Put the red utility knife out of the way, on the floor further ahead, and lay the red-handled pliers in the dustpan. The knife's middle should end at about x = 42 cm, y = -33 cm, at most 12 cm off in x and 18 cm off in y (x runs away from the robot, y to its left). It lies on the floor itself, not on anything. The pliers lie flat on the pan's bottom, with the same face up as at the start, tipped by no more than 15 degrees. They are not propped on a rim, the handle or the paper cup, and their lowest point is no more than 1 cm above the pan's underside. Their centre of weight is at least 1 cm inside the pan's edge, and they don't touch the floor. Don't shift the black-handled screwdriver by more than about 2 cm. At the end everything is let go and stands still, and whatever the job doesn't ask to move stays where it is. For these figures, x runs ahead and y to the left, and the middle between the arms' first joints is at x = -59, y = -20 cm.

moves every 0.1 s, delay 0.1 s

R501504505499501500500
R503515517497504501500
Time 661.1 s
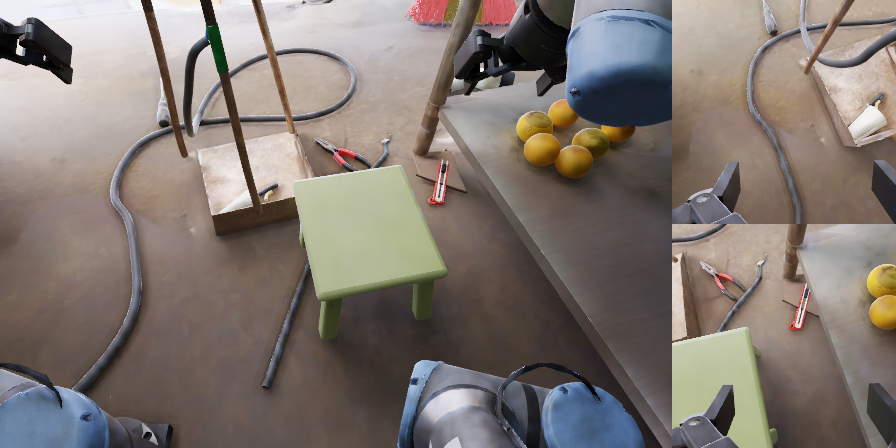C552 R555585377499589545600501501087 L407582378499588548600501501087

R504531535495509503500
R504551551492513504500
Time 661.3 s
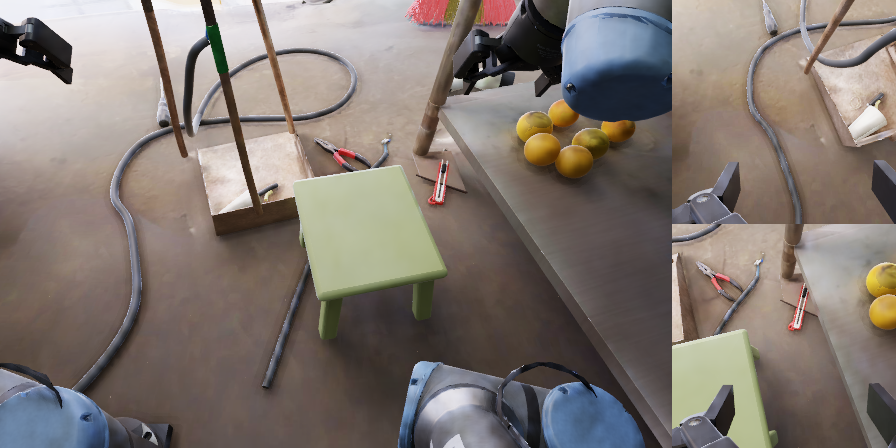C552 R556589383500591542600502497087 L407582378499588548600501501087

R501569560491517504500
R498586563489519503500
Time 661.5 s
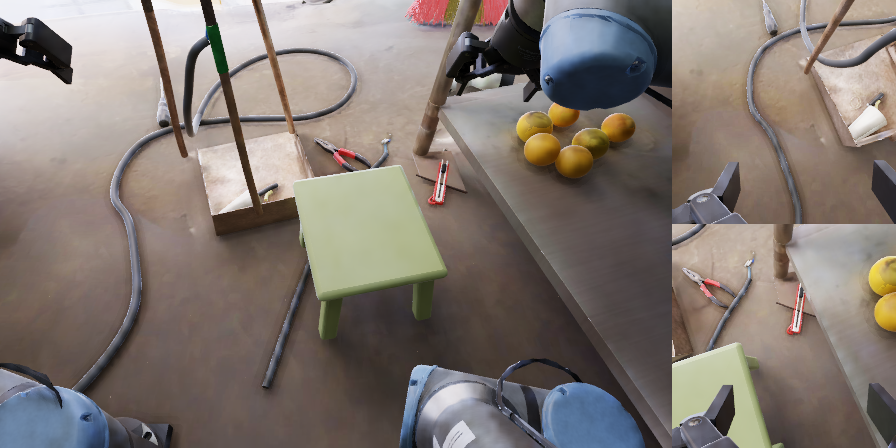C552 R556597390501592539599504489087 L407582378499588548600501501087

R493599558489521502500
R489608551489521501500
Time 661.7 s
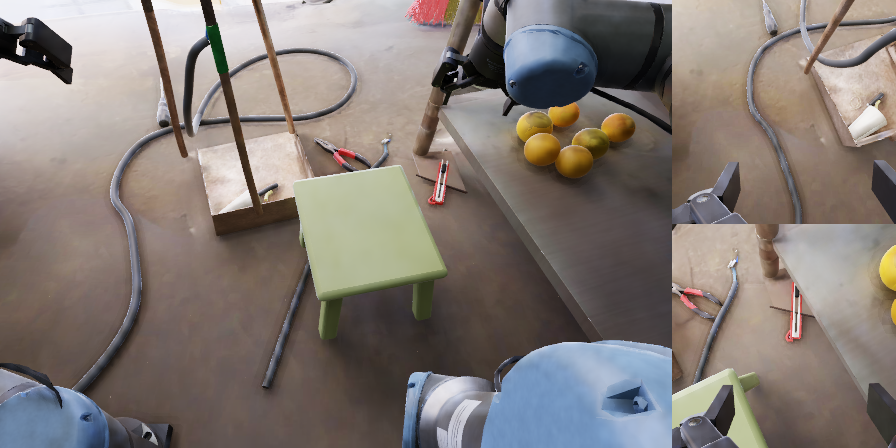C552 R556617405504595530596504473087 L407582378499588548600501501087

R485611539491520500500
R483607528492518499500
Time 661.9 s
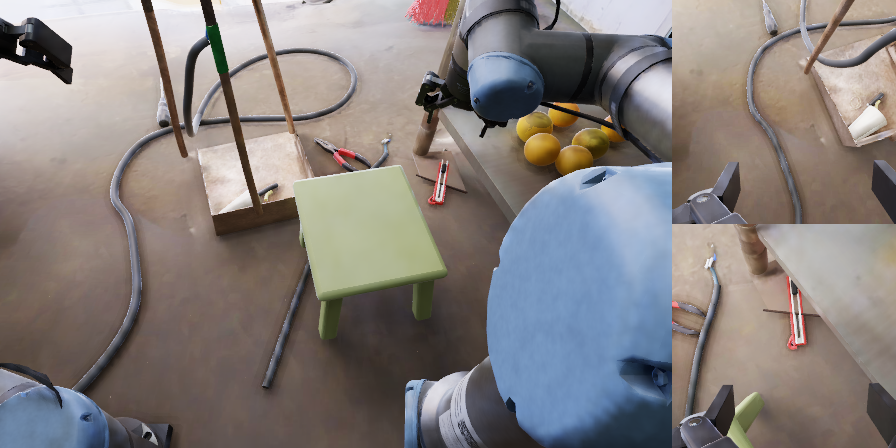C552 R554632411507597525593503464087 L407582378499588548600501501087

R484594516493516498500
R487574508495512498500
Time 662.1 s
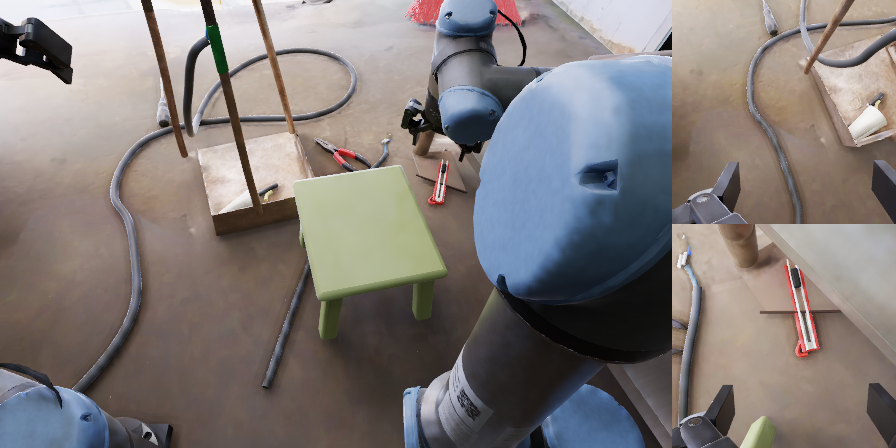C552 R550656416511598518587500451087 L407582378499588548600501501087

R492547503497508498500
R496522500499503499500
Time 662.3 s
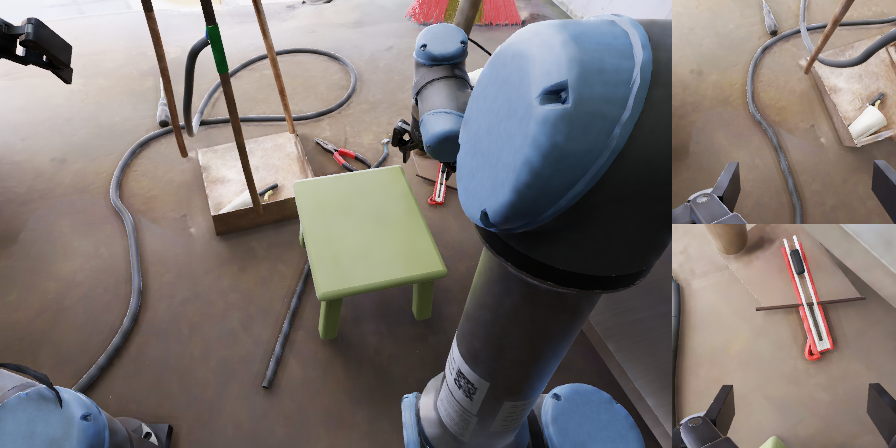C552 R549666417513598516584498446087 L407582378499588548600501501087

R499506500
hold
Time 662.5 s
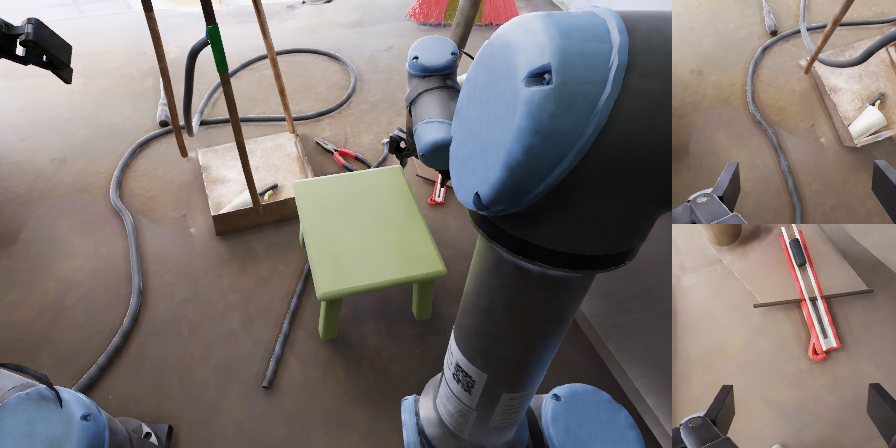C552 R548667417514598515584497445087 L407582378499588548600501501087

hold
hold
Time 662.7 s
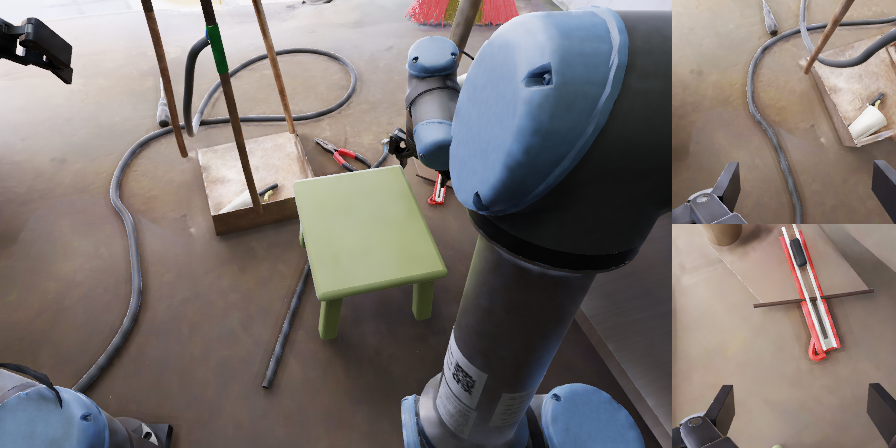C552 R548667417514598515584497446087 L407582378499588548600501501087

R502504503501501500468
R505508505501501499468
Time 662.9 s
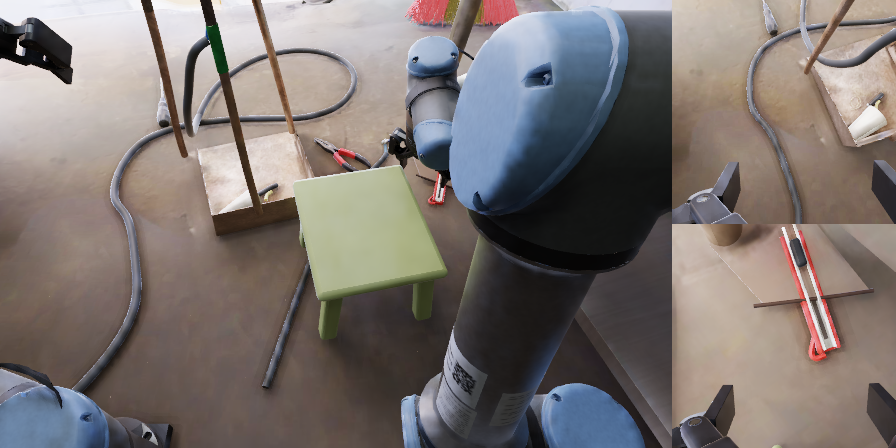C552 R548667417513598515584497446085 L407582378499588548600501501087

R508512505502501498470
R509512504501500496487
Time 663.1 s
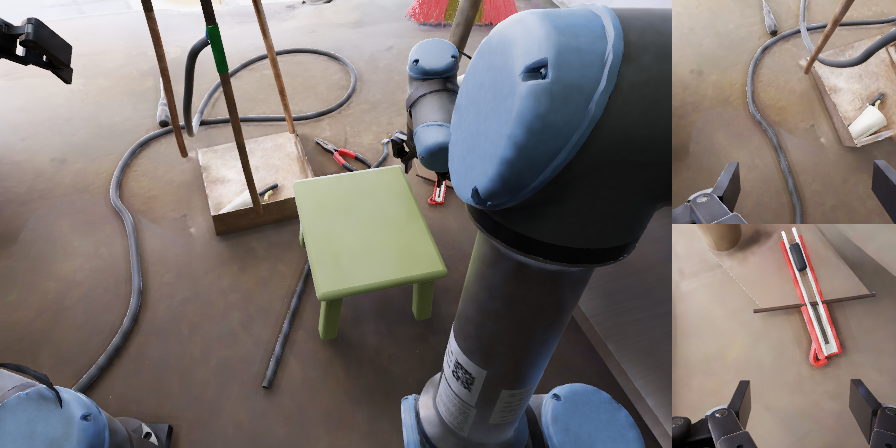C552 R550669418515598516583497445054 L407582378499588548600501501087

R509512504502500496500
R509512504502499495500
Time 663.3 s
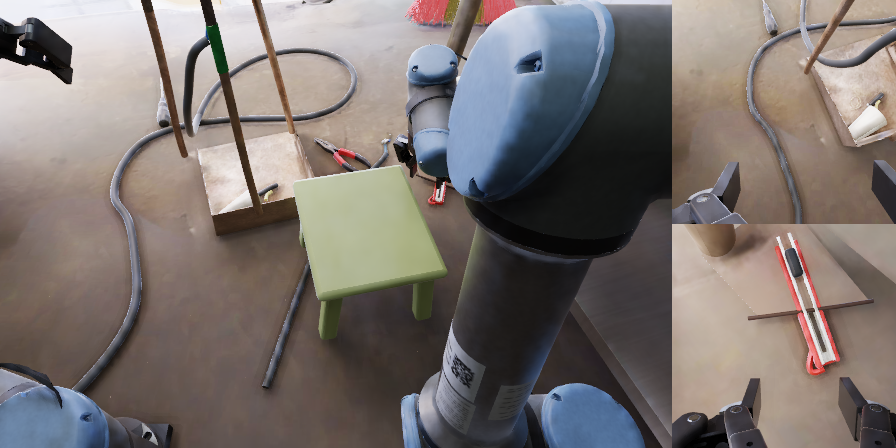C552 R551671419517597517583495445055 L407582378499588548600501501087

R509512504503499496500
R509512503502499495500
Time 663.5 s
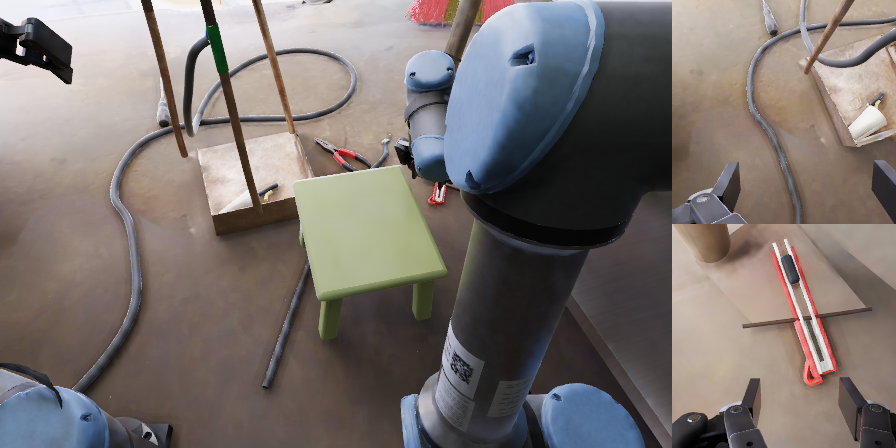C552 R553673420519596519583494445055 L407582378499588548600501501087

R506508502501499497500
R505507502501499497500
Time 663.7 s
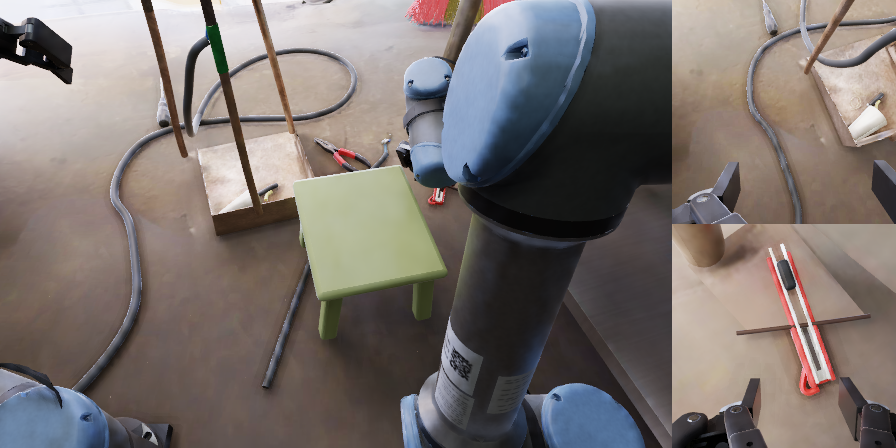C552 R555675421522595521583492445055 L407582378499588548600501501087

R505507502501499498500
R506509502502499497500
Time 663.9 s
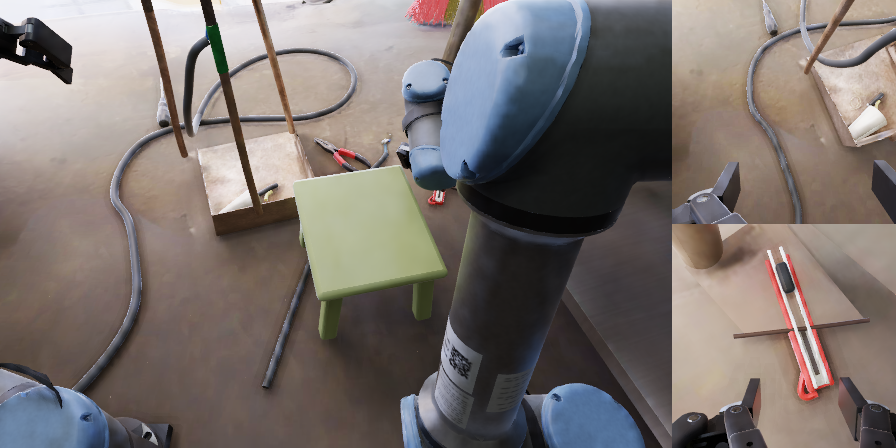C552 R555676421523595522584492446055 L407582378499588548600501501087

R506508501502498497500
R505507501502498497500
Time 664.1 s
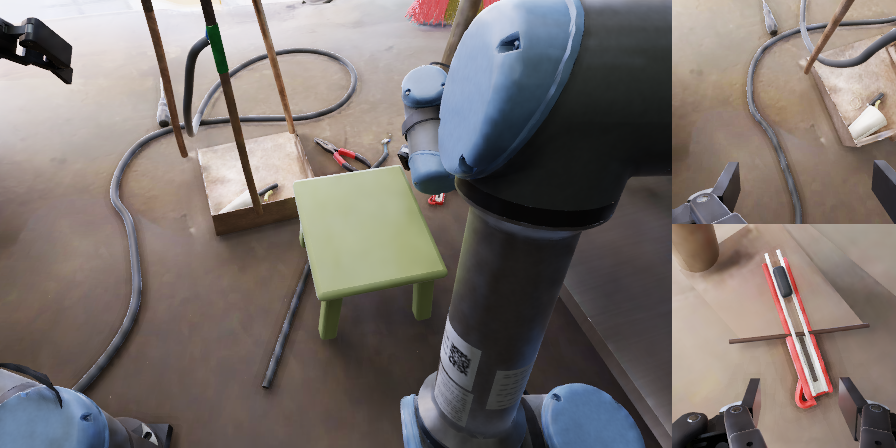C552 R556677421525594523584491447055 L407582378499588548600501501087

R505507501501499497500
R504506502
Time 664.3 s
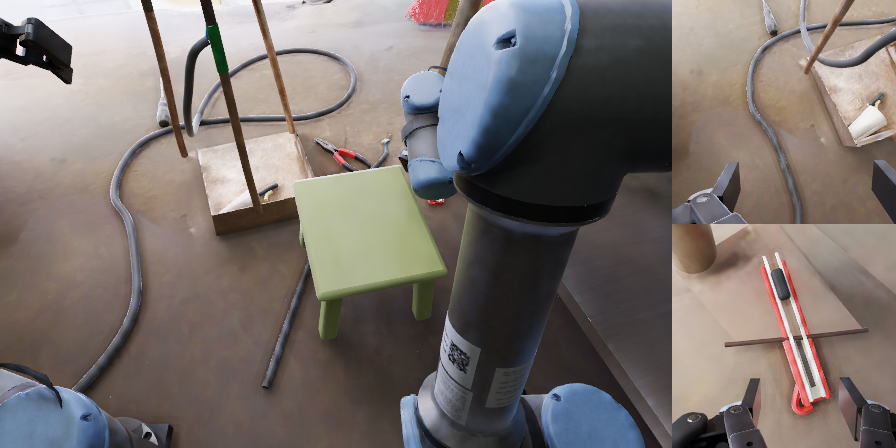C552 R557678422526594524584490447055 L407582378499588548600501501087

R504506501501499498500
R503505501
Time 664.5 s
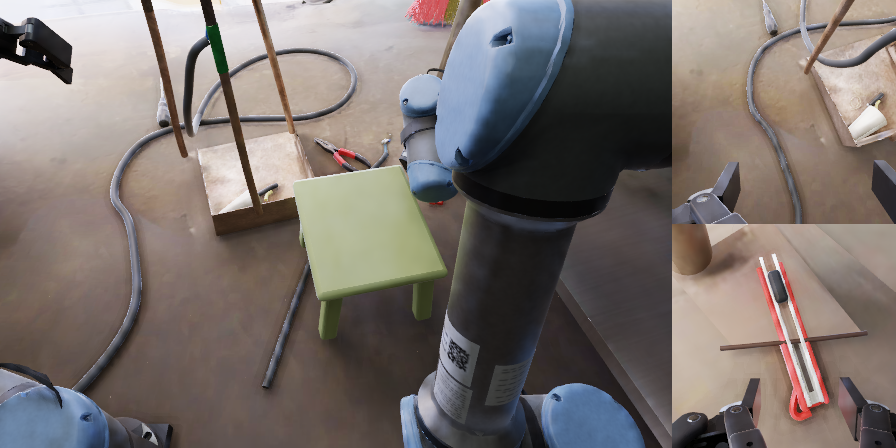C552 R558679422527593524584489447055 L407582378499588548600501501087

R504505501501499498500
R503505501
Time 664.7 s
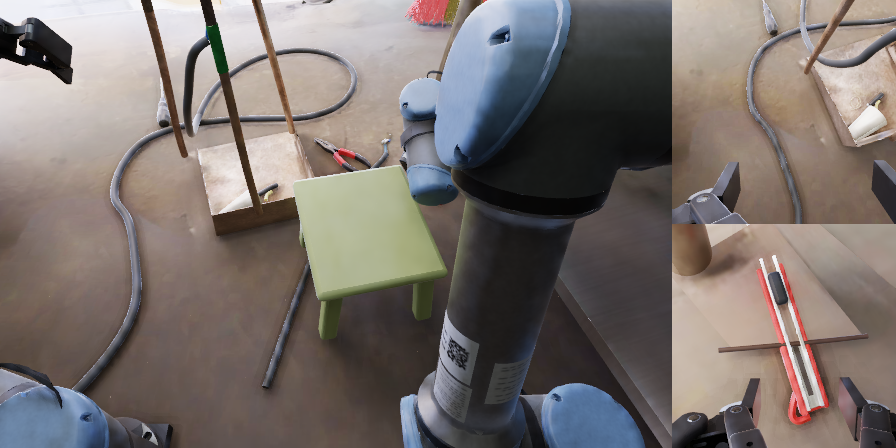C552 R559680422528593526585489448055 L407582378499588548600501501087

R503505501500499498500
R502504500
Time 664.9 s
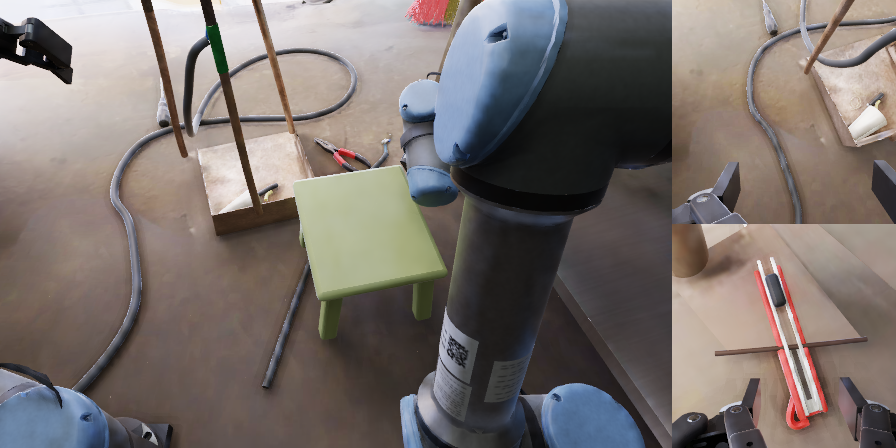C552 R559681423529592526585488448055 L407582378499588548600501501087

R502503500501499498500
R501503500
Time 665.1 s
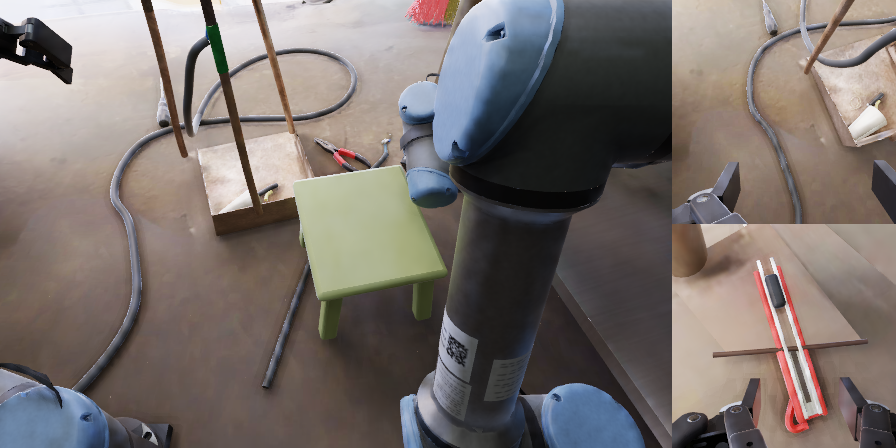C552 R560681423529592526585488449055 L407582378499588548600501501087

R501504500
R501504500
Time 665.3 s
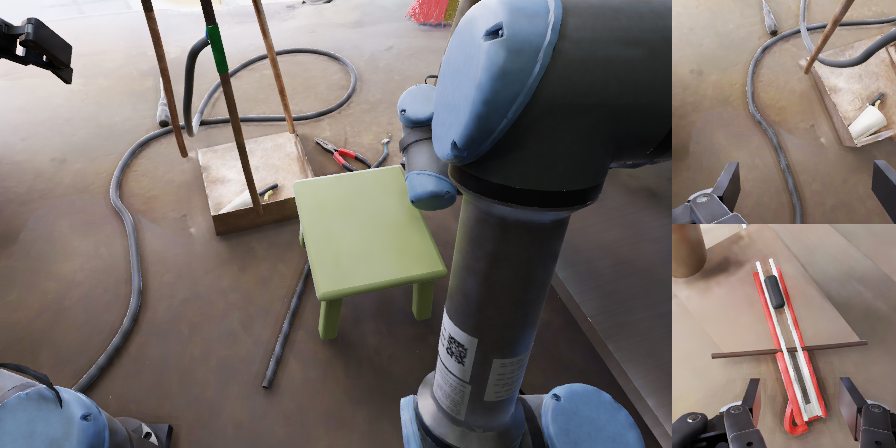C552 R560682423530591527585487449055 L407582378499588548600501501087

R501503500
R501503500500499499500
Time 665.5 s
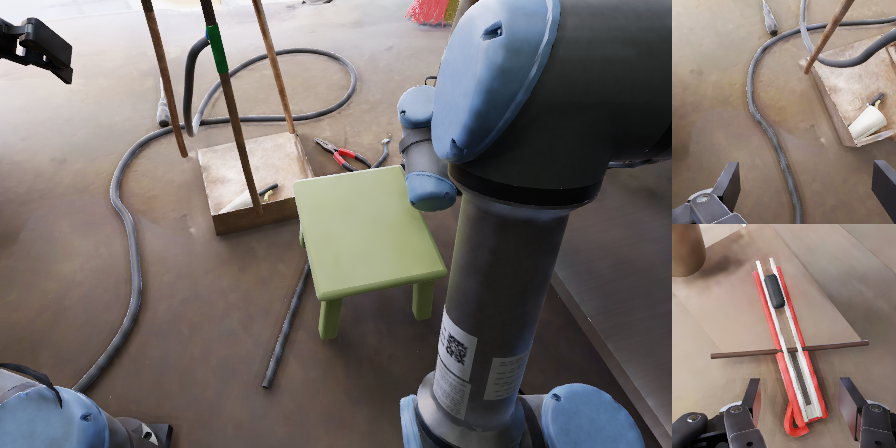C552 R560682423530591527585487449055 L407582378499588548600501501087

R501503500
R502504500
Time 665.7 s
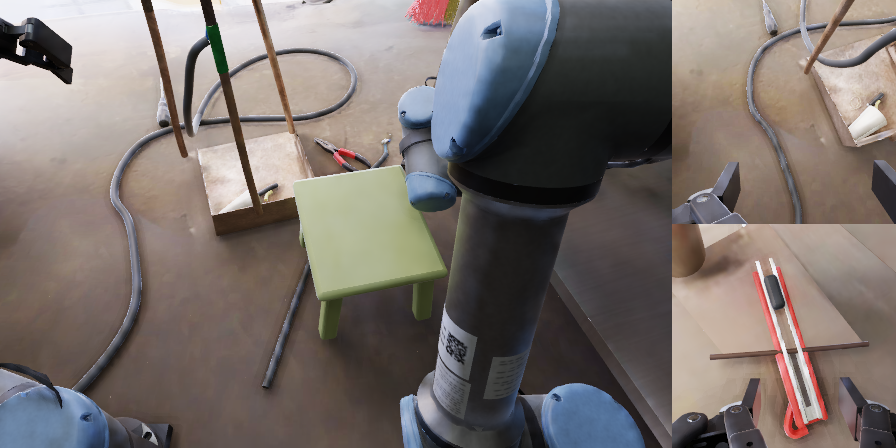C552 R560683423531591528585487449055 L407582378499588548600501501087

R501503500
R501504500500500499500
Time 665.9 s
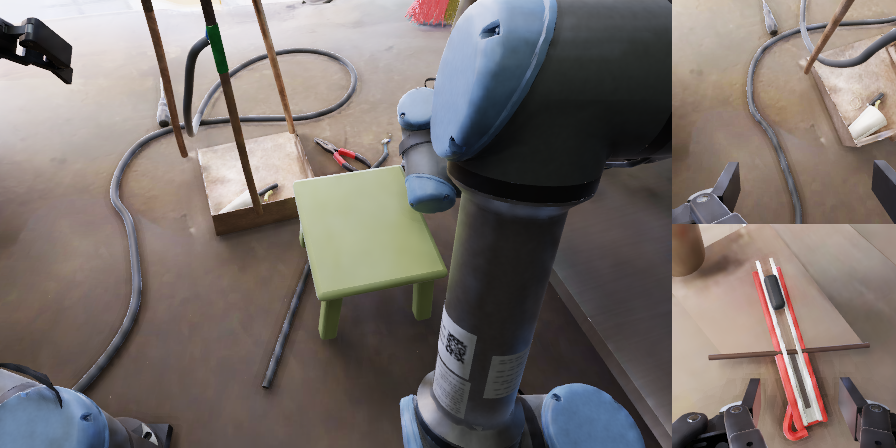C552 R560683423531591528585487449055 L407582378499588548600501501087

R501503500
R501503500
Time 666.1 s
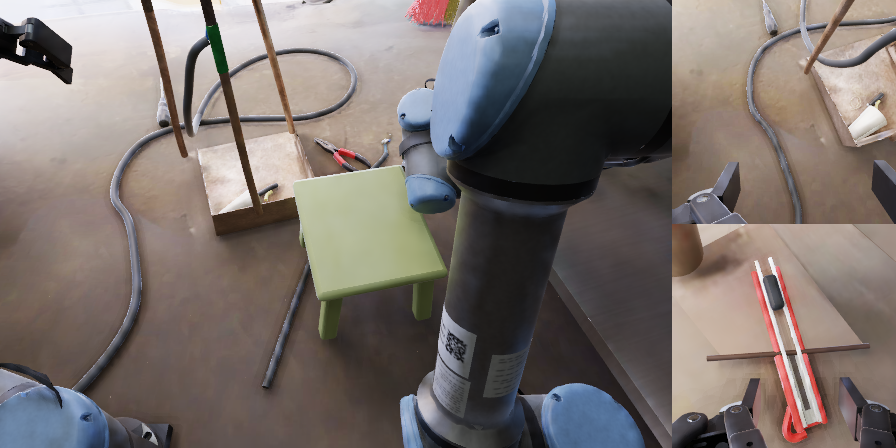C552 R561683423531591528585486449055 L407582378499588548600501501087

R501502499
R500502499
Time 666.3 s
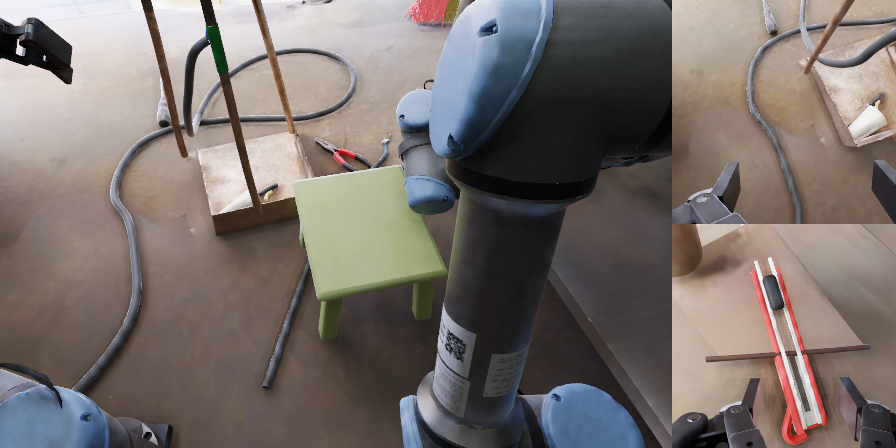C552 R561684423531591528585486449055 L407582378499588548600501501087

hold
hold
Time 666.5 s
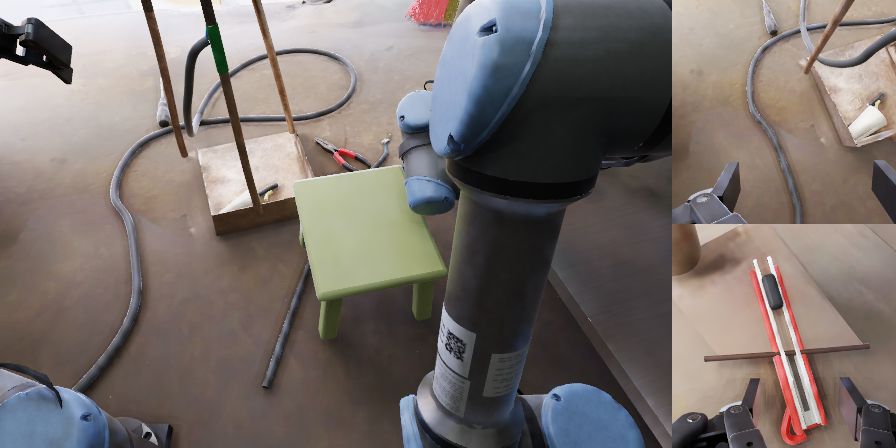C552 R561684423531591528585486449055 L407582378499588548600501501087

hold
R500500500501499500460
R500500500501499500460
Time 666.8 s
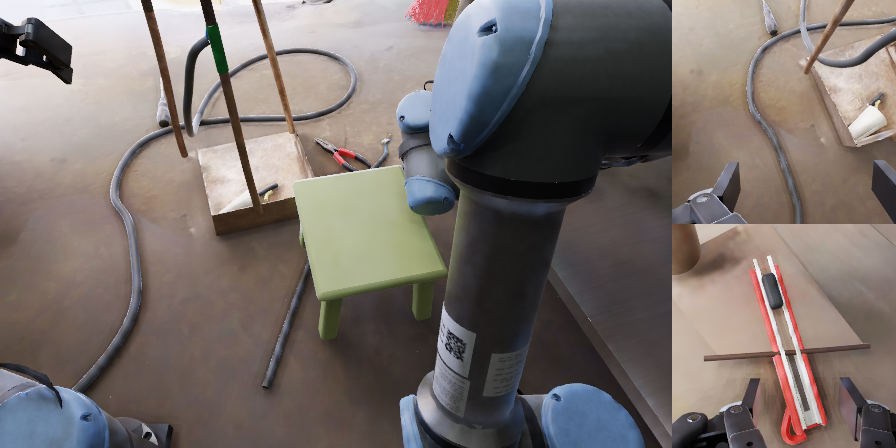C552 R561684423531591528585486449054 L407582378499588548600501501087

R500500500500500500460
R501500500500500500464
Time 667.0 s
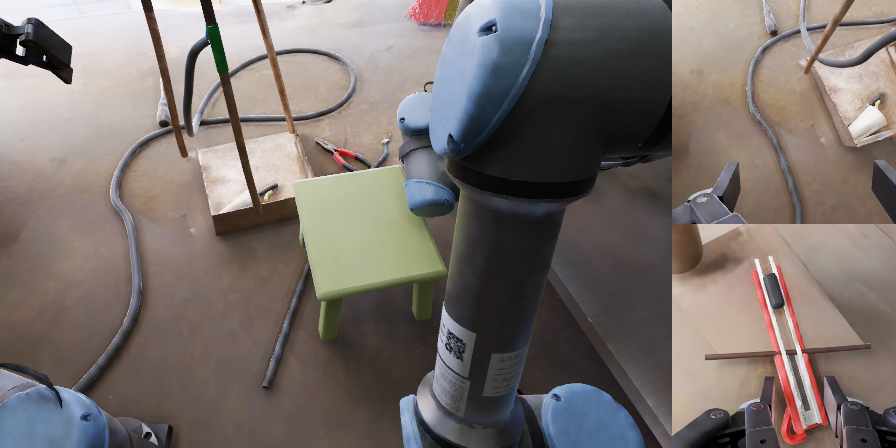C552 R561684423531591529585486450027 L407582378499588548600501501087

R500500499500500500473
R500500499500500500473
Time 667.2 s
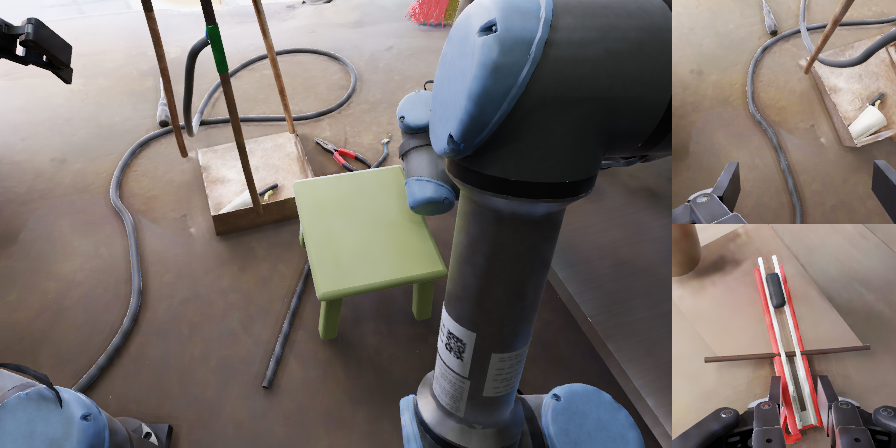C552 R561684423531591529585486450026 L407582378499588548600501501087

R499498499499501500473
R499496499498502499490
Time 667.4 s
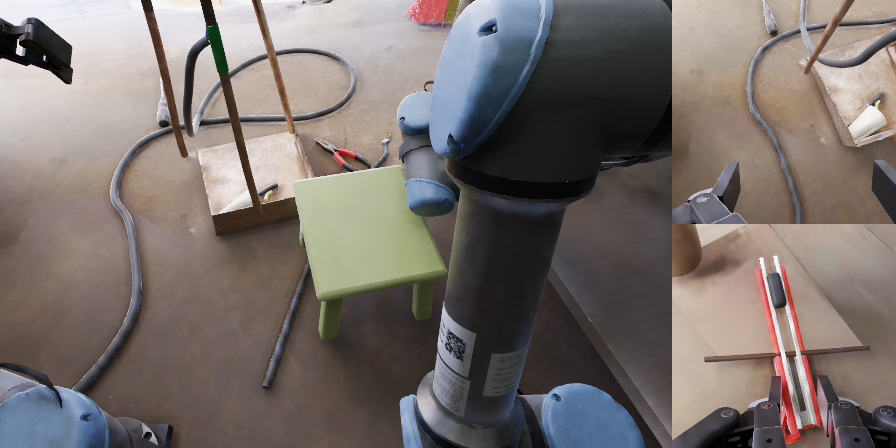C552 R561684423532591528585486449026 L407582378499588548600501501087

R497491499496504498490
R497487500495507498481
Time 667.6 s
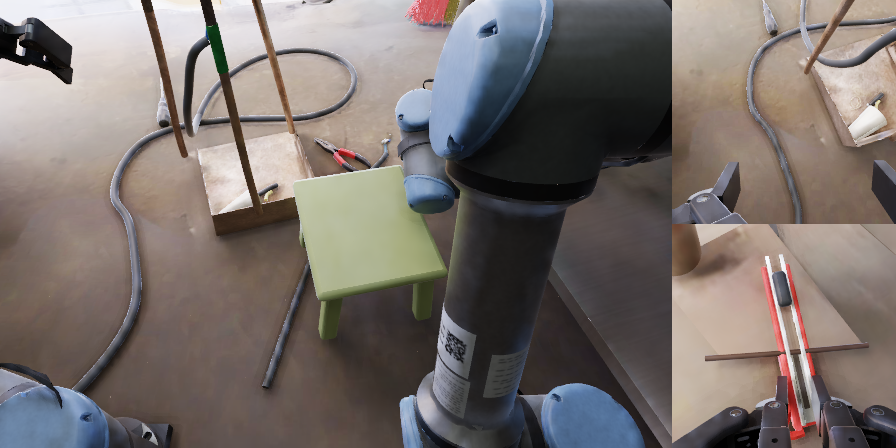C552 R560683423533591525584484448008 L407582378499588548600501501087

R495484501494509497492
R495484501493510497500
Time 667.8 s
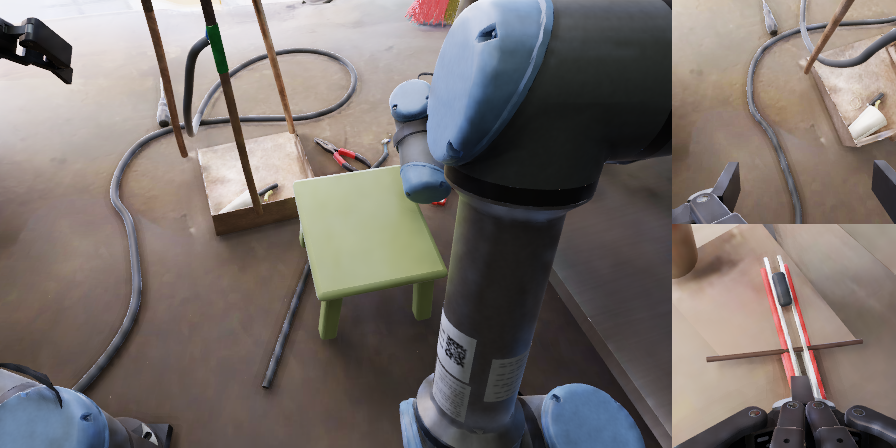C552 R560680423535591520581481444000 L407582378499588548600501501087

R500500500500500500500
R500500500500500500500
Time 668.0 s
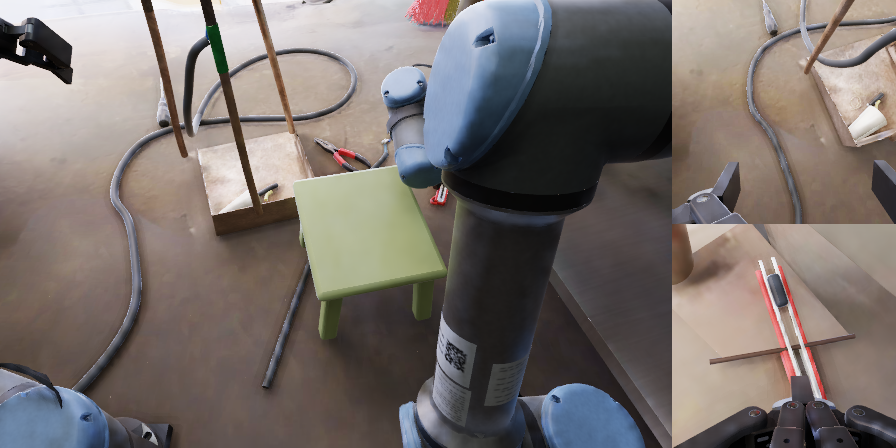C552 R559678423538591515578478441000 L407582378499588548600501501087

R501502499
R498495502498503499500
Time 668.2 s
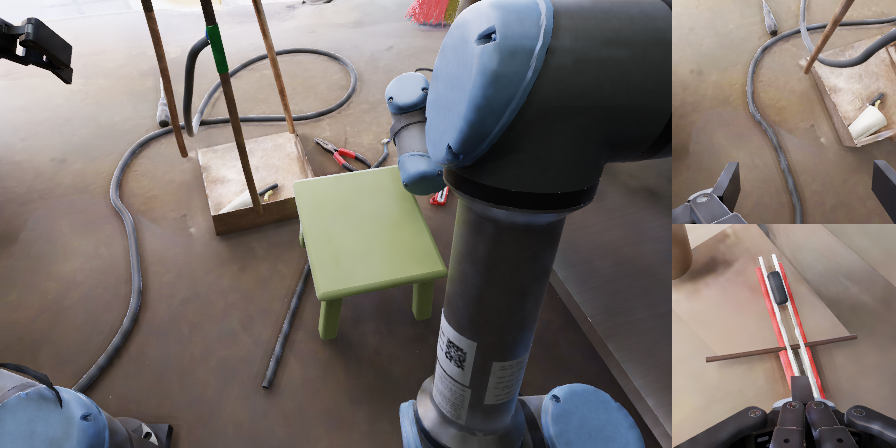C552 R559680423537591517579479443000 L407582378499588548600501501087

hold
hold
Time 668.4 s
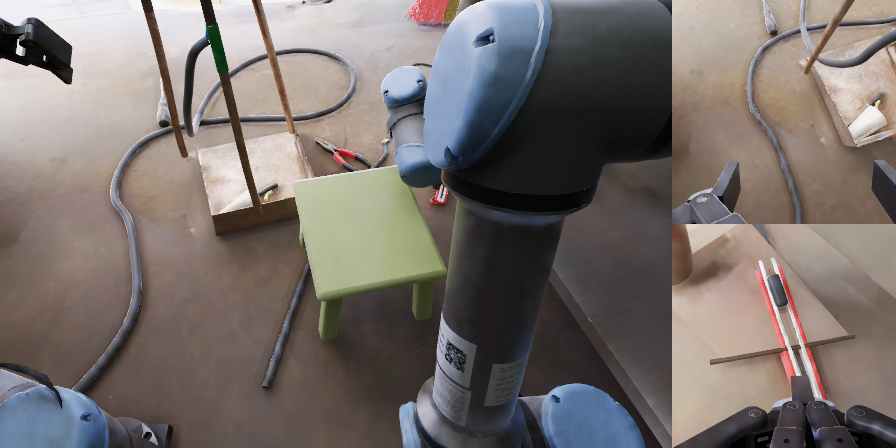C552 R559679423537591516578478442000 L407582378499588548600501501087

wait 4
R500500500500500500540
R500500499500500500540
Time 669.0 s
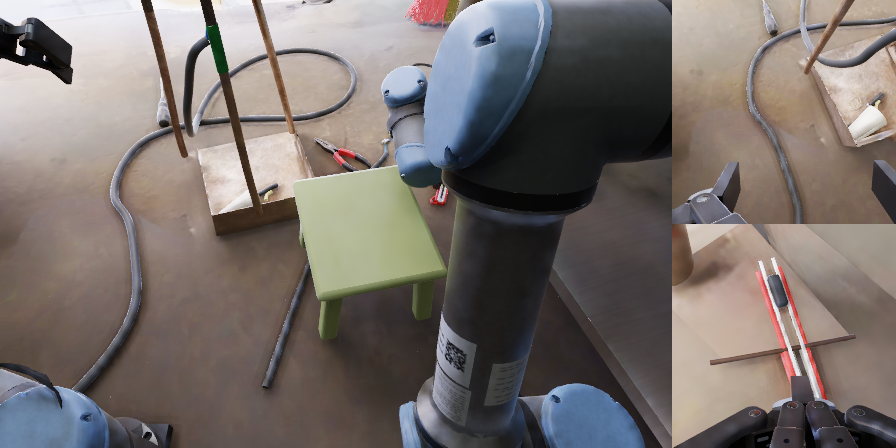C552 R559679423537591516578478442002 L407582378499588548600501501087

R500500499501499500540
R501501499501499500540
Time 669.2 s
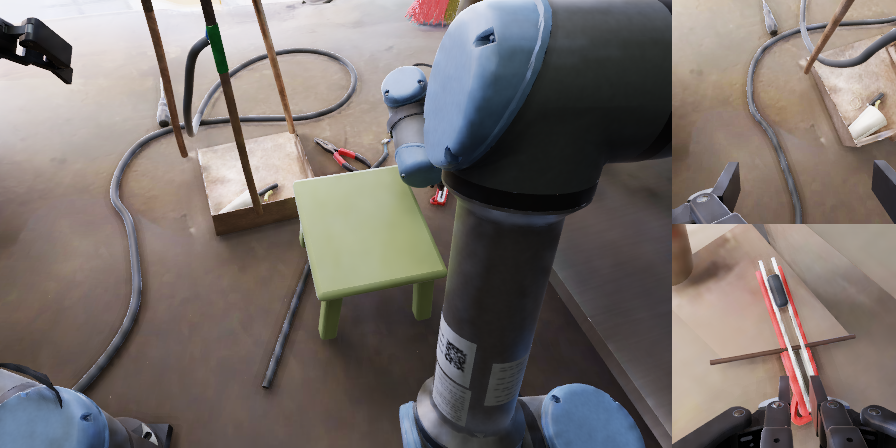C552 R559679423537591516579478442028 L407582378499588548600501501087

R502503500502497500527
R503504500503496500514
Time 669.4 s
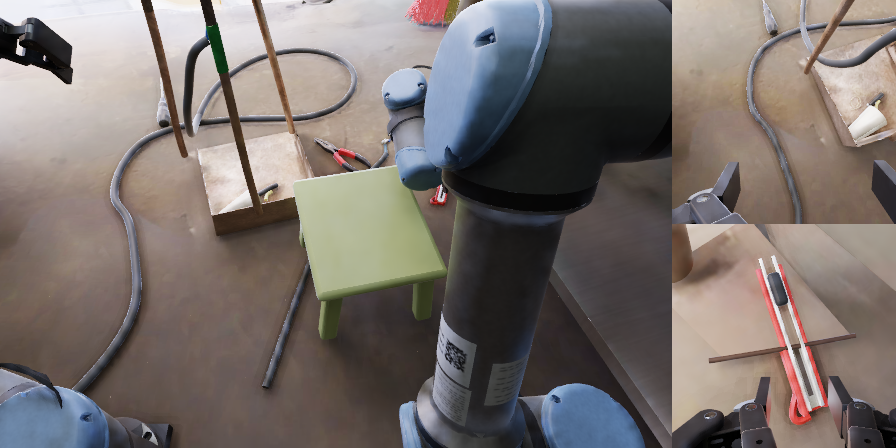C552 R559679423537591517579479443047 L407582378499588548600501501087

R503506499504495500500
R503504499503497500500
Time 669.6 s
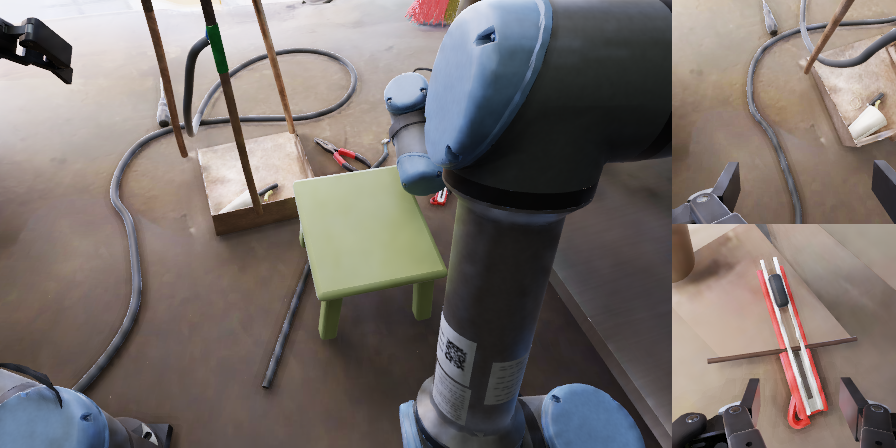C552 R560680423536591521581480445056 L407582378499588548600501501087

R503504499502497500500
R503504500502497500500
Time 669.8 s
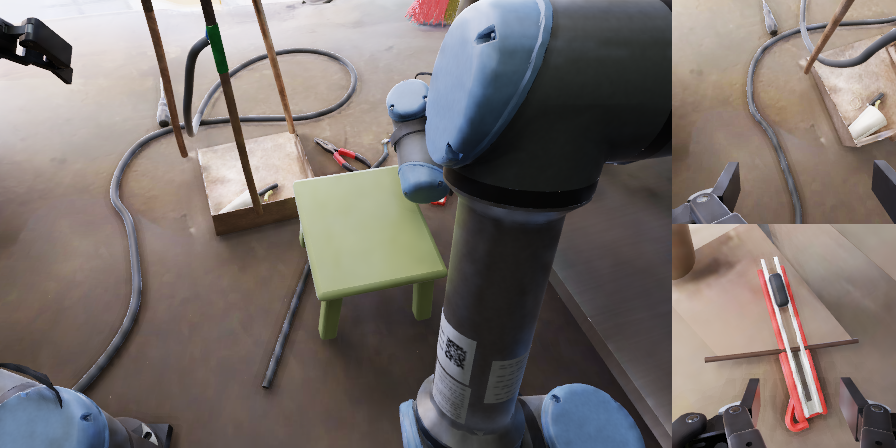C552 R560681423536591522582481446056 L407582378499588548600501501087

R503505499503497500500
R502504500502498499500
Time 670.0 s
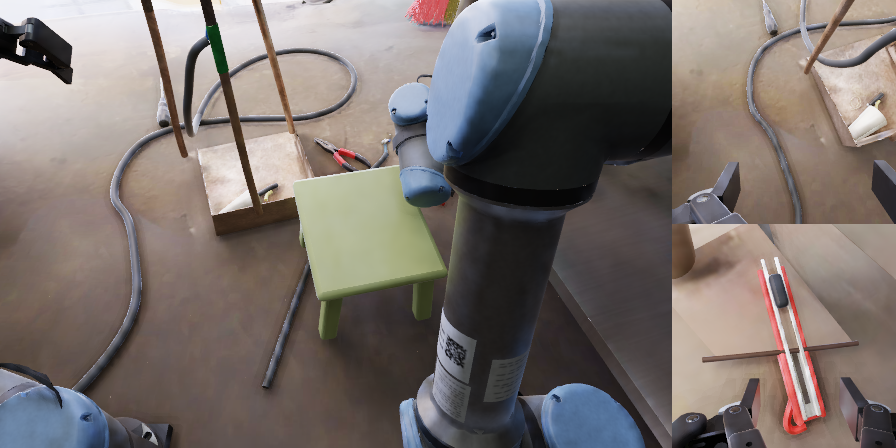C552 R561682422536590525583482447056 L407582378499588548600501501087

R502503499502498499500
R502503500
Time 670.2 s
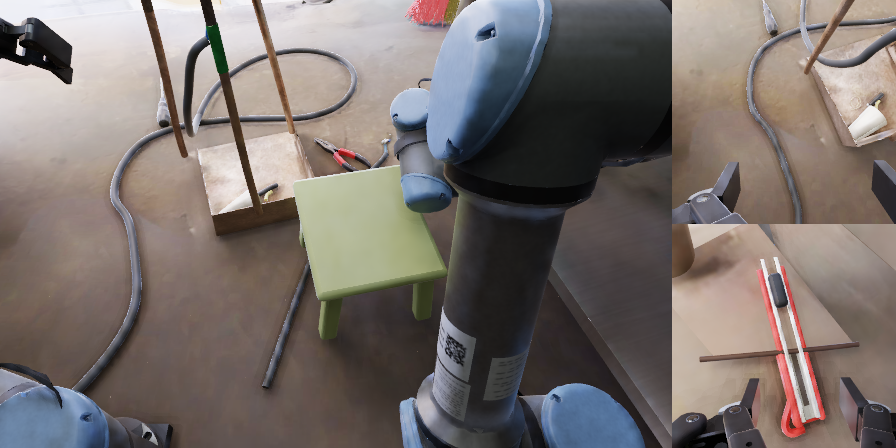C552 R561682422536590526584482448056 L407582378499588548600501501087

R502502499502498500500
R502503500
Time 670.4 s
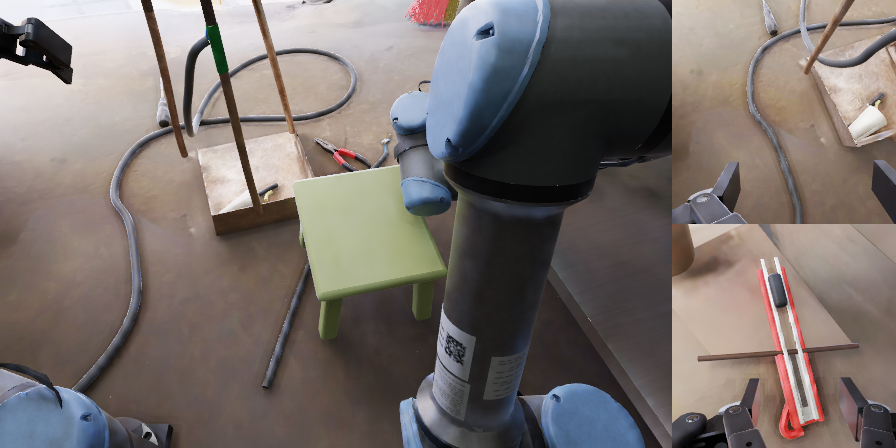C552 R562683422536589528584482449056 L407582378499588548600501501087

R502502500
R502502501501499500500
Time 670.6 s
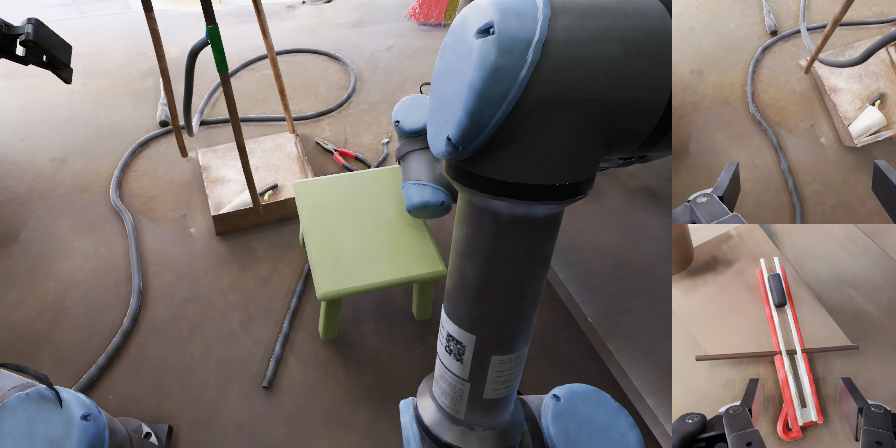C552 R562683422535589529584483449056 L407582378499588548600501501087

R502502500
R502503500501498500500
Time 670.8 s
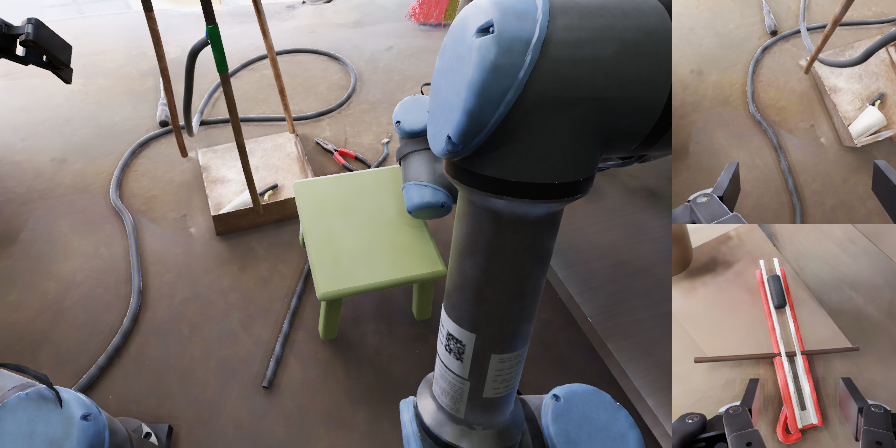C552 R562683422535589529585483450056 L407582378499588548600501501087

R502502500
R502502500501498500500
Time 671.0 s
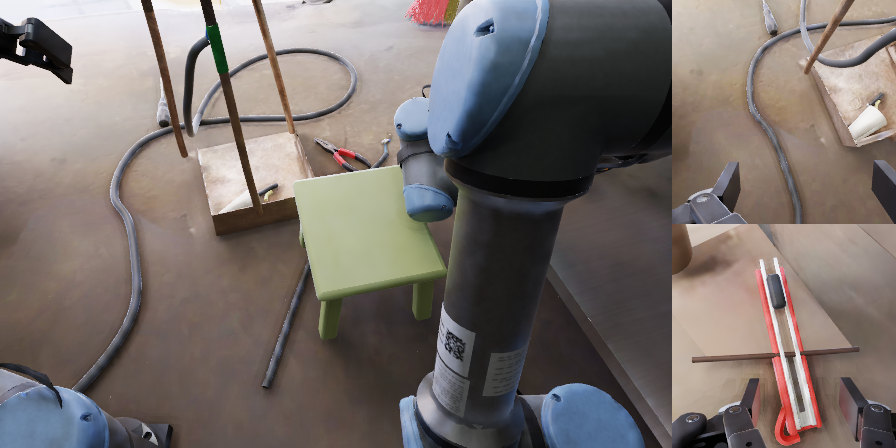C552 R563684423535589530585483451056 L407582378499588548600501501087

R502502500
R502503500502498500500
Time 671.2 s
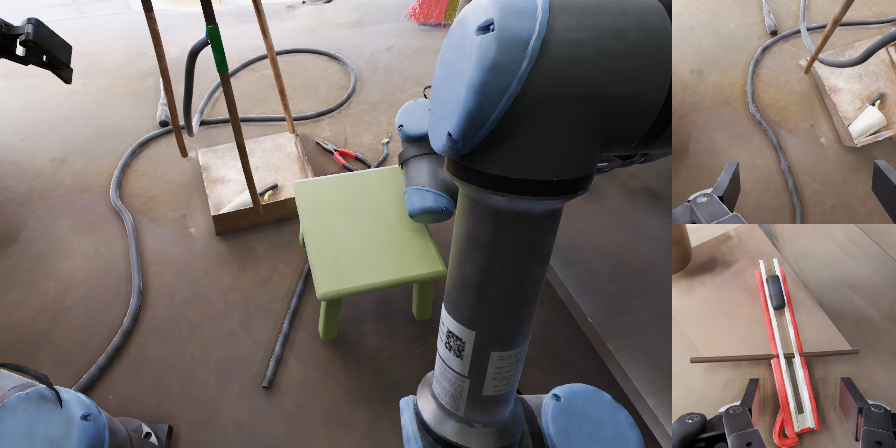C552 R563684422534588531586484451056 L407582378499588548600501501087

R502503500
R501502499
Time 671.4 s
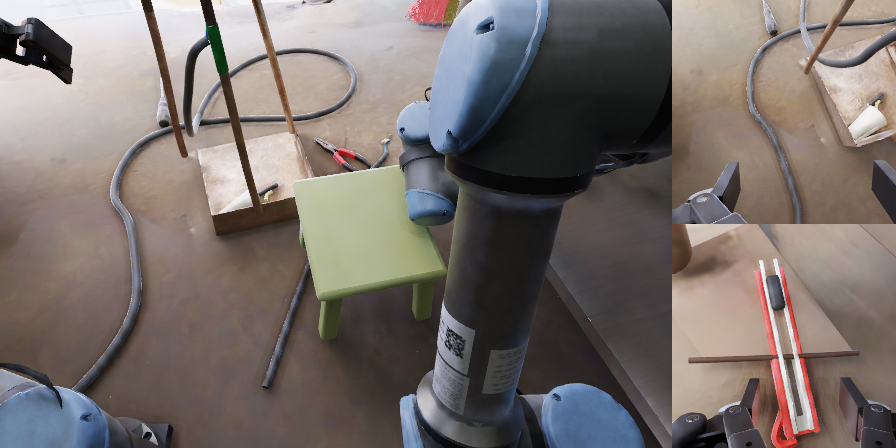C552 R564685423534588533586484452056 L407582378499588548600501501087

hold
hold
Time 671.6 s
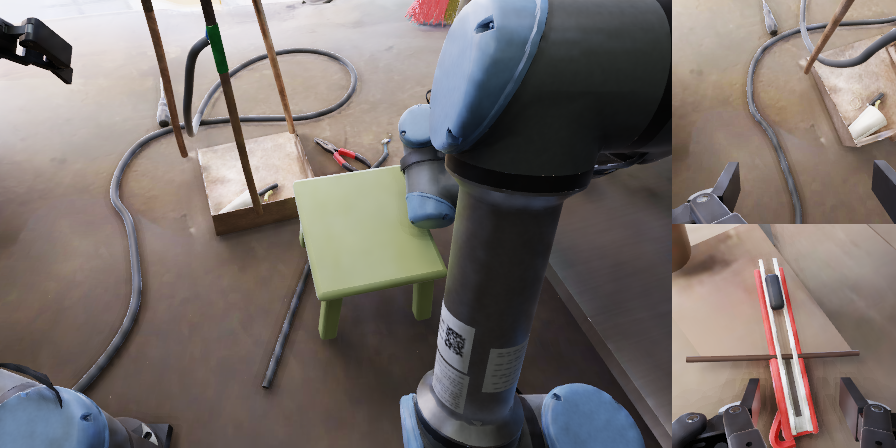C552 R564685422534588533586484452056 L407582378499588548600501501087

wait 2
R500500500500500500460
R500500500500500500460
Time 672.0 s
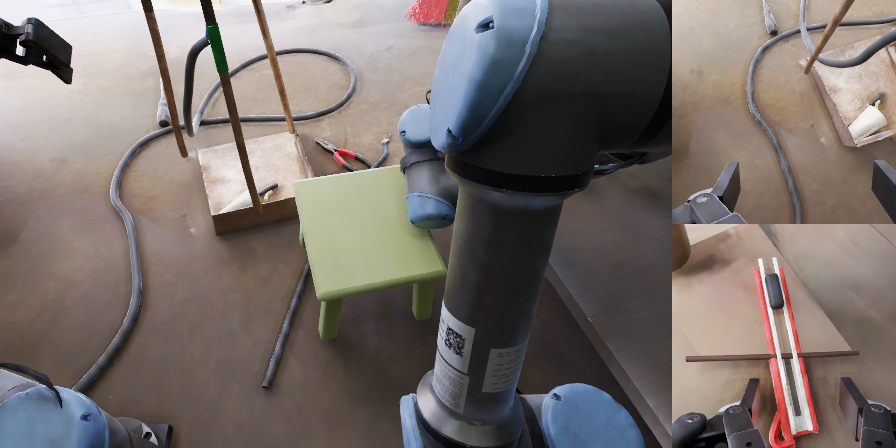C552 R564685422534588533586484452053 L407582378499588548600501501087

R500500500500500500460
R500500500500500500463
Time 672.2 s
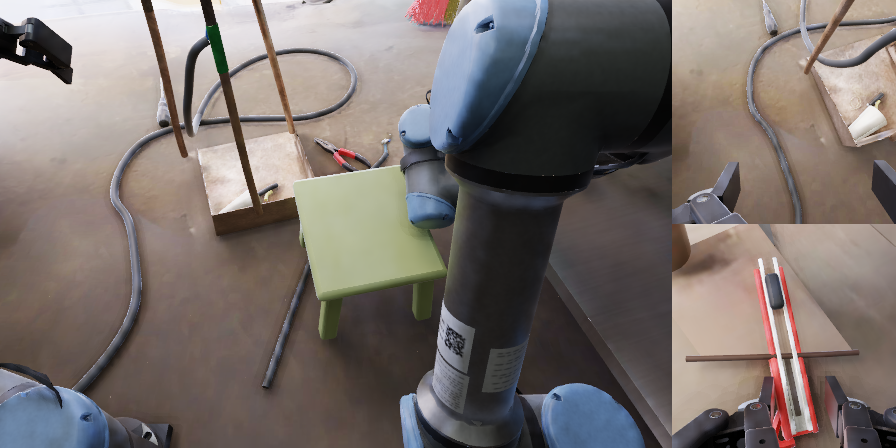C552 R564685422534588533586484452025 L407582378499588548600501501087

R500500500500500500475
R500500500500500500475
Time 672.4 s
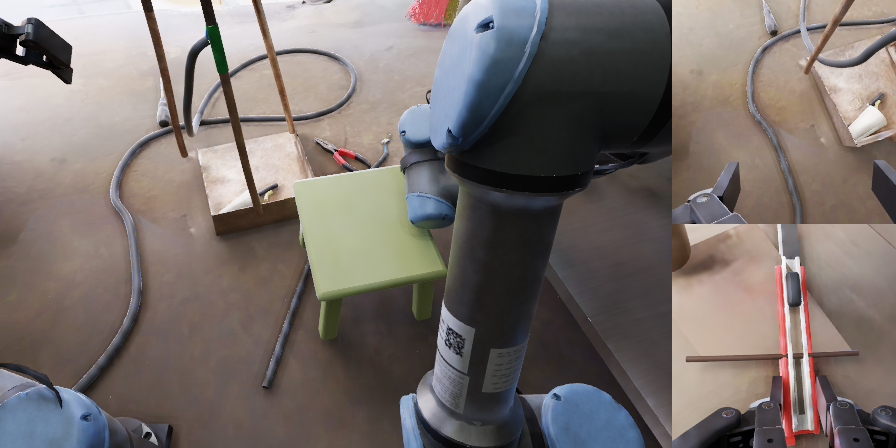C552 R564685422534588533586484452025 L407582378499588548600501501087

R500500500500500500475
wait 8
R499498500500501499490
R499495500499502499490
R497490500497505498490
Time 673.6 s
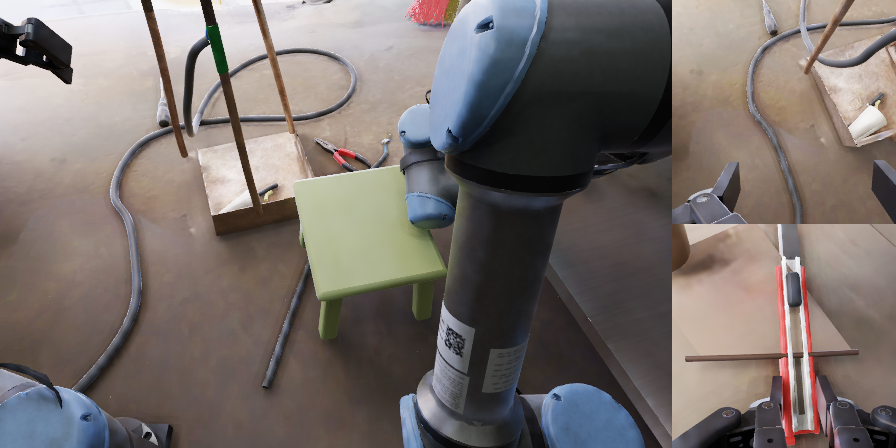C552 R564685422535588532586484452025 L407582378499588548600501501087

R496486501496507498490
R494484501495509498490
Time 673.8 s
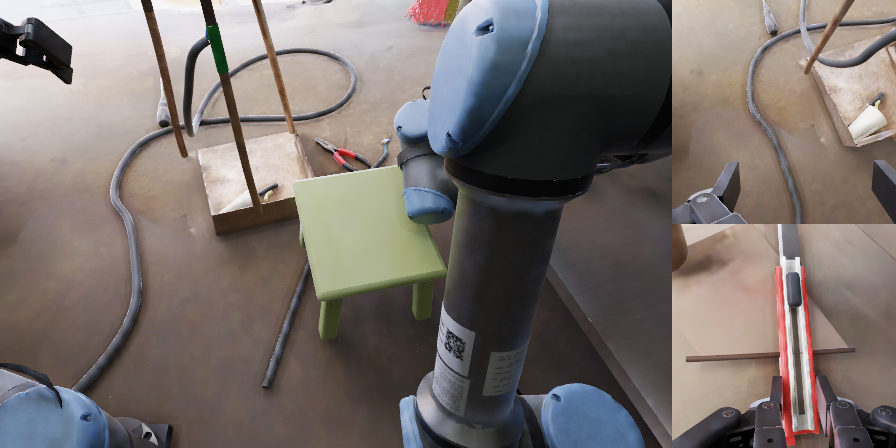C552 R563683422537588528584481448025 L407582378499588548600501501087

R494485501495509498490
R494485501495510498490
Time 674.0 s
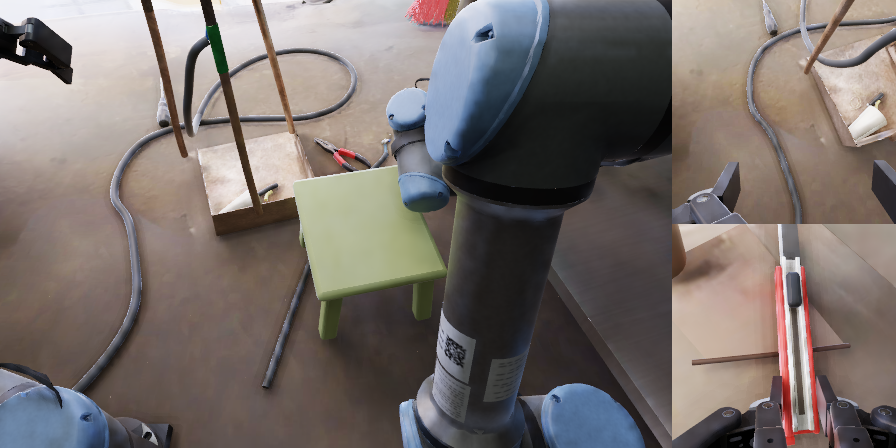C552 R562681422539589524581479445025 L407582378499588548600501501087

R494485501495510497490
R494484500495510497490
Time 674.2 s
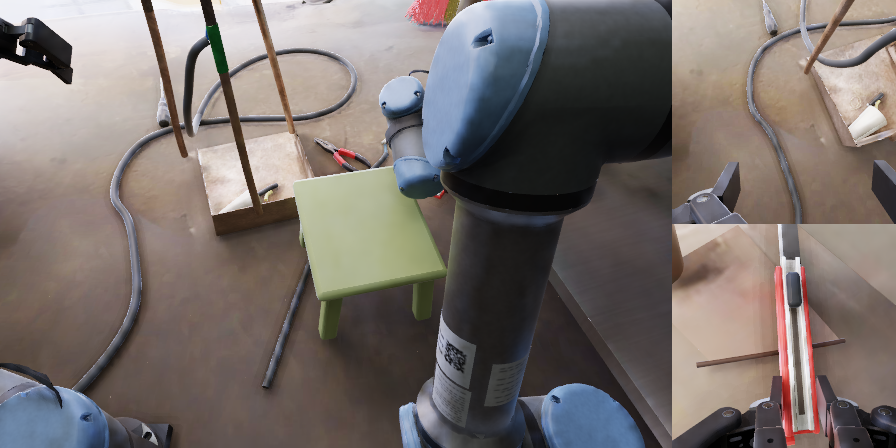C552 R561679422542589518577476441025 L407582378499588548600501501087

R494484500494510497490
R494484500494511498490
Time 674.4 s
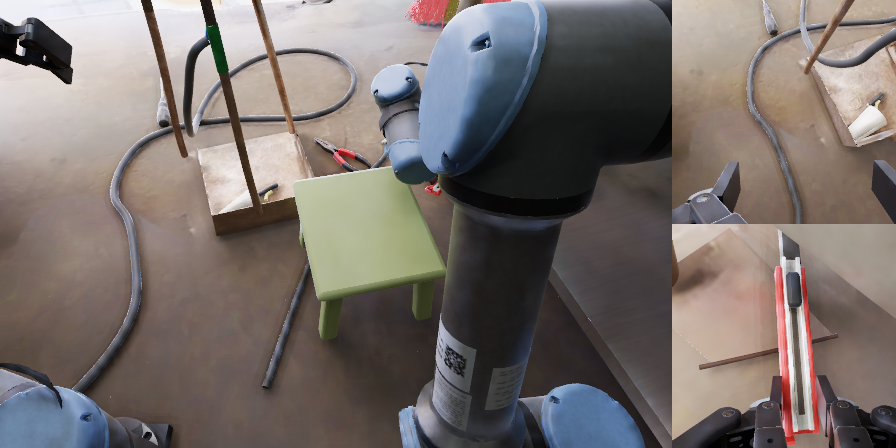C552 R560675422545589510572471437025 L407582378499588548600501501087

R494485501493511498490
R493487500492511497490
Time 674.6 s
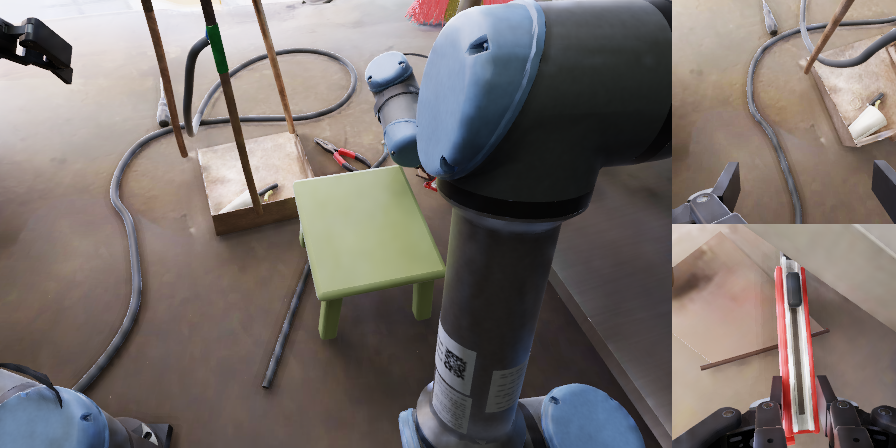C552 R559672422546588503567468433025 L407582378499588548600501501087

R493487500491511496490
R496492500494507497490
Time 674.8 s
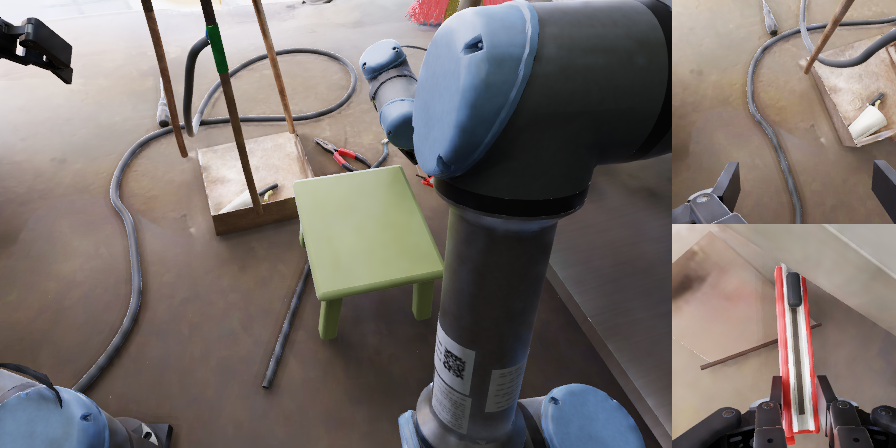C552 R558671421548588497563463431025 L407582378499588548600501501087

R499497500498503498490
hold
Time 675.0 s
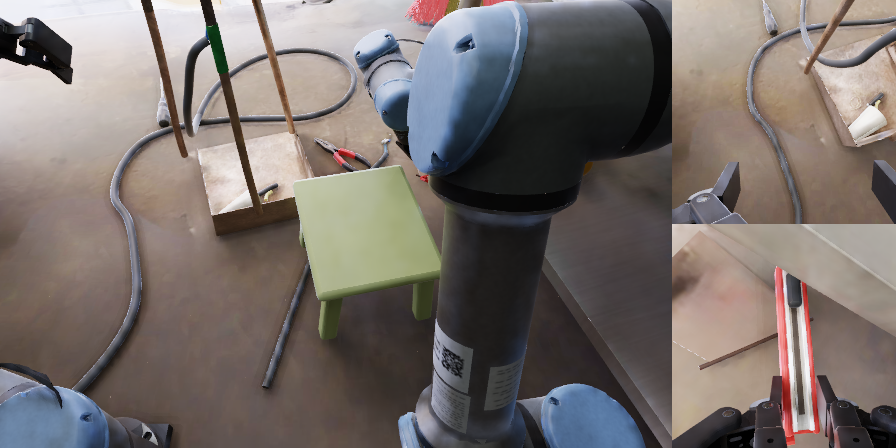C552 R557669421549587492559460430025 L407582378499588548600501501087

hold
hold
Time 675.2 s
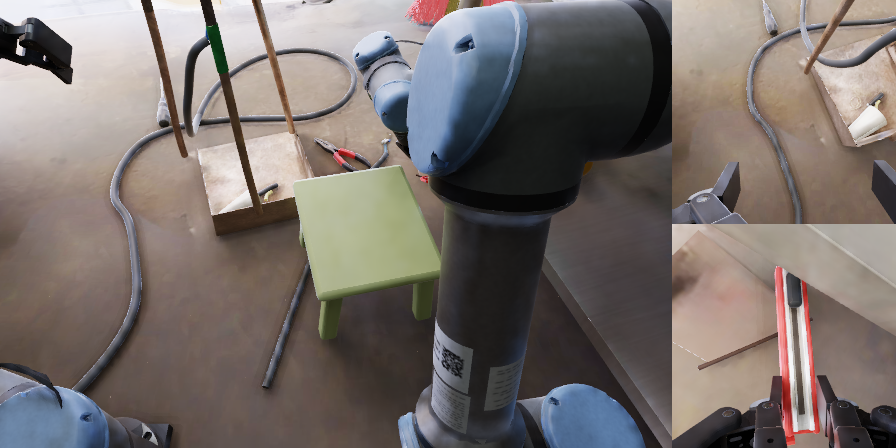C552 R557669421550586492559460430025 L407582378499588548600501501087

hold
R474489504502501504490
R417462506505503512490
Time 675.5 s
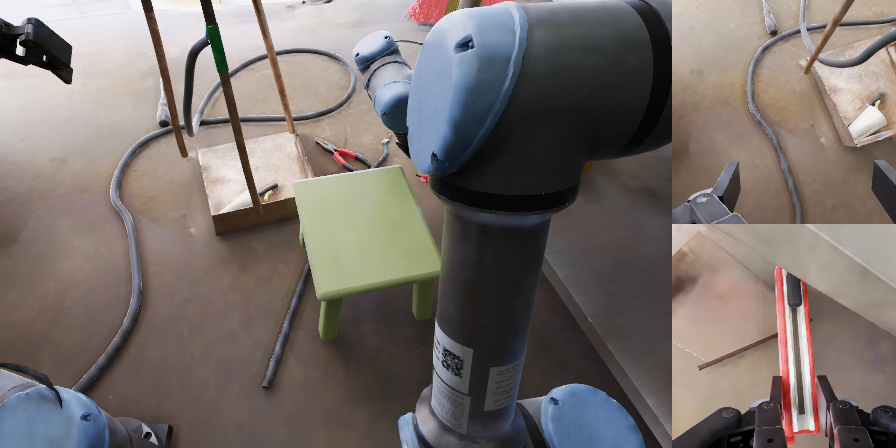C552 R556669421549587492559460430025 L407582378499588548600501501087

R365434499506505519490
R398447495504504514490
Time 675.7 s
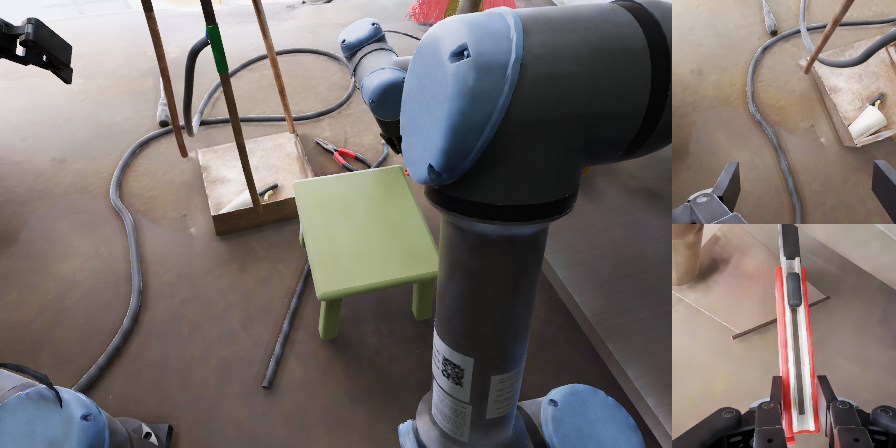C552 R532659423539592495561470426025 L407582378499588548600501501087

R431462489502503509490
R475485494501502503490
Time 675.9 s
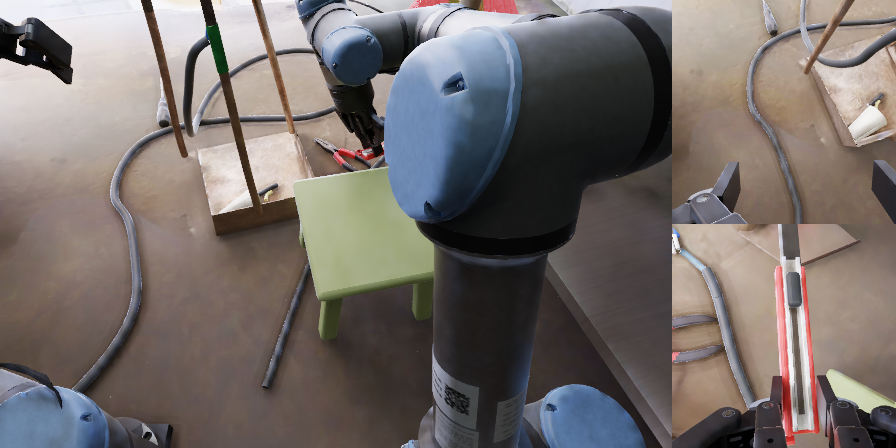C552 R521653421534594495561474425025 L407582378499588548600501501087

R479487496501501503490
hold
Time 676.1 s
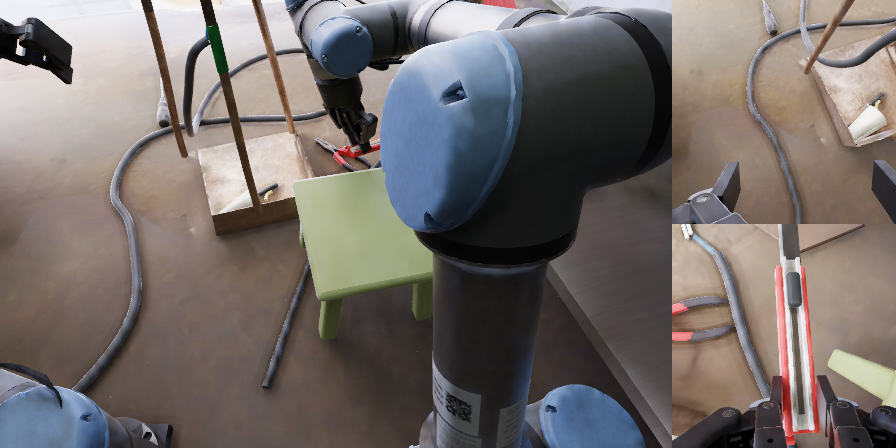C552 R515649420531595495561476424025 L407582378499588548600501501087

hold
hold
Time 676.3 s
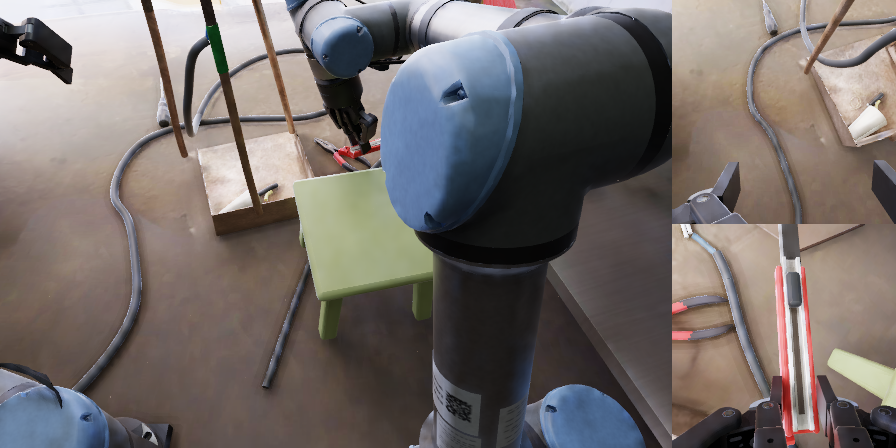C552 R515649420531595495561476424025 L407582378499588548600501501087

hold
hold
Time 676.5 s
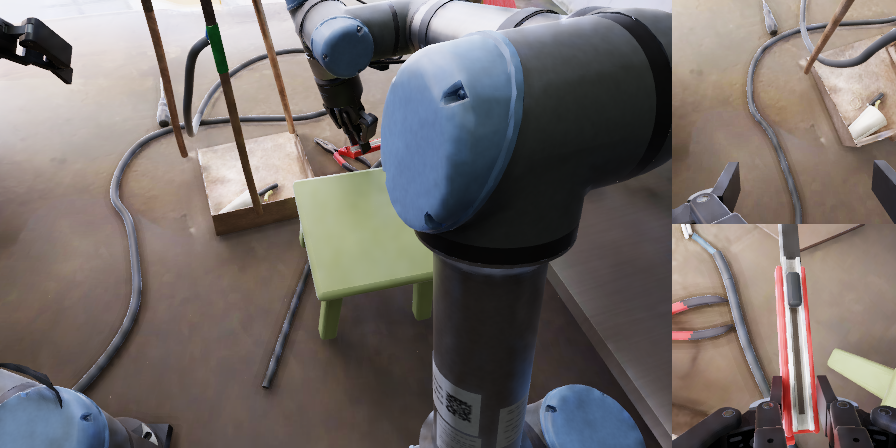C552 R515649420531595495561476424025 L407582378499588548600501501087

hold
R500501511501498499490
R499507540504494498490
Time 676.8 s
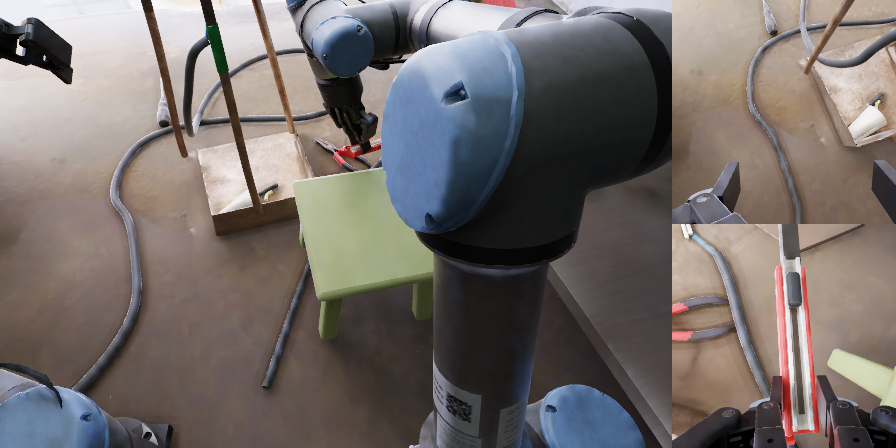C552 R515649420531595495561476424025 L407582378499588548600501501087

R499516580507488497490
R500527613510484495490
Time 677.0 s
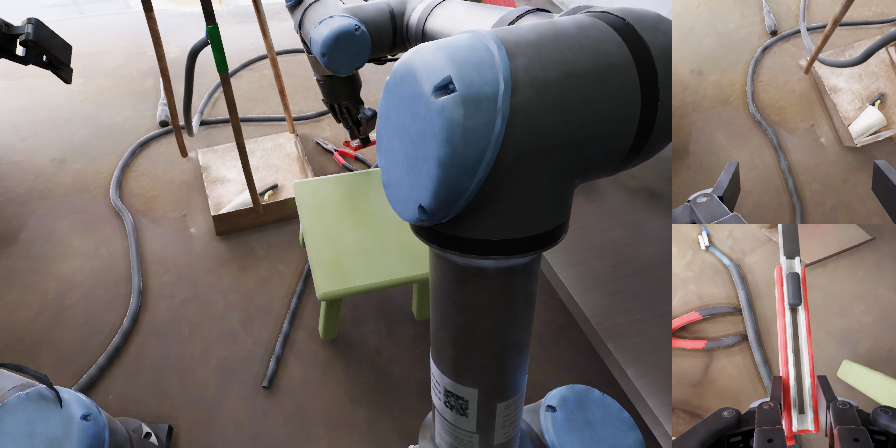C552 R515651432533594502565479427025 L407582378499588548600501501087

R503536631511481492490
R507543633512481489490
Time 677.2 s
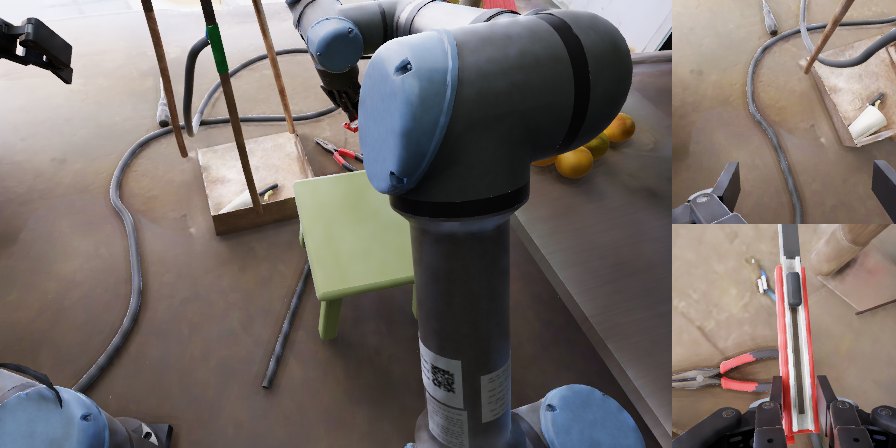C552 R515655450535593509571480432025 L407582378499588548600501501087

R512547624511481488490
R515547604509484488490
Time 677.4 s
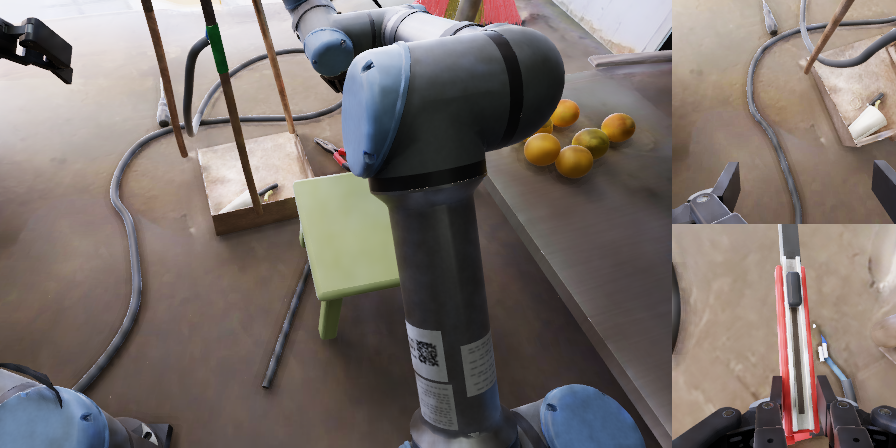C552 R517664480540588524579480442025 L407582378499588548600501501087

R515541577507488490490
R510527547504493493490
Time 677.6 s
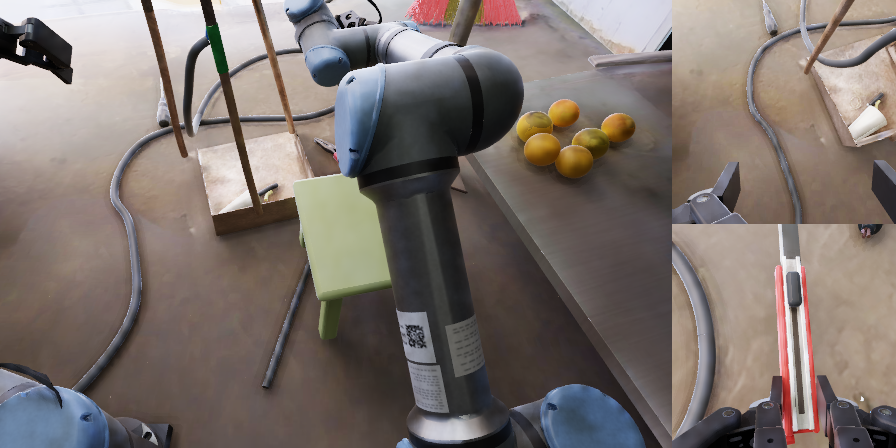C552 R520670492543585530581478446025 L407582378499588548600501501087

R505515520502497497490
R501505505
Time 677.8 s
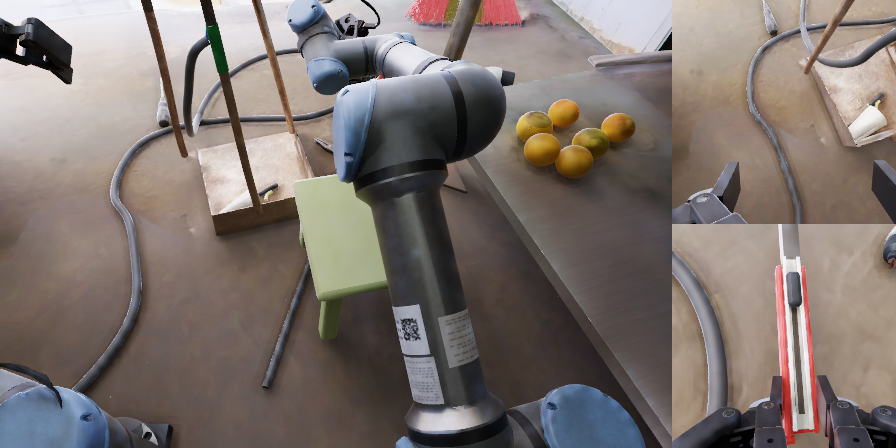C552 R521675501545582535583476449025 L407582378499588548600501501087

R500503500
R500501500
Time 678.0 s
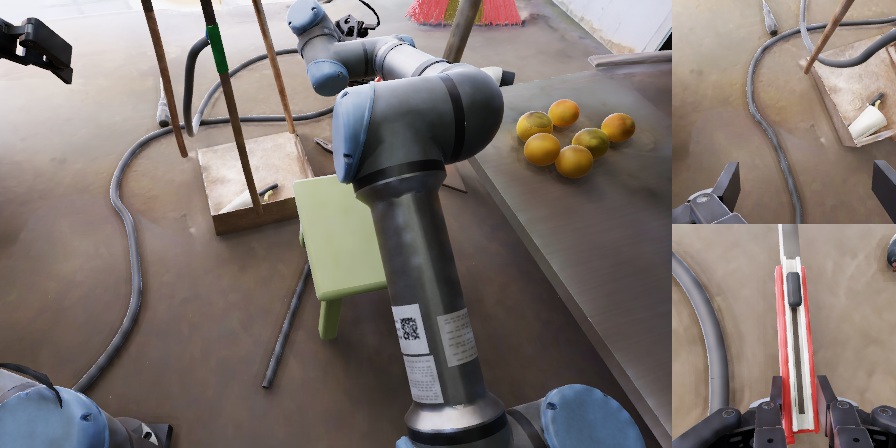C552 R521675501545582535583476449025 L407582378499588548600501501087

hold
R502506502499499500490
R503511504498499501490
R504515506498498501490
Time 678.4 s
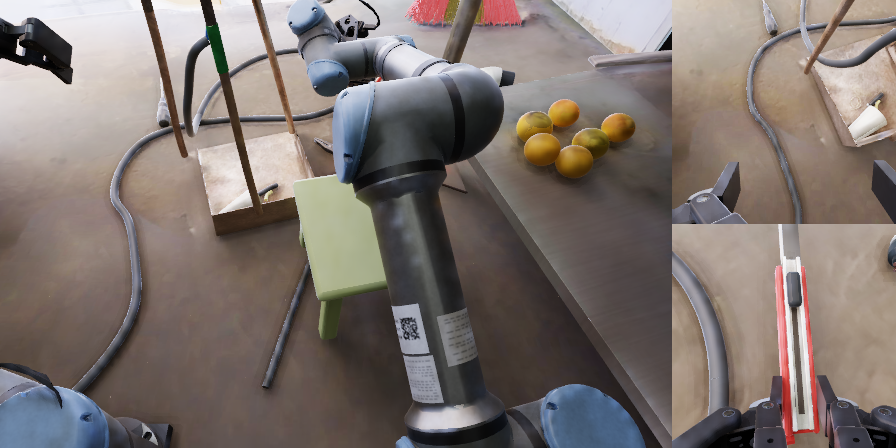C552 R522676501545583534583476450025 L407582378499588548600501501087

R504516505498499502490
R503514504
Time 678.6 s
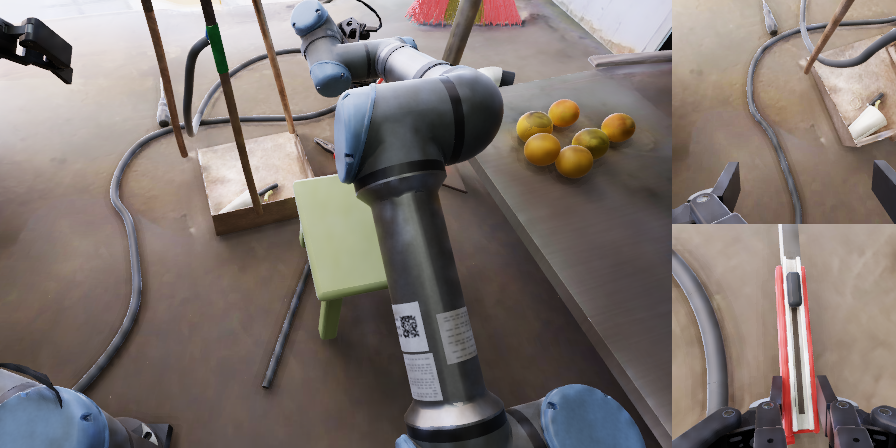C552 R522678502544583534584476451025 L407582378499588548600501501087

R503512503498499501490
R501508502
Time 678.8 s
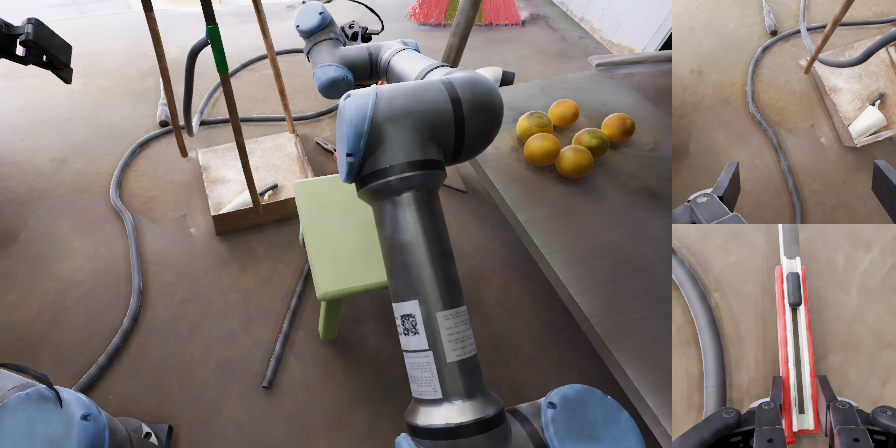C552 R523681503543584533584476451025 L407582378499588548600501501087

R501507501
R500505500
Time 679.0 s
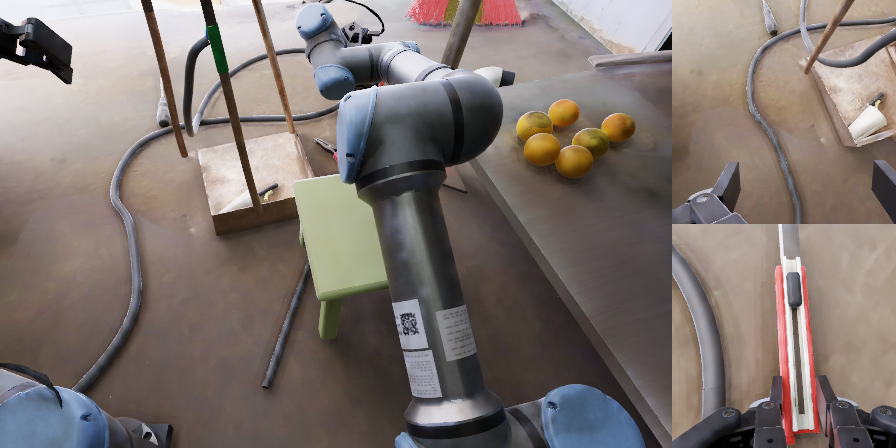C552 R523682503543584533585476452025 L407582378499588548600501501087

R500504500
R500503500500500500515
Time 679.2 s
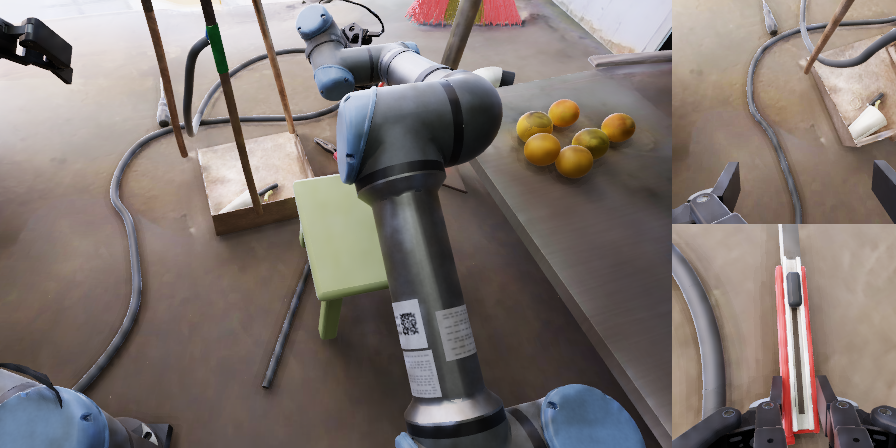C552 R523682503543584533585476452025 L407582378499588548600501501087

R500503500500500500515
R499500499500500500515
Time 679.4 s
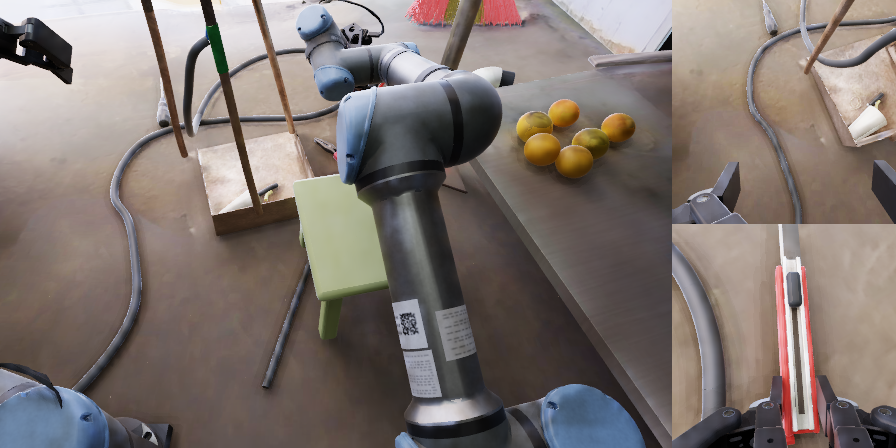C552 R523682503543584533585476452032 L407582378499588548600501501087

R499499498500499499508
R497494497501496498500
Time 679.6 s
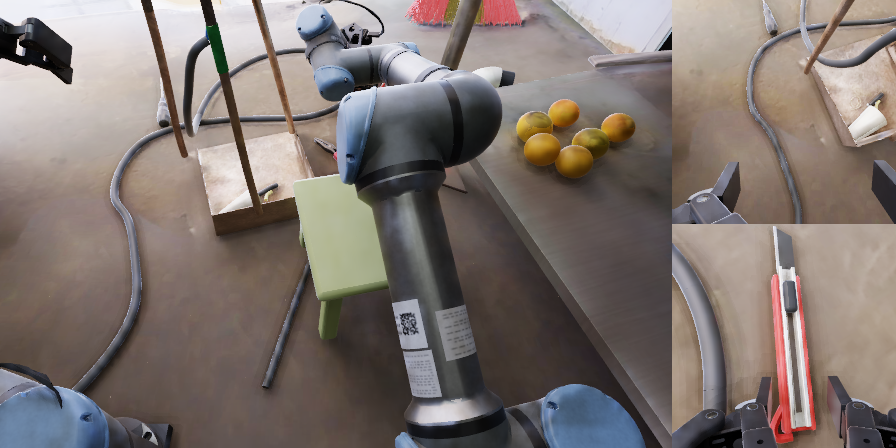C552 R523682503543584533585476452040 L407582378499588548600501501087

R495488496503493497500
R493485495504492496532
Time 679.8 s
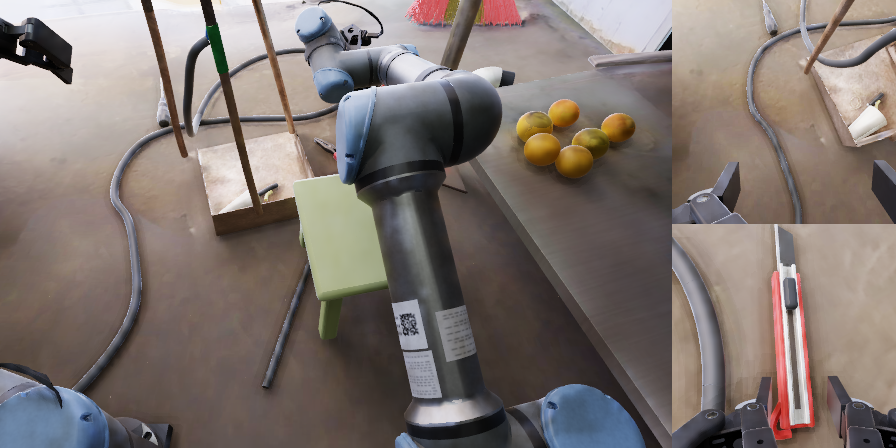C552 R523681502543583536586475455040 L407582378499588548600501501087

R494487495504492496532
R493487495505491495530
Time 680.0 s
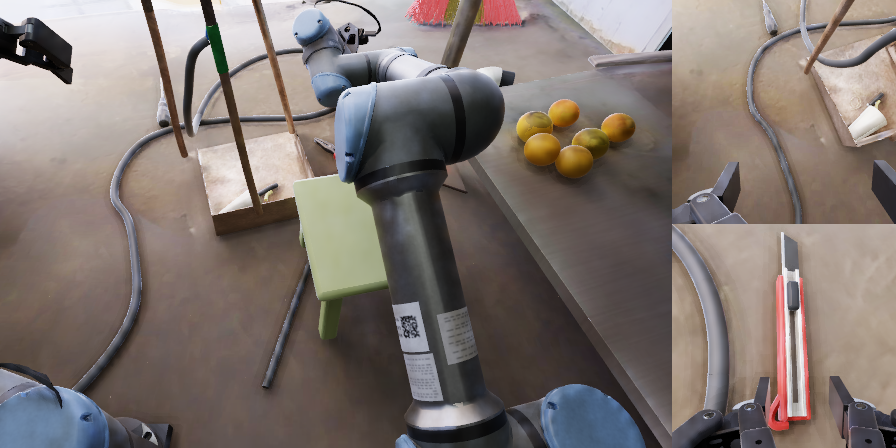C552 R521679501543581540587474459055 L407582378499588548600501501087

R494486494505490495516
R494486493506489495500
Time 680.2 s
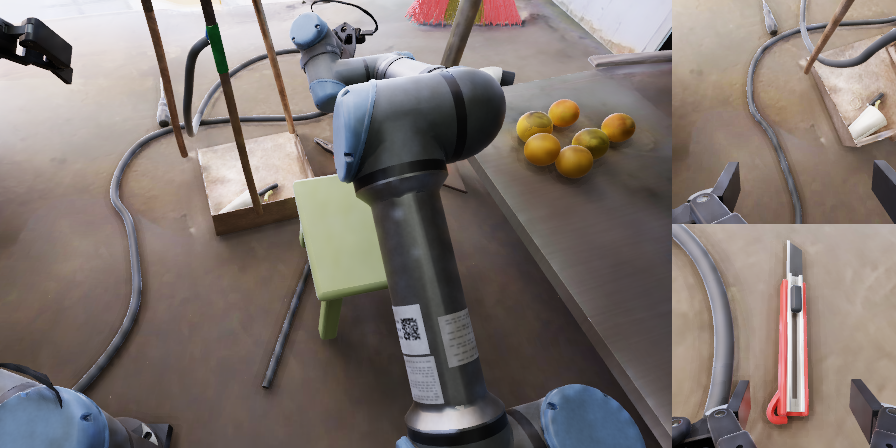C552 R521678501543579544588472462070 L407582378499588548600501501087

R495486494506488495500
R497490496504492496500
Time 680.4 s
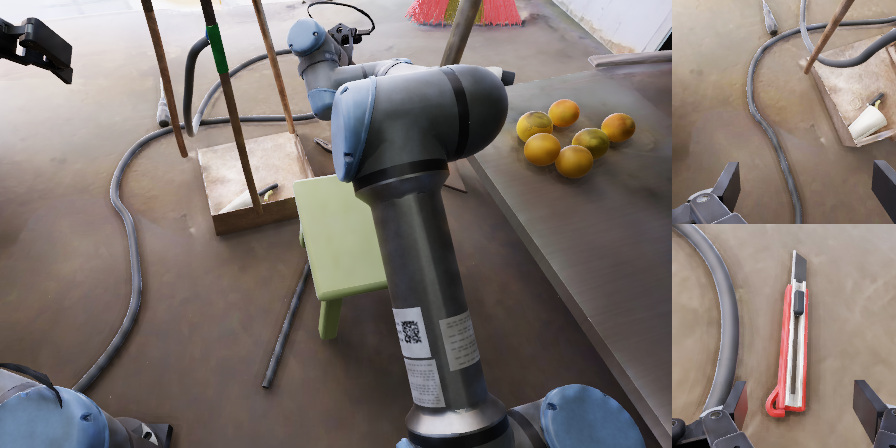C552 R520676499542576549590471468072 L407582378499588548600501501087

R498494498502496498500
R499498500
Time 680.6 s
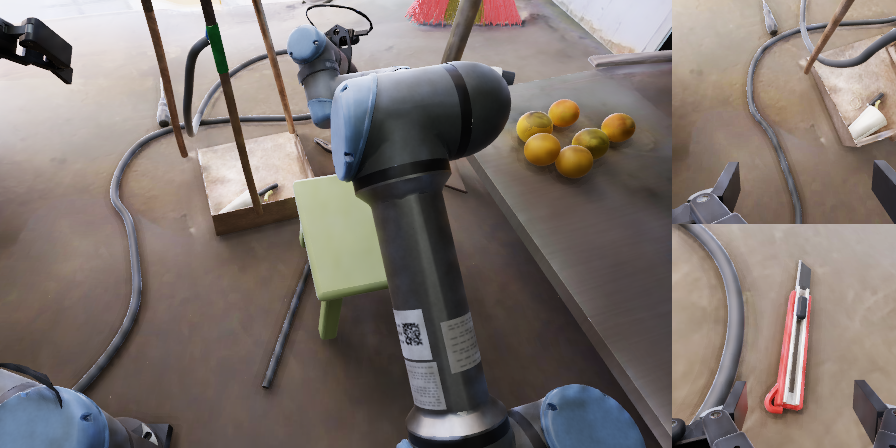C552 R520674499542574553591469472072 L407582378499588548600501501087

hold
R500498500
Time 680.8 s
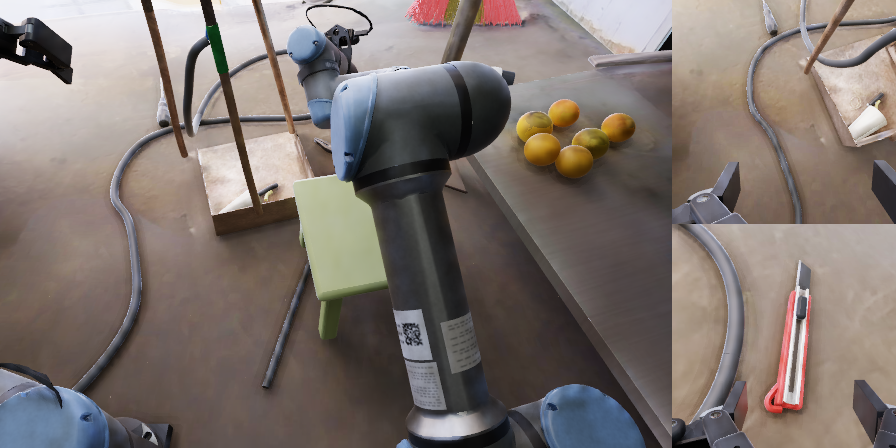C552 R519674499541574553591469472072 L407582378499588548600501501087

R500498500
R500498500
hold
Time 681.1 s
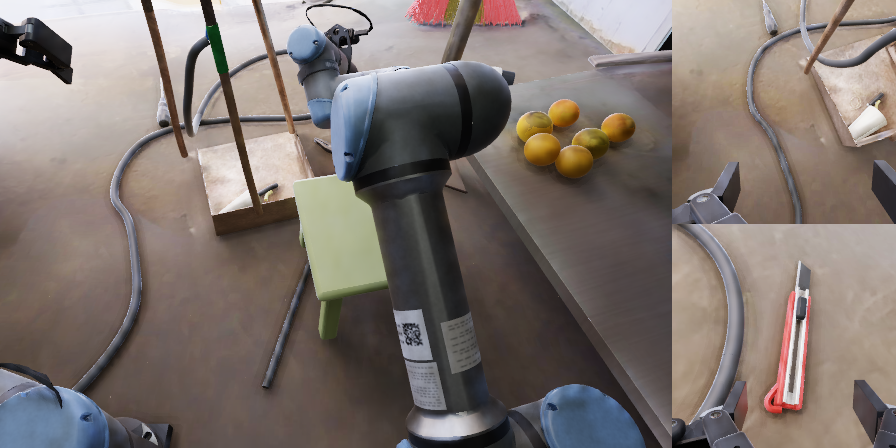C552 R519674499541574553591469472072 L407582378499588548600501501087

hold
R498499495498498500500
R494500481491491499500
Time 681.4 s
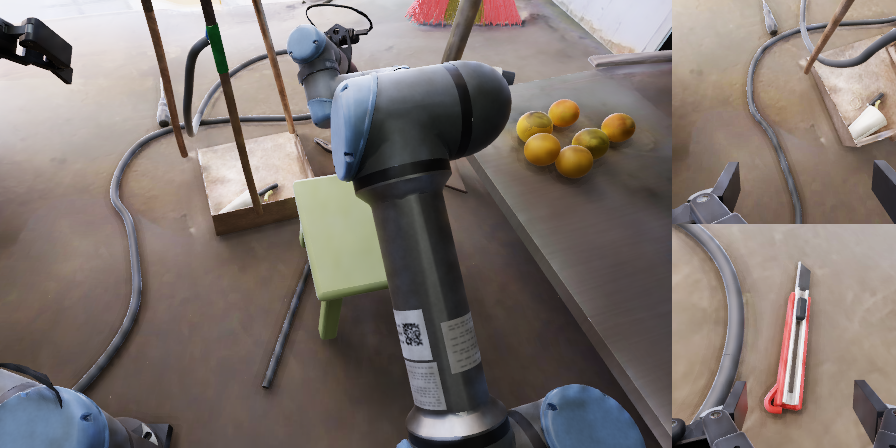C552 R519674498541574553591469472072 L407582378499588548600501501087

R490501459482482499500
R486502437476474500500
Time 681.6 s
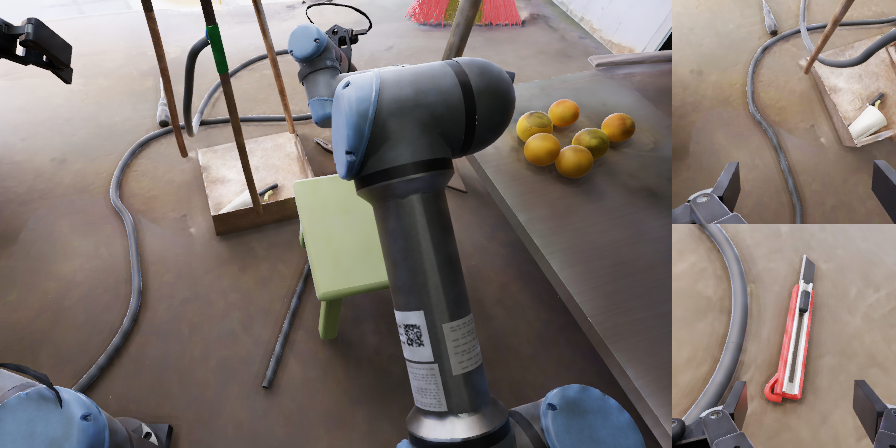C552 R517674493537578550593467484072 L407582378499588548600501501087

R484501419473469501500
R483502409473467503500
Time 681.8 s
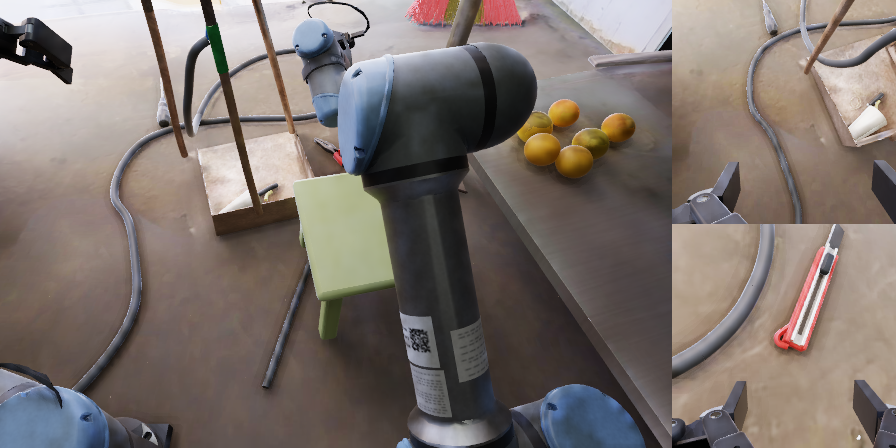C552 R514674479527586542594467507072 L407582378499588548600501501087

R484501409476469504500
R487501421481475505500
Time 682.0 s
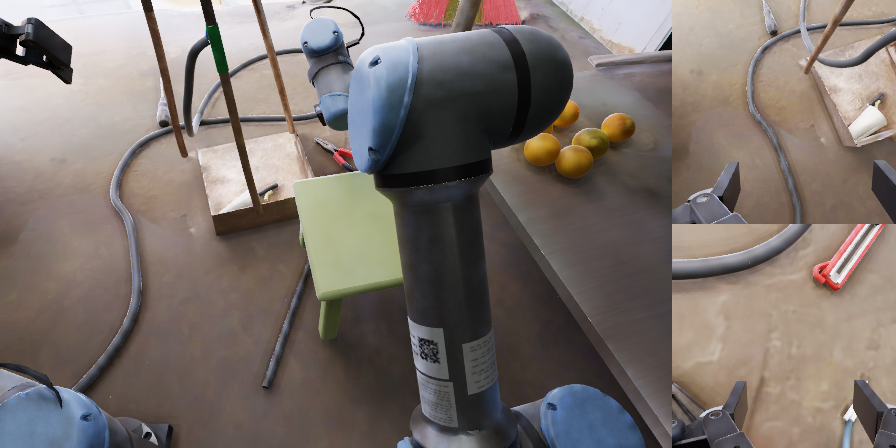C552 R512674466520592535592470526072 L407582378499588548600501501087

R492500446488483504500
R497500475495492502500
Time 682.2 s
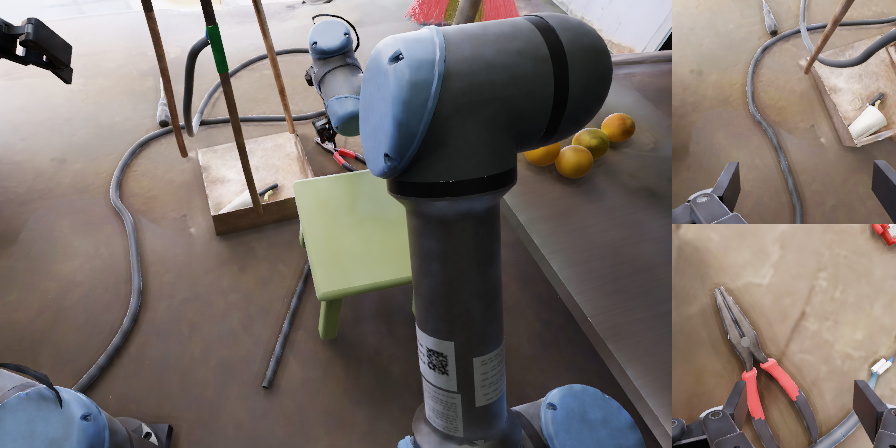C552 R509674450511596525586478545072 L407582378499588548600501501087

R500500494
hold
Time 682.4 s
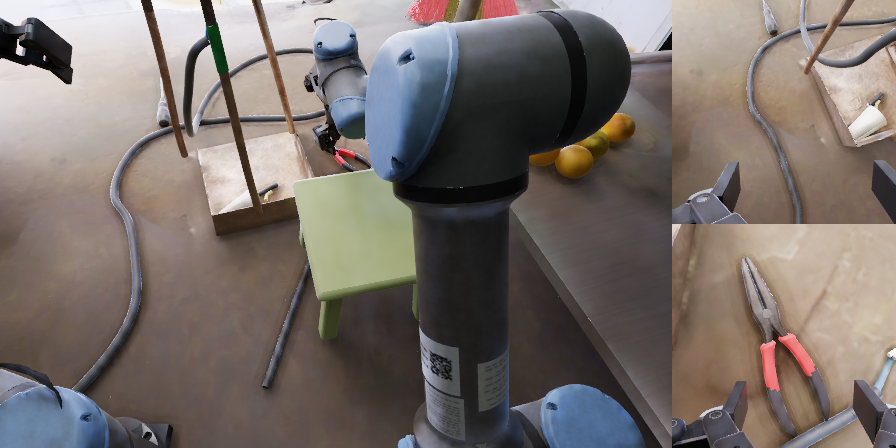C552 R509674448510596525586479547072 L407582378499588548600501501087

hold
hold
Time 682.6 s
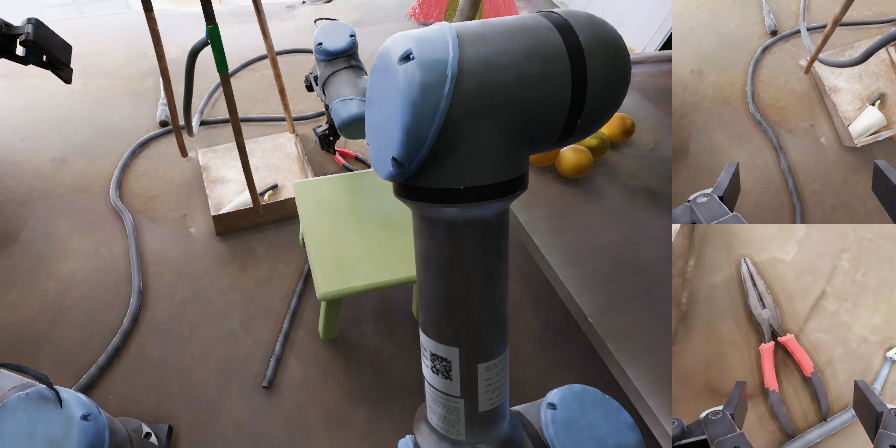C552 R509674449510596525586479547072 L407582378499588548600501501087

R501506499499495503500
R503510499499491506500
R503510499500491506500
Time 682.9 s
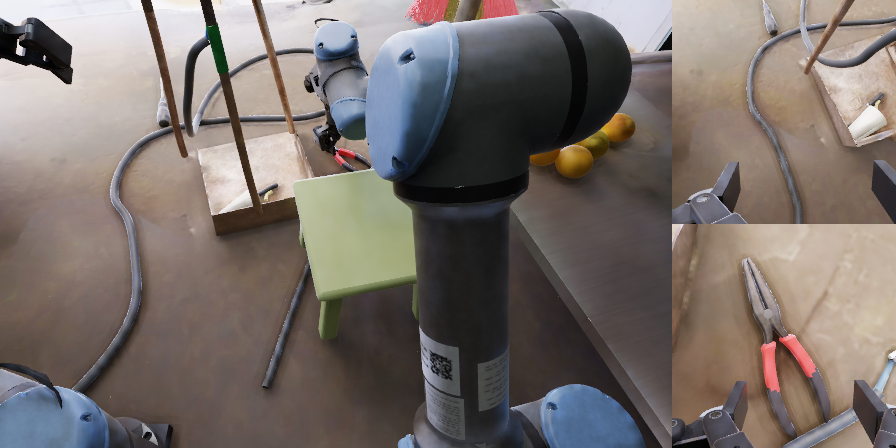C552 R509676448505597524584482552072 L407582378499588548600501501087

R503507499500492505500
R503507498500492505500
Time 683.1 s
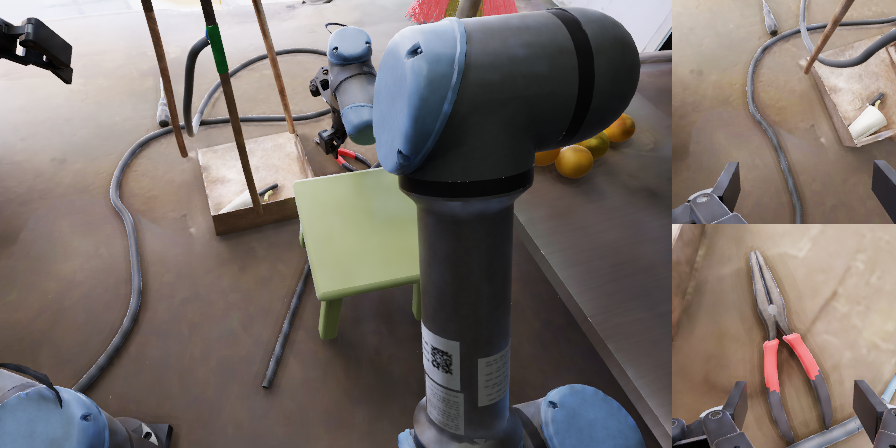C552 R510677448501597525582485555072 L407582378499588548600501501087

R504508498499491506500
R503508498500492505500
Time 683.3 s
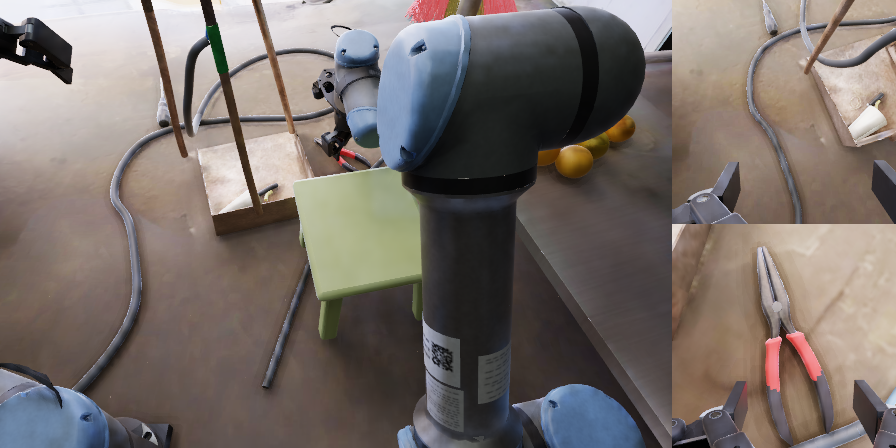C552 R510678448498597524580487559072 L407582378499588548600501501087

R503507499499493505500
R503507499499494504500
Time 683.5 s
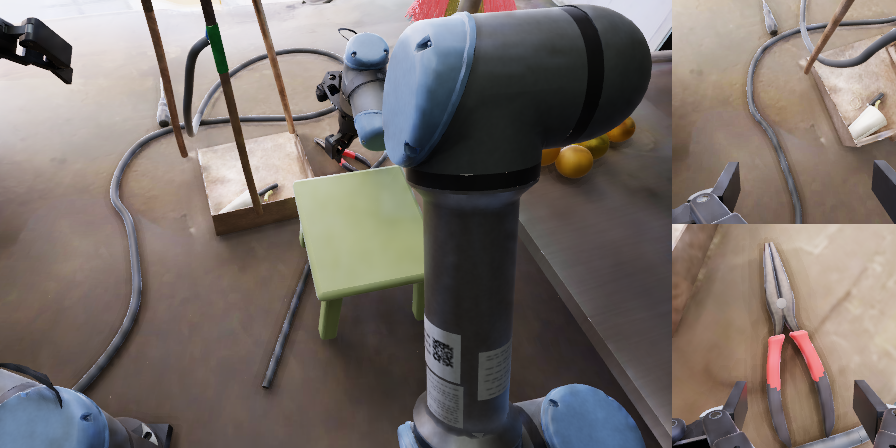C552 R511680447492597524576490564072 L407582378499588548600501501087

R503507499499495504500
R502508498499495503500
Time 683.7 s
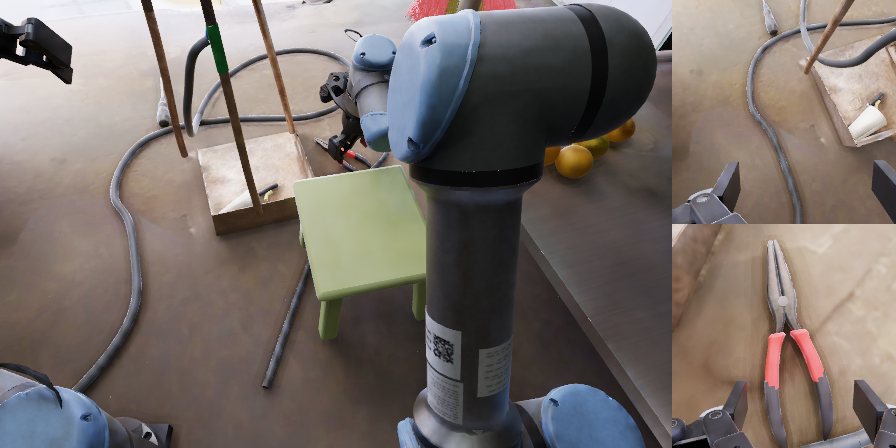C552 R511680447489597523574492566072 L407582378499588548600501501087

R503508498499495503500
R502507498499496503500
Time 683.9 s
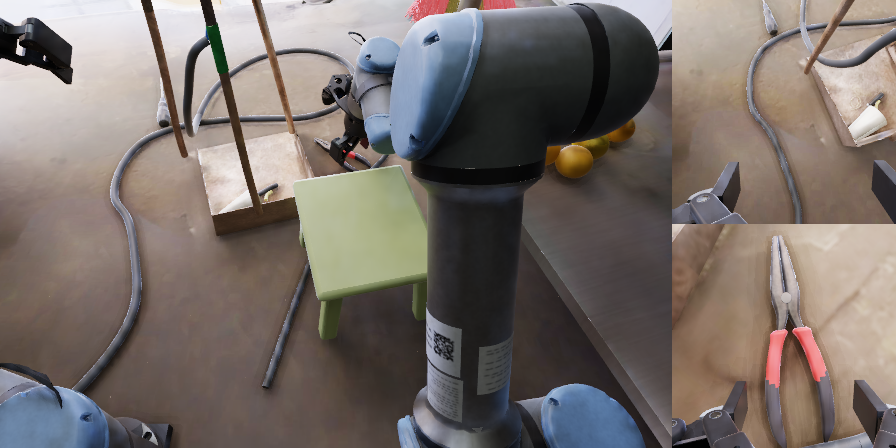C552 R511681447486596523572494569072 L407582378499588548600501501087

R502507498499497503500
R501506499499497502500
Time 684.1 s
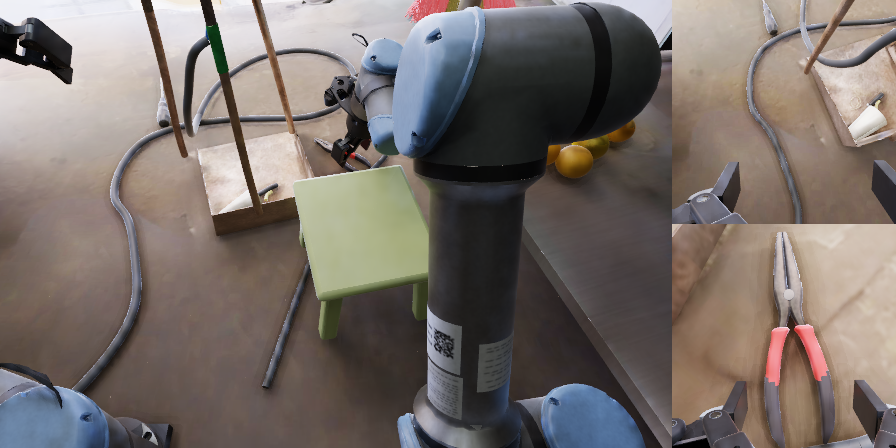C552 R512682447484596522571496570072 L407582378499588548600501501087

R502506499499497502500
R502505499499497501500
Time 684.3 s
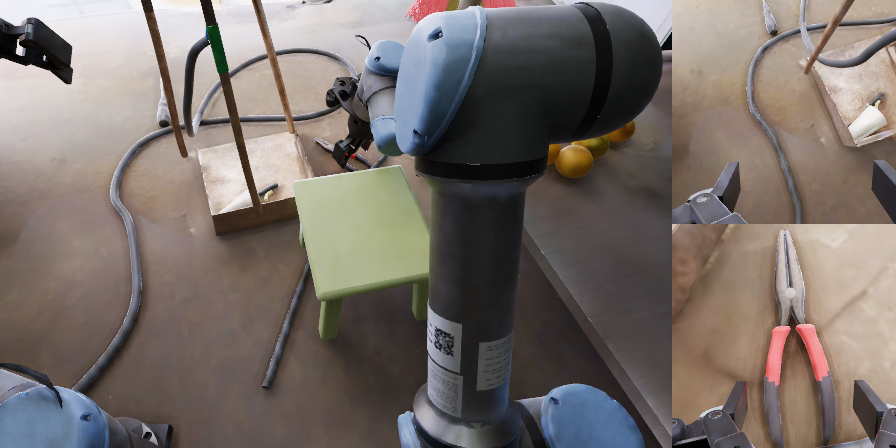C552 R512683447483596521570497572072 L407582378499588548600501501087

R502505499
R501505499500498501500
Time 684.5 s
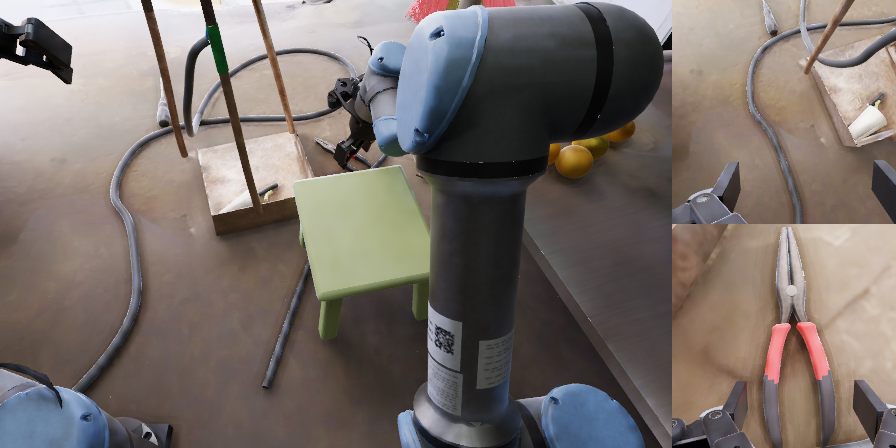C552 R512683447482596521569497573072 L407582378499588548600501501087

R501505499
R501505499
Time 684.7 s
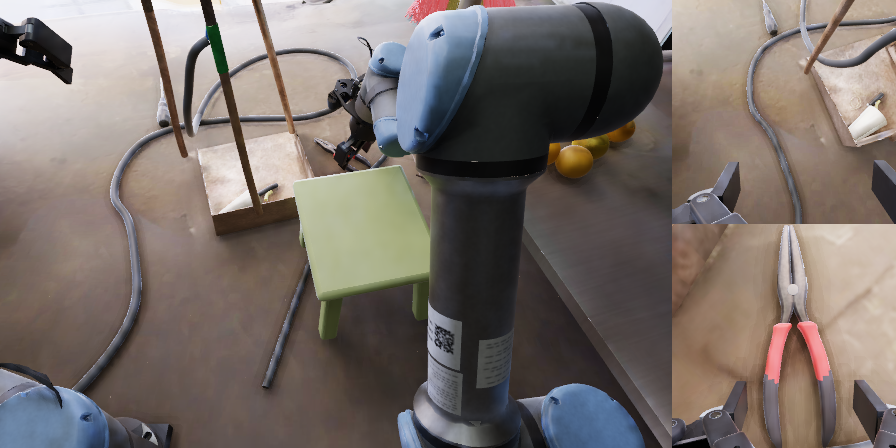C552 R512684447481596521568498573072 L407582378499588548600501501087

R500505499499499501500
R501505499
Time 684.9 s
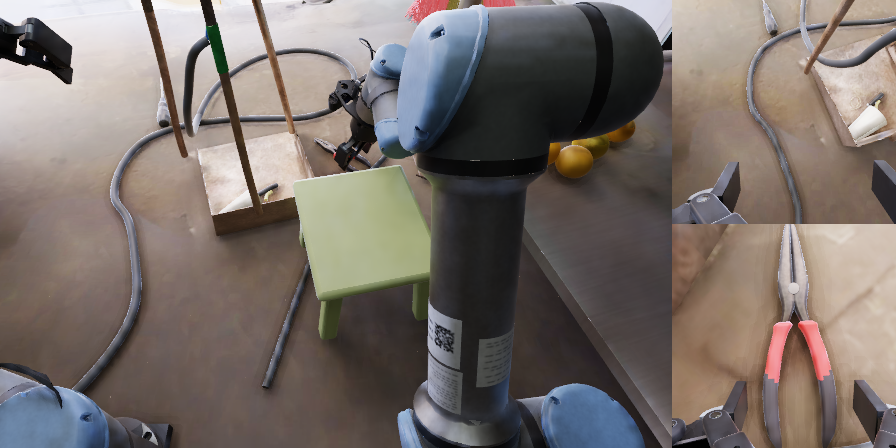C552 R512684447480596521568498574072 L407582378499588548600501501087

R501505499499498501500
R501504500
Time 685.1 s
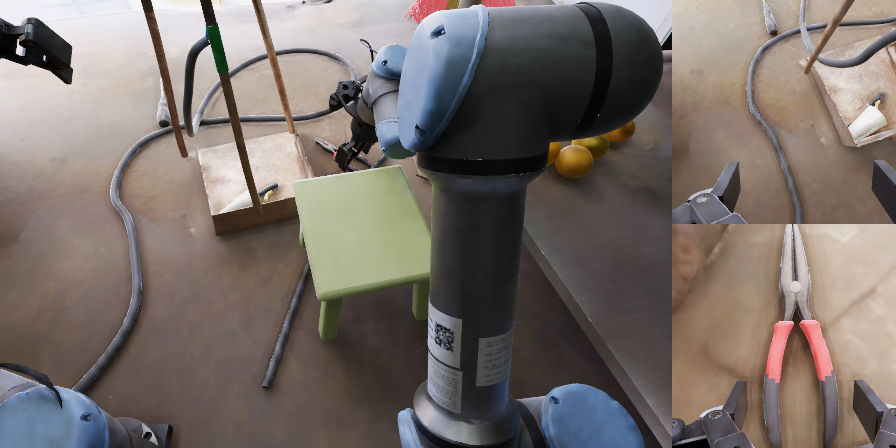C552 R512685447479596520567499574072 L407582378499588548600501501087

R501505499499498501500
R501505499
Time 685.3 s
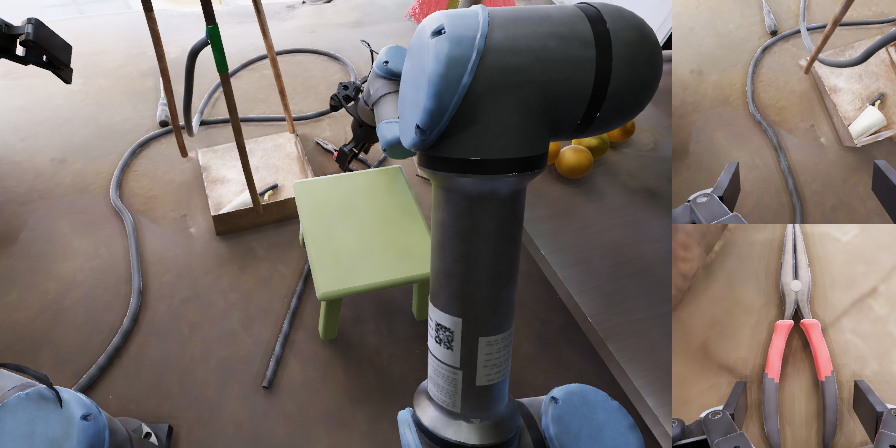C552 R512685447479596520566499575072 L407582378499588548600501501087

R501504499
R500503499
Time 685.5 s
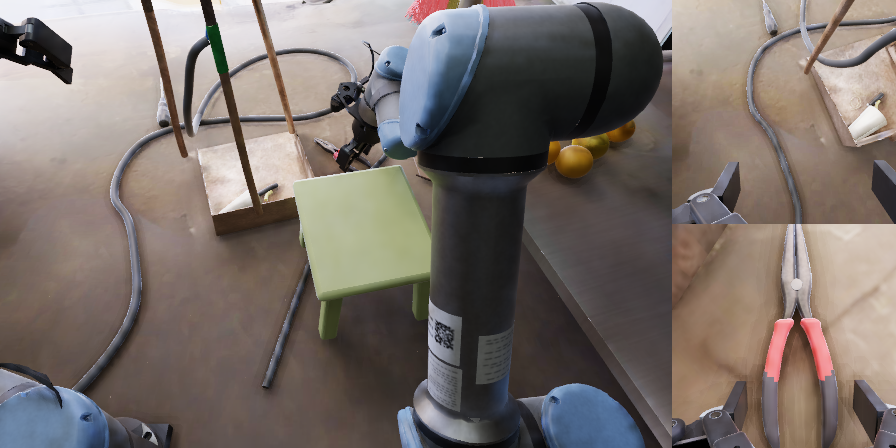C552 R512686447478596519566500575072 L407582378499588548600501501087

R500503500
R500503500
R500502500
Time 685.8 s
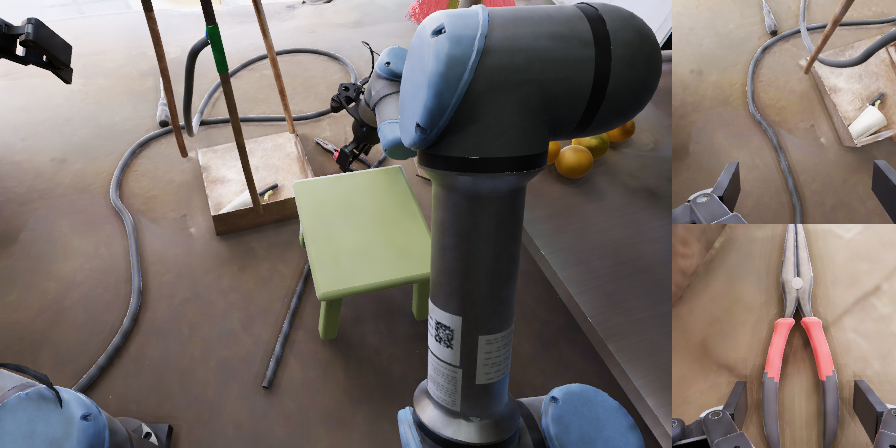C552 R513686446478596519566500575072 L407582378499588548600501501087

hold
hold
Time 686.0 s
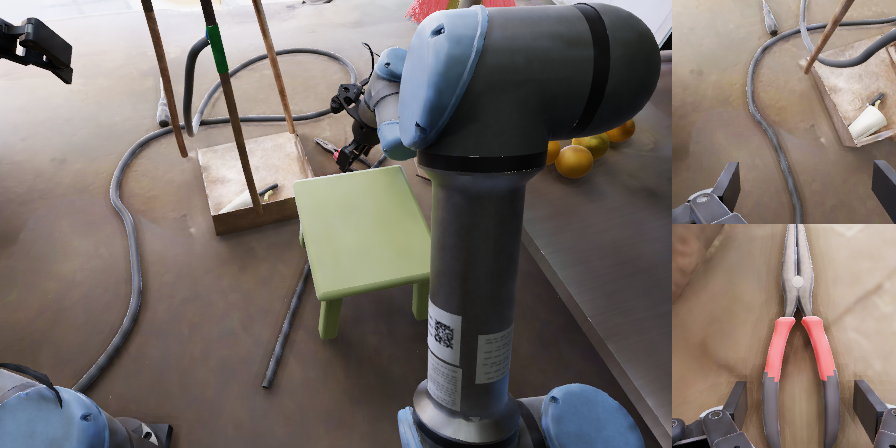C552 R513686446478596519566500575072 L407582378499588548600501501087

R500500500500500501460
R500500500500500501460
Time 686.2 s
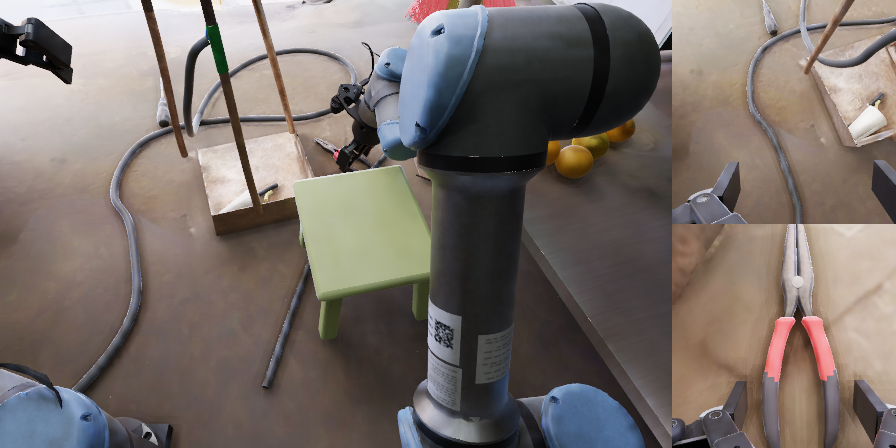C552 R512686446478596519566500575071 L407582378499588548600501501087

R501500500500500500460
R501501499500499500460
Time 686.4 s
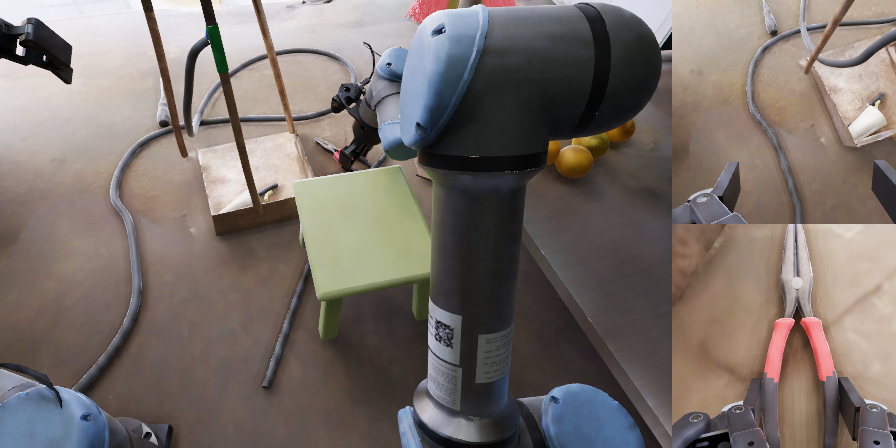C552 R512686447478596519566500575048 L407582378499588548600501501087

R499499501500500500460
R496497503500500500460
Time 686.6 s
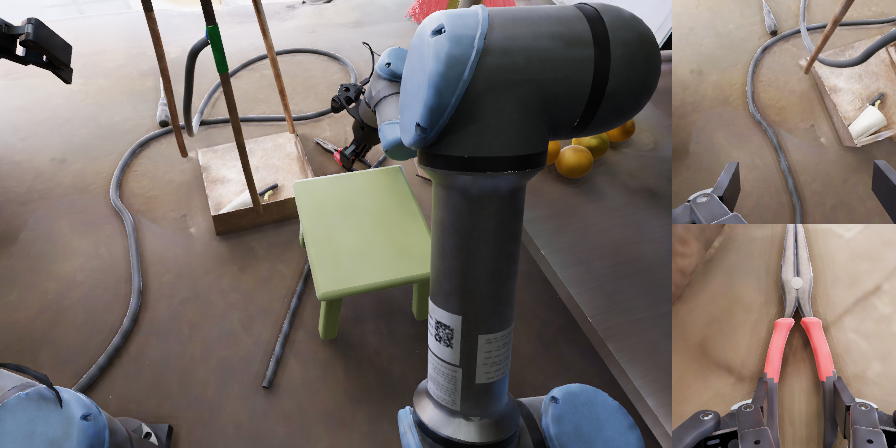C552 R513686447478596519565500576044 L407582378499588548600501501087

R496493503500501500460
R496489502
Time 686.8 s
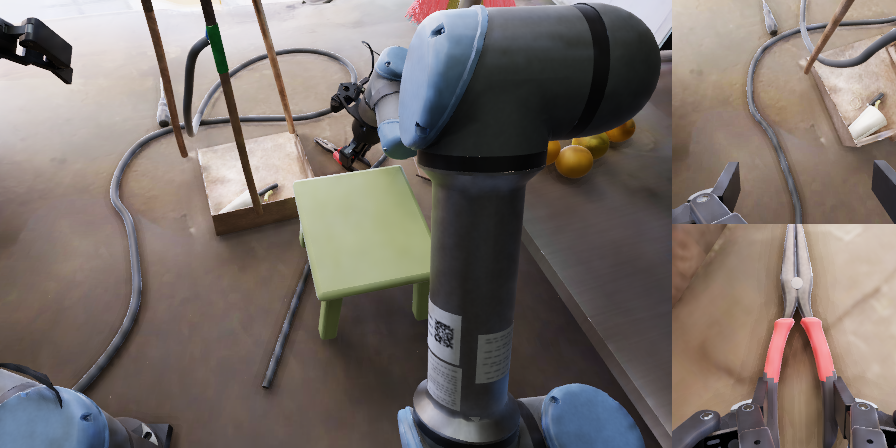C552 R512685447478596519566500575044 L407582378499588548600501501087

R499487500
R500484500501501500490
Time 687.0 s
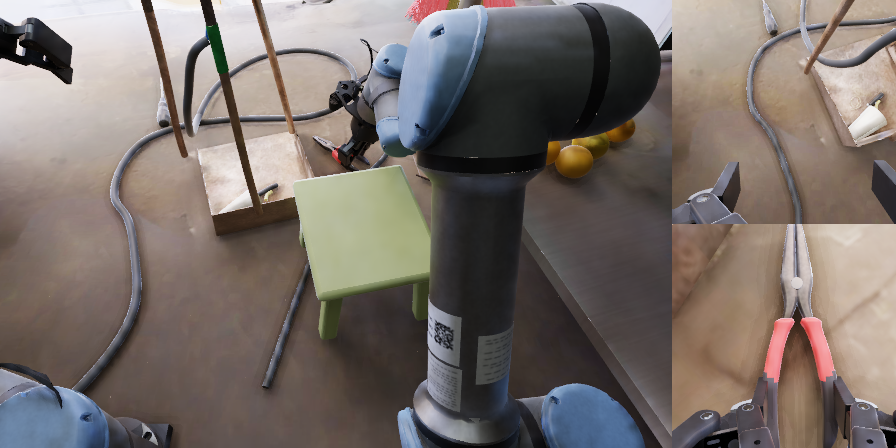C552 R512684447478596519566500575044 L407582378499588548600501501087

R501485498501502499490
R502485498501503499490
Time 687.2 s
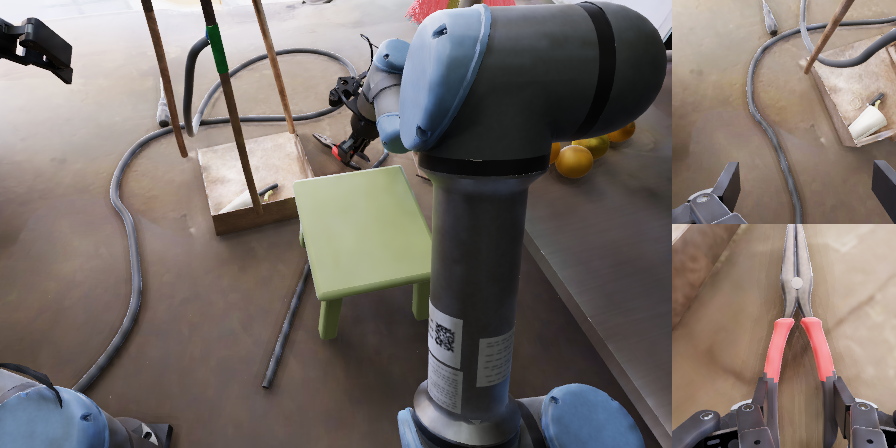C552 R512681447479596520567499575044 L407582378499588548600501501087

R501486497501503499490
R502486497501503499490
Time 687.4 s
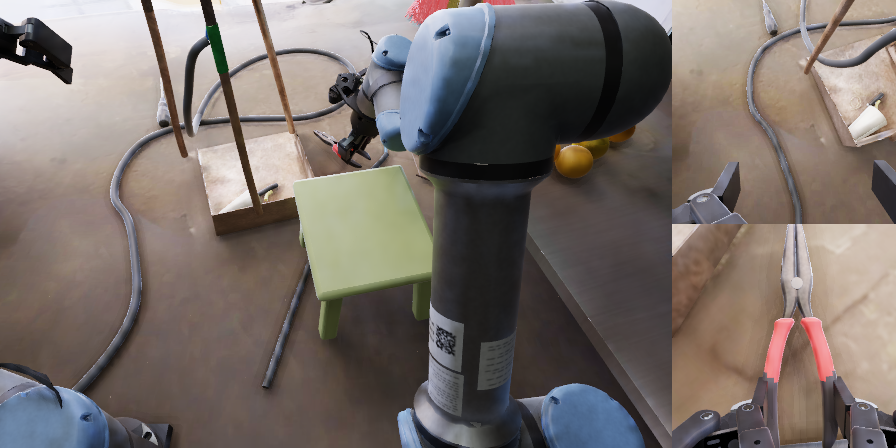C552 R512680447480596520568499574044 L407582378499588548600501501087

R501490497
R500494499
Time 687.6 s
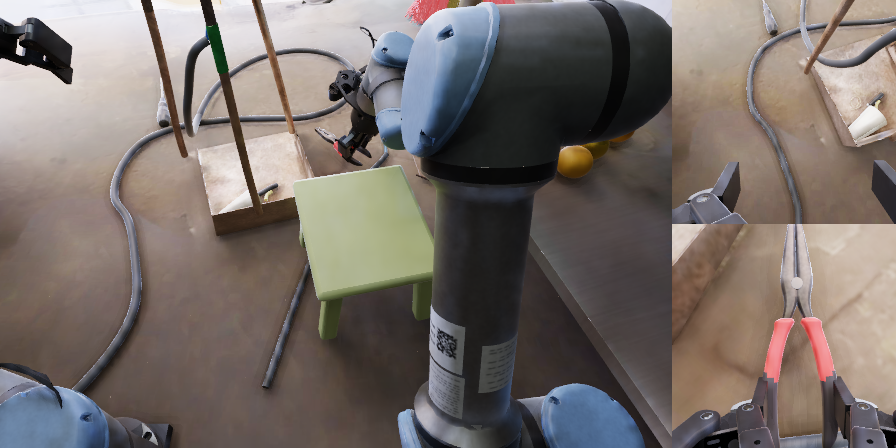C552 R513677446481596521569497572044 L407582378499588548600501501087

R499498500
hold
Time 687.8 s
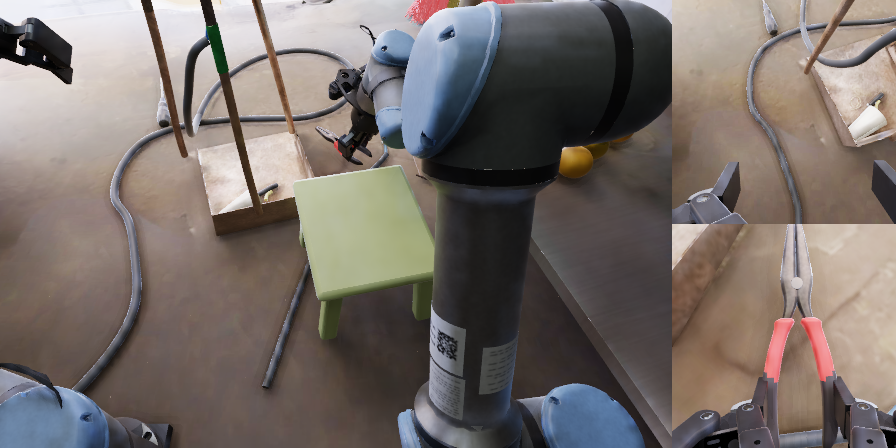C552 R512677446481596521569498572044 L407582378499588548600501501087

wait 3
R496490494501499500490
R486468478503498497490
R475443457506497494490
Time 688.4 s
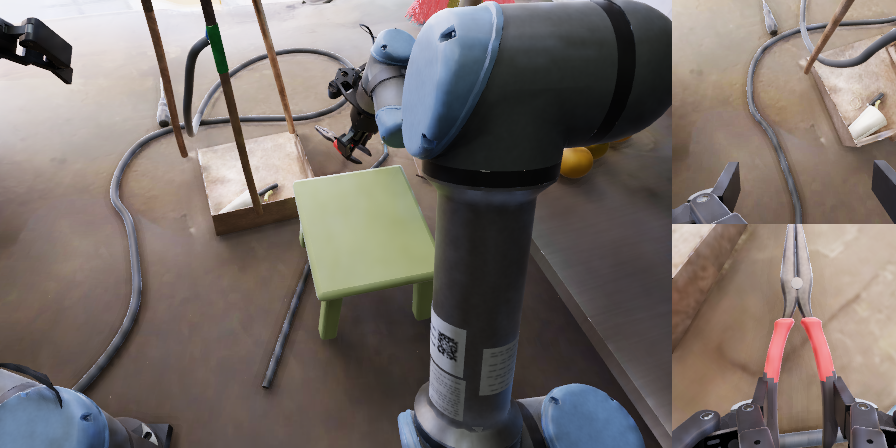C552 R511673444481596522568496573044 L407582378499588548600501501087

R470428443508497492490
R475433442508497492490
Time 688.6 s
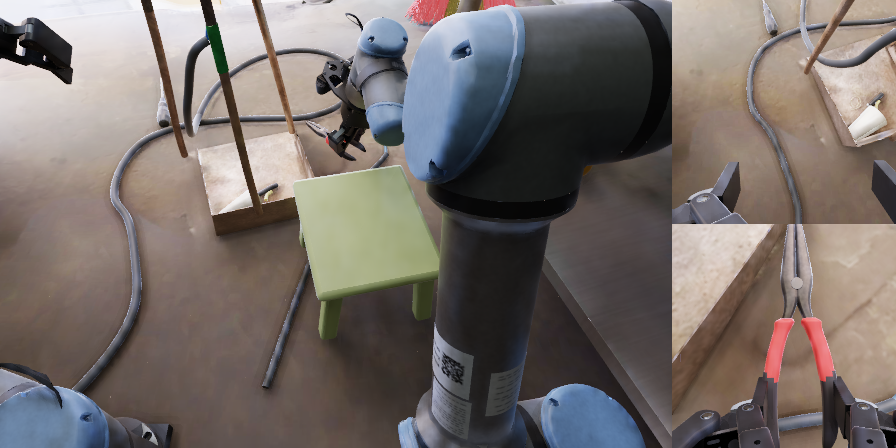C552 R505660434486595527567489574044 L407582378499588548600501501087

R484453456506498494490
R493479478503499497490
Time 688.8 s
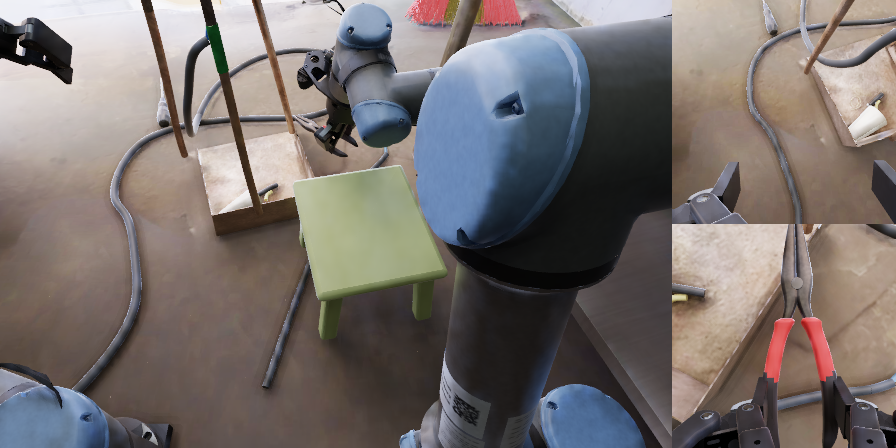C552 R501649424490595531565483574044 L407582378499588548600501501087

R499496494
hold
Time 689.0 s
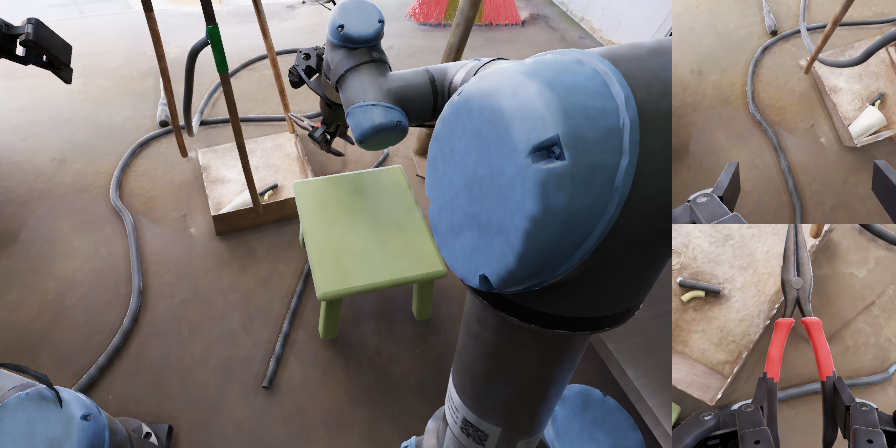C552 R501648423490594532564482574044 L407582378499588548600501501087

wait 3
R488507505500498501490
R457523517502491503490
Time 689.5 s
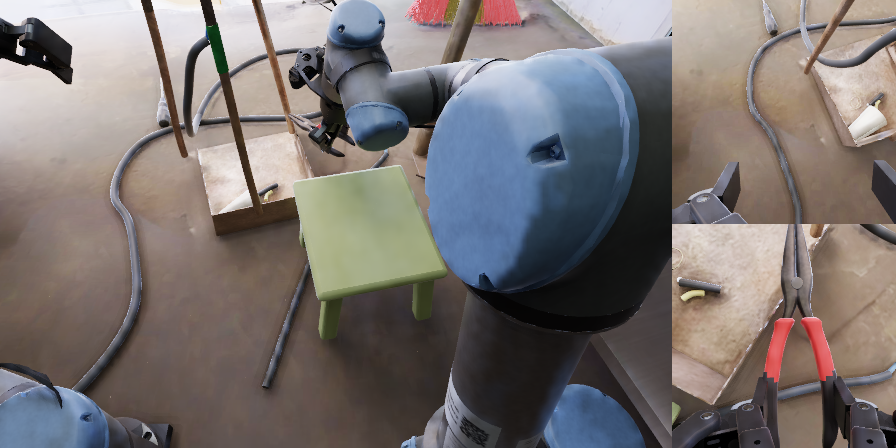C552 R501649423490594532564482574044 L407582378499588548600501501087

R419545527503482505490
R394562526505476507490
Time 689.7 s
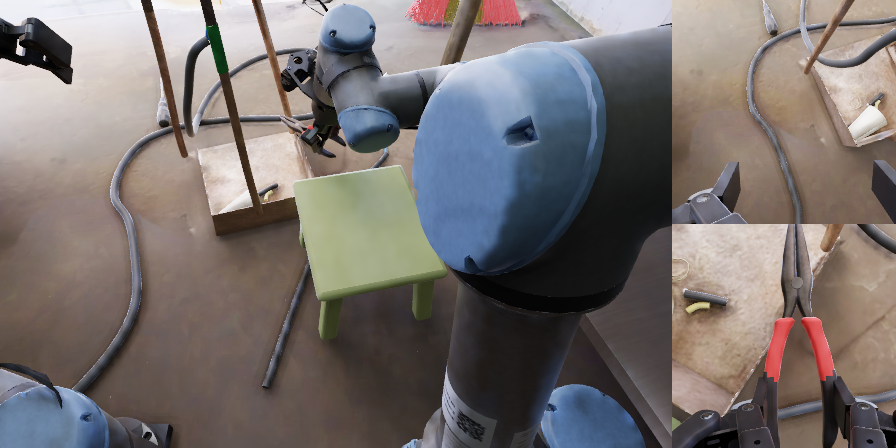C552 R488655428484593532558482580044 L407582378499588548600501501087

R396566516504477507490
R424551506503484505490
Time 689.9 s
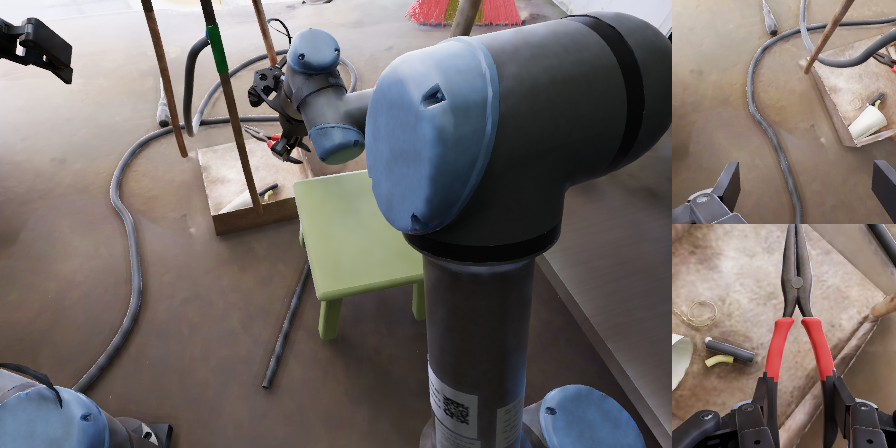C552 R468668432475591532545482587044 L407582378499588548600501501087

R463525502501492502490
R490507500
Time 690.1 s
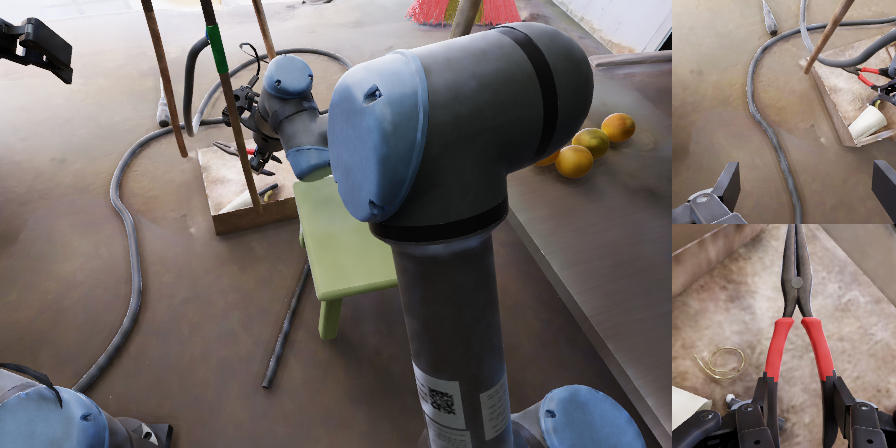C552 R459674432471591531540482590044 L407582378499588548600501501087

hold
hold
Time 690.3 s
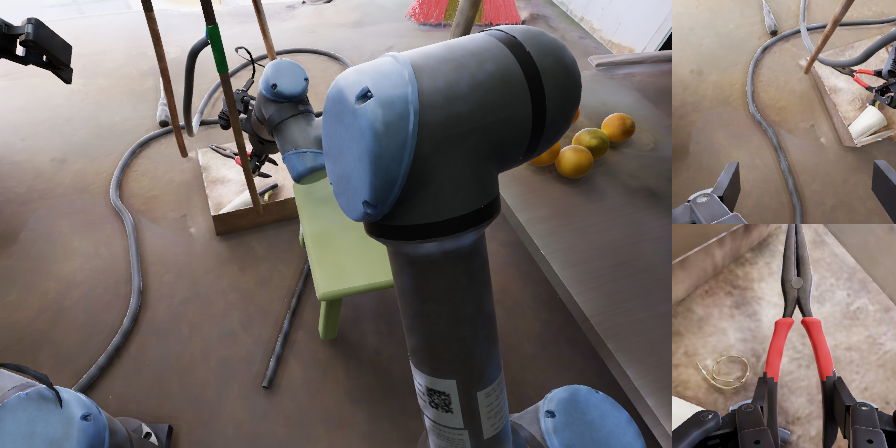C552 R459674432471591531539482590044 L407582378499588548600501501087

hold
R497503504498501500490
R495506507496501500490
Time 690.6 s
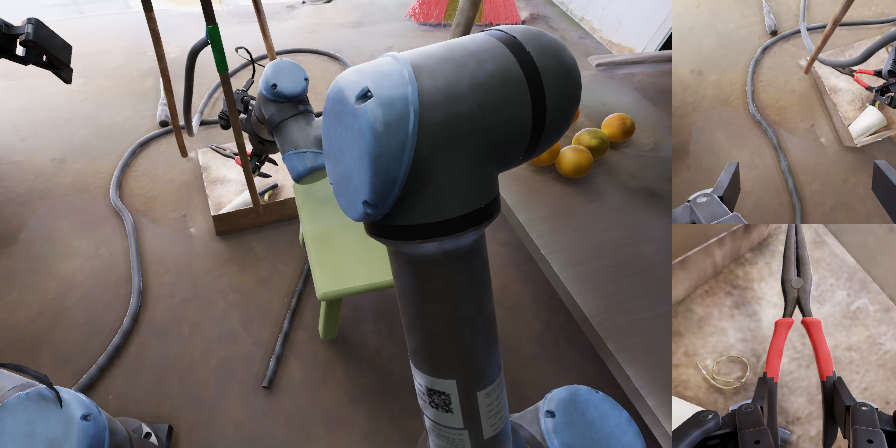C552 R459674432471591530540482590044 L407582378499588548600501501087

R493509509494501500490
R493510508494501499490
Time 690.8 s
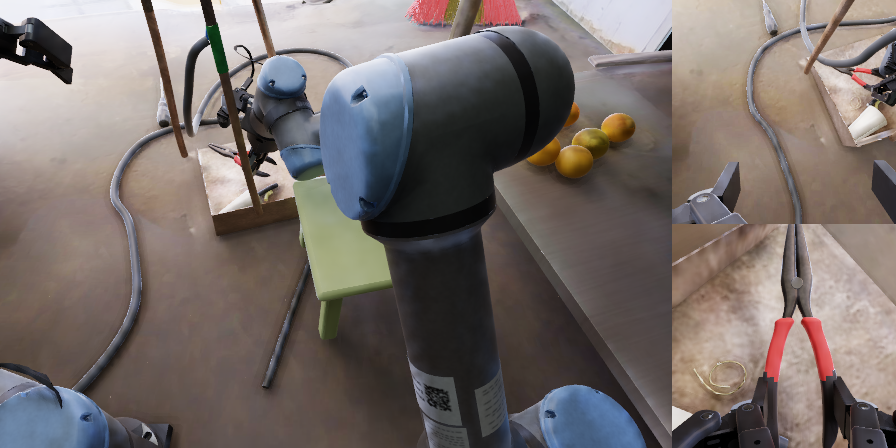C552 R458676434471592527540486590044 L407582378499588548600501501087

R492510508494501499490
R492510508494501499490
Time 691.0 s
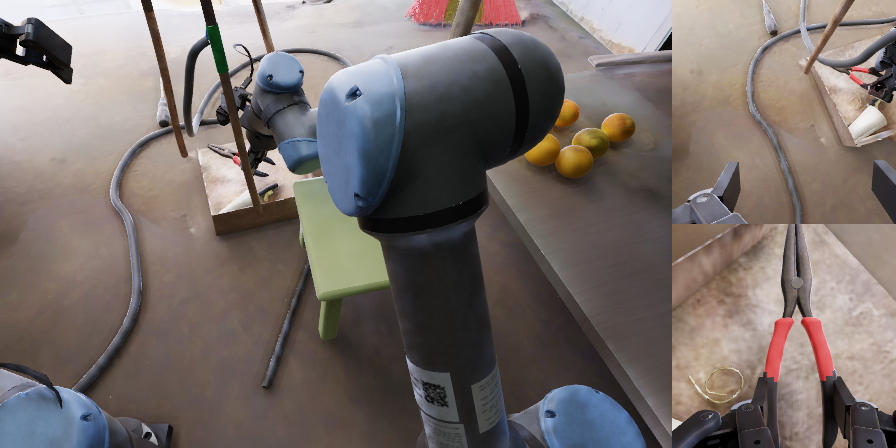C552 R456677436472593524541489591044 L407582378499588548600501501087

R491510507493500500490
R491510507493500500490
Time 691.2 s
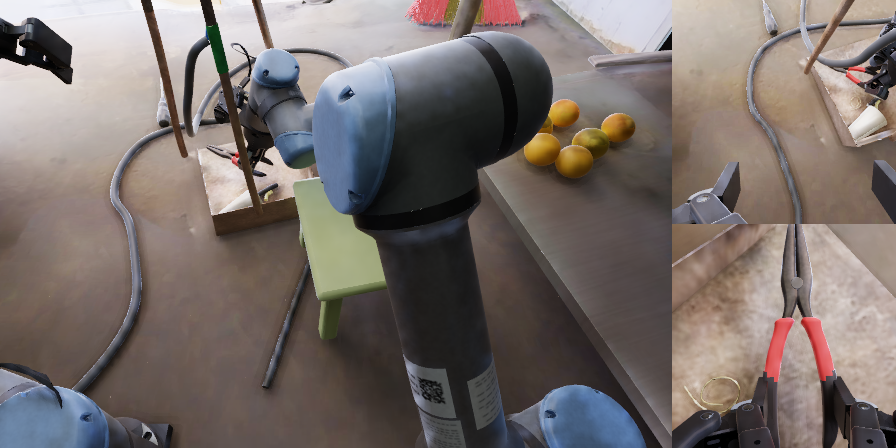C552 R455679437472594522541491591044 L407582378499588548600501501087

R491510507494500500490
R491510507495501500490
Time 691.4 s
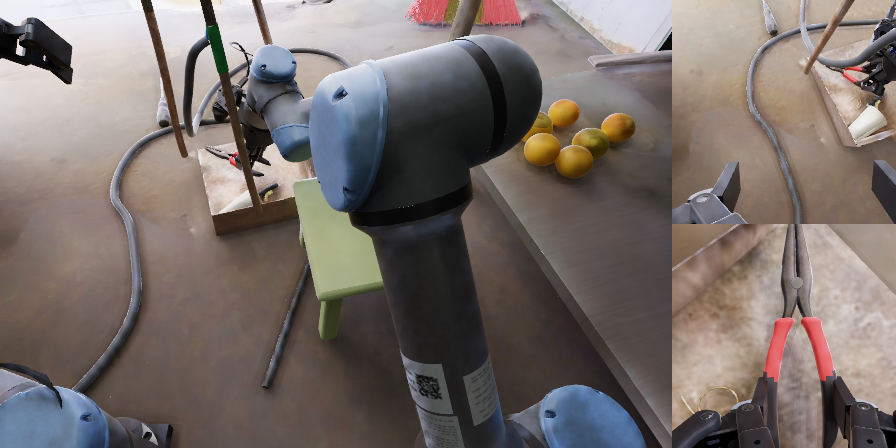C552 R454680438472594517541495591044 L407582378499588548600501501087

R493509505496501500490
R494508504496500500490
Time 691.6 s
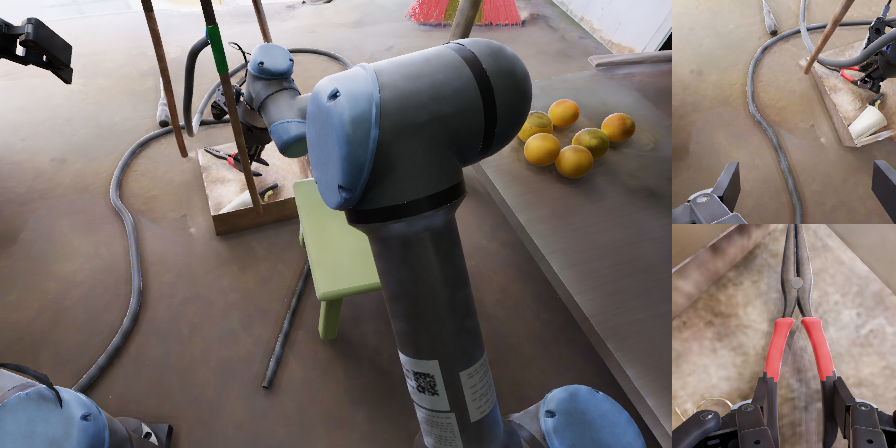C552 R452682440472595514542498591044 L407582378499588548600501501087

R496506501
R497505501
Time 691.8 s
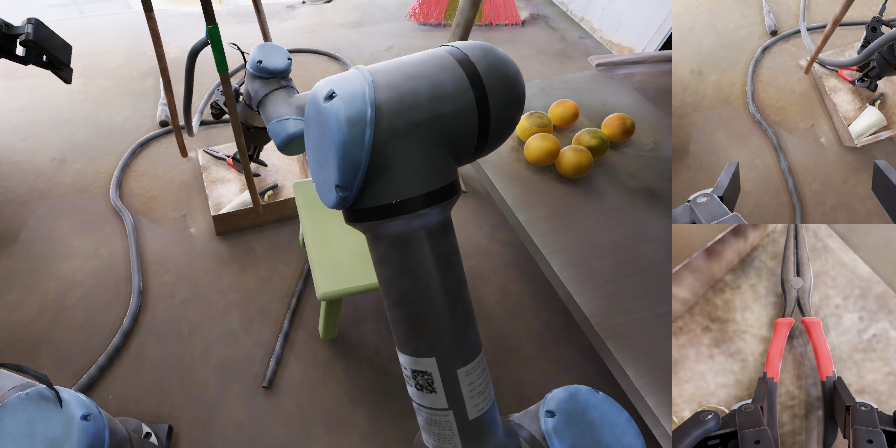C552 R451683440472595512541500591044 L407582378499588548600501501087

R499504500
R499503500
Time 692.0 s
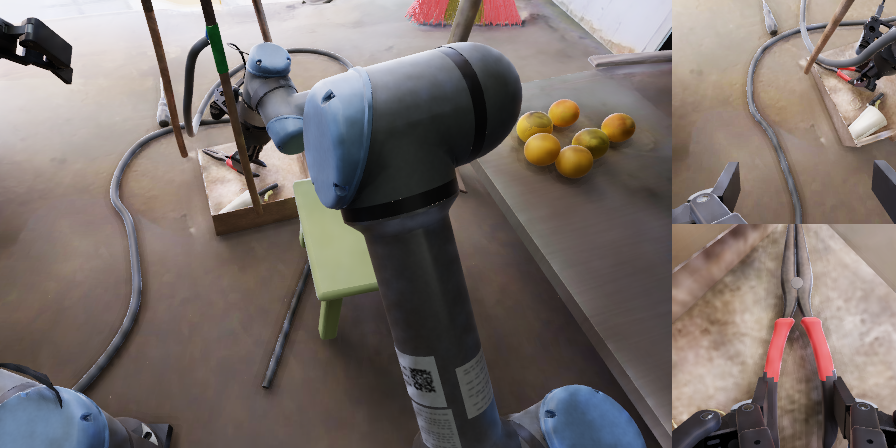C552 R451684440472595512541500591044 L407582378499588548600501501087

R499501500500500500524
R499500500500500500524
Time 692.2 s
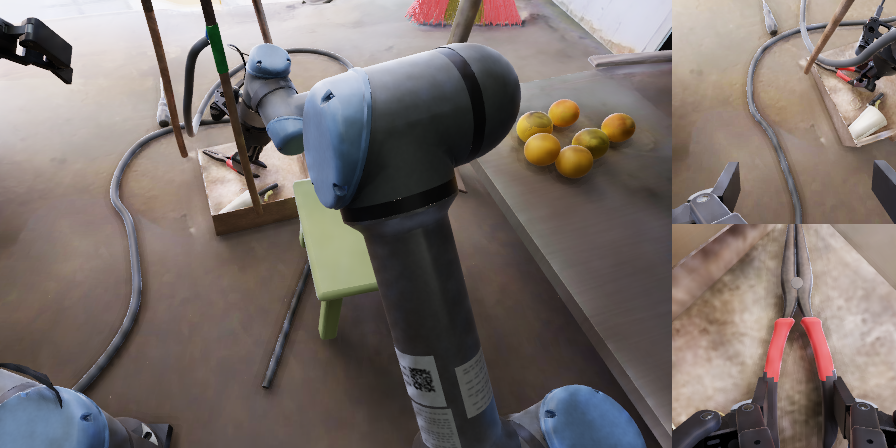C552 R451684440472595512541500591044 L407582378499588548600501501087

R500499500500500500540
R501497499501500500536
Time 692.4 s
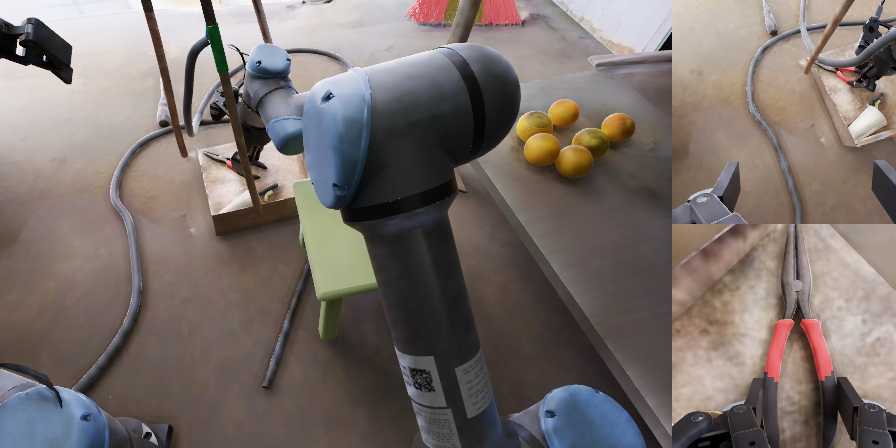C552 R451684440472595512541500591064 L407582378499588548600501501087

R504494497504501501523
R506491495506501501510
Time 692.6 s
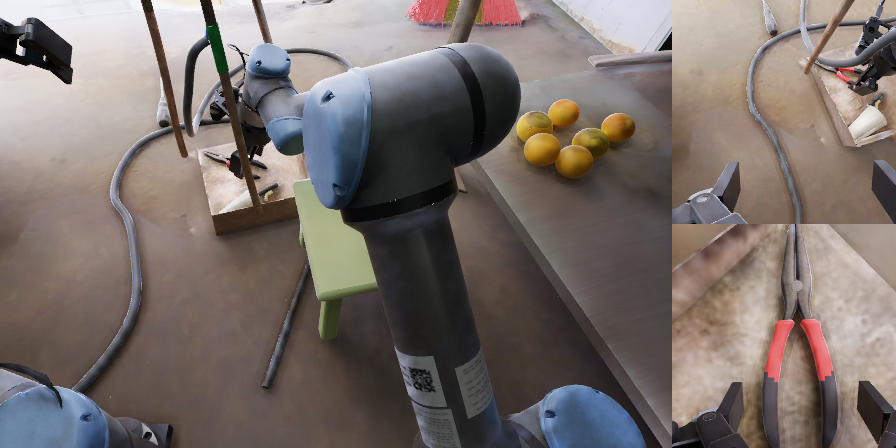C552 R451684440472595513541500591082 L407582378499588548600501501087

R508489493508501502500
R508489493508501502500
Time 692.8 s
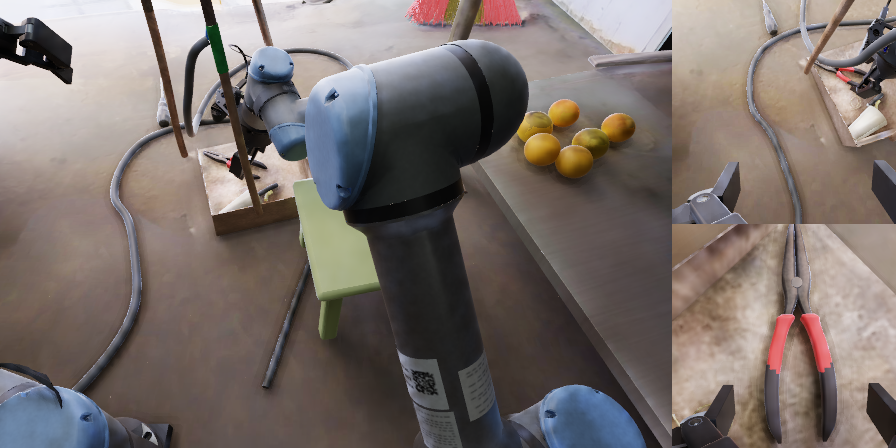C552 R452682439471594518542495591087 L407582378499588548600501501087

R509489493509501502500
R509489494509501502500
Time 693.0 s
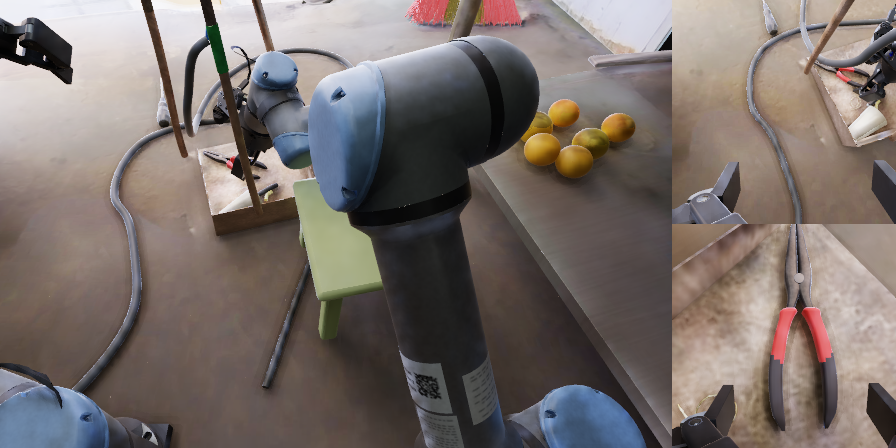C552 R454680437470592524543491590087 L407582378499588548600501501087

R508489494510501502500
R507488494510501502500
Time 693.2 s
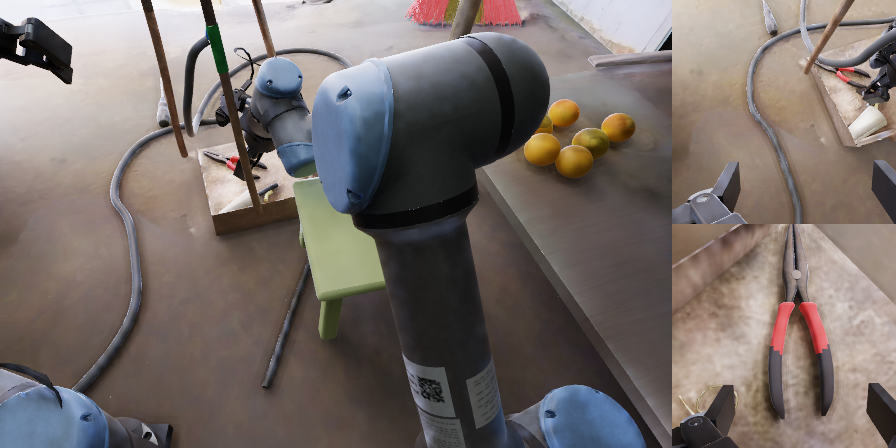C552 R455679436469590529543486589087 L407582378499588548600501501087

R505492496507501501500
R502495498
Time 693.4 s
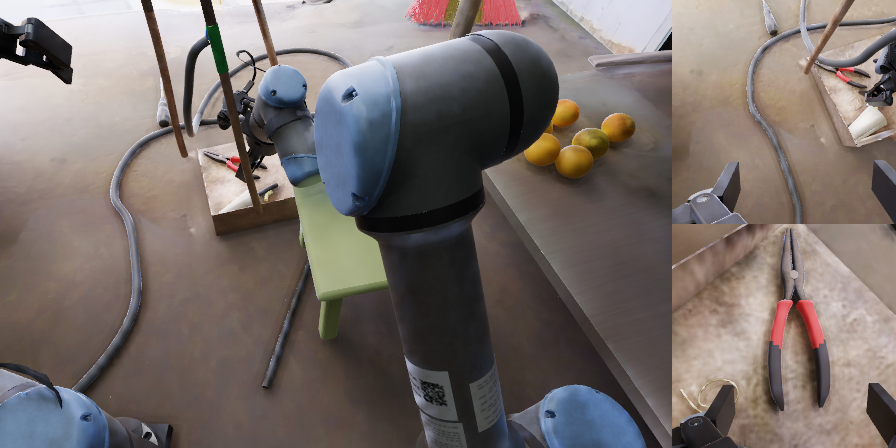C552 R457677435468588535544481588087 L407582378499588548600501501087

hold
hold
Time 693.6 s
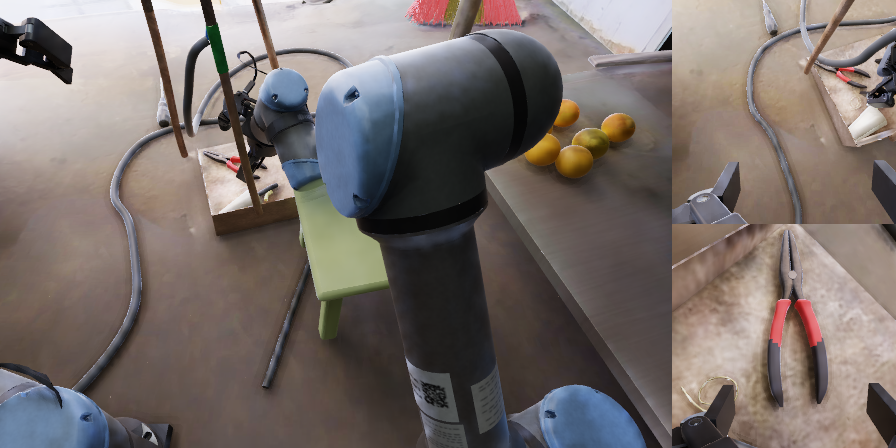C552 R457677435468588535544481588087 L407582378499588548600501501087

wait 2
R506492500499502501500
R520471498498508502500
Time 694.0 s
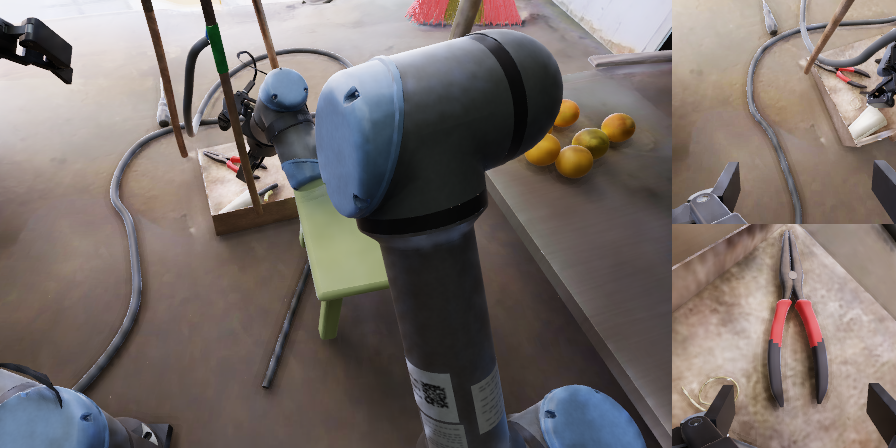C552 R457676435468588535544481588087 L407582378499588548600501501087

R541444494496515503500
R560421486495522504500
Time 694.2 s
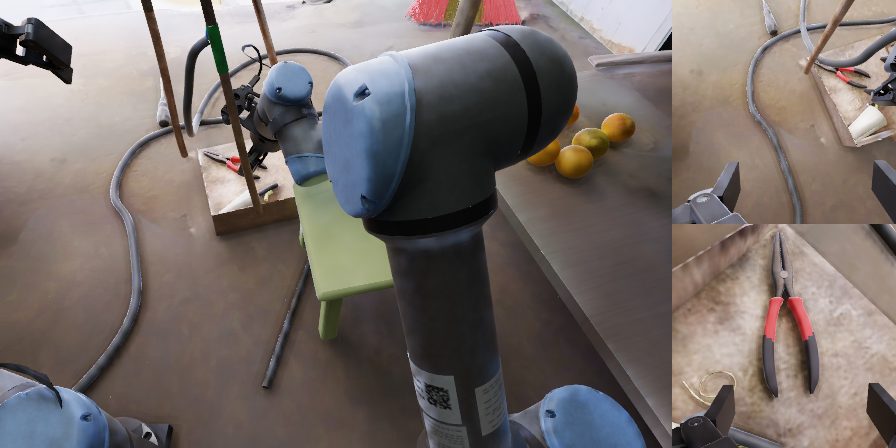C552 R462668435470588536552484584087 L407582378499588548600501501087

R573411476494527505500
R577412464494530506500
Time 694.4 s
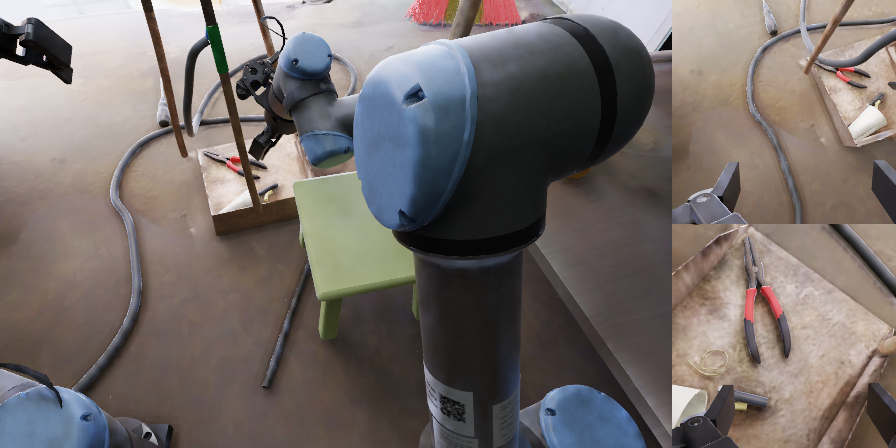C552 R472656432472589536561487578087 L407582378499588548600501501087

R576420456494529507500
R567436453495526506500
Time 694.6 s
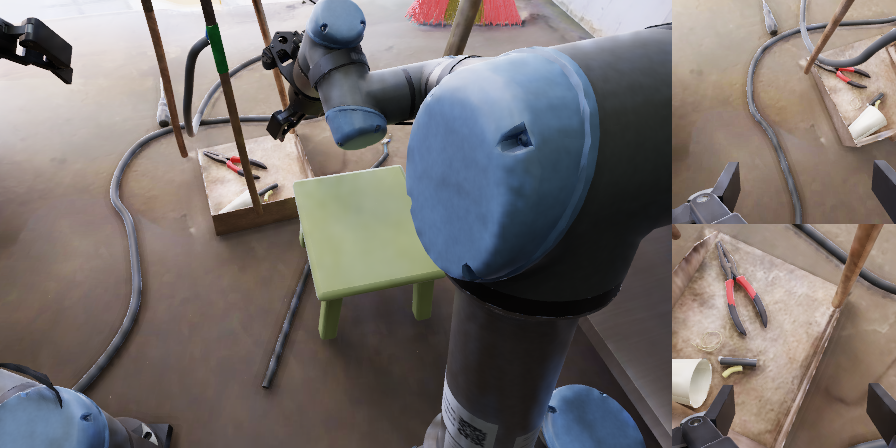C552 R489636423476589538578494562087 L407582378499588548600501501087

R553454458496521505500
R533472471498514503500
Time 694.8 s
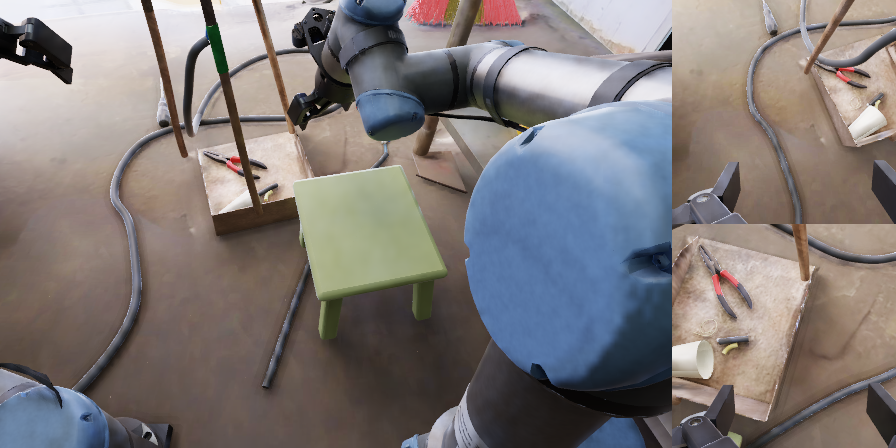C552 R497628417478589539585498553087 L407582378499588548600501501087

R515489487499506501500
R504498497
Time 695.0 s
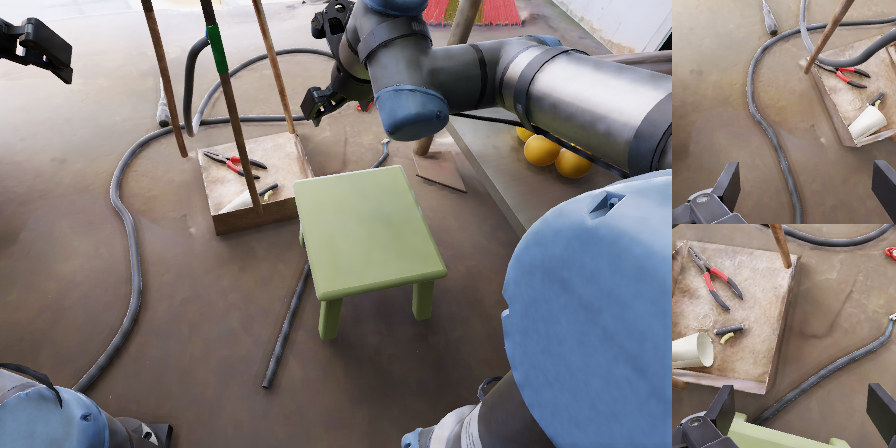C552 R503623412480589540589500546087 L407582378499588548600501501087

hold
hold
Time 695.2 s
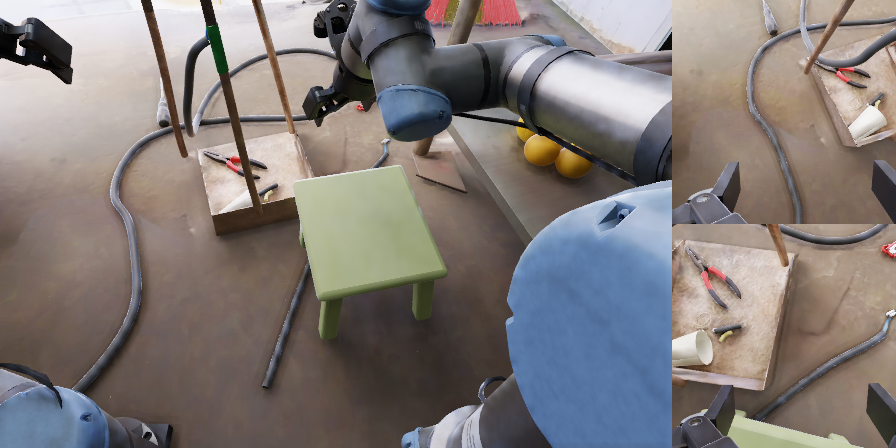C552 R503623412480590540589500545087 L407582378499588548600501501087

hold
hold
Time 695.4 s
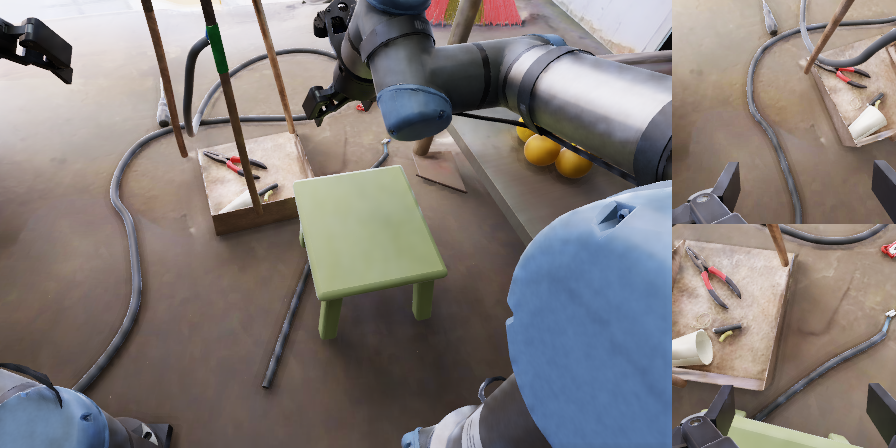C552 R503623412480590540589500545087 L407582378499588548600501501087

hold
hold
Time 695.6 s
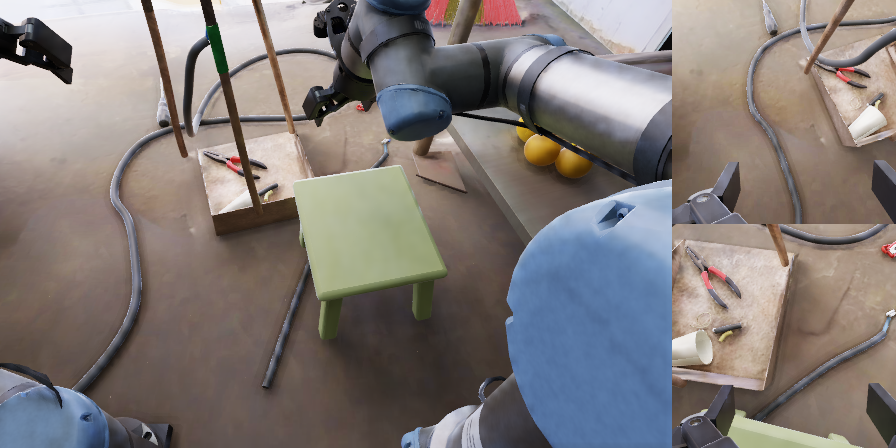C552 R503623412480590540589500545087 L407582378499588548600501501087

hold
hold
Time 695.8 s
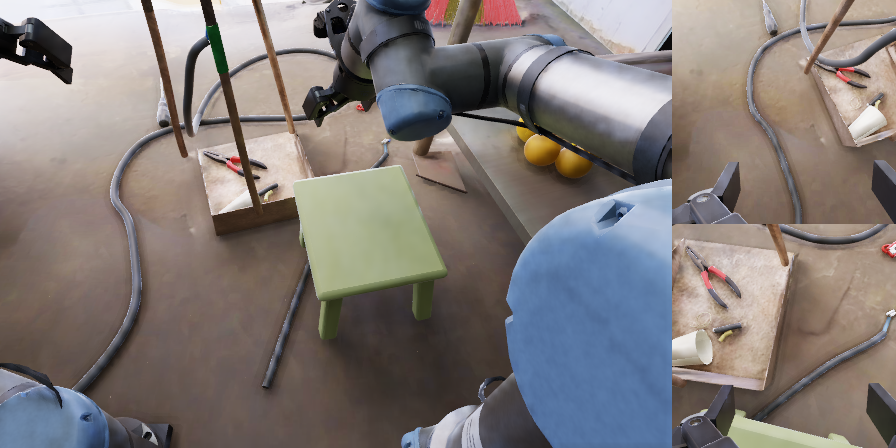C552 R503623412480590540589500545087 L407582378499588548600501501087

hold
hold
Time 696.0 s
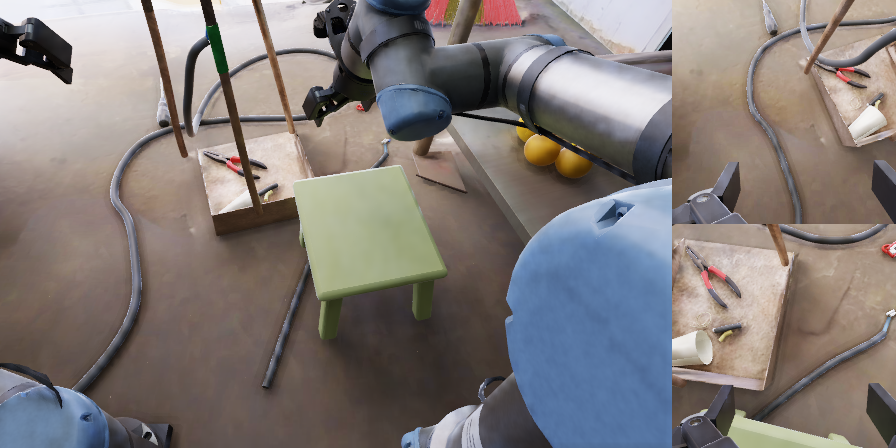C552 R503623412480590540589500545087 L407582378499588548600501501087

hold
hold
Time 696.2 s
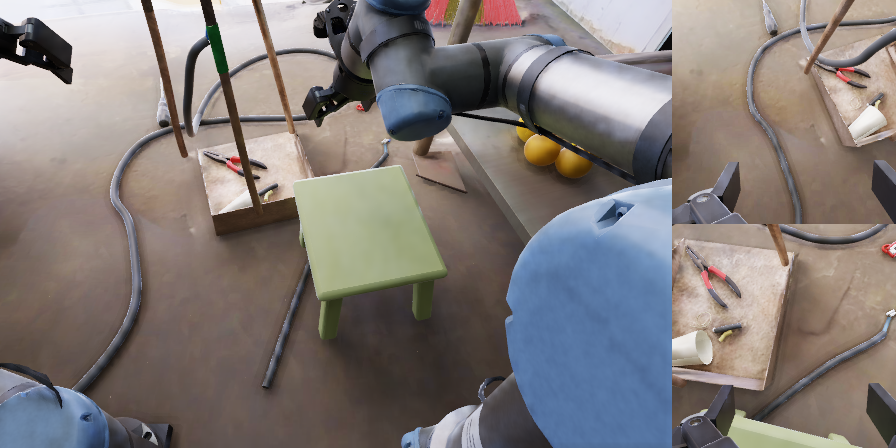C552 R503623412480590540589500545087 L407582378499588548600501501087

hold
hold
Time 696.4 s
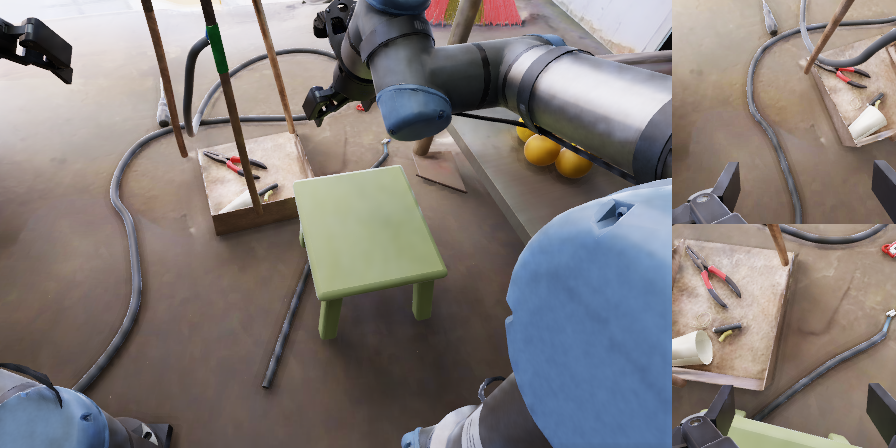C552 R503623412480590540589500545087 L407582378499588548600501501087

done
